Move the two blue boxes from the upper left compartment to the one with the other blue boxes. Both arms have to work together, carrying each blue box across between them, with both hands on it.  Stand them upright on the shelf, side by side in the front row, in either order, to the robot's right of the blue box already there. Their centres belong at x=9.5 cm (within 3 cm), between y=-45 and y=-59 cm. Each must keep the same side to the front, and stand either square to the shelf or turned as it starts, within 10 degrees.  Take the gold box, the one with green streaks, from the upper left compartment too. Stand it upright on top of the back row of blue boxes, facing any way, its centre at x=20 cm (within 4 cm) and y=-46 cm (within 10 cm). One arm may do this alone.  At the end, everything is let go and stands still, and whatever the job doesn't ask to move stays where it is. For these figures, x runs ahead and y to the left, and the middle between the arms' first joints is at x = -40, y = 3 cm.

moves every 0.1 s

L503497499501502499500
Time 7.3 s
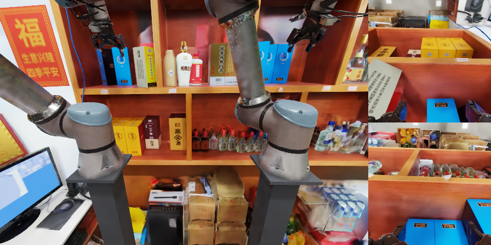C520 R642482458501587549400500501088 L404483465500588548400498502087

L506494497502504499500
L514486494505509497500
L521479491508514495500
L533471490513521493500
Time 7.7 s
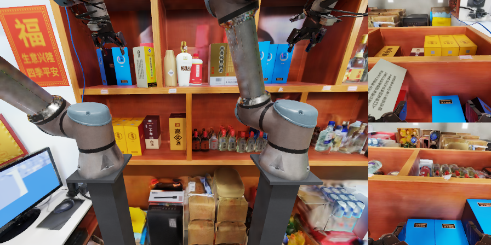C520 R642482458501587549400500501088 L406481465503587550400500507087

L543465489517527492500
L553463492521530492500
L560464494524533492500
L559469498523530493500
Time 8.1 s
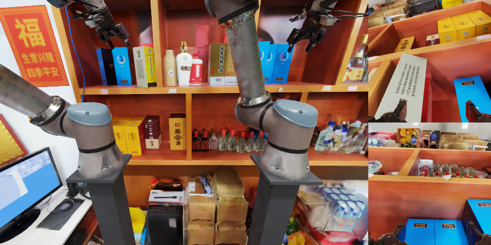C520 R642482458501587549400500501088 L417473462521578559404504529087

L556475501522527494500
L545482503518521495500
L536487503514516496500
L524492502510511497500
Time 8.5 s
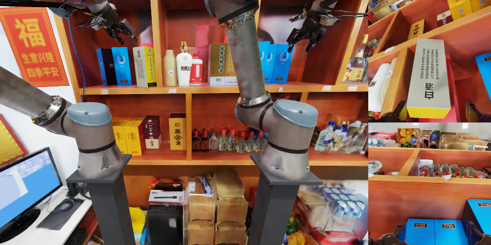C520 R642482458501587549400500501088 L430467463538566565413502549087

L514495501506506498500
L508497501503503499500
L504499500
L502499500
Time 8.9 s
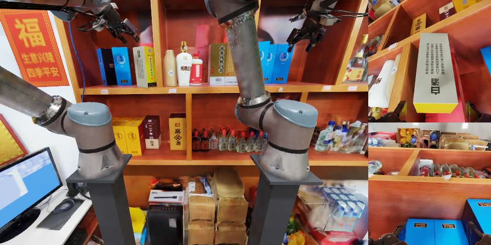C520 R642482458501587549400500501088 L433466463542562566415501553087

hold
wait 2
L501502503
L502504505
L505509511
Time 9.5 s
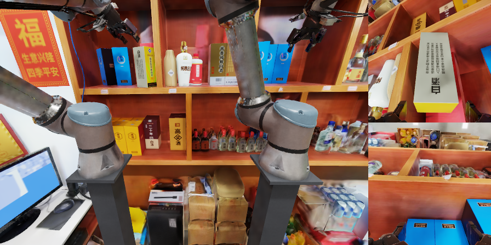C520 R642482458501587549400500501088 L434466463542562566415501553087

L507514515
L509517519
L510518520
L511519521
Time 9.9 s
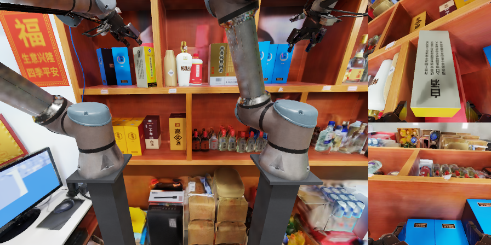C520 R642482458501587549400500501088 L435469467542562566415501553087

L512520521
L513520522
L513521522
L513520520
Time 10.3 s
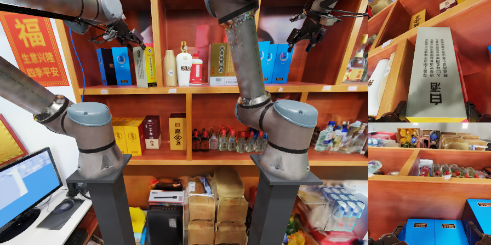C520 R642482458501587549400500501088 L438474472542562566415501553087

L512518519
L509514514
L506510510
L504506506500501500484
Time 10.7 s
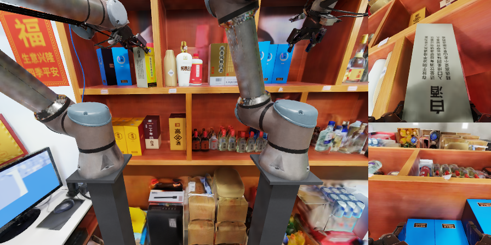C520 R642482458501587549400500501088 L441477476542562566415501553087

L502504504500501500484
L501500502500501500473
L500498501500500500473
L500496501500500501476
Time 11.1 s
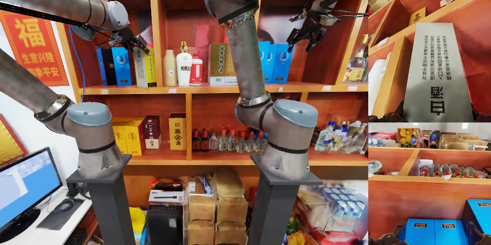C520 R642482458501587549400500501088 L441477476543561566416501554083

L500494501500500501476
L500494501500500500476
L500494501
L501495501
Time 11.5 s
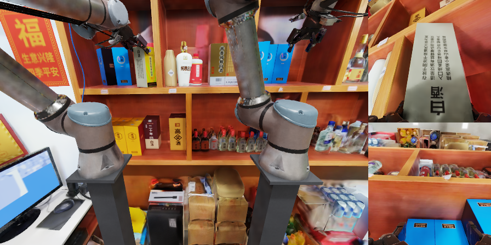C520 R642482458501587549400500501088 L441477477543562566416501554083

L500496500
L500497500
L500497500
L500497500
L500497500
L500497500
L500497500
L500497501
L500497501
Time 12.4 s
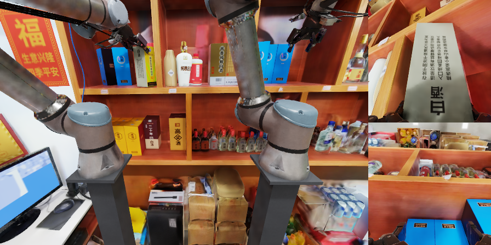C520 R642482458501587549400500501088 L441476476543562566416501554083

hold
hold
hold
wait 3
R491498496 L497501500500503501490
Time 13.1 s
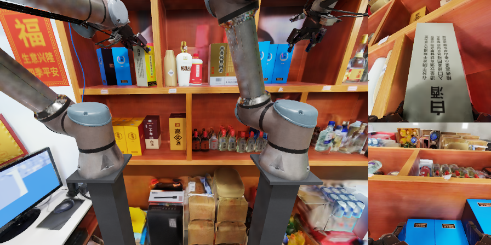C520 R642482458501587549400500501088 L441476477543562566416501554083

R481497491 L493501500500506501490
R456492480500501500500 L485500499500514501490
R434489471501502500500 L479500499499521501490
R412489467501503500500 L476500498499528501490
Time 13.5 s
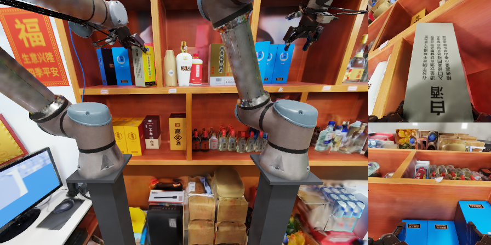C520 R636481455501587549400500501088 L439476477547562563420500560083

R397490467502503500500 L476499498499534501490
R386496476503502500500 L477499498499537500490
R379501484504501500500 L479498499500539499490
R377506491504501500500 L482498499500538498490
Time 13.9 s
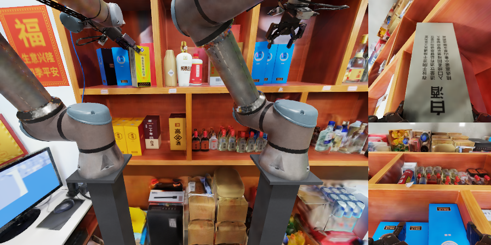C520 R611478448502586551400501503088 L434477476561564546440500580083

R377509496504501500500 L484498499501536497490
R382510499505500500500 L487500499501530497490
R386510500505500500500 L490502499501523497490
R390509501505500500500 L494504499500515497490
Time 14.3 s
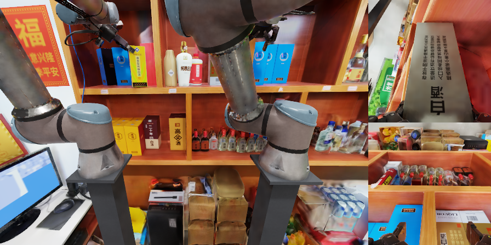C520 R579481448502584554400501503088 L430477476573563526467500594083

R392509501506500501500 L497505499500509498490
R389510502508498502500 L499504499500505498490
R386511502511496502500 L500503499
R380513502517493503500 L500502499499501499514
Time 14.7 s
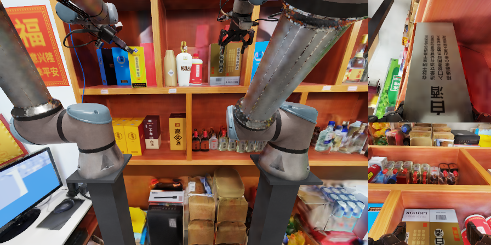C520 R553484449501581558400500502088 L429477476576562522473500596083

R375514502521490504500 L500502499
R372516501525488505500 L496499498
R369517500527487505500 L493496497
R369517499528486505500 L483488494
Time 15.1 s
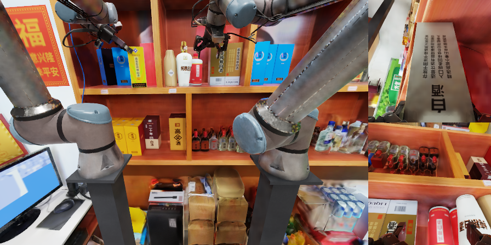C520 R527487451495570571400498494088 L429477476576561522473500596087

R368518498528486505500 L474481491
R369518497528487505500 L466475489499499500500
R369518496528487505500 L461471487499498501500
R371517498529489505500 L459472488499491502500
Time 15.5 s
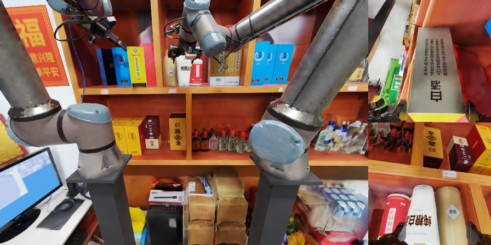C520 R491491452482549585402498481088 L421471474576562522472500596087

R373515500529490505500 L458473489498483503500
R377509505530493506500 L458478491498472504500
R381506509530495506500 L458480492498463504500
R389503513529497507500 L459483494499457503500
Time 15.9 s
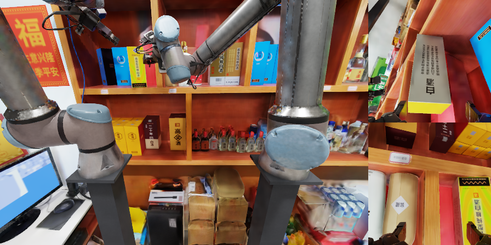C520 R464493454475529592403500474088 L412465473570564533458500591087

R395501515528499507500 L459486495499453501500
R415500513523499507500 L459486495501450499500
R434501511518500506500 L459486496503449497500
R457501507512500504500 L459486496505450496500
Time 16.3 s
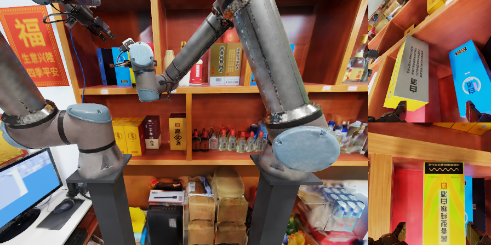C520 R439493458473505596404500473088 L401461472547564560422498563087

R475501504507500502500 L461486496507452495500
R487501502504500501500 L467489496507460494500
R493500500 L474491496506468495500
R497500500 L482495497504479496500
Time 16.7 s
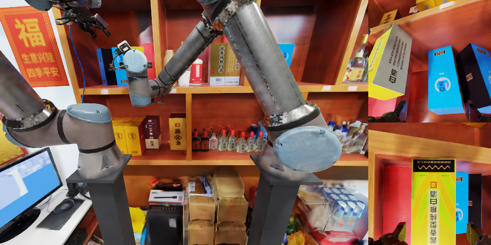C520 R435493459473500596404500473088 L392457471526559577405499533087

R498500499 L490498498502487497500
L495501499501493498500
L498503499500497499500
L499504499
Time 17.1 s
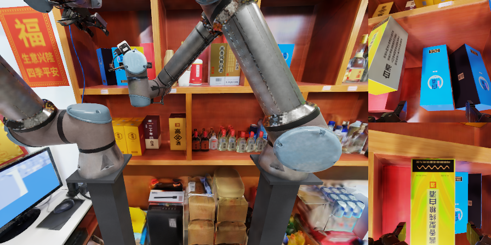C520 R435493459473500596404500473088 L390456471520557580403500525087

L500504499
L500504499
L500504499
L500504499
L500504499
L500504500
L500503500
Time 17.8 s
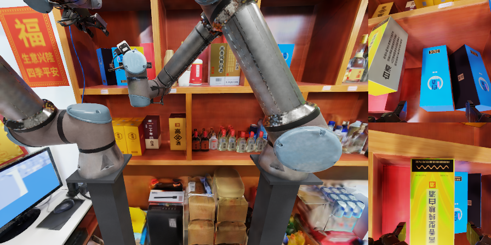C520 R434493458473500596404500473088 L390457470520557579403500525087

hold
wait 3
R499500505
R499500510
R497500519
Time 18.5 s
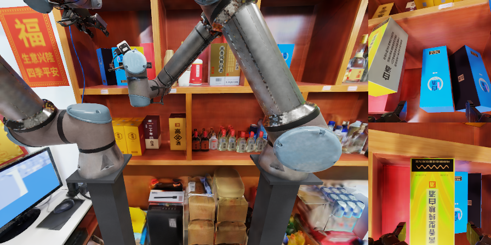C520 R434493459473500596404500473088 L390457470520558579403500525087

R496500527
R494500532
R493500535
R492500536
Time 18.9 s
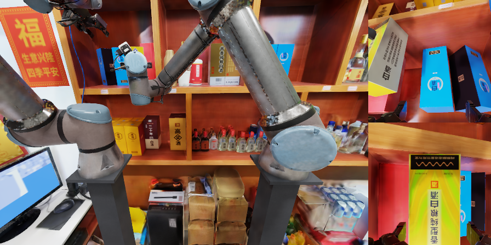C520 R433493465473500596404500473088 L390457471520558579403500525087

R491500536
R491500535
R490500534
R492500528
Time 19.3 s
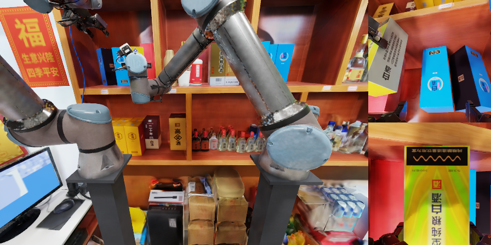C520 R431493474473500596404500473088 L390457471520558579403500525087

R494501522
R496501515500500500494
R497501510500500500494
R498500506500500500478
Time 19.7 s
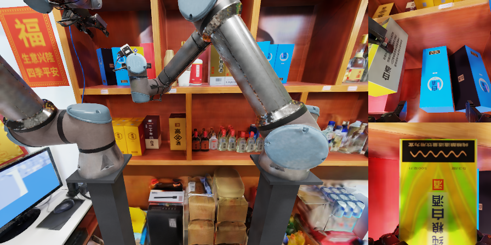C520 R430493479473500596404500473086 L390457471520558579403500525087

R499500504500500500478
R499494503500500500475
R500489502500500500477
R500485502500500500477
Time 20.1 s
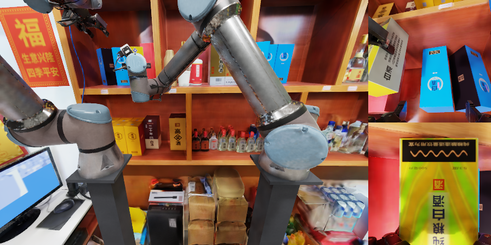C520 R429493479473500596404500473083 L390457471520558579403500525087

R500481501500500500477
R501481501
R501485500
R501489500
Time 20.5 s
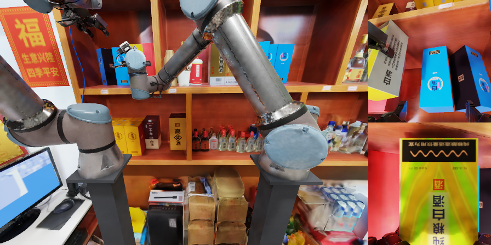C520 R429490480473501596404501473083 L390457471520558579403500525087

R501492500
R501493500
R501494500
R501495500
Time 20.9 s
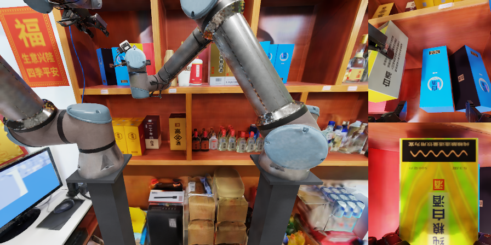C520 R429489479473500596404501473083 L390457471520558579403500525087

R501496500
R501498500
hold
hold
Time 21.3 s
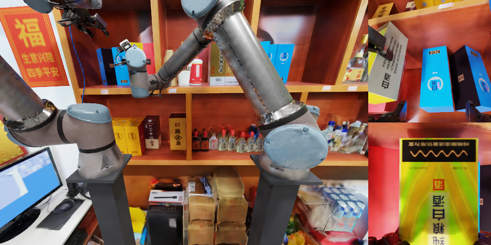C520 R429488480473500596404500473083 L390457471520558579403500525087

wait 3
R500501496
R501500491
R504497479
R506494468
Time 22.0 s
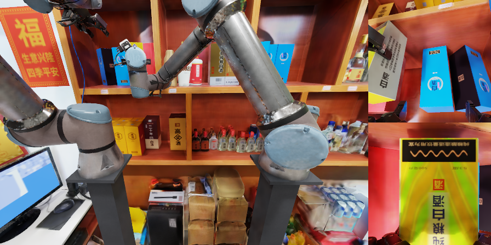C520 R430488478473500596404500473083 L390457471520558579403500525087

R510490454
R513488443500498500490
R518486437500494500490
R522485434500489500490
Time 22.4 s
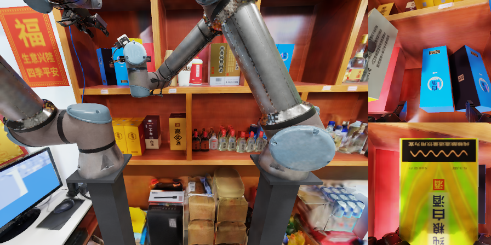C520 R433485465471500596404500471083 L390457471520558579403500525087

R532484438500482500490
R541483443500476500490
R556481454500472500490
R570479463500471500490
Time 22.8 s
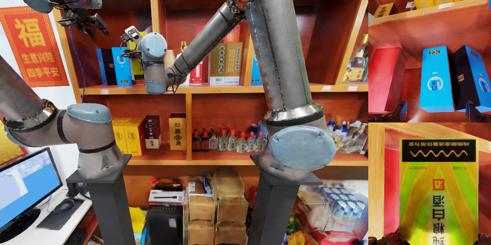C520 R440481453457500590410500457083 L390457471520558579403500525087

R583476472500472500490
R593474478500475500490
R596474482500478500490
R597475485500480500490
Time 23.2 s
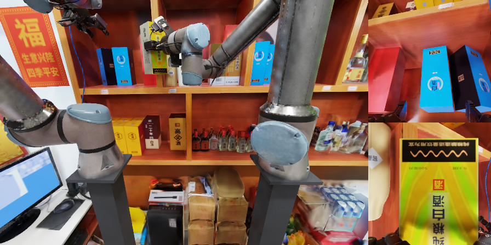C520 R461474448438500578422500438083 L390457471520558579403500525087

R592476487500483500490
R588477489500485500490
R582479490500487500490
R578480492500489500490
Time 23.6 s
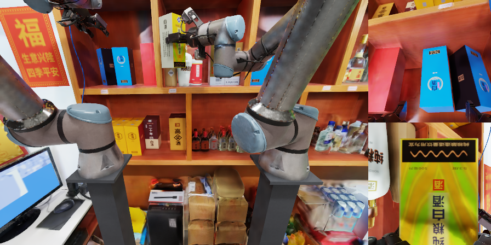C520 R486467445427499568432500427083 L390457471520558579403500525087

R573481493499491500490
R570481494499492500490
R567481494499493500490
R565481495499493500490
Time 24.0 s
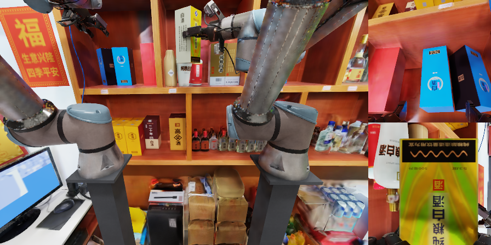C520 R501462444422499563437500422083 L390457471520558579403500525087

R567481495500493500490
R570479496500493500490
R577477496500493500490
R584475496499493500490
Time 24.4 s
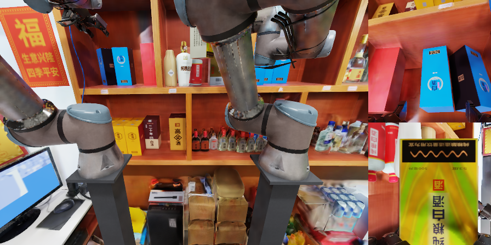C520 R520457443418499558442501418083 L390457471520558579403500525087

R594472495499494500490
R602469494499495500490
R610466494499496501490
R614464494
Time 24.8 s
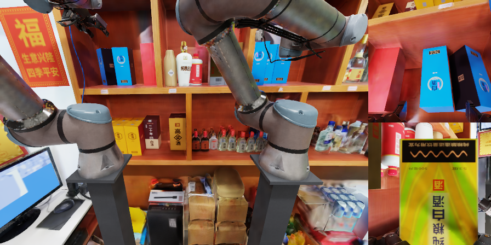C520 R543450442416500554446501416083 L390457471520558579403500525087

R617464494
R618464495500500501490
R619466496500503501490
R620467498500505501490
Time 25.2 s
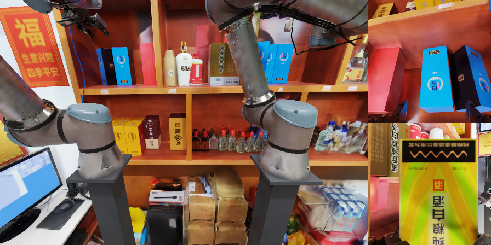C520 R567442441415500553447501415083 L390457471520558579403500525087

R621470501500508501490
R621472504500511501490
R617476511500517501490
R612479517500522501490
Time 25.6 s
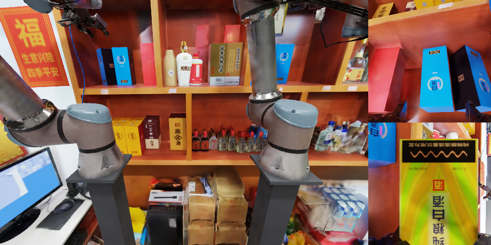C520 R598435442421500561439501421083 L390457471520558579403500525087

R602483527500529501490
R594487535500534501490
R578491548500538501490
R566494558500540501490
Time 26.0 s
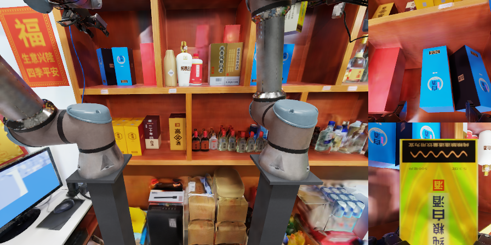C520 R618432449436500577423501436083 L390457471520558579403500525087

R549496569500539502490
R535498577500537502490
R521499585500534502490
R511499591500531501490
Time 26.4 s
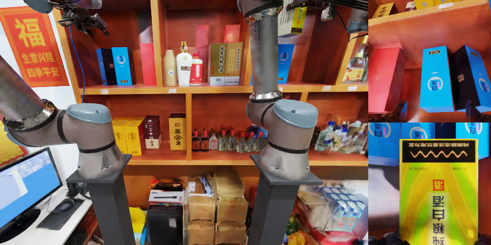C520 R630431469468500595405501468083 L390457471520558579403500525087

R503499594500529501490
R499500596500527501490
R497503592499524501490
R496503588499522501490
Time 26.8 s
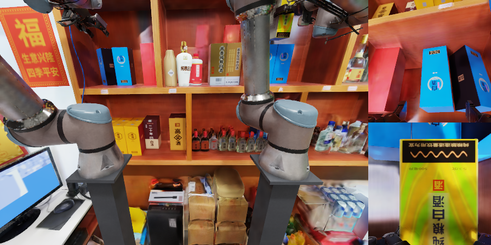C520 R631431491490499599401500490083 L390457471520558579403500525087

R498503578499517501490
R498503568500513500490
R498505552500508500490
R499506539500505500490
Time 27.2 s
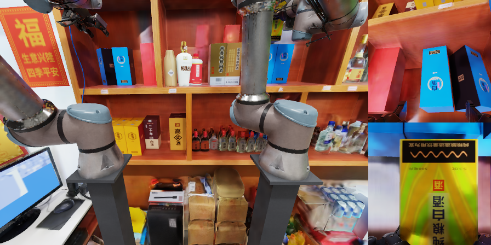C520 R630431508502500600400500502083 L390457471520558579403500525087

R500507526
R500507516
R500507510
R500506506
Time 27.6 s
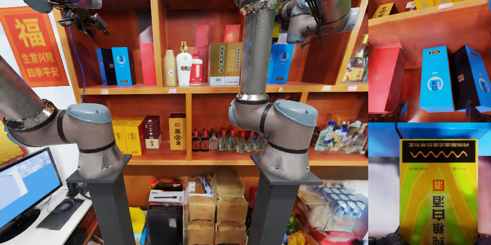C520 R630433513504500600400500504083 L390457471520558579403500525087

R501504503
R501503502
R501503502
R501503502
R501502502
R501502501
R501502501
R501502501
R501502501
R501502501
R500502501
hold
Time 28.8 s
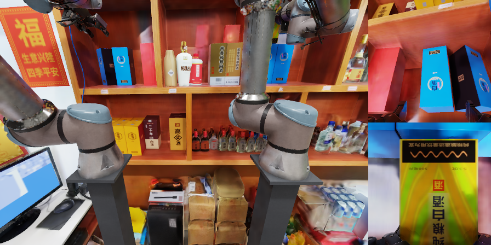C520 R630433513504500600400500504083 L390457471520558579403500525087

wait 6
R501501500
R501502500
R501502498500500500514
R500502496
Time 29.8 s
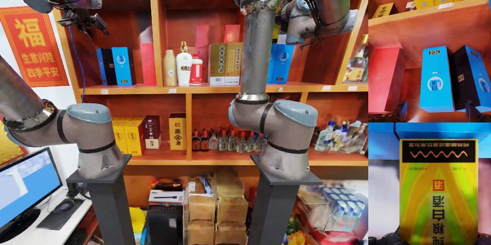C520 R630434513504500600400500504083 L390457471520558579403500525087

R500501487
R499500479
R499497466
R499498457500498500500
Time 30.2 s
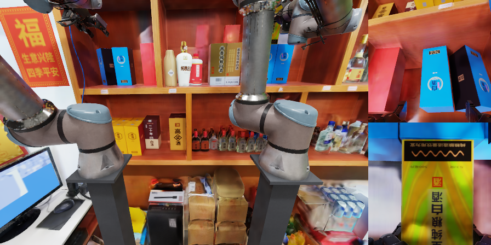C520 R630434509504500600400500504087 L390457471520558579403500525087

R500498446500495500500
R501498438500491500500
R502499429500485500500
R503500422500481500500
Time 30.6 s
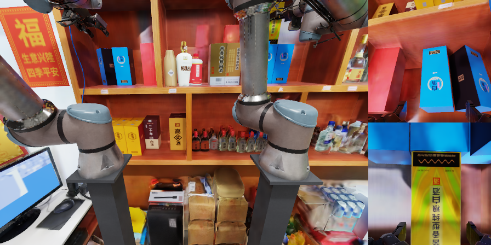C520 R630434495497500600400500497087 L390457471520558579403500525087

R503500415500475500500
R502500409500471501500
R494501405499464503500
R485503402498459504500
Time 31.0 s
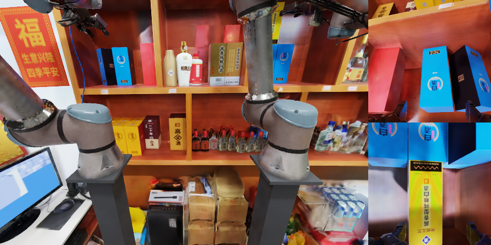C520 R631433477477499597403500477087 L390457471520558579403500525087

R466507407494454509495
R449509411491451514495
R428513425484453521488
R412516436478455526488
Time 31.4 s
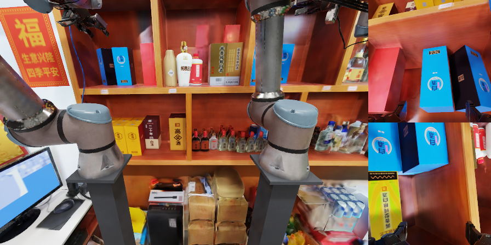C520 R619435454439500579422486439084 L390457471520558579403500525087

R397520453469463530482
R387524467463470533485
R379526478456478535479
R375528486452484535483
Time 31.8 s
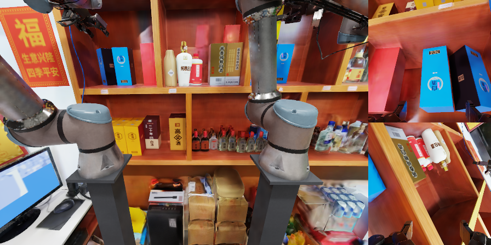C520 R593440445420500560449449431069 L390457471520558579403500525087

R372530492448490536477
R371532496446494536482
R372532499446497535476
R372532501447499534481
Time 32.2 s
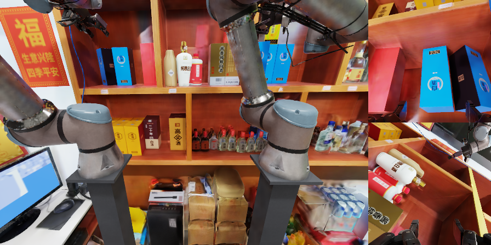C520 R562447444416500554474413459051 L390457471520558579403500525087

R376531501454501530478
R380530501460503526483
R388528501471505519481
R396525500480506513486
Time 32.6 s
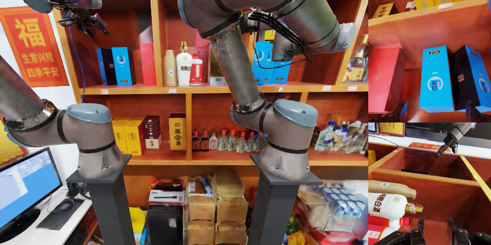C520 R536453446417500555493401489036 L390457471520558579403500525087

R406522500488507508485 L500501505499497497500
R414520499493507504489 L500501510498495495500
R419519499497507502487 L499503521496490490500
R423517500499507502491 L499503531495486486500
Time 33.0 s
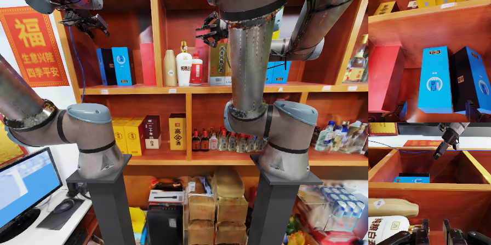C520 R511459447420500560499400500022 L390458473520558579402505521087

R423517500499508501488 L498504541493482482500
R422516501500508501490 L498505549492478478500
R419515501500509500489 L497506554491475476500
R417514501500510500492 L497506557491473475500
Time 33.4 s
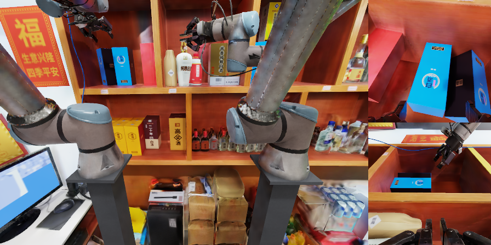C520 R492463448425500566500400500013 L389459484516560578403522503087

R411513502500513500491 L497506558491473475500
R407512502500514500493 L497506558491472475500
R400512504500517500493 L498506554493474477500
R394511506501519499494 L498505549494476479500
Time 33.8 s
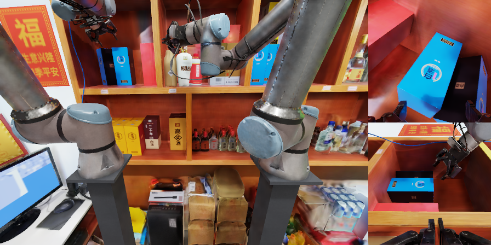C520 R470466450433500574500400500006 L388461497511564576411541479087

R394511516502522498493 L498504539495481483500
R395510525503524497495 L499503530497486487500
R404508542504527494500 L499501520498491491500
R413507556505529492500 L500500512499495495500
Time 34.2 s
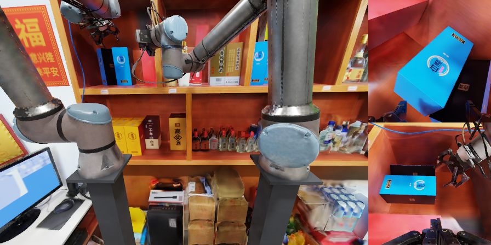C520 R446467457449500586497400498001 L388462505509565575420550466087

R423506570506531489500 L500500507499497497500
R430505580506532488500 L500499503
R437504585505532487500
R442504586504532486500
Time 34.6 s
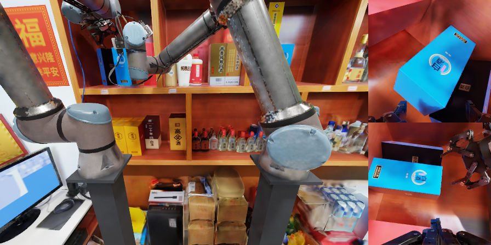C520 R428468475473499596487401495000 L388462506509565575422551464087

R450503578503528487500
R457503569502525489500
R468503553501519491500
R476503539501514493500
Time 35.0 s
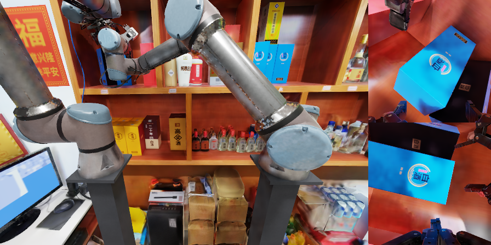C520 R418468491492499600478403497000 L388462506509565575422551464087

R485503525501509496500
R492502515500505497500
R496502508500503498500
R498501505
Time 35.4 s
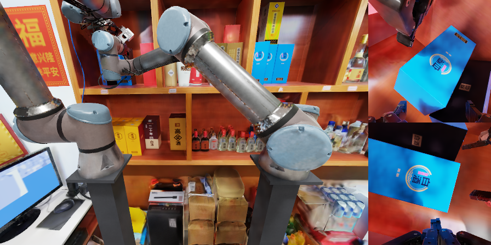C520 R414468497499498600474403498000 L388462506509565575422551464087

R499501503
R500501502
R500501502
R500502501
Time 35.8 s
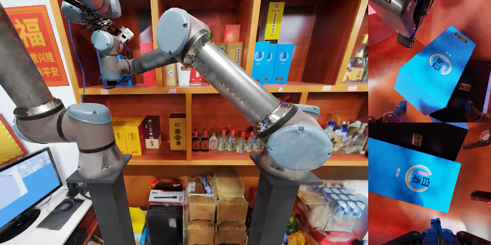C520 R414468497500498600474404498000 L388462506509565575422551464087

R500502501
R500502501
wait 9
R500499505 L502502505
R500499509501500500500 L504503509
R500499518502499500500 L507507518501499500500
R500498526 L509509525
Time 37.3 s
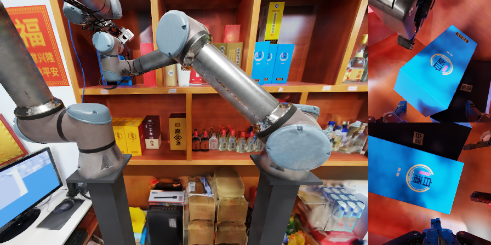C520 R414469500500498600473404498000 L388463508508565575422551464087

R500498531 L508510529
R499498533 L507511531
R498499529 L506509527
R496500525 L506507524
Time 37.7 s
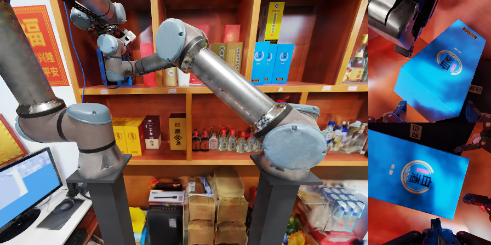C520 R414469507499497600473404497000 L390466515508565576422551464087

R494501516 L507504517
R492502509 L507502511
R491503503 L508499507
R490503500 L508498504
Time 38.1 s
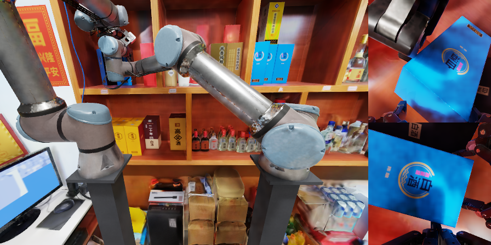C520 R413469510499497600474404496000 L391467518507565576422551464087

R492501498 L508496502
R492499496 L509495501
R494499492 L511495497
R497498488 L513494493
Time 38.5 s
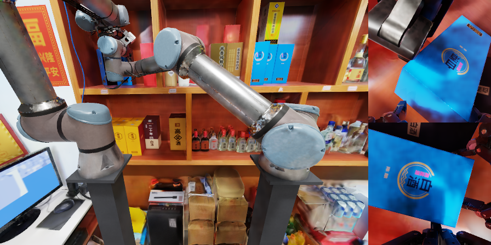C520 R413469510501496600474404497000 L391466518506565576422551463088

R500498483500499500500 L516495488
R503498479 L519495484501502499500
R506498478 L522496482
R507498476 L523496480
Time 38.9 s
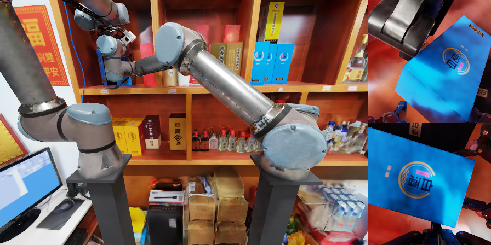C520 R415469507501496600474404497000 L393466515507565576422551463088

R507498476 L523497480500503499500
R507498475 L522497479
R507498475501499500500 L523497479
R507498475 L522497479
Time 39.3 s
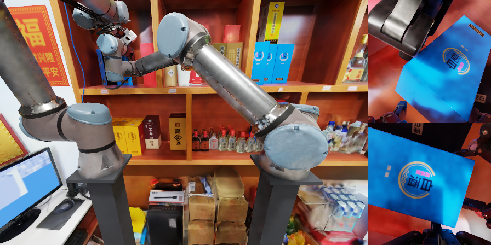C520 R418469502502496600474404497000 L396466510508565576422551464088

R506499475 L521497479
R506499475500499500500 L521498479
R506499475 L521497478
R506498474500500500500 L520498478501502499500
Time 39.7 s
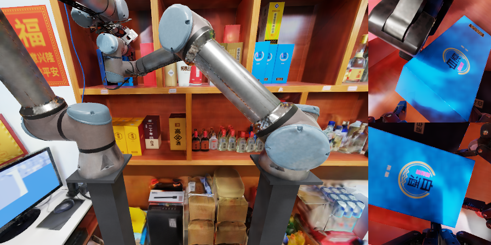C520 R421469497502496600474403496000 L399466505508565576422551464088

R505498474 L519498478
R504499474 L519498478
R505498474 L519498477500503499500
R504498474 L518498477
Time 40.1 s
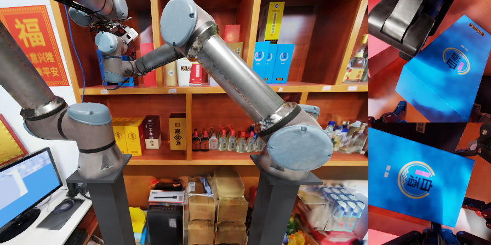C520 R423469492503496600474403497000 L401466501508565576421551465088

R503499474500499499500 L517498477
R503499474 L517498477
R503498474 L517497477
R502498473 L515498477
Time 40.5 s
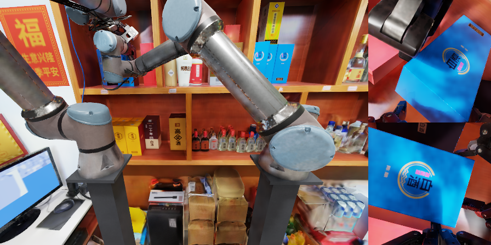C520 R425469486504496600474404497000 L404466495509565575421551466088

R501499473500499500500 L514498477500502499500
R501499473 L514498476
R501499473500500500500 L514497476
R501498473 L514497476501502499500
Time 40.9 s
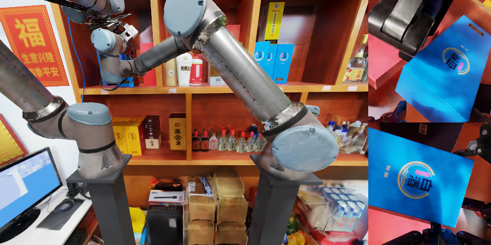C520 R427469481505496600474404497000 L405466489509565575421551466088

R500499473 L512498476
R499499474 L512498477501503499500
R500499478 L510500480
R500500482 L508501483
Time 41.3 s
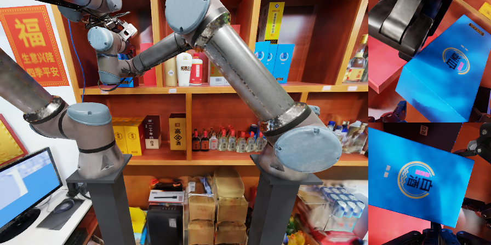C520 R428469475505496600474404497000 L406466484510565576420551467088

R500500487 L504501488
R501499491 L499502492
R502498494 L495501496
R504497496 L492500498
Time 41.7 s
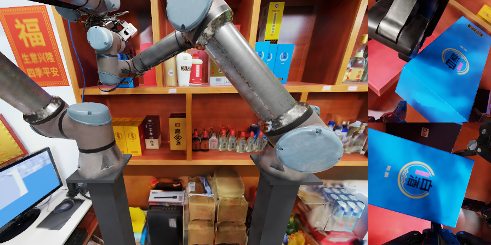C520 R428469473504496600473404497000 L406466482512564576420551469087

R505497500500497500500 L486498499498498493495
R507499502499495499500 L482496500497496487500
R507502506499491499500 L478493500494492476490
R507505509499488498500 L475490501491488467490
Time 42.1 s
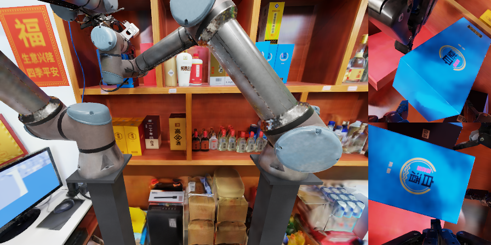C520 R429469474500496600472404497000 L403466481516565574427558465083

R505507510499486498500 L474493500488484462485
R504509511499485497500 L473496499486482458485
R503509511499485497500 L473502498484479458478
R502509510499486497500 L474507497483477458479
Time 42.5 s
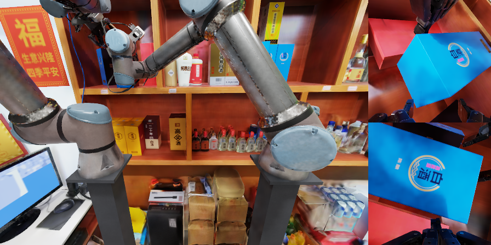C520 R430472476488498599471405494000 L396466481528566570455573449068

R501508510499486498500 L477512498482476460473
R501508510499487498500 L480516498481476462474
R500508510499487498500 L486520500481476465467
R500508510500487497500 L492523501482476468468
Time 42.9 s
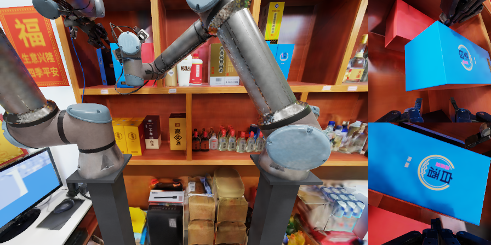C520 R430474479477499597469405492000 L392470481535567566490572432042

R500508510500487497500 L496525503482477471464
R500508509500487497500 L498528503482477472466
R500506508500489498500 L499525503484481477472
R500505506500491498500 L500521503487484481476
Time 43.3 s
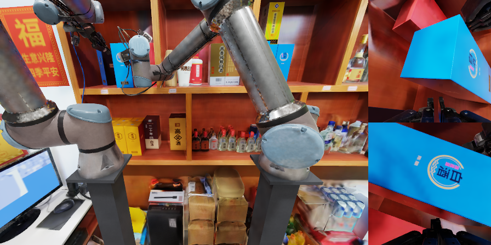C520 R430477482467500594468406489000 L391476481539568563519560423008

R501502504500494499500 L500514502491489488490
R501501502500496500500 L500508501494493492492
L500504501497496496500
L500502500498498498500
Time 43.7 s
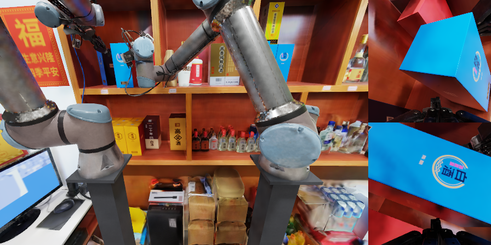C520 R430478483463500593468406488000 L391478482540568561529554421000

R501498499
R501497499
R500497499
R500498499
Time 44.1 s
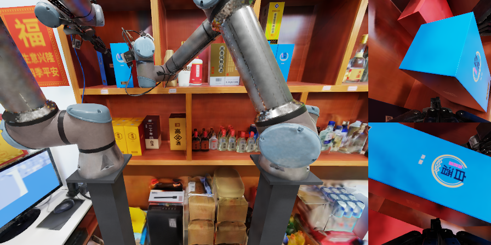C520 R430477482463500593468406487000 L391479481540568561530553421000

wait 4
R499499500 L502499502
R499499500500501500500 L504499503501501500500
R497499501500502500500 L509498505501502500500
R496500501500503500500 L512497506501503500500
R494501501500503499500 L514497506500503500500
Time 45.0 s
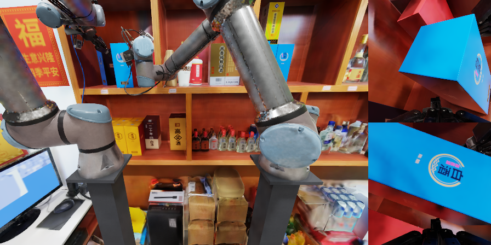C520 R430477482464500593468406487000 L393479482541568561530553421000

R493503501 L515497506500503500500
R492503500 L514498505
R491504499 L512499503
R491504498 L510499502
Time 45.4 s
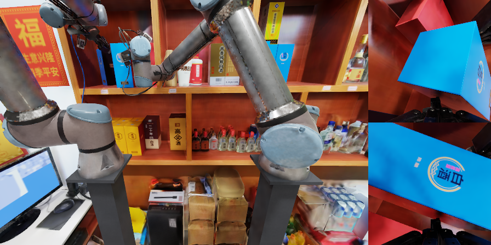C520 R428477482466500594468406488000 L396478484542568560528553420000

R491504498 L508499501
R493500498 L506495500
R495496499 L505493500
R495491499 L505487499
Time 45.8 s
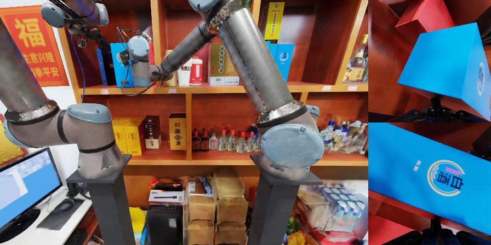C520 R427477483467500594467406488000 L397478484541569560528553420000

R495485498 L505481499
R495483497 L505480499
R495482497 L505481499
R495487497 L504485499
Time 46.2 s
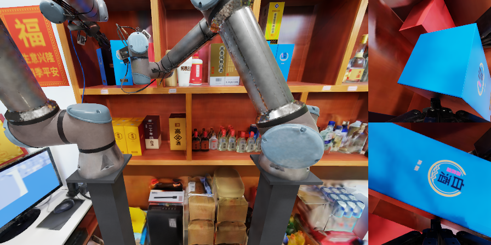C520 R427474483467500594467406489000 L397474484541569560528553420000

R495491497 L504490499
R495495497 L504493499
R495497497 L504496499
R495498497 L504497499
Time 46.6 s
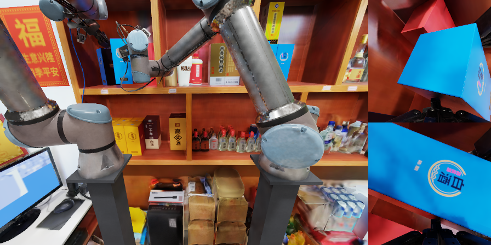C520 R427472483467500594467406489000 L397472484541569560528553420000

R495499497 L504497499
R495499497 L504497499
R495499497 L504497499
R495499497 L504497499
R495499497 L504498499
R495499497 L504498499
R495499497 L504498499
R495499497 L504498499
R495499497 L504498499
R497499495 L506497497
R498499493500497500500 L508497495
R503499488500494500500 L512497490
R507499485500492500500 L516498485500500498500
R509499482500490499500 L519498481
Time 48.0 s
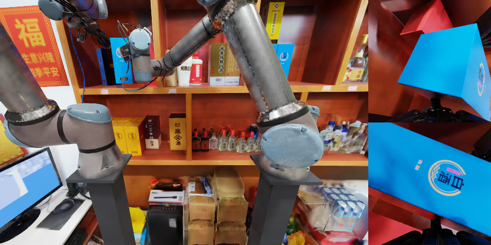C520 R429472481464500593468406488000 L398472482541569560528553420000

R511499480500488499500 L520498478500500497500
R512498478500488499500 L521498476500500497500
R513498477501487499500 L521498476500501497500
R513498477501487499500 L522498475500501497500
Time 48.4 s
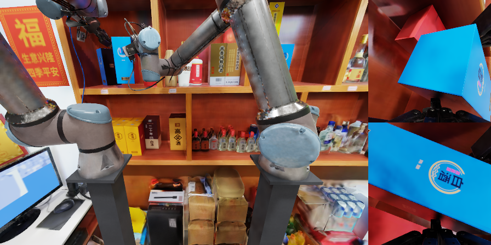C520 R432471476456500590468406485000 L402472477542568560530552420000

R513498477501487499500 L522498475500501497500
R513499477501487499500 L521498475500501496500
R513499477500487499500 L521498475500501496500
R513499477500487499500 L521498475500501496500
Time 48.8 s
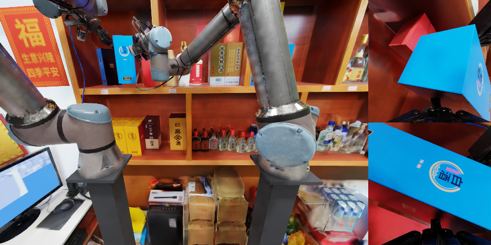C520 R436471471447500585469407481000 L406471471543567560531551420000

R514499477500487499500 L522498475500501496500
R515498477501488499500 L523498476500502496500
R515498477501488498500 L523498476500502496500
R515498477501489498500 L523498477500502496500
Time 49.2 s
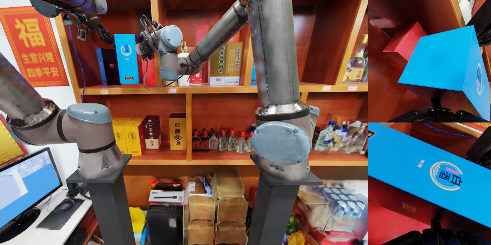C520 R440470467441500580470407478000 L410471466545566560532550420000

R516498478502489498500 L524498477500502496500
R517498478502489498500 L524498478500502496500
R518499478502490498500 L525499479500503496500
R519499479502490497500 L525499479500503496500
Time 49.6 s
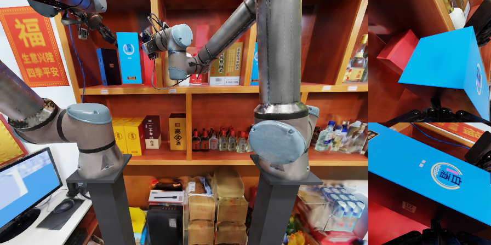C520 R445470462434500575471408474000 L415471460548565559533549419000

R519499479502491497500 L526499480500503496500
R520499480503491497500 L526499480500503496500
R520499480503491497500 L526499481500503496500
R520499481503491498500 L527499481501504496500
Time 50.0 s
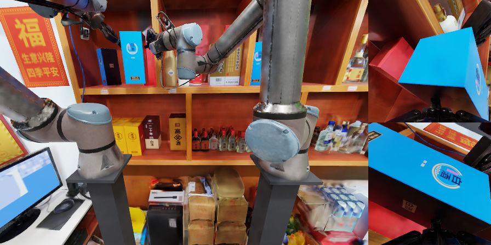C520 R450469458429500571471409471000 L420471456550564558533548419000

R521499481503492498500 L527498482501504496500
R521498481502492498500 L527498482501504496500
R522498482502492498500 L528498483500504496500
R522499482502492498500 L528499483500504496500
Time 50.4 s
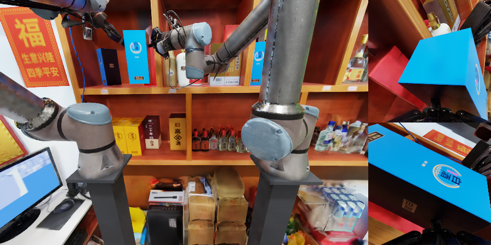C520 R456469453425500566471410467000 L427470452554562557532548418000

R523499483502493498500 L528499484500504495500
R523500484502493498500 L529499485500504495500
R524500485502493498500 L529499487500505495500
R524500487502494498500 L529499488500505495500
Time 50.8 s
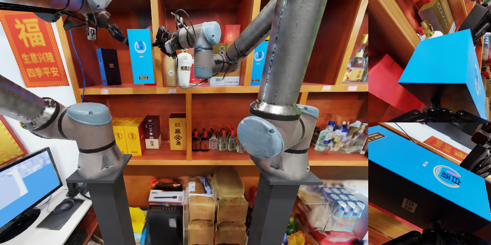C520 R462468450421500562472411464000 L433470448558560555531546417000

R524500488502494498500 L530499489500505495500
R521500490502495498500 L526499491500504496500
R517500492502496498500 L522499493500504496500
R511501494501497499500 L516499495500503497500
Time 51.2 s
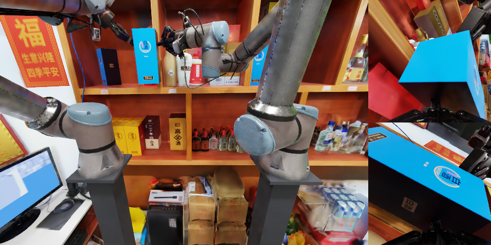C520 R467468448419500559472412461000 L438470447561559553530545416000

R506501496 L511499497
R503501497 L507499497
R500501498 L504499498
R499501498 L503499498
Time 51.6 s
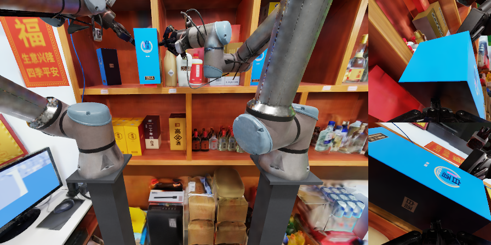C520 R469468447419500558472413461000 L440470446562558553530544416000

R499501498 L503499498
R498501498 L503499498
R498500498 L503499498
R498500498 L502499499
R498500498 L502499499
R498500498 L502499499
R498500498 L502499499
R498501499 L502500499
R498501499 L502500499
R498501499 L502500499
R501500498501499499500 L505500498
R503500498 L507500498
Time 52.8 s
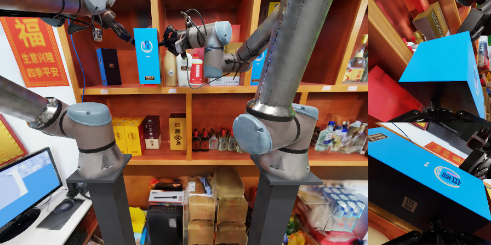C520 R469468447419500558472413460000 L441470446562558553530544416000

R508500497502497499500 L513500497500502498500
R513500495502497498500 L518499496500503497500
R517500495503496498500 L522500496500504496500
R519501494503496498500 L524499495500504495500
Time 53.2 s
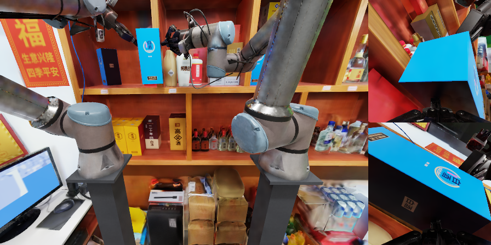C520 R472468447418500557471414458000 L444471446564557552530544415000

R521501495503496498500 L526500496499504495500
R521501495503496497500 L527500496499504495500
R522501495503496497500 L527500496499503495500
R522500495503496497500 L527500496499503495500
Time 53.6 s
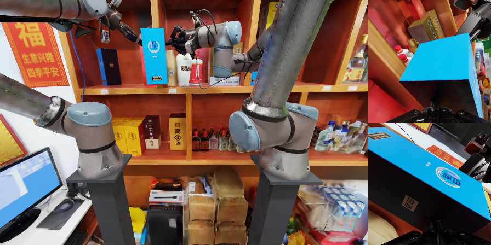C520 R478468446416500555471415455000 L449471445567555549529542414000

R522500495503496498500 L527499496499503495500
R523500496503496498500 L528499496499503495500
R523501496503497498500 L528499497499503495500
R523501497503497498500 L528499497499503496500
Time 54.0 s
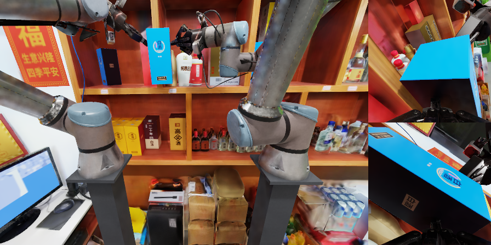C520 R484468445415500553470417452000 L455471445570553548529540413000

R523501497503497498500 L528500497499503496500
R523501497503497498500 L528500497499503496500
R523500497503497499500 L528500498499503496500
R523500497502497499500 L528500498499503496500
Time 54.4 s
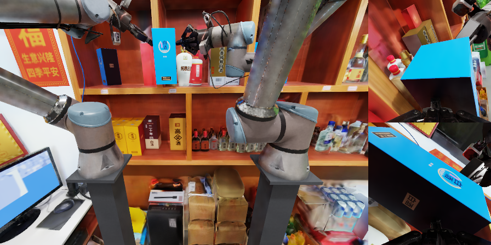C520 R490468445414500551470419450000 L461471444572551546529538412000

R523500498502497499500 L527500499499503496500
R522500498502497499500 L527501499499503497500
R522501498502498499500 L527501499499503497500
R523501498502498499500 L527501499499503497500
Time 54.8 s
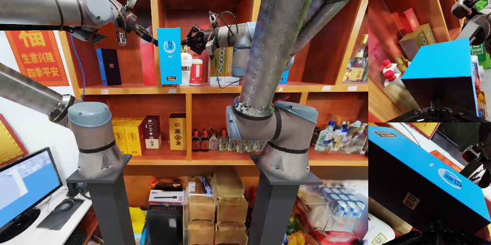C520 R495468445413500550470420448000 L467471444574550544528537411000

R523501498502498499500 L528501499499503497500
R523500498 L528500499499503497500
R523500499 L528500500499502497500
R523500499501498499500 L528500500499502497500
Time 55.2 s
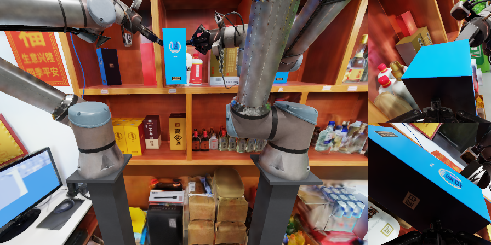C520 R501468445413500549470421447000 L472471444576549543527536411000

R523500499 L528500500499502498500
R523500499502498499500 L528500500499502498500
R523500499 L528500500499502498500
R523500499 L528500499499502498500
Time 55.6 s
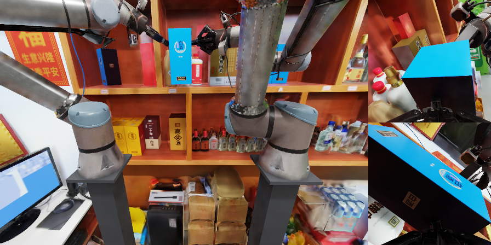C520 R507468445412500548470422446000 L479471445577548541527534410000

R523500499 L528499499499502498500
R523500499 L528499499
R523500499 L528499499
R522500498501498499500 L528498499500502498500
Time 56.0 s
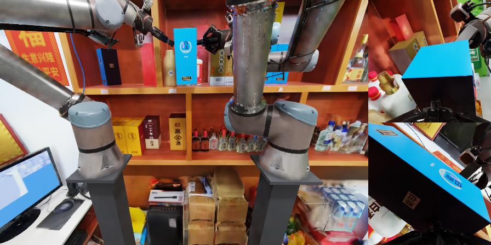C520 R513468445412500548470422445000 L485471445578547540526533410000

R522500498 L528498499
R522500498 L528498499500502498500
R523500498 L528498499
R523500499 L529498499499501498500
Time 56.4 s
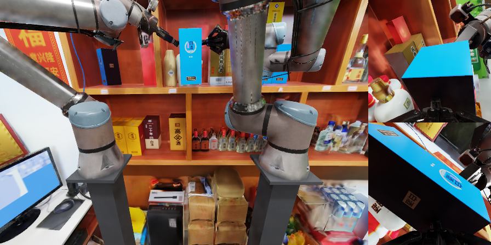C520 R518468445412500547470422444000 L490471445579547540526533409000

R524499499 L529498499
R523499499 L529498499499501498500
R523499498 L529498498
R523499499 L529498499
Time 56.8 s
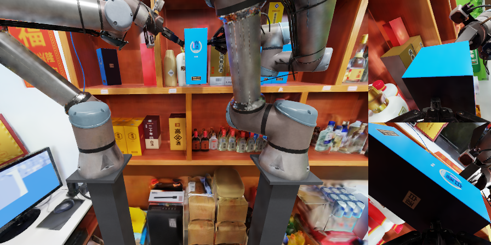C520 R525468445412500547470423444000 L497471445580546539526532409000

R523499498 L529498498500502498500
R523500498 L529498498
R524500499 L530498498
R524500499 L529497498
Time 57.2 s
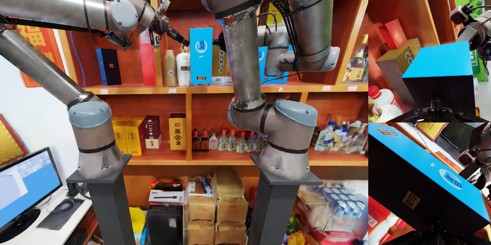C520 R530468445412500547470422444000 L502471445580546538526532409000

R519500498 L525497497
R516500498 L522497497
R511500498 L517498498
R506500498 L512498498
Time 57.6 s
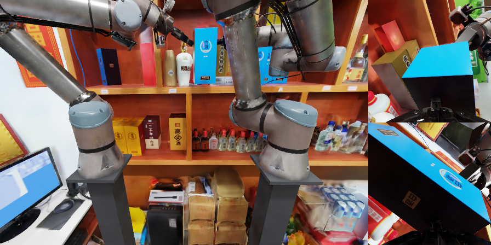C520 R535468445412500547470422444000 L507471445580545538526532409000

R502500498 L508498497
L506498498
L504498498
R498500499 L504498498
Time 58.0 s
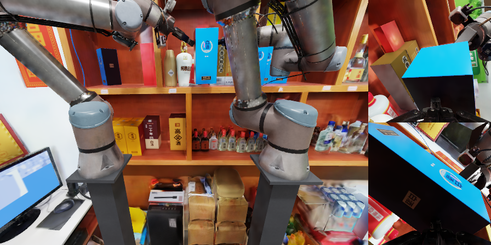C520 R536468445412500547470422444000 L508471445580545538526532409000

R498500498 L504498498
R498500498 L504498498
R498500498 L503498498
R498500498 L503498498
R498500498 L503498498
R497500498 L503498498
R497500499 L503498498
R497500499 L503498498
R497500498 L503498498
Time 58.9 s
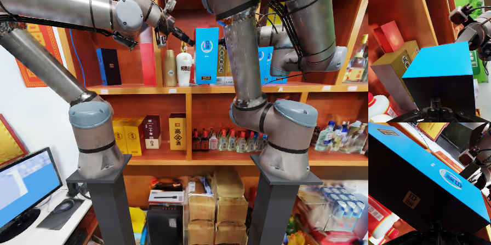C520 R536468445412500547470422444000 L508471445580545538526532409000

R497500498 L503498498
R497500498 L503498498
R497500499 L503498499
R497499499 L503498499
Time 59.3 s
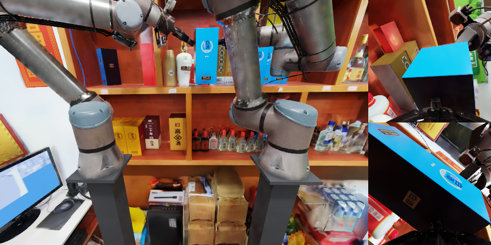C520 R536468445412500547470423444000 L508471445581545538526532409000

R500499498 L506498498
R503499498 L509498498
R510499497500500500500 L517498497
R518500498 L524498498500501499500
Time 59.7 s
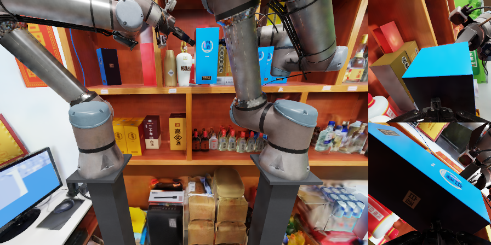C520 R537468445412500547470423444000 L509471445581545538526532409000

R525500498 L532498497
R530500497499500500500 L536498496
R533500497499501501500 L540498497
R536500497 L543498497
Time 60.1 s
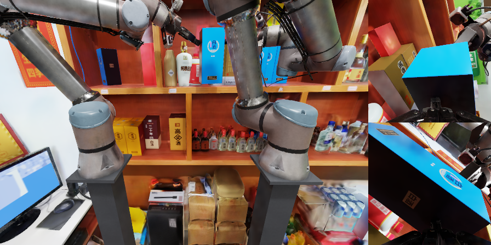C520 R544468445412500548470422445000 L516471445581545538525531409000

R536500496498501501500 L543498496
R537499497 L544497496
R538499497498501501500 L545497496
R537500496498501501500 L544497495
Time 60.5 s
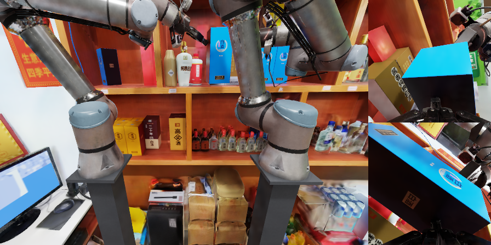C520 R552468445413500549470421446000 L524471444581545538525531409000

R537500496498502501500 L544498495
R538500496498502501500 L545497495
R537500495498502501500 L544498495
R537500495498502501500 L544498495
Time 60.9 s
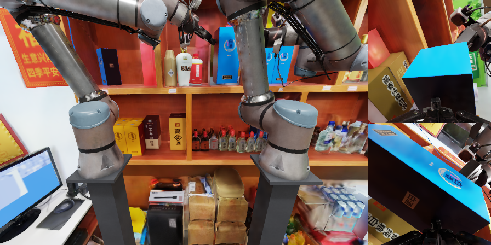C520 R561468444414500551470420448000 L533471443581545538525531408000

R538500496498503501500 L545497495
R538500495497502501500 L545498495
R537500494497502501500 L544498494
R538500495497502501500 L545498494
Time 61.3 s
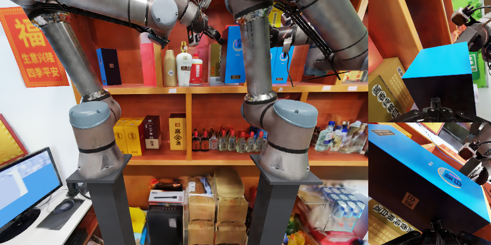C520 R570468443415500553469419451000 L542471443581545538525531408000

R538500495498503501500 L545498494
R537500494498502501500 L544498494500502500500
R537500495498502501500 L544498494
R538500495498503501500 L545497495
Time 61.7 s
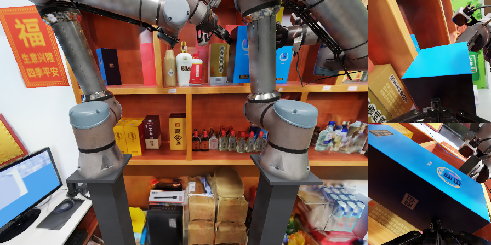C520 R581467442417500556469417454000 L553470442581545537525532408000

R537500495498502501500 L544498494
R537500495498502501500 L544498494
R538499496498503501500 L545497495
R538500496498503501500 L545498496500502500500
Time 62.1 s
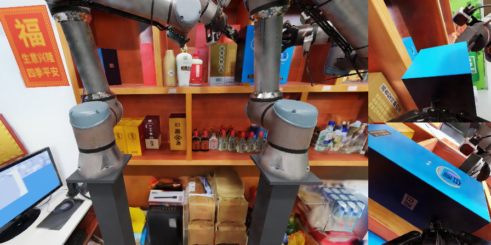C520 R590467441419500558469416456000 L562470441581546537524532408000

R537500496498502501500 L544498496
R538500497498503502500 L545498497
R538500498498503502500 L545498497501502501500
R537500498498503502500 L544498497
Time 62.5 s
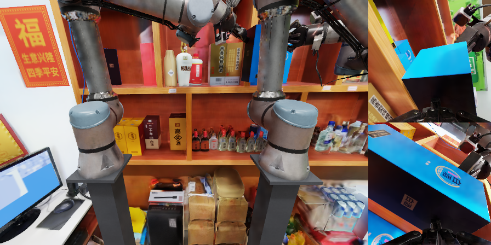C520 R599467441421500561469415458000 L571470441581546536523532408000

R537500499498503502500 L544499498
R538500499498503502500 L545499499501501502500
R537500500497503501500 L544499500
R537500501497503501500 L544499501502501503500
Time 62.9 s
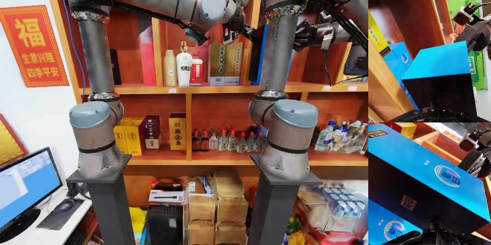C520 R609467441423499563469413461000 L580469441581547536522533408000

R538501503498504501500 L544499503502500503500
R537501504498504501500 L543499503502500503500
R537501506498504501500 L544499504502500504500
R537500507499504501500 L544498506502500504500
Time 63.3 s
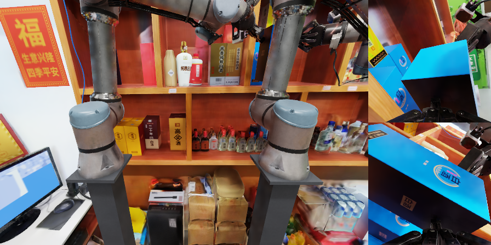C520 R618467442425500566468413464000 L589469443579549538522535409000

R536500509499504501500 L542498507502500505500
R535500510499504501500 L542499509503500505500
R535500513499504502500 L542499512503499506500
R533500515499504501500 L540499513503499506500
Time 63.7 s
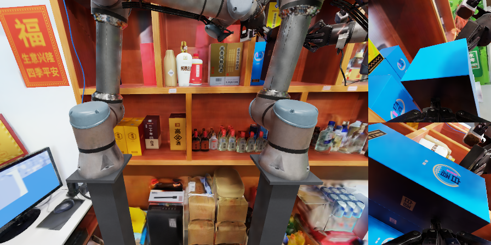C520 R627467444428500569467412466000 L598469445576551539521538410000

R532500518498504501500 L539499516503498507500
R532500520498504502500 L539499519504497508500
R529500522498503502500 L536499520504496509500
R527500524499503501500 L534499521504495510500
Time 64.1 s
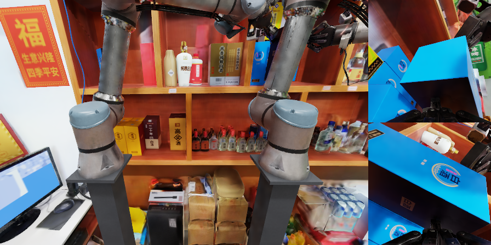C520 R635467449431500572467411468000 L606469450572555543520542412000

R526500527499502501500 L533499524503493511500
R524500528499502501500 L531499525503492511500
R521501530 L528501525502491511500
R520502531 L527502526502490512500
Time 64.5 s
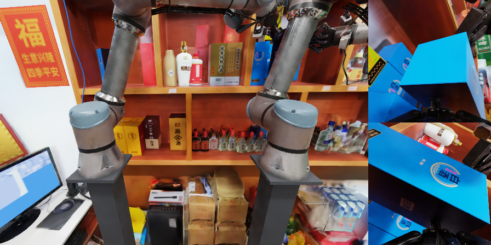C520 R641467456433500574467410470000 L612468456563560549522546414000

R518503532499499501500 L526502527502488512500
R516504533499497501500 L524503526502488512500
R513504532499495500500 L521503525502487512500
R512504531500494500500 L520503524501487512500
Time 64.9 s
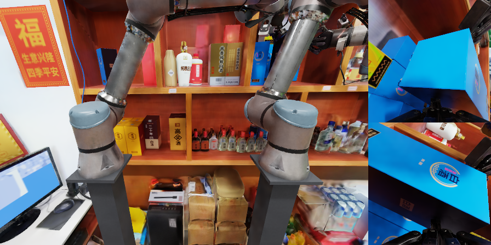C520 R646468463432500573468410470000 L617469463551565556526551418000

R508503526500494500500 L517503519501489510500
R505502521500494500500 L514503514501491508500
R502501514500496500500 L511502509501494505500
R501501509 L510502505500497503500
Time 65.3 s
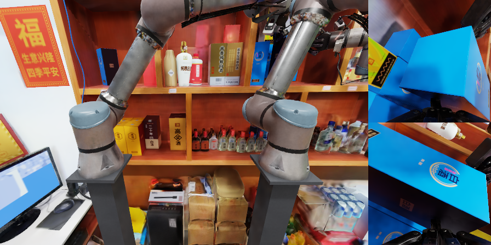C520 R648469469429500571469410469000 L619469468541568561529553420000

R499501505 L508502501
R497501502 L506502498
R496500501 L505501498
R496500500 L505501498
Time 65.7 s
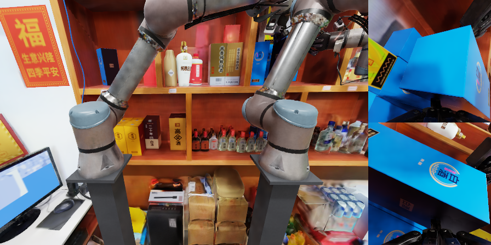C520 R649469470429500570469410469000 L619469468540569561529554421000

R495500500 L505500498
R495500499 L505501498
R495500499 L504501497
R495500499 L504501497
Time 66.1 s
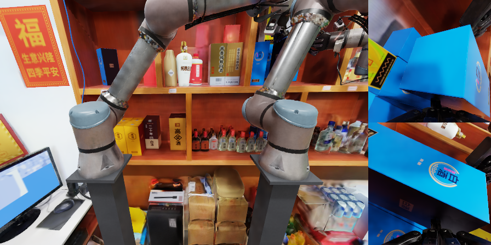C520 R649469470429500571469410469000 L619470468539569561529554421000

R495500499 L504499498
R495500499 L504499498
R495500499 L504500498
R495500499 L504500498
R495500499 L504500498
R495500499 L504499498
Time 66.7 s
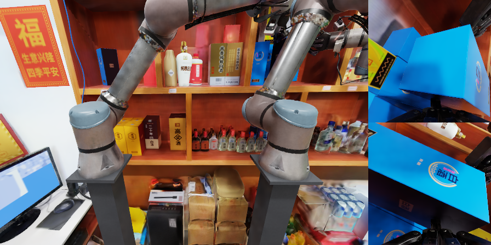C520 R649469470429500571469410469000 L619470468539569561529554421000

R495500499 L504499498
R495500499 L504500498
R495500499 L504500498
R495502499 L504501498
R495504499 L504503498
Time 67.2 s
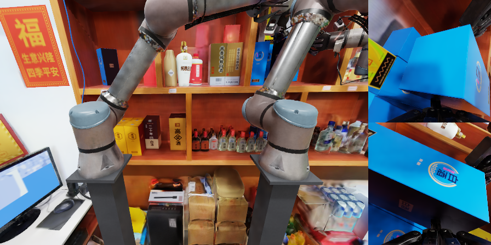C520 R649469470429500571469410469000 L619470468539569561529554421000

R495508499 L504506498
R495513499 L504510498
R495515499 L504513498
R495515499 L504513497
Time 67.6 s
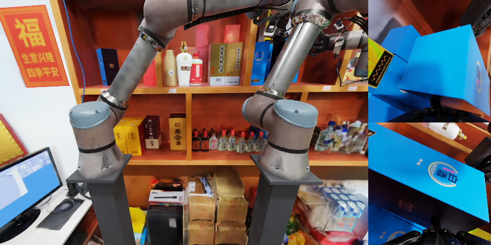C520 R649471470429500570469410469000 L619472468539569561529554421000

R495513500 L504510498
R495511500 L504507498
R495508499 L504504498
R495505499 L504502497
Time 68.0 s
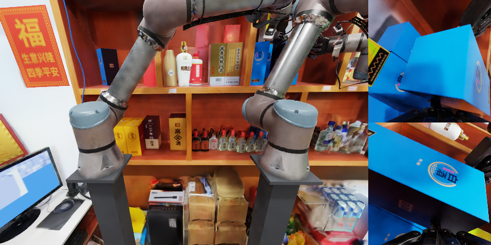C520 R649473470429500570469410469000 L619475468539569561529554421000

R503503499 L499499500
R512502498 L494498503
R512501498 L494498503
R511500498 L493497503
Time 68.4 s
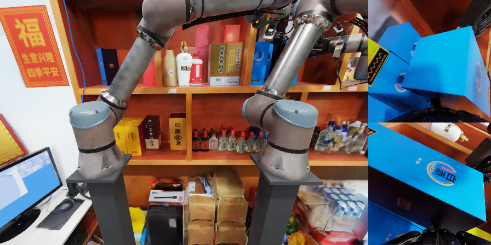C520 R650474469428500570469410469000 L619475468540569560529553420000

R509507498498501502500 L493497502
R506514498496503504500 L495496499
R504530497492506509500 L495493494500500499500
R503544496488509513500 L494490490500501498500
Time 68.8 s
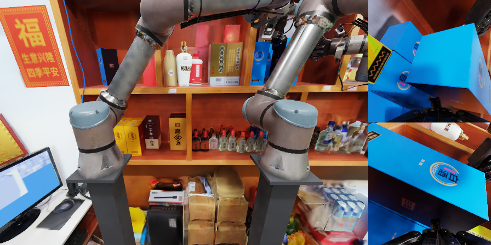C520 R652477469430500571471408472000 L618474468540569560529553420000

R503555494485511517500 L489490480499505494500
R503562493484512519500 L484490471498510489500
R501561493484512519500 L475492460497517482500
R499558493486511518500 L468494450496522476500
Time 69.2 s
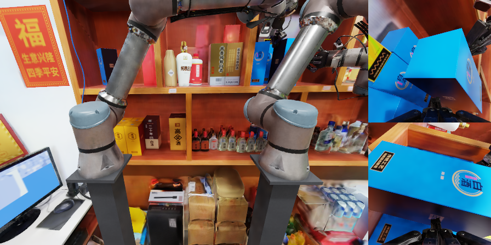C520 R652491467437500577483402486000 L615472462550566556527550418000

R493545495489509514500 L452496444495523473500
R489533495493506510500 L437498440494522471500
R484522496496504506500 L415499445494517474500
R482514497498502503500 L398501452494512477500
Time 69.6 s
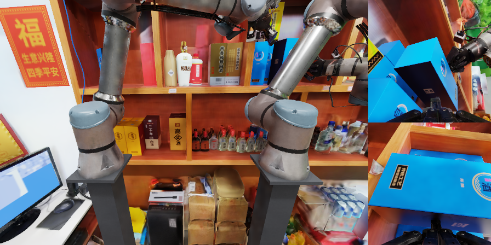C520 R650499466441500581492400494000 L601471449572555542522540411000

R481510497 L384501465494507482500
R481506497 L376502475495504486500
R486504497 L371503487496501491500
R490503497 L369503495497500494500
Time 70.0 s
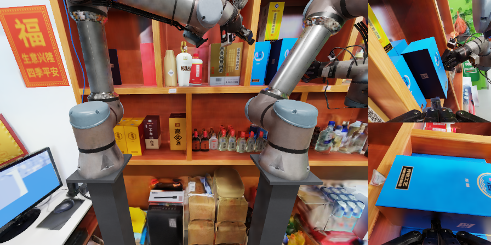C520 R646501466442500581493400495000 L573471442581547537523533408000

R498501490499499501500 L368503501498499496500
R504500483 L368503504499499497500
R507498466498498503500 L368503506
R508497451496497505500 L368504506
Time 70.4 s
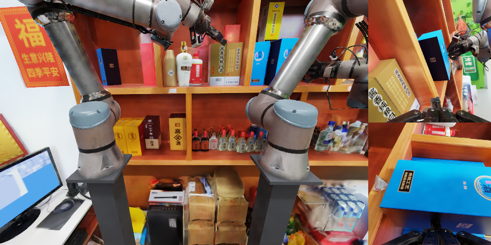C520 R646501462441500581494400496000 L541471443582545537524531408000

R500496446496496506500 L368504505500499500500
R491496445495497506500 L368503503501498501500
R472498462496499505500 L373503501501498502500
R455501479497501503500 L377503500502498503500
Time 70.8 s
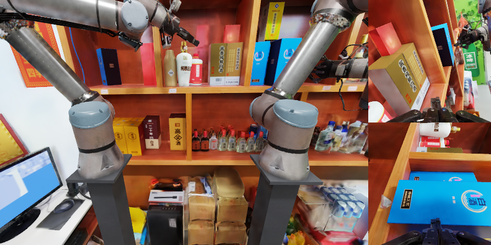C520 R645501450439500579498400499000 L513471445581545538525531408000

R449502496499503502500 L402503499501498503500
R448503507499504501500 L426503499
R461503515500503501500 L454502498
R473502520 L473502498
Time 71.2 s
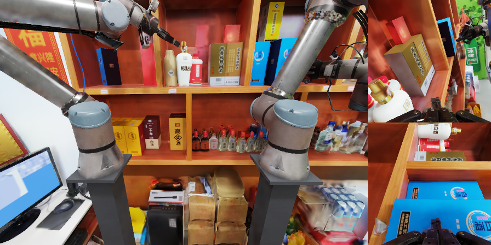C520 R633501450441500581500400500000 L491472445580546539526533409000

R484501524 L486502499
R491501526 L493501499
R495500527 L497501500
R498500528 L498501500
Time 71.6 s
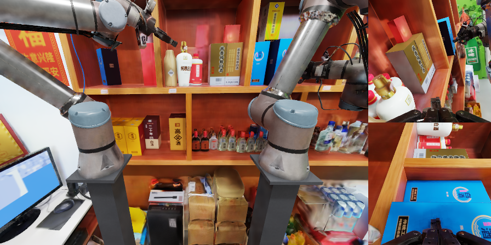C520 R629501455442500581500400500000 L488472445579546540526533409000

R499500529
R500500529
R500500529
R500500529
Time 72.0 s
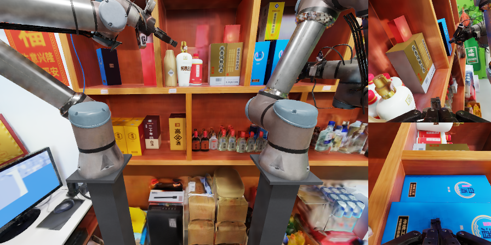C520 R629501463442500581500400500000 L487472445579546540526533409000

R500501529
R500501529
R500501527
R500500524
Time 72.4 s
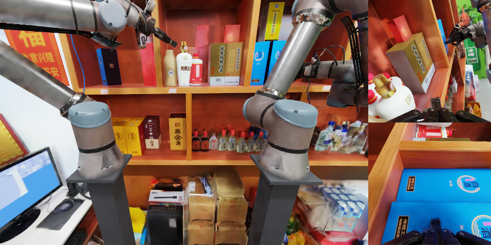C520 R628501469442500581500400500000 L487472445579546539526533409000

R500498514
R500496504
R500487485
R500479469
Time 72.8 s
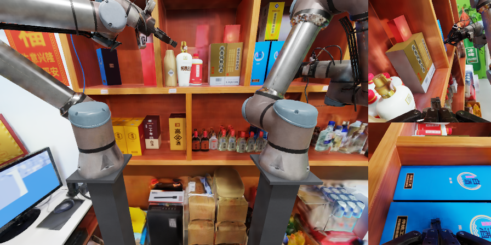C520 R628500471442500581500400500000 L487472445579546539526533409000

R500477463
R499477463
R499484473
R500489482
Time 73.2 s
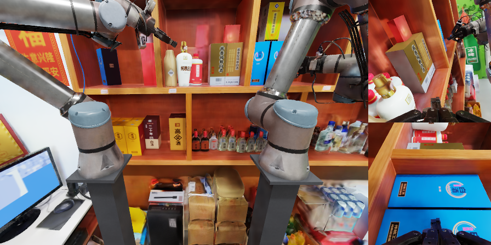C520 R628495463442500581500400500000 L487472445579546539526533409000

R500494490
R500497495
R500499498
hold
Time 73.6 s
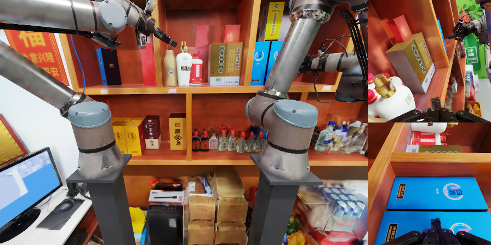C520 R628494461442500581500400500000 L487472445579546540526533409000

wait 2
R496499494500498500500 L493500499501500501500
R492497487500495500500 L485500499
R477494474500489500500 L464500498502498504500
R464492464500484500500 L445500498502497505500
R442488457500479500500 L421501498504495509500
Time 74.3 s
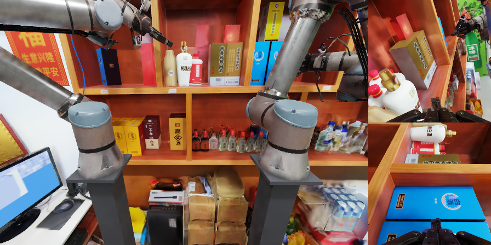C520 R623493456436500577500400500000 L480472445578548541526535410000

R424485453500476500500 L402500499505493511500
R404483460500476500500 L394499503510494516500
R391482468500478500500 L391499506513496520500
R380481478500482500500 L398499512519500525500
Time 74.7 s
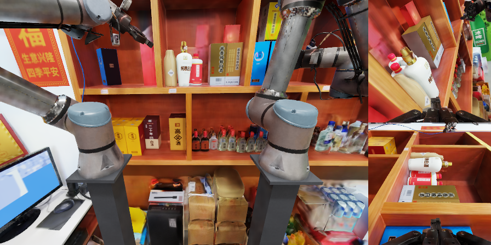C520 R605489447424500564500400500000 L459472446571553547527542413000

R375481486500485500500 L406499516524504529500
R371481492500490500500 L414499522528509534500
R370482497500493500500 L420499526531512538500
R370482500500496500500 L423499529531515542500
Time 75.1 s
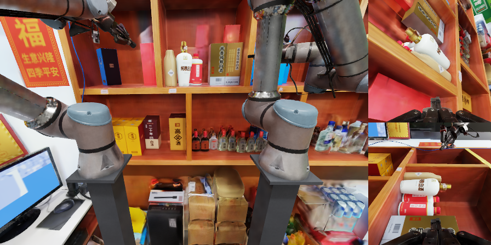C520 R571484444416500555500400500000 L434472452557558558506567426000

R370483501 L424499531531516544500
R373483501500501500500 L424499532530518547500
R377484501 L422500533529518549500
R385485501500505500500 L421500534528519552500
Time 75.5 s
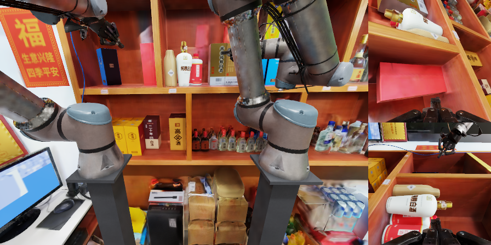C520 R540479446416500555500400500000 L416471460543561567468579448000

R393486500500506500500 L419500535526520554500
R403487500500507500500 L418503538523518555500
R412488499500507500500 L418506541520517555500
R418488499500508500500 L419512547516513554500
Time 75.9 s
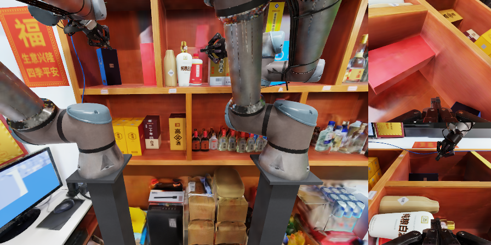C520 R518477446419500558500400500000 L399471468528562574433567469000

R423487500500508500500 L421518551514510552500
R426487501500508500500 L423524556510506550500
R427488501500507500500 L425529559508503547500
R435490501500506500500 L432531556505501542500
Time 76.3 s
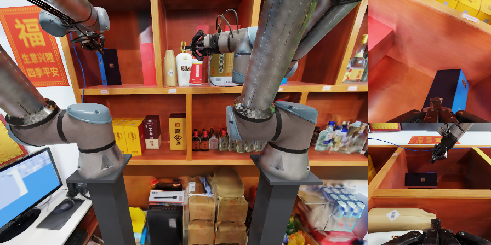C520 R498473447423500564500400500000 L379476483505560580407531482000

R442491500501505500500 L438530552504499538500
R456494500501504500500 L451525541502499529500
R468495500501503500500 L463520532501499523500
R480497500 L476514521500499515500
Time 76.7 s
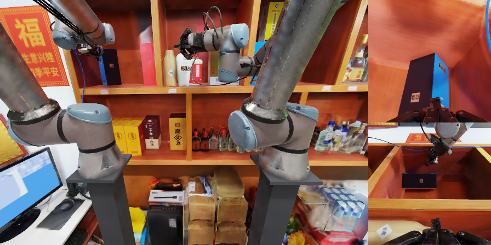C520 R487472447425500567500400500000 L367481493489557581402508482000

R489498500 L486509512500500509500
R494499500 L493505506500500505500
R497499500 L497503503
R498499500 L499502501
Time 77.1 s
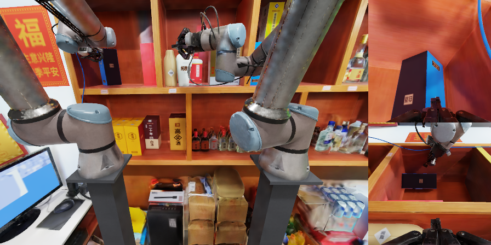C520 R485472447426500567500400500000 L364483496485556582402501481000

L499502500
L500502500
L500502500
L500502500
L500502500
L500502500
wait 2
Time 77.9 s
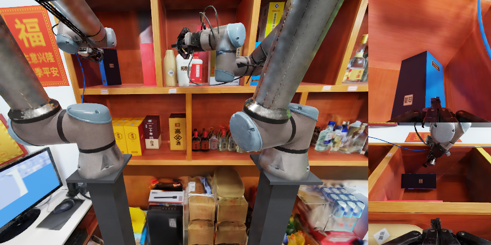C520 R484471447426500567500400500000 L364483496485556582402500481000

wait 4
L499503503
L498506507500499499500
L495514516500498499500
L492521524
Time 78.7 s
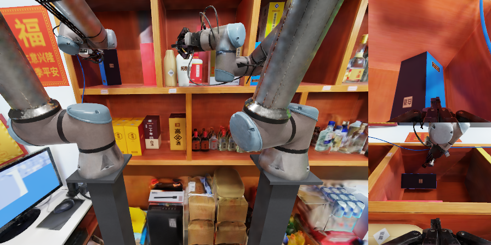C520 R484471447426500567500400500000 L363485498484556581402500481000

L489526530500497500500
L488529534500496500500
L491525532500496500500
L494522529500497500500
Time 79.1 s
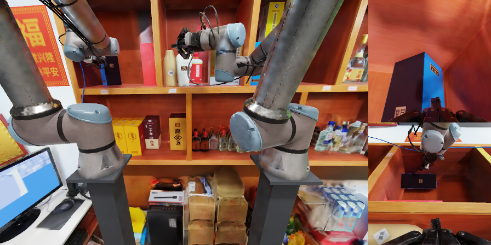C520 R484471447426500567500400500000 L361492505482556581402500478000

L502514523
L507508517
L514504511500501500500
L518501506500502500500
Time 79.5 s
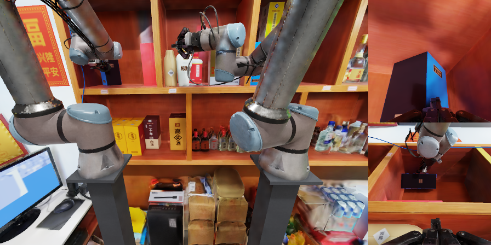C520 R484471447426500567500400500000 L362495509482556580403500478000

L521500504501504500500
L523499503500504500500
L524499502501505500500
L525499503500505500500
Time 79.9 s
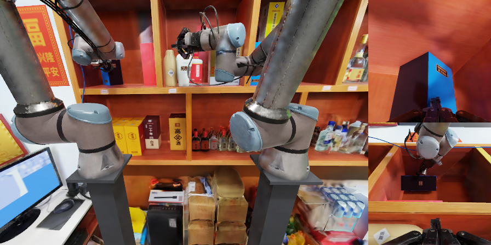C520 R484471447426500567500400500000 L367495510484556581402500481000

L525499504500505500500
L525499505500504500500
L525499506500504500500
L524499507500504500500
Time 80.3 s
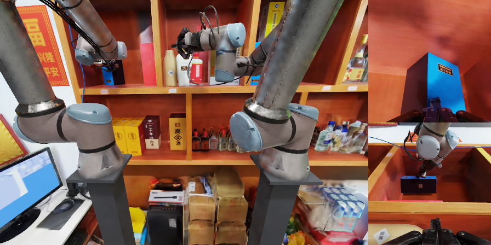C520 R484471447426500567500400500000 L373495511487556582401500484000

L524499508500504500500
L523499509500505500500
L522499510500504500500
L521499511500504500500
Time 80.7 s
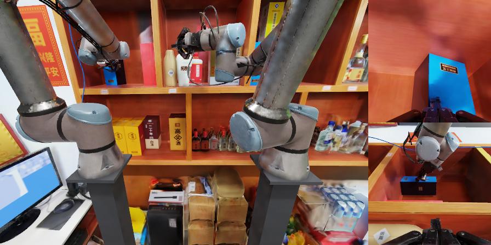C520 R484471447426500567500400500000 L378495513490556582401500487000

L517499508500504500500
L513499505
L503498497502501500500
L494496489503500500500
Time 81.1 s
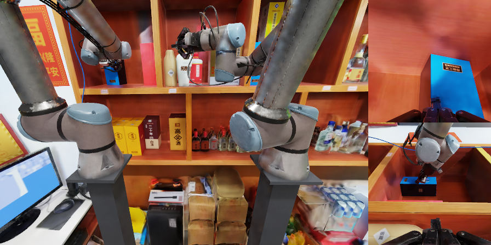C520 R484471447426500567500400500000 L382495515492556582400500490000

L477492485507498500500
L462489483510496501500
L449486488514494501500
L440484493516493502500
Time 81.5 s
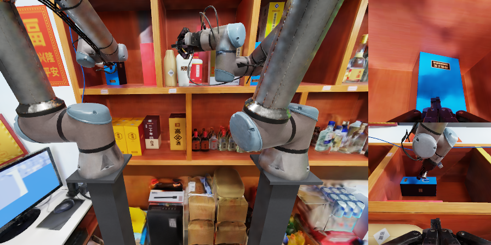C520 R484471447426500567500400500000 L374492511490550586401500488000

L445486497515494502500
L452488499513495502500
L466491500509497501500
L479494500505498501500
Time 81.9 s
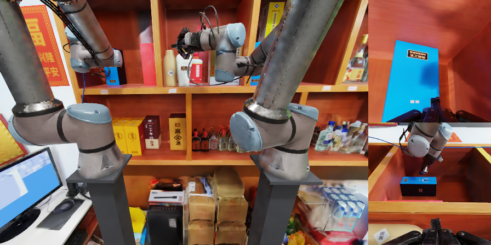C520 R484471447426500567500400500000 L363490511485540590401501484000

L488497500
L494497500
L497498500
L498498500
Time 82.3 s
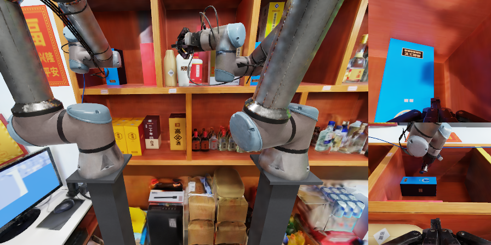C520 R484471447426500567500400500000 L361489511484539591401500483000

L499498500
L499498500
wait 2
L497499503502497496500
L496500505503493493500
L492502511506486484500
L489503517509480477500
L487504520510478475500
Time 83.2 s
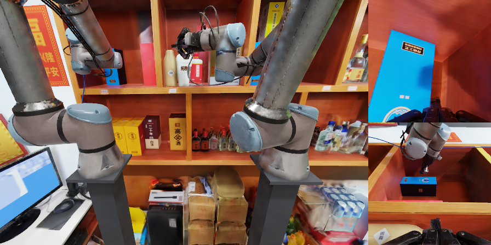C520 R484471447426500567500400500000 L359489513480537591404512474000

L487504522510479476500
L486506521507484482500
L500500500500500500500
L500500500500500500500
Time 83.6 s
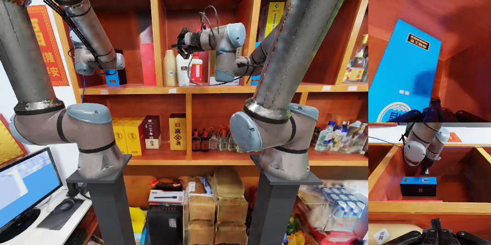C520 R484471447426500567500400500000 L359489515477535591407520469000

hold
hold
hold
hold
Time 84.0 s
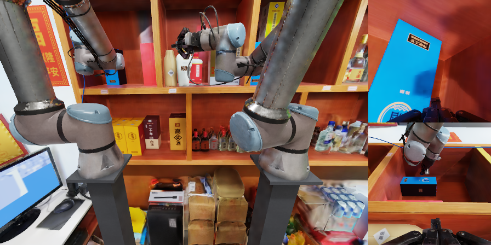C520 R484471447426500567500400500000 L359489515477535591407520469000

hold
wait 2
L499500501500499501500
L498501501499498503500
L497501503499496506500
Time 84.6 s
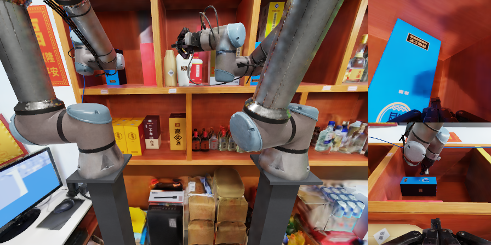C520 R484471447426500567500400500000 L358489515476535590407519468000

L496502505498495509500
L496502507498495510500
L495502509497495511500
L494502513498497508500
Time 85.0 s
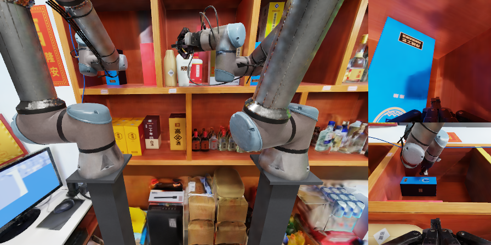C520 R484471447426500567500400500000 L357490516470535589408513464000

L494501516498499506500
L494502518499501504500
L495502519499502502500
L498501515
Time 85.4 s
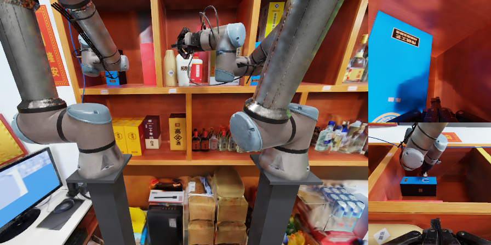C520 R484471447426500567500400500000 L355490520468535588408508463000

L502501512
L507500506500501498500
L512500501500501497500
L516500498500501495500
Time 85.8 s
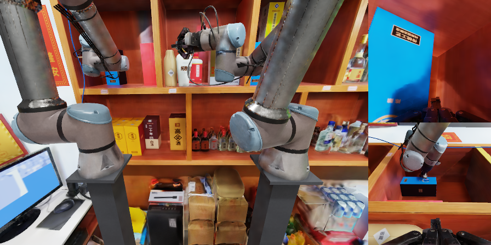C520 R484471447426500567500400500000 L356491522468535588407508463000

L518499495499501493500
L519500493499501493500
L519500491499501492500
L519500490500502492500
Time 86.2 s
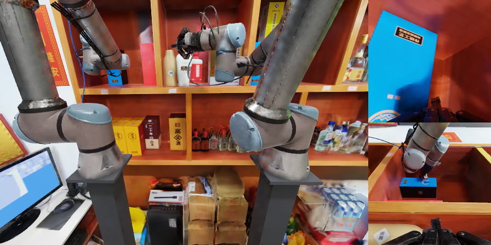C520 R484471447426500567500400500000 L360490521471537588408514463000

L520500489500502492500
L522500488501502491500
L523500488501503490500
L525500488502503490500
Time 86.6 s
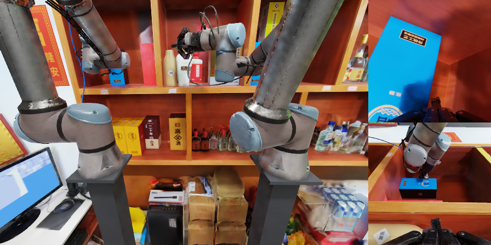C520 R484471447426500567500400500000 L364490518474539589409520465000

L526500488502503489500
L527500488503503489500
L528500489504503489500
L529500490505503489500
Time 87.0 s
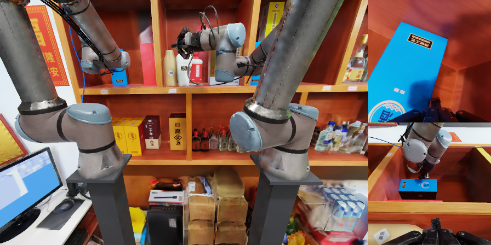C520 R484471447426500567500400500000 L370491515480539590411530467000

L529500492505504489500
L527499493505503490500
L525499494505503491500
L518500494504503494500
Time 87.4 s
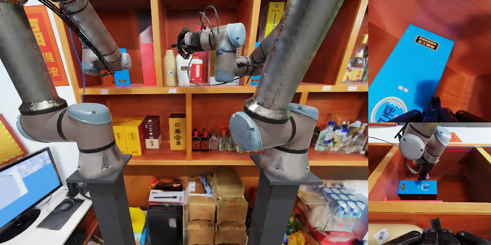C520 R484471447426500567500400500000 L376491513485536592413539470000

L510499493503502496500
L505498483501502498500
L502497473
L509496466498501502500
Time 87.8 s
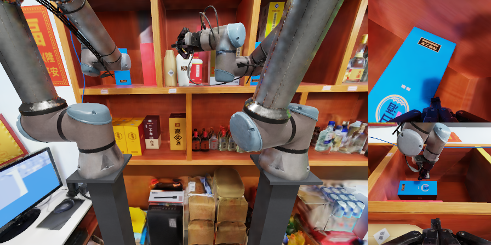C520 R484471447426500567500400500000 L378490511487535593414542472000

L517496463496500505500
L533496477493501510500
L545496492490501514500
L554497510489501516500
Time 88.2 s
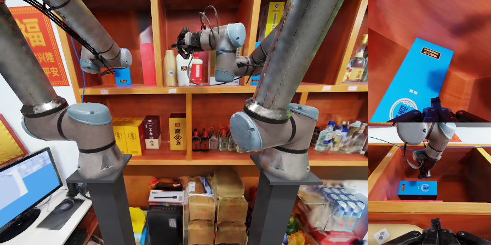C520 R484471447426500567500400500000 L384489504485539591411535470000

L558497523488502516500
L560495532488502516500
L560495537488502516500
L552497534489502514500
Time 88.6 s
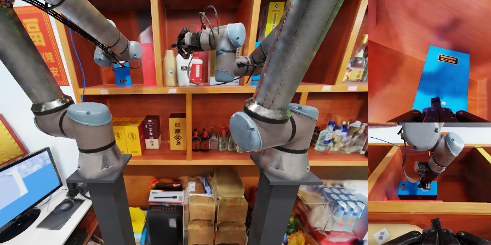C520 R484471447426500567500400500000 L398489511480546587407519468000

L544497529491502512500
L531498519494502508500
L520498512496501505500
L511499506498501503500
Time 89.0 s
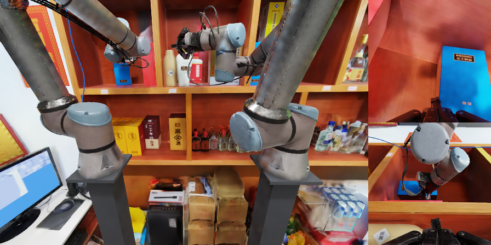C520 R484471447426500567500400500000 L406488516477549584406510469000

L506499503
L503499501
L502500501
hold
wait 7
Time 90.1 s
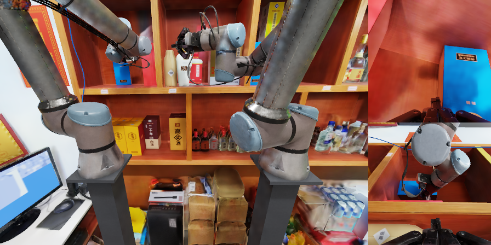C520 R484471447426500567500400500000 L407488517477549584405509469000

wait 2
L500501500500502504500
L500502501501504509500
L500506503502509520500
L500511505502513529500
L501514507503515538500
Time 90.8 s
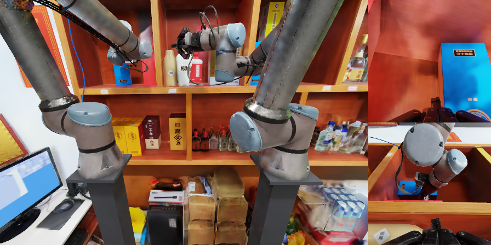C520 R484471447426500567500400500000 L407489518477545586403496476000

L501516508503517543500
L500515510503515542500
L499515511502513539500
L496512515501509529500
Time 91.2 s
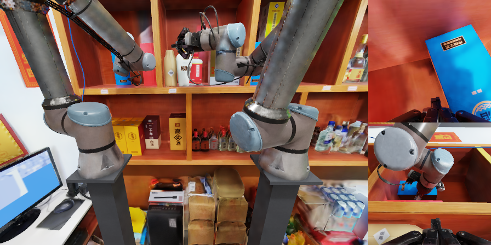C520 R484471447426500567500400500000 L408492521475534591407464488000

L494510519501505519500
L492508520500503511500
L490506519500501506500
L489504512500500503500
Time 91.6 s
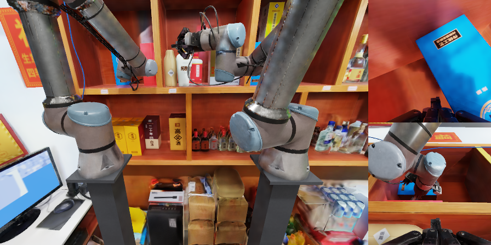C520 R484471447426500567500400500000 L407494525474530592412453491000

L488503505500499503500
L487502496499497504500
L486501490499496505500
L485501486499495506500
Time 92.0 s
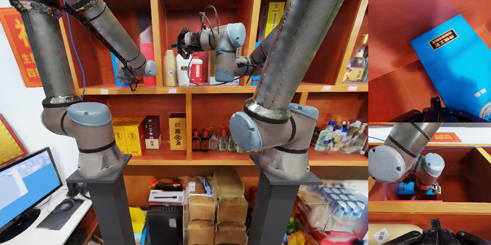C520 R484471447426500567500400500000 L405494526472530591414451490000

L484501483499495507500
L484501482499495508500
L483501482499495508500
L484500483500495508500
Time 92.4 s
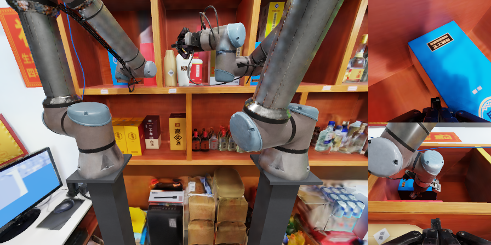C520 R484471447426500567500400500000 L401494521466528590418445487000

L484500485500495507500
L490500488500496505500
L496500490500497504500
L505495485
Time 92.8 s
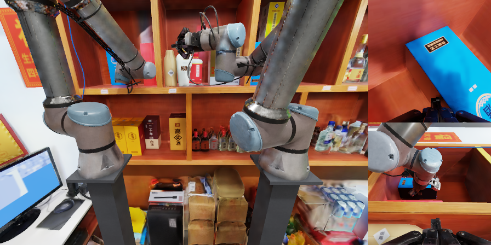C520 R484471447426500567500400500000 L398494518462527589421441484000

L511489479
L516481470
L519475462
L513469461500500493514
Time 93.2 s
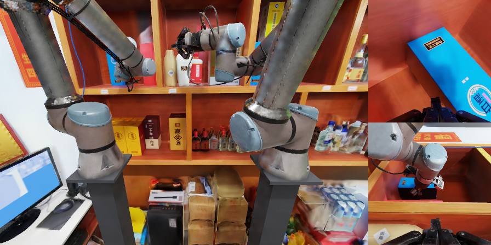C520 R484471447426500567500400500000 L402490512461526588421441483000

L506466463500501487508
L492463471499503475525
L480461479498503465525
L471458486497503457530
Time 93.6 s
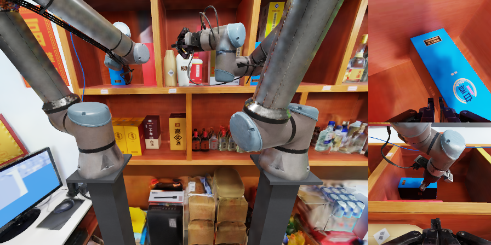C520 R484471447426500567500400500000 L401481505469533589412455486015

L465456489495502453533
L462456492493501450536
L461456493491499449533
L461461501489498449532
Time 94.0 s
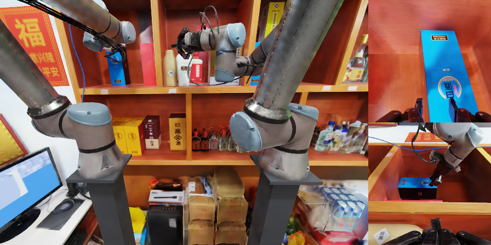C520 R484471447426500567500400500000 L393471504486547587401493488049

L461467509487496450529
L461474517485495451527
L461478523483494452524
L466483522485494459517
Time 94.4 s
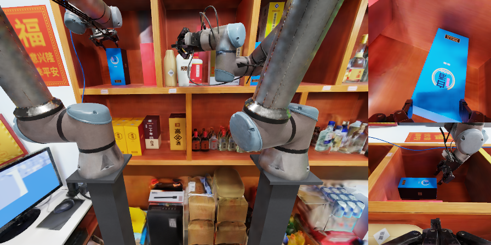C520 R484471447426500567500400500000 L385465507503558581405527485071

L471487520486494466515
L480492514490496477505
L487495509494497486500
L493498505496498492500
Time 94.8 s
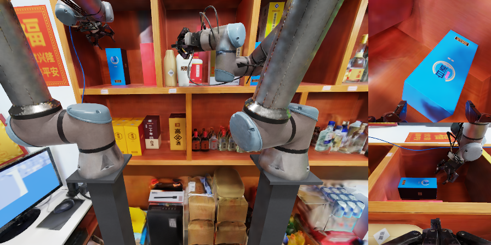C520 R484471447426500567500400500000 L378462511516564575416548477087

L496499502498499496500
L497500501
L498501500
L498501500
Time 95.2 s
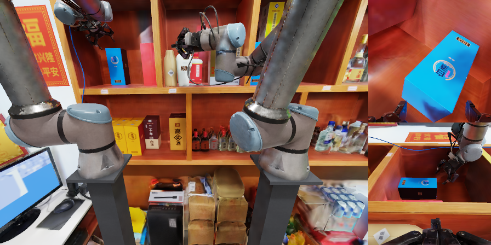C520 R484471447426500567500400500000 L378462512518565574417551476087

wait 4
R496500501500501500500
R491500501
R477500502500504500500 L499500500500498500500
R465500502500506500500 L499500501
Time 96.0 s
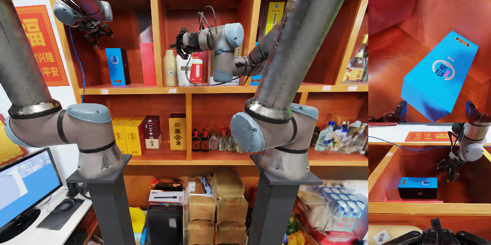C520 R482472447427500568500400500000 L377462512518565574418551475087

R444500504500510500500 L498500501500496501500
R427500504500513500500 L498499501500496501500
R412501507500516500500 L498499501500495501500
R401501510501519499500 L498499501500495501500
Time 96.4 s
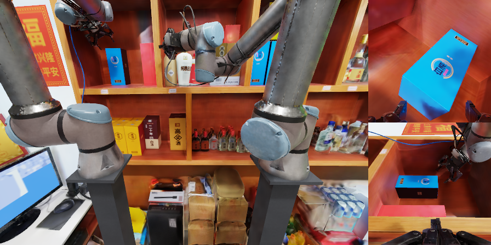C520 R467472450434500575499400500000 L376462512515565575418550472087

R398502519502520498500 L498499501500495502500
R398502528503522497500 L498500501500494502500
R405503544504523495500 L498500501500495502500
R412503557505523493500 L498500501500495501500
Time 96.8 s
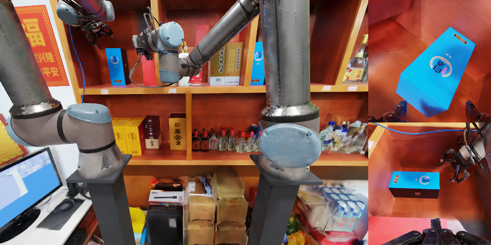C520 R443471457449500586497400498000 L376462513510565575419549468087

R419503569505524491500 L499499501500496501500
R424503577505524490500 L499499501500496501500
R428502581505524489500
R431502583504524489500
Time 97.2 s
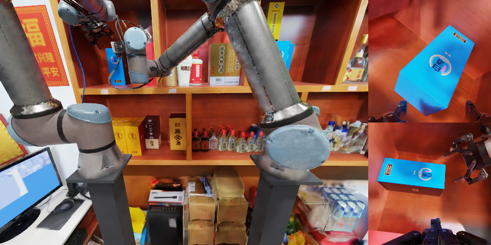C520 R424472476467499594488401495000 L375462513507566575420549466087

R436502580504523489500
R440502577503522489500
R448502566502519491500
R456502557501516492500
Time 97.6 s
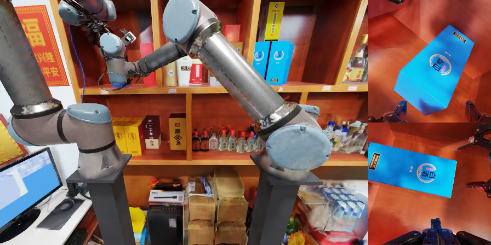C520 R410472493483499598480402495000 L375462513506565575420548465087

R468502542501512494500
R477502530501508495500
R486502519500505497500
R492502511500503498500
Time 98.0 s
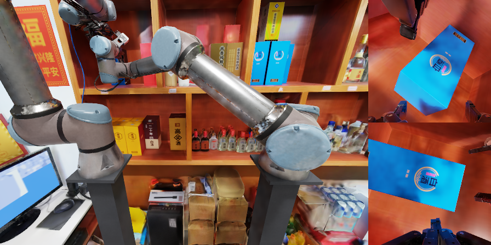C520 R402472503492499600474403497000 L375462513507565575420548465087

R496501506
R498501503
R499501502
hold
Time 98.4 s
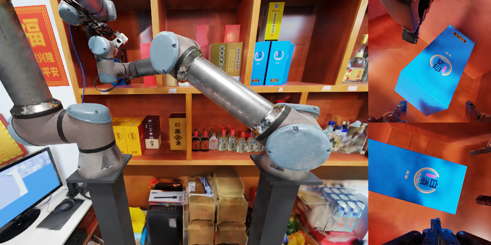C520 R402472504493499600474404497000 L375462513507565575420548465087

hold
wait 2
R500500505 L502503504500502499500
R500499510 L503505508500504499500
R500498520501500500500 L506509517499506498500
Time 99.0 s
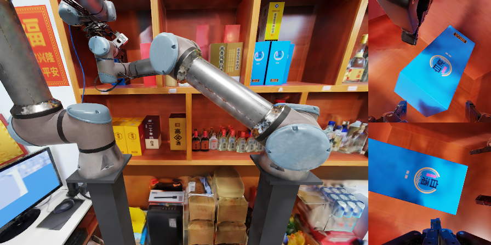C520 R402472505494499600474404497000 L376462514508566575420549466087

R499496529 L507512524499508497500
R498497533 L507513529499507498500
R498497535 L506514531499506498500
R496499530 L505511527500504499500
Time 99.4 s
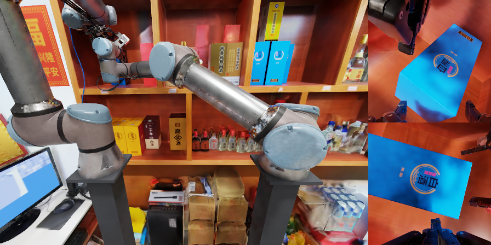C520 R401472511494498600474404497000 L377465519513566574419550470087

R495500525 L505509523
R493501516 L506505516
R491502508 L508503511
R491503503 L509500506
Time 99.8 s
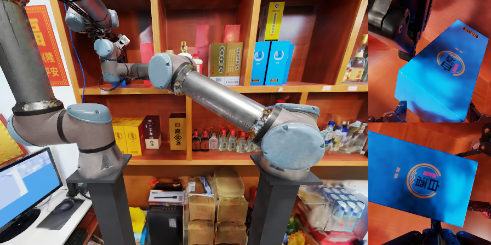C520 R400472517494498600474404497000 L378467524515566574418550471087

R490503499 L509499504
R492501497 L508497502
R493499495 L509496501
R496498492 L511496497
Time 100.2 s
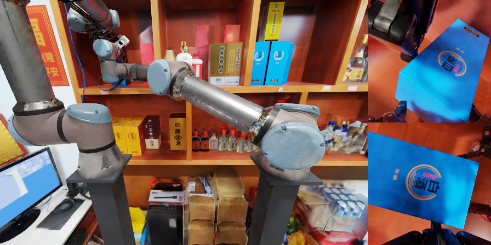C520 R400472518495498600474404497000 L379467525514566574418550471087

R498498489 L514495494
R502498485 L517495491
R505498482 L520496488
R508498480 L523497486
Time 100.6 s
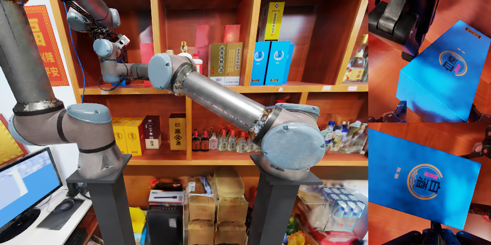C520 R401472516495498600474404497000 L380467523514566574418550471087

R510497478501499500500 L525497484
R511497477 L526498483
R511497477 L526498482
R511497477 L525498482
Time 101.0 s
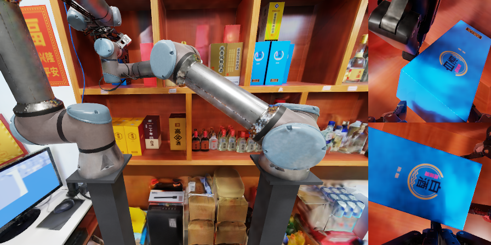C520 R405472512496498600474404497000 L384466519514566574418550471087

R511497476 L525498482
R511497476 L525499482
R511497476 L525499482
R511497476 L525499481500502499500
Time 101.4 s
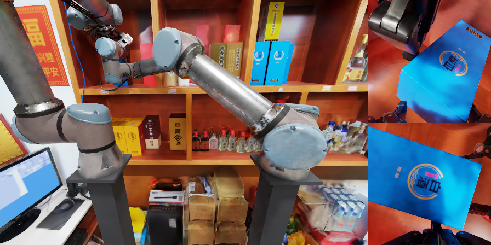C520 R409472507496497600473404496000 L388466514514566574418550471087

R511497476 L524499481
R510497476 L524499481
R510498476500499500500 L524499481
R510498476 L523499481
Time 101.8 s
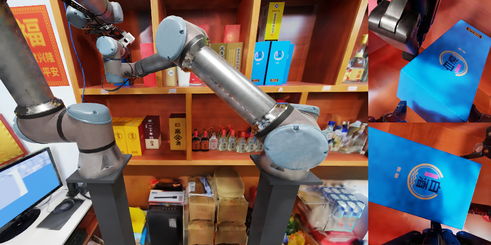C520 R412471503496497600473404496000 L391466511514566574418550471087

R510498476 L523499480
R510498475 L523499480500502499500
R509498475 L522499480
R509498475 L522499480
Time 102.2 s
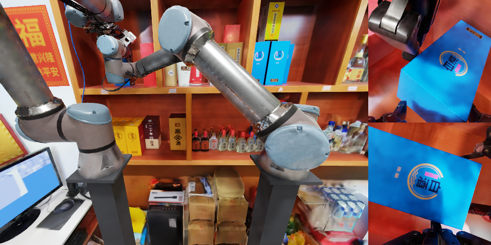C520 R416472498497498600473404497000 L395466505514566574418550471087

R509497475 L522499480
R509497475500499500500 L521499479500502499500
R508497475 L521500479
R508498474 L520500479
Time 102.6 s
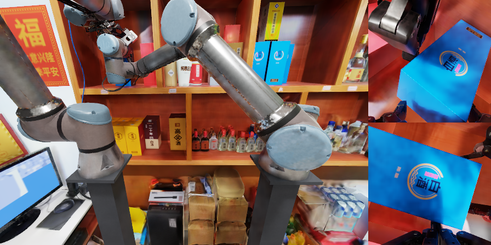C520 R419471493497498600473404497000 L398466500515566573418550472087

R508498474 L520500479500503499500
R507498474 L519500478
R507498474500499500500 L519499478
R507498474 L518499478
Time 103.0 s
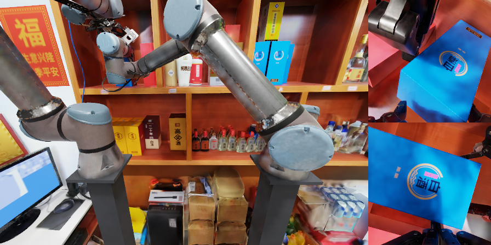C520 R422471488497498600473404497000 L401466495516566573418550473087

R506498474 L518499478
R506498474 L517499477
R506498473500499500500 L517499477
R505498473 L516500477
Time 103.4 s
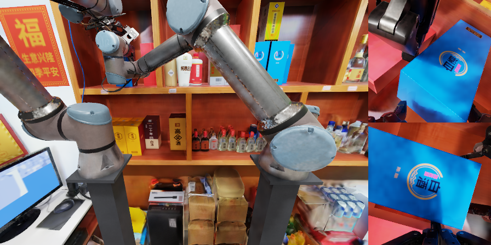C520 R424471483498498600473404497000 L404466491516566573418550473087

R505498473 L516500477
R504498473500499501500 L515500477500502499500
R504498473 L514500477
R503499475 L512501479
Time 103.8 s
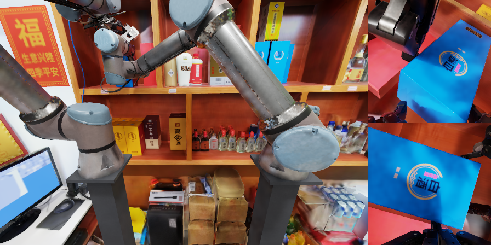C520 R427471477499498600473404497000 L406466485516566573418550473087

R503499478 L511502481
R503500484 L506502486
R504499489 L502502491
R505498493 L497501495
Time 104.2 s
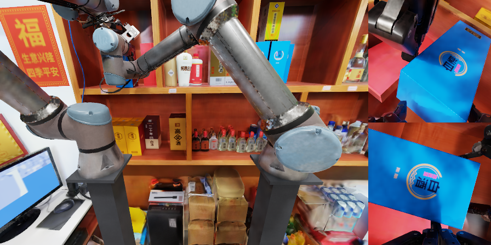C520 R428472473498498600474404497000 L407467481517566573418550474087

R506497496 L493500497
R507498500500498499500 L487498500498498493500
R509499504500496499500 L482495502495494486500
R509501508500493498500 L479490505491489476490
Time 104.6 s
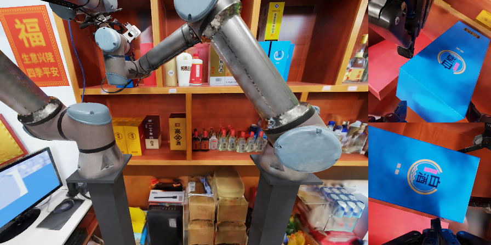C520 R429472473496498600473404497000 L404466481520566572421554472087

R508503511500490498500 L476487507487485468490
R507505512500489498500 L475490506484481463481
R506505512500488498500 L474493506482478460481
R504505512500489498500 L474500503480475460479
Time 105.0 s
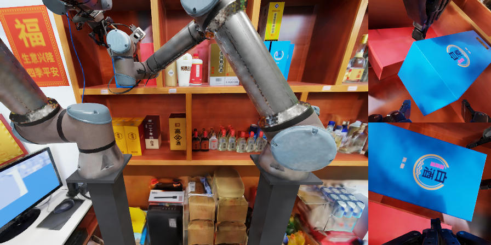C520 R430473476488498599471404495000 L399465482529568567444569454073

R503505511500489498500 L475506501479472460480
R502505510500489497500 L478512500478472462474
R501505510500490497500 L480517500478472464475
R501505510500490497500 L486522501478472468467
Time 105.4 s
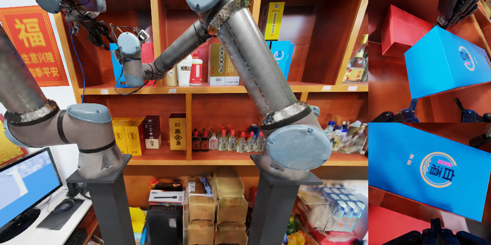C520 R431475479480499598470405493000 L394467482535570563475571435057

R501505510500489497500 L491525502478473470468
R501505510500489498500 L496528502478474473463
R501505510500489498500 L498529503478475474465
R501504509500491498500 L500527502481479479471
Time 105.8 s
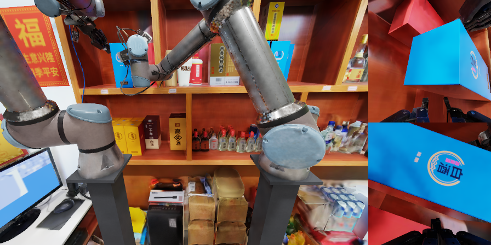C520 R430477482470500595468406490000 L391474483540572557512558419018

R501503507500492498500 L500523502484482483475
R501501504500495499500 L501516501489488489489
R501500502500497499500 L501511501493492493492
L501506500496496496500
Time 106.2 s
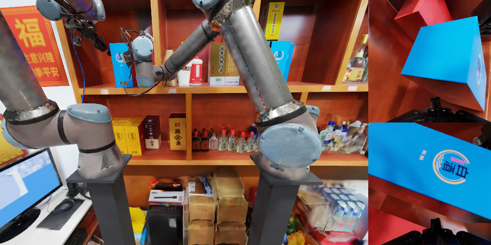C520 R430478483465501594467406489000 L392478483541573554527547416000

R501498500 L501504500498498498500
R501498499 L501502500
R501498499
R501498499
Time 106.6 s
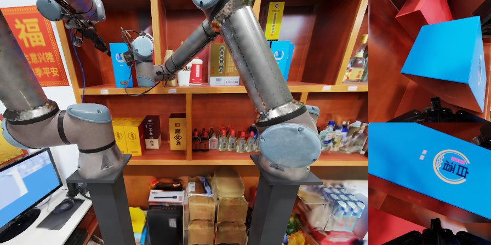C520 R430477483465501594467406488000 L392478483541573554529546416000

R501498499
R501498499
hold
hold
hold
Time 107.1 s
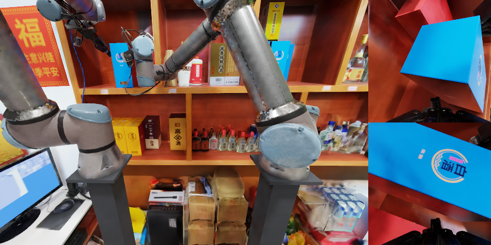C520 R431477483465501594467406488000 L392479483541573554529546416000

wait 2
R498501501 L501500500
R496501501500499500500 L503499500
R491501501 L506499500500499500500
R487502501500498500500 L509498500
R486503501 L510497500
R486503499 L510497500501498500500
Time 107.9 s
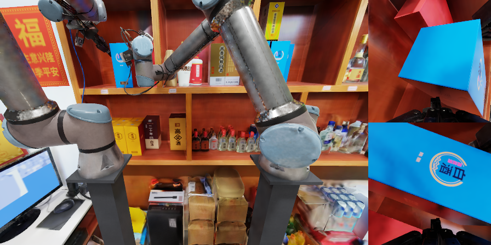C520 R429477483464500593468406488000 L393479483541573554529545416000

R488503498 L509497500
R489503498 L508498500
R491503497 L506498500
R492502498 L505498500
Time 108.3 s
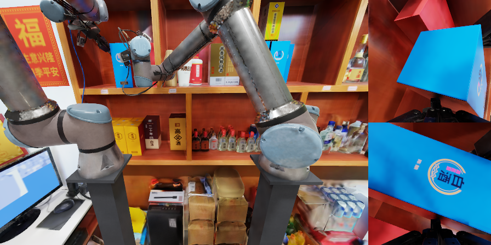C520 R426477483464500593468406488000 L396478483540573555531546417000

R494498498 L504494499
R494494498 L504490499
R494489497 L503485499
R494484497 L503480500
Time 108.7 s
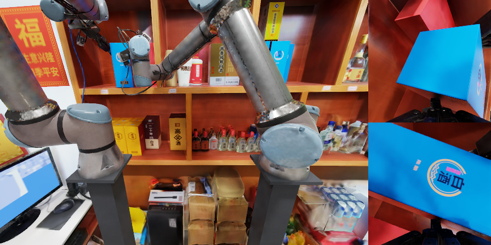C520 R426477483465501594467406488000 L396478483539574555531546417000

R495483496 L504479500
R495483496 L504480500
R495488496 L504485500
R495492496 L504489500
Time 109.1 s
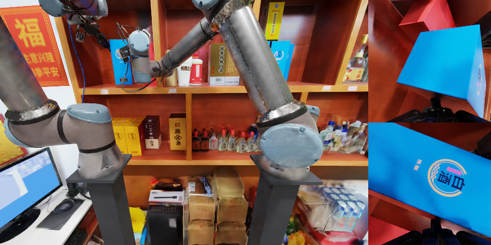C520 R426473483465501594467406488000 L396474483539574555531546417000

R495495496 L503493500
R495497496 L503495500
R495498496 L503496500
R494498496 L503496500
R494498496 L503496500
R494498496 L503496500
R495498496 L503496500
R495498496 L503496500
R495499496 L503496500
R495499496 L503497500
R495499496 L503497500
R494499496 L503497500
R496499494500497501500 L505497498
R498499493501496500500 L507496496
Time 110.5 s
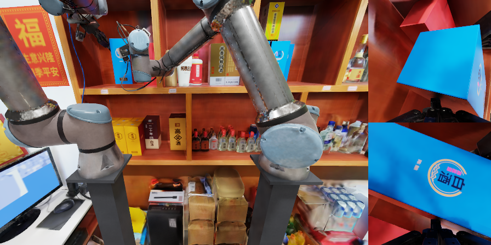C520 R426472483465501594467406488000 L396473483539574555531546417000

R502498488501494500500 L511496491
R506498485501491500500 L515496486
R509498482501490499500 L518496483500500499500
R511498480500488499500 L520496480
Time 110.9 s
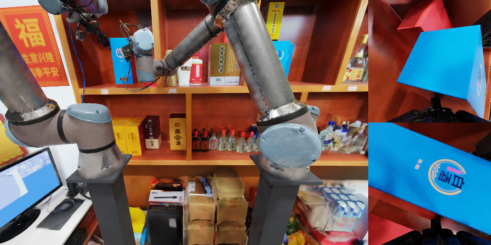C520 R429472481460500592468406486000 L398472480539573555531546417000

R512498479500488499500 L521496479500500498500
R513498478500487499500 L521496478
R513498477501487499500 L521496477
R513498477501487499500 L521496477501500497500
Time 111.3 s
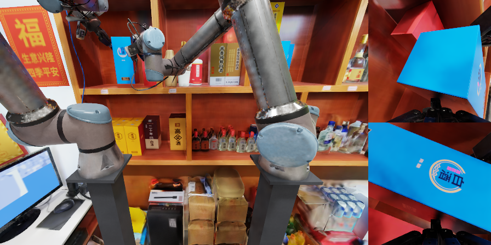C520 R432471476451500587468407483000 L402472475540573555532545417000

R513498477501487499500 L521496477
R513498477501487499500 L521496477501500497500
R514497477501487500500 L521496477501501497500
R514498477501487500500 L521496477500501497500
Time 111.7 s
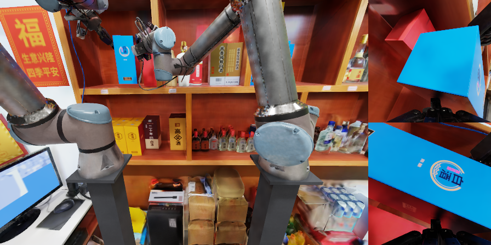C520 R436471471443500582469407479000 L406472470541572556533545417000

R514498477501488499500 L522496478500502497500
R515498477501488499500 L522497478500502497500
R516497477501489498500 L522497479500502497500
R516497477502489498500 L523497479500502496500
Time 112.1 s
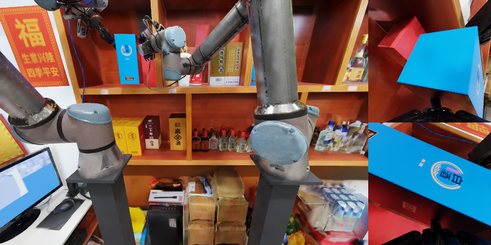C520 R441470467436500577471408476000 L411471464543572555533544417000

R517497478502490498500 L523497479500502496500
R517497478503490498500 L524497480500502496500
R518498479503491498500 L524497481501503496500
R519498479503491498500 L525497481501503496500
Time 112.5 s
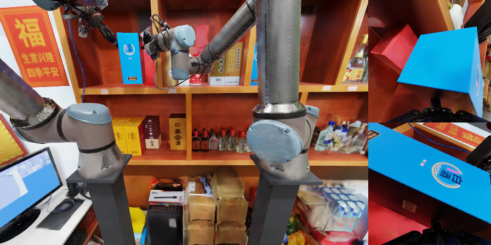C520 R445470463431500573471408472000 L415471460545571554534543416000

R519498480503492498500 L525497482501503496500
R520498481502492498500 L526496483501503496500
R520498481502493498500 L526496484500503496500
R521498482502493498500 L526496484500504496500
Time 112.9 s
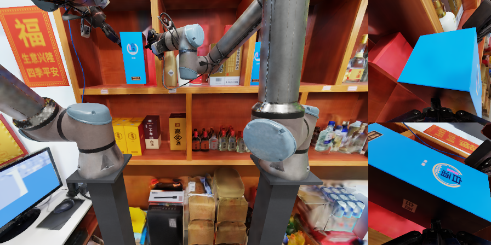C520 R450469459427500568471410469000 L421471456548569553533542416000

R521498482502493498500 L526496485500504496500
R521499483503493498500 L527497485500504496500
R522499484503493498500 L527497486501504496500
R522499485503494498500 L527497487501504496500
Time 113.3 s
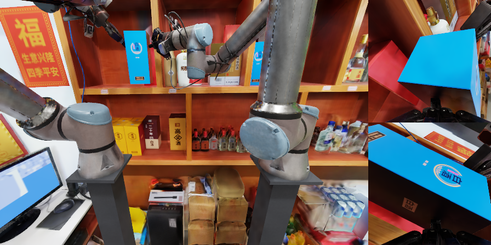C520 R457469455423500564471411465000 L427471452552568552532541414000

R523498485503494498500 L528497488501504496500
R523498486502494498500 L528497489500504496500
R524498487502495498500 L529497490500505495500
R524499488502495498500 L529497491500505495500
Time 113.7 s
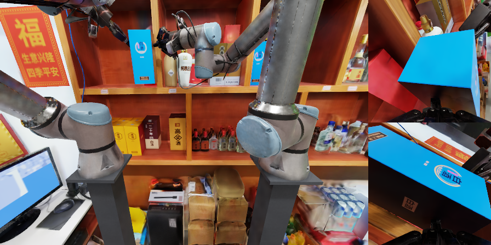C520 R462468452421500561471412463000 L433471450555567550531540414000

R524499489503495498500 L529497492500505495500
R524500490503495498500 L529497493500505495500
R520500492503496498500 L525497494501504496500
R517500493503497498500 L521497495501503497500
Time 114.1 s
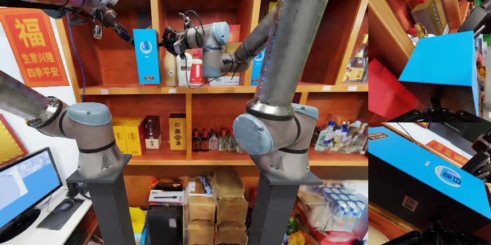C520 R469468450419500559471413459000 L440471448560565548529538412000

R511500495502498499500 L515497496501502497500
R506500496 L510497497
R502500497 L506497498
R500500498 L504497499
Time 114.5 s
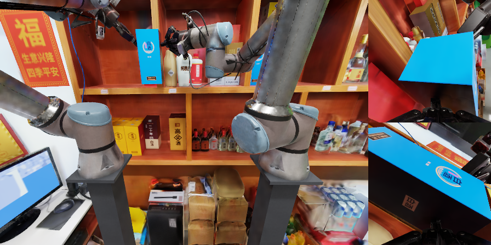C520 R471468449419500558470414458000 L442471448561564547529538412000

R499500498 L503497499
R499500498 L502497499
R498499498 L502497499
R498499498 L502497499
R498499498 L502497499
R498499498 L502497499
R498499498 L502497499
R498499498 L502497499
R498499498 L502497499
R498499498 L502497499
R500499498 L504498499
R503499497501498499500 L507498498500502499500
R508499496 L512498498500503498500
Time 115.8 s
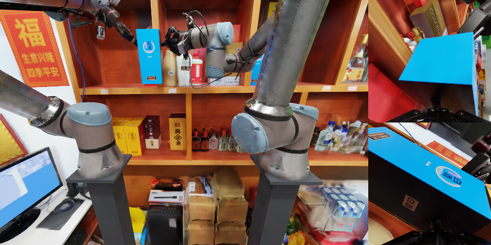C520 R472468449418500558470414458000 L443471448561563547529538412000

R512500495502497498500 L517498497500503498500
R516500495502497498500 L522498497500504497500
R519500495503497498500 L524498497500504496500
R520500495503497498500 L526497497500504496500
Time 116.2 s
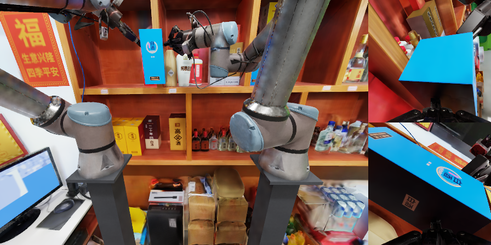C520 R475468449418500557470415456000 L446471447563563546527537411000

R521500495503497498500 L526497497500504496500
R522500496503497498500 L527497497500503496500
R522500496503497498500 L527497497500503495500
R523499496503498499500 L527498497499503495500
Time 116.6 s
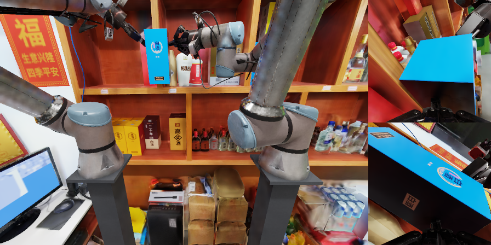C520 R481468448417500555469417453000 L453471447566561544526536410000

R523499496502498499500 L527497497499503495500
R523499496502498499500 L528497498499503495500
R523500496502498499500 L527498498499503496500
R522500496502498499500 L527498499499503496500
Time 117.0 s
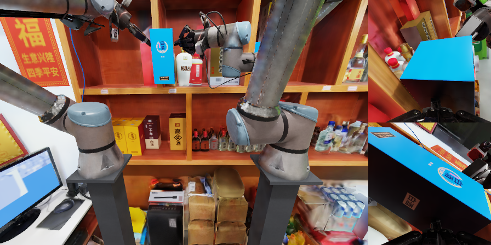C520 R487468447416500554469418452000 L458471447569559542526534410000

R522500496502498499500 L527498498499503496500
R522500496502498499500 L527498499499503496500
R522500496502498498500 L527498499499502496500
R523500497502498498500 L527498499499502496500
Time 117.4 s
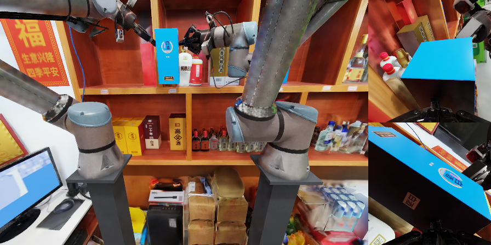C520 R492468447416500554469419450000 L464471446571558540525532409000

R523500497502498499500 L527498499499502497500
R523500497 L527498499499502497500
R523500497502498499500 L527498499500502497500
R522500497 L527498499500502497500
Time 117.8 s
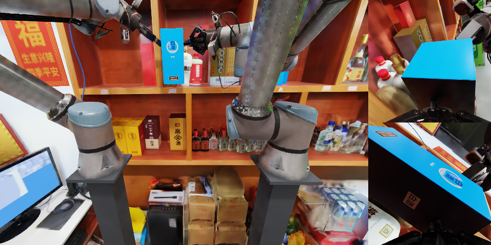C520 R498468447415500553468420449000 L470471446573556538524531408000

R522500497 L527498499500502497500
R522499498 L527498499499502497500
R522499498501498499500 L527498499499502497500
R522499498 L527498500499502497500
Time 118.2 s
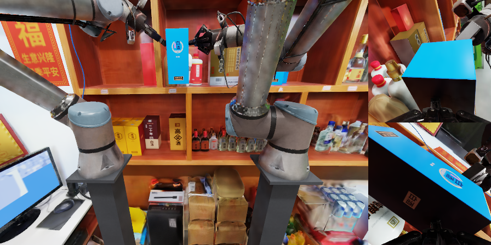C520 R504468446415500552468421448000 L476471446575555537524530408000

R523500498 L528498500499502497500
R523500498 L528498500500502498500
R523500498501499500500 L528497500500502498500
R523500498 L528497500
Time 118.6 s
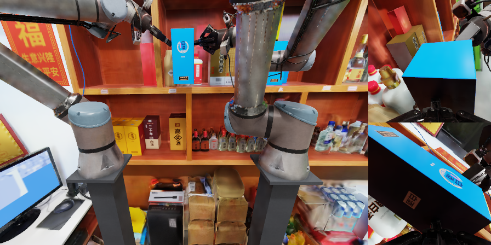C520 R511468447415500552468422447000 L482471446576554536523529407000

R522499498 L527497499500502498500
R522499498501499499500 L527497499
R522500498 L527496499500502497500
R522500498 L528496500500501497500
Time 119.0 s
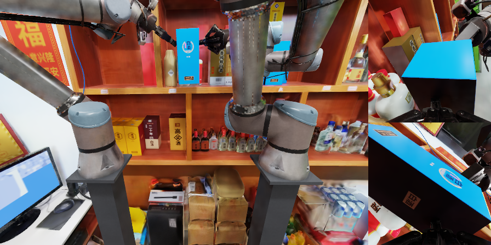C520 R516468446415500552468422447000 L487471447577554535523528407000

R523500498 L528496500
R523500499 L528496500500501498500
R523500498 L528496500
R523500498 L528495499499501498500
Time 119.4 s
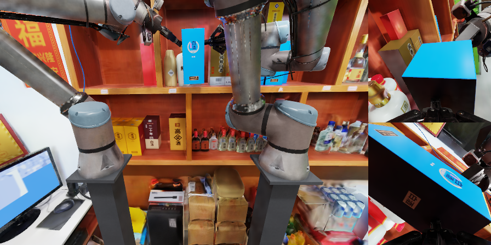C520 R521468447414500552467422447000 L493471447578553534522528407000

R523500498 L528495499
R522500498 L528495499
R522500498 L528495499500502498500
R522500498 L528495499
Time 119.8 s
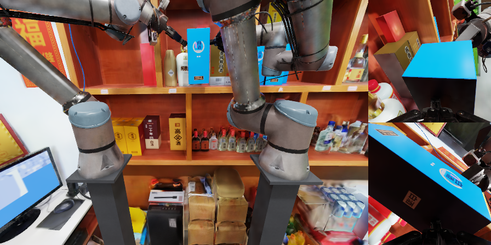C520 R528468447415500552467422446000 L500471447578553533522527406000

R522500498 L528495499
R523500498 L528495499
R523500499500500500500 L529495499500501498500
R523500498 L529495499
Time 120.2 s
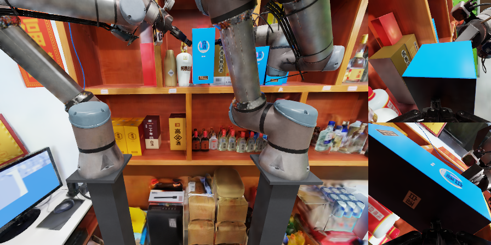C520 R533468446415500552468422447000 L505471447579552533521527406000

R523500498 L529495499
R523500498 L529495499
R523500498500500500500 L529495498500501498500
R523500498 L529495498
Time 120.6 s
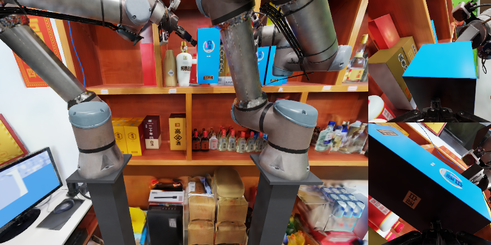C520 R540468446415500553467422447000 L512471447579552532521526406000

R523500498 L529495498
R523500498500501500500 L529496498
R522500498 L528496498500501498500
R519500498 L525496498
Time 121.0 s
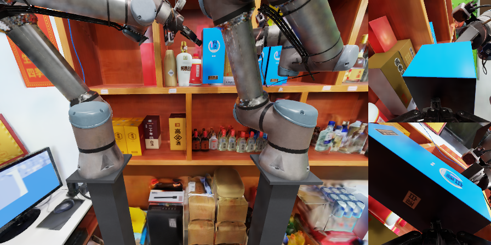C520 R545468446415500553467421447000 L517471447580551532521526406000

R516500498499500500500 L521496498
R510501498 L516495498
R505501498 L511495498
R502501498 L508495498
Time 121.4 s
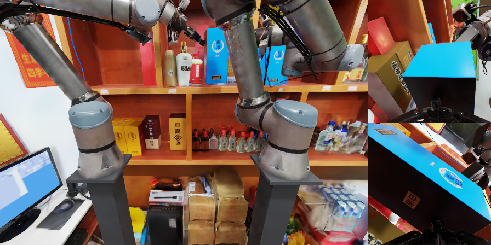C520 R549468446416500554467421448000 L521471447580551532521526406000

R500500498 L506495498
R499500498 L504495498
R498500498 L504495499
R498500498 L504495499
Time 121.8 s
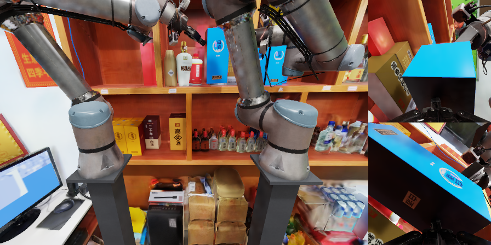C520 R549468446416500554467421448000 L521471446580551532521526406000

R498500498 L504496499
R497501498 L503496499
R497501498 L503496499
R497501498 L503496499
R497501499 L503496499
R497501498 L503496499
R497501498 L503496499
R497500498 L503496499
R500500498 L506496499
R503500498 L509496498
R511500498500500500500 L517496498
R519500498 L525495498500501498500
R527501498499501501500 L533495498
R532501497498501501500 L538495497
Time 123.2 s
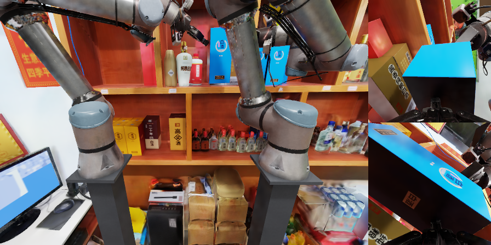C520 R553468446416500554467421449000 L525471446580551532521525406000

R536501497498502501500 L542495497
R538500496498502501500 L544495497500501498500
R538500496498502501500 L545495496
R539500496498503501500 L546495496500502498500
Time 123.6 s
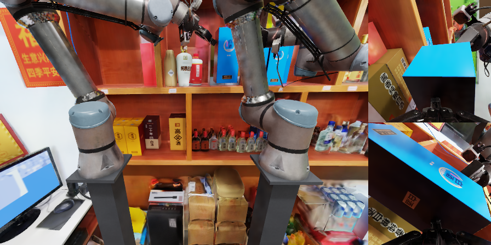C520 R563468446418499557467419451000 L535471446581550531521525405000

R540500496497503501500 L546495496
R539501496497503501500 L546495496
R540501496497503502500 L546495496
R540501496497503502500 L547495496499501498500
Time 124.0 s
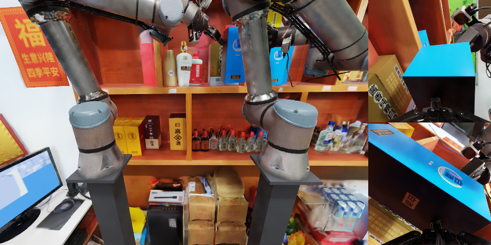C520 R573468445420499559467418454000 L545471445581550530520525405000

R540501495497503502500 L546495496
R540501495497503502500 L546496496
R540501495497503502500 L547496496500502498500
R540501495497503502500 L546496496
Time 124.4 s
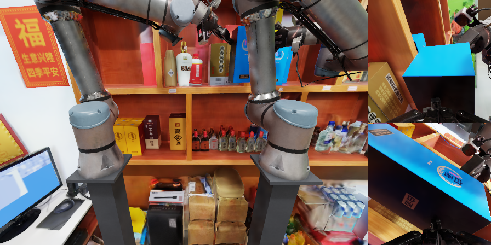C520 R583468444422499562467416457000 L555470445582549529520524405000

R539501495497503502500 L546496496
R540500496497504502500 L546495496
R540500496497504502500 L546495496500502498500
R539501496497504502500 L546495495
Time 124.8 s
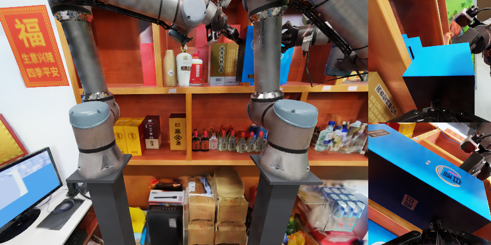C520 R593468443424499565467414461000 L564470444582549529519524405000

R540501496497504502500 L547495496
R540501496497503502500 L547496496499502498500
R539501496497503501500 L546496496499502498500
R539501496498503501500 L546496496499502498500
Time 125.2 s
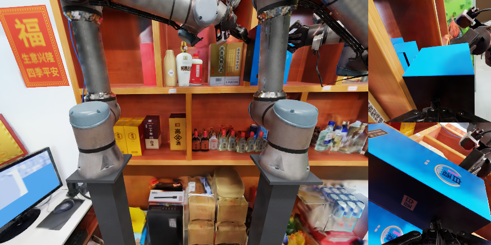C520 R603468443426499568468413464000 L574470444583548528518523404000

R540500496498504501500 L547496496499503498500
R539501496498504501500 L546496496499503498500
R540500496499504501500 L547495496499503497500
R540501497499504501500 L547495496499503497500
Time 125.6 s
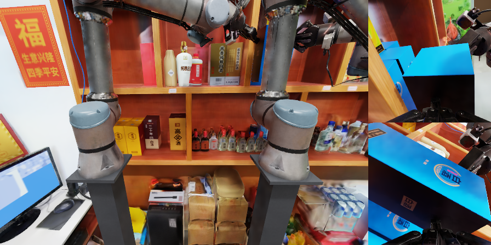C520 R613467442429499571467412466000 L584470443584548526517522404000

R540501497499504501500 L547496496499503497500
R540501498499504501500 L547496496499502497500
R540501498499504501500 L547496496499502498500
R539500498498504501500 L547496496500502498500
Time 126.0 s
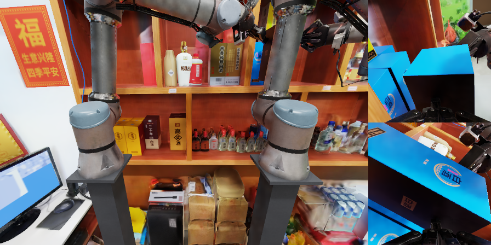C520 R622468441432499573467411468000 L594470443585547524515521404000

R540500498498505501500 L547496497500503498500
R540500498498505501500 L547497497499503498500
R539500499499505501500 L547497498499503498500
R540500500499505501500 L548497498499502498500
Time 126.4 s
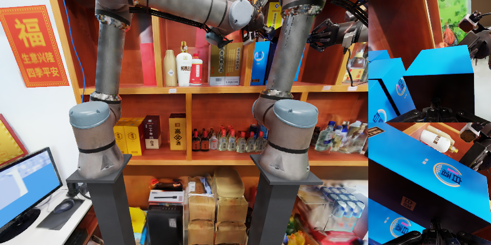C520 R632467441436499577466410471000 L604469443586546522514521403000

R540500501499505501500 L547497499
R539501501499504501500 L546497499499502498500
R540501503499505501500 L548497501
R540501504498505501500 L548497502
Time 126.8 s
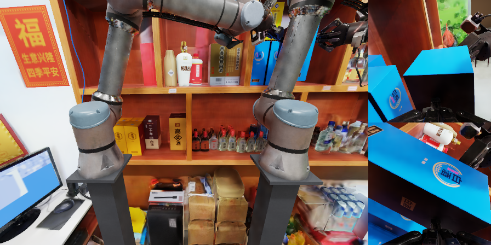C520 R642467441439499580466410473000 L614469444587545521513520403000

R539501505498504501500 L546498503500502499500
R539500506498504501500 L547498504
R539500508499504502500 L547498506501502500500
R538500510499504502500 L545498507
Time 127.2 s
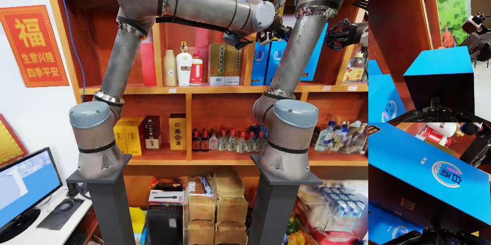C520 R652467443443500582466409476000 L624469445587545520512520403000

R536500513499504502500 L544498509501501502500
R536500515499504502500 L544498512502499502500
R534501519498503502500 L542498516502498503500
R531501522498502502500 L539498518503497504500
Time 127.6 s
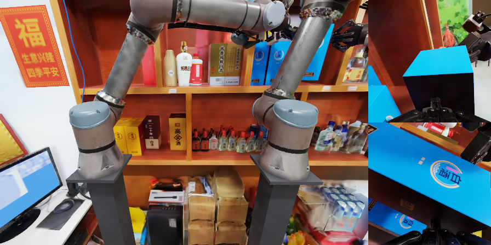C520 R662467446446499584467408478000 L633469448586546521512521403000

R529501526498502502500 L537499522503496505500
R527501529 L534498524504495506500
R522502532 L529500526504494507500
R519502534 L527501527504493508500
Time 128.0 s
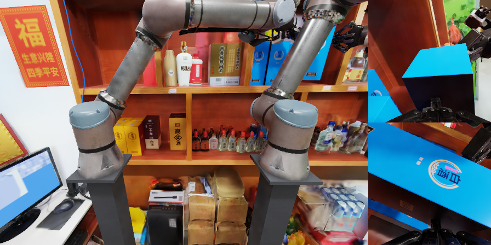C520 R668468451448500585468408480000 L639469453583549525515524404000

R517503536499499501500 L525501529505491509500
R514504537499497501500 L521502529505491510500
R510504536500496500500 L517502527505490511500
R508504535500495500500 L516502525505490511500
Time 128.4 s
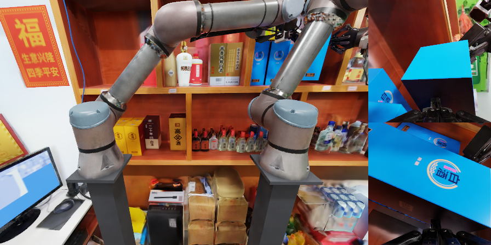C520 R673468461447500585469407480000 L644470462576556535521530407000

R507503529500496500500 L514501520505491510500
R503503524500495500500 L511501515504492508500
R500502517500496500500 L508500508503495505500
R499502511 L507500503501497503500
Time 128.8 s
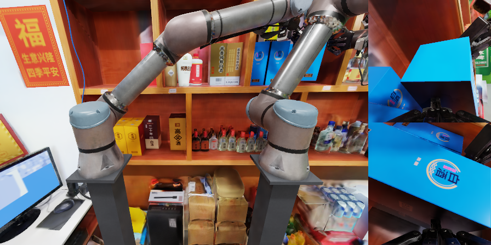C520 R675469467445500584469407480000 L646470467568560542525535410000

R498501506 L507500500
R497501503 L506500498
R496500502 L505500497
R496500501 L504500497
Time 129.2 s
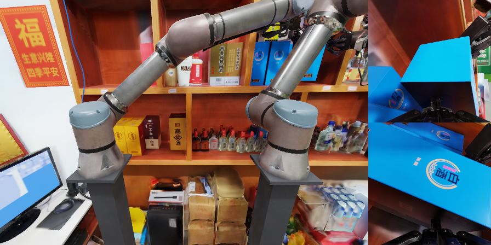C520 R676469468445499584470407480000 L646470467567560543525536410000

R495500501 L504499496
R495500501 L504499497
R495501501 L504499497
R495501501 L504499497
R495501501 L504499497
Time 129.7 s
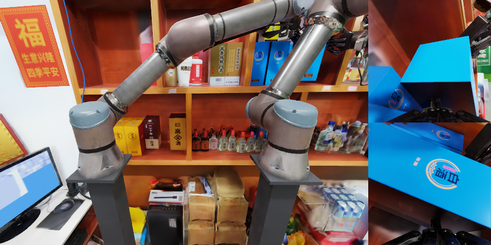C520 R676469468445499584470407480000 L647470467567560543525535410000

R495501500 L504499497
R495501500 L503499496
R495500500 L503499496
R494500500 L503498496
R494500500 L503498496
R494502500 L503500497
R494504500 L503502497
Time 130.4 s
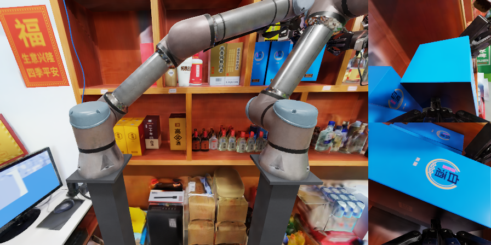C520 R676469468445499584470407480000 L647470467567561543525535410000

R495509500 L503506497
R494513500 L503509497
R495515501 L503509497
R495517501 L503510497
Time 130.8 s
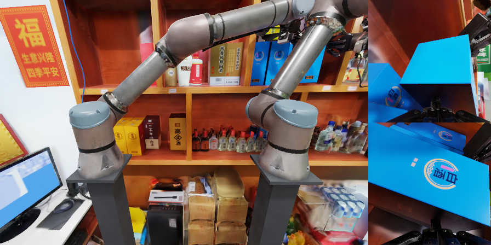C520 R676471468445499584470407479000 L647473467567561543525536410000

R494514500 L503508497
R494512500 L503506497
R495509500 L503502497
R494506500 L503500497
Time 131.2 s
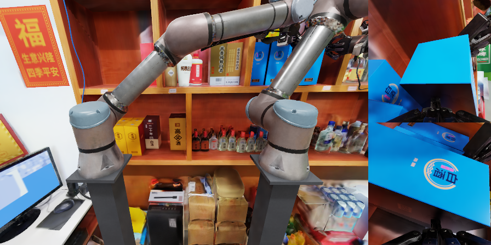C520 R676474468445499583470407479000 L647476467567561543525535410000

R503504499 L498497498
R512502498 L493495499
R512502498 L493495499
R511501499 L493495500
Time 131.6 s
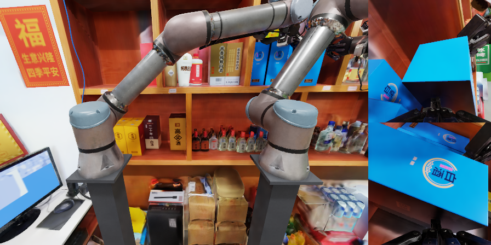C520 R677475468444500583470407479000 L646476467567560542525535410000

R508508499499500502500 L494495500
R505514498497500504500 L495493499
R502529497494499508500 L494490495
R500543495492499511500 L494487491500501499500
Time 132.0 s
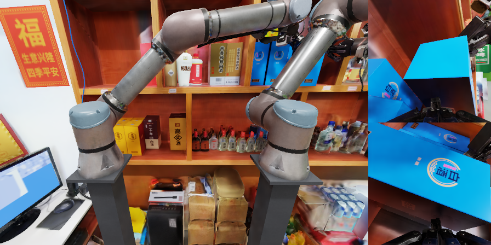C520 R679478467444500583472406481000 L645475466568561542525535410000

R499555494490498515500 L489487480498505494500
R498562493488498517500 L485487470496509489500
R496560493488498516500 L472489457493515483500
R494557493489498515500 L461490447490519478500
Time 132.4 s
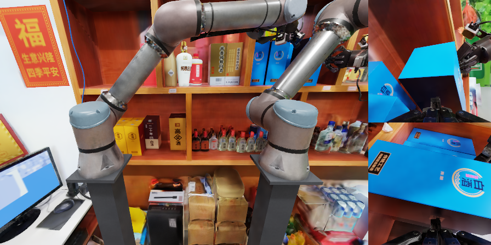C520 R678489466443500582483402488000 L643473461573558537522532408000

R490543495492499511500 L438492447491517480500
R486532496495499508500 L417494451492514483500
R483521497497500505500 L397496460495508489500
R481515498 L384497470498503494500
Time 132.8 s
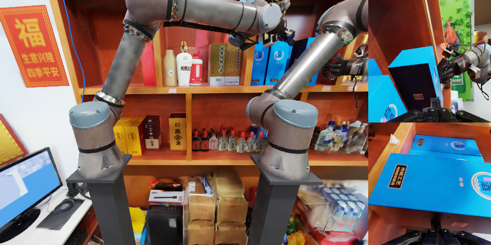C520 R675499464442500581492400494000 L625472447585547522513521403000

R483510498 L376498481500499498500
R486506498 L372499489501496501500
R493503495 L370499495502495502500
R500502492 L369500500502495503500
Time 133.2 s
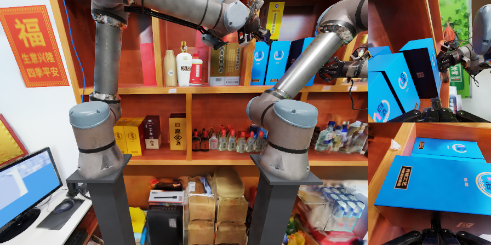C520 R672501464442499582494400495000 L599472444585547523514521403000

R504500479499498501500 L369500503502495503500
R507499467498497502500 L369500505502495503500
R506497452496496504500 L369501506502496502500
R503496442495496506500 L369501506502496502500
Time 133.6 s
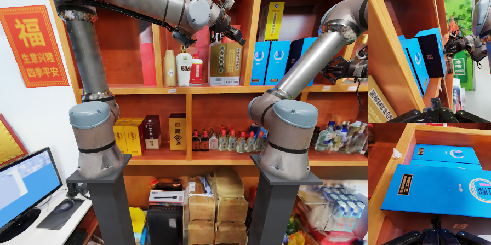C520 R673501457440500580495400496000 L563471445583548528518523404000

R488497449495497506500 L369501505502496502500
R474498460496499505500 L370502505502497503500
R457501479498501503500 L370502504501497503500
R446503495499503502500 L370502503501497503500
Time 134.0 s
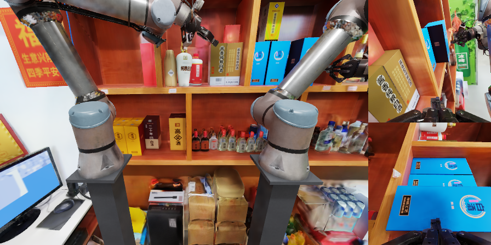C520 R668500446439500579500400499000 L532472446581550531520525405000

R451503507499503501500 L376501501501497503514
R459503515499503500500 L382501500501498502506
R473502520 L398501497501498502522
R483502524 L412501495501499501522
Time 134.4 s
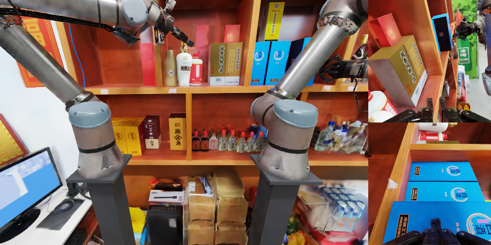C520 R658501449441500581500400500000 L504472447579551532521526406009

R491501526 L424501493501499501527
R495501527 L432500492501500500533
R497500528 L437500491500500500538
R499500529 L439500491500500500535
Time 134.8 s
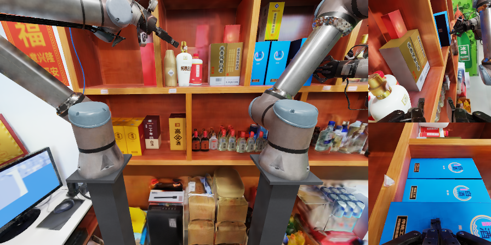C520 R656501455442500581500400500000 L487472445579552533521527406038

R500501529 L440499491500500500539
R500501529 L441499491500500500535
R500501529 L446499492500500500532
R500501529 L451499492500500500529
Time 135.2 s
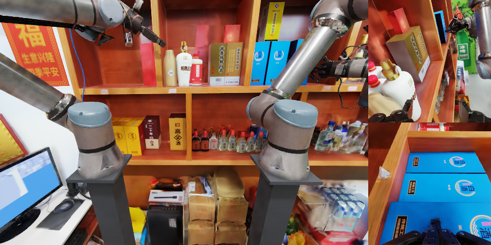C520 R656501462442500581500400500000 L473472443579552532521526406073

R500501529 L464499494501500500516
R500501529 L475499496501500500512
R500501526 L485499497
R500501523 L492499498
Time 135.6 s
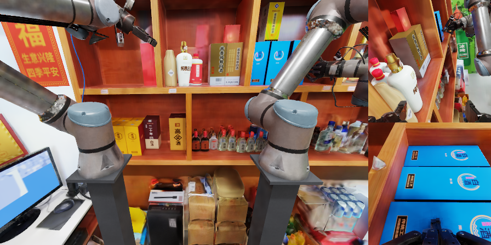C520 R655501468442500581500400500000 L466472442579552533521527406086

R500498513 L496499499
R500496503 L498499500
R500488485
R499480469
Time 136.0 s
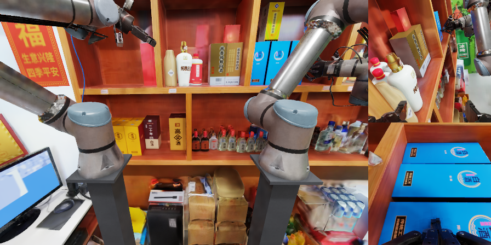C520 R655500470442500581500400500000 L465472442579552533521527406086

R499477463
R499478463
R499484473
R499490483
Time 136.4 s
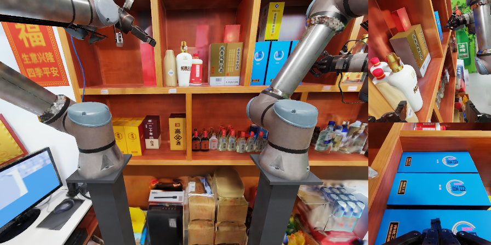C520 R655495462442500581500400500000 L465472442579552533521527406086

R499494491
R500497496
R500499498
hold
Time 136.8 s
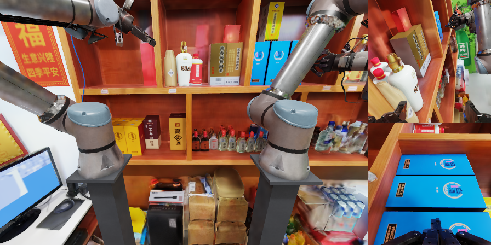C520 R655493459442500581500400500000 L465472442579552533521527406086

hold
hold
hold
R500501502
R500501502
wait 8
R500499498501500500514
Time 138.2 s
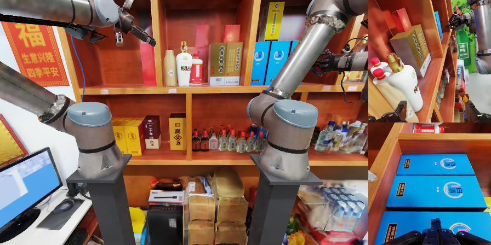C520 R655494460442500581500400500000 L465472442579552533521527406087

R500498496501500500505
R500495491500500500518
R500492486500500501518
R499489481500500500529
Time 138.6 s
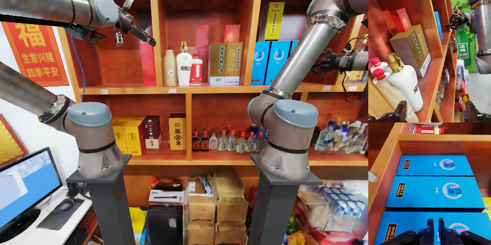C520 R655493459442500581500400500010 L465472442579552533521527406087

R499486477500500500525
R499485475500500500540
R498484473500500500534
R498484472500500500540
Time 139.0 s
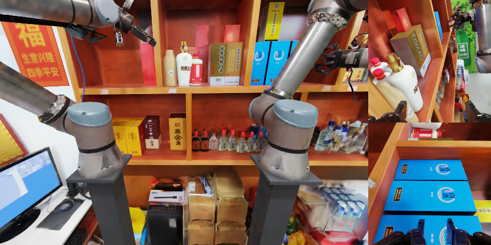C520 R655490452442500581500400500038 L465472442579552533521527406087

R498484472500500500534
R498485474500500500540
R498486475500500501531
R499488480500500501529
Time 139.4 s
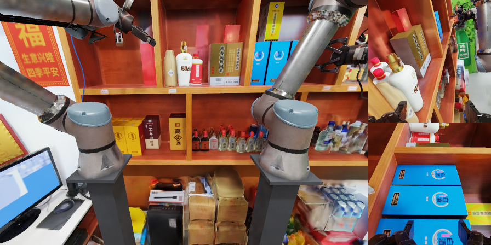C520 R655487447442500581500400500067 L465472442579552533521527406087

R499490484500500501520
R499493489500500500513
R499496493500500500506
R499497496
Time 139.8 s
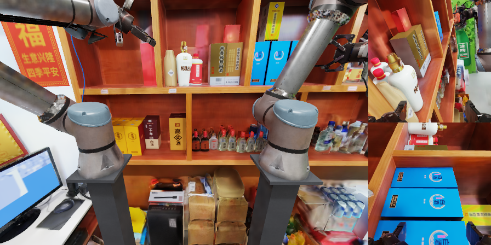C520 R655485443442500581500400500087 L465472442579552533521527406087

R499498498
R499499499
hold
hold
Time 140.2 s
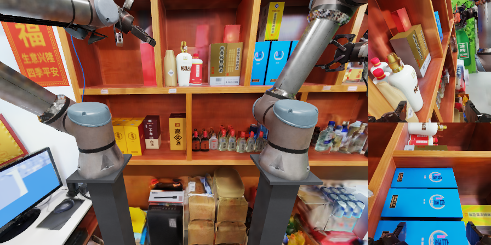C520 R655484443442500581500400500087 L465472442579552533521527406087

hold
hold
hold
hold
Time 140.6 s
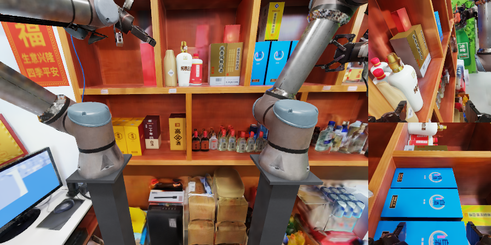C520 R655484443442500581500400500087 L465472442579552533521527406087

hold
hold
hold
hold
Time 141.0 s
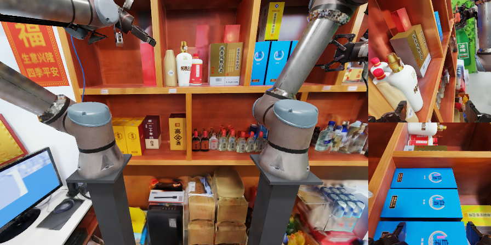C520 R654484443442500581500400500087 L465472442579552533521527406087

done
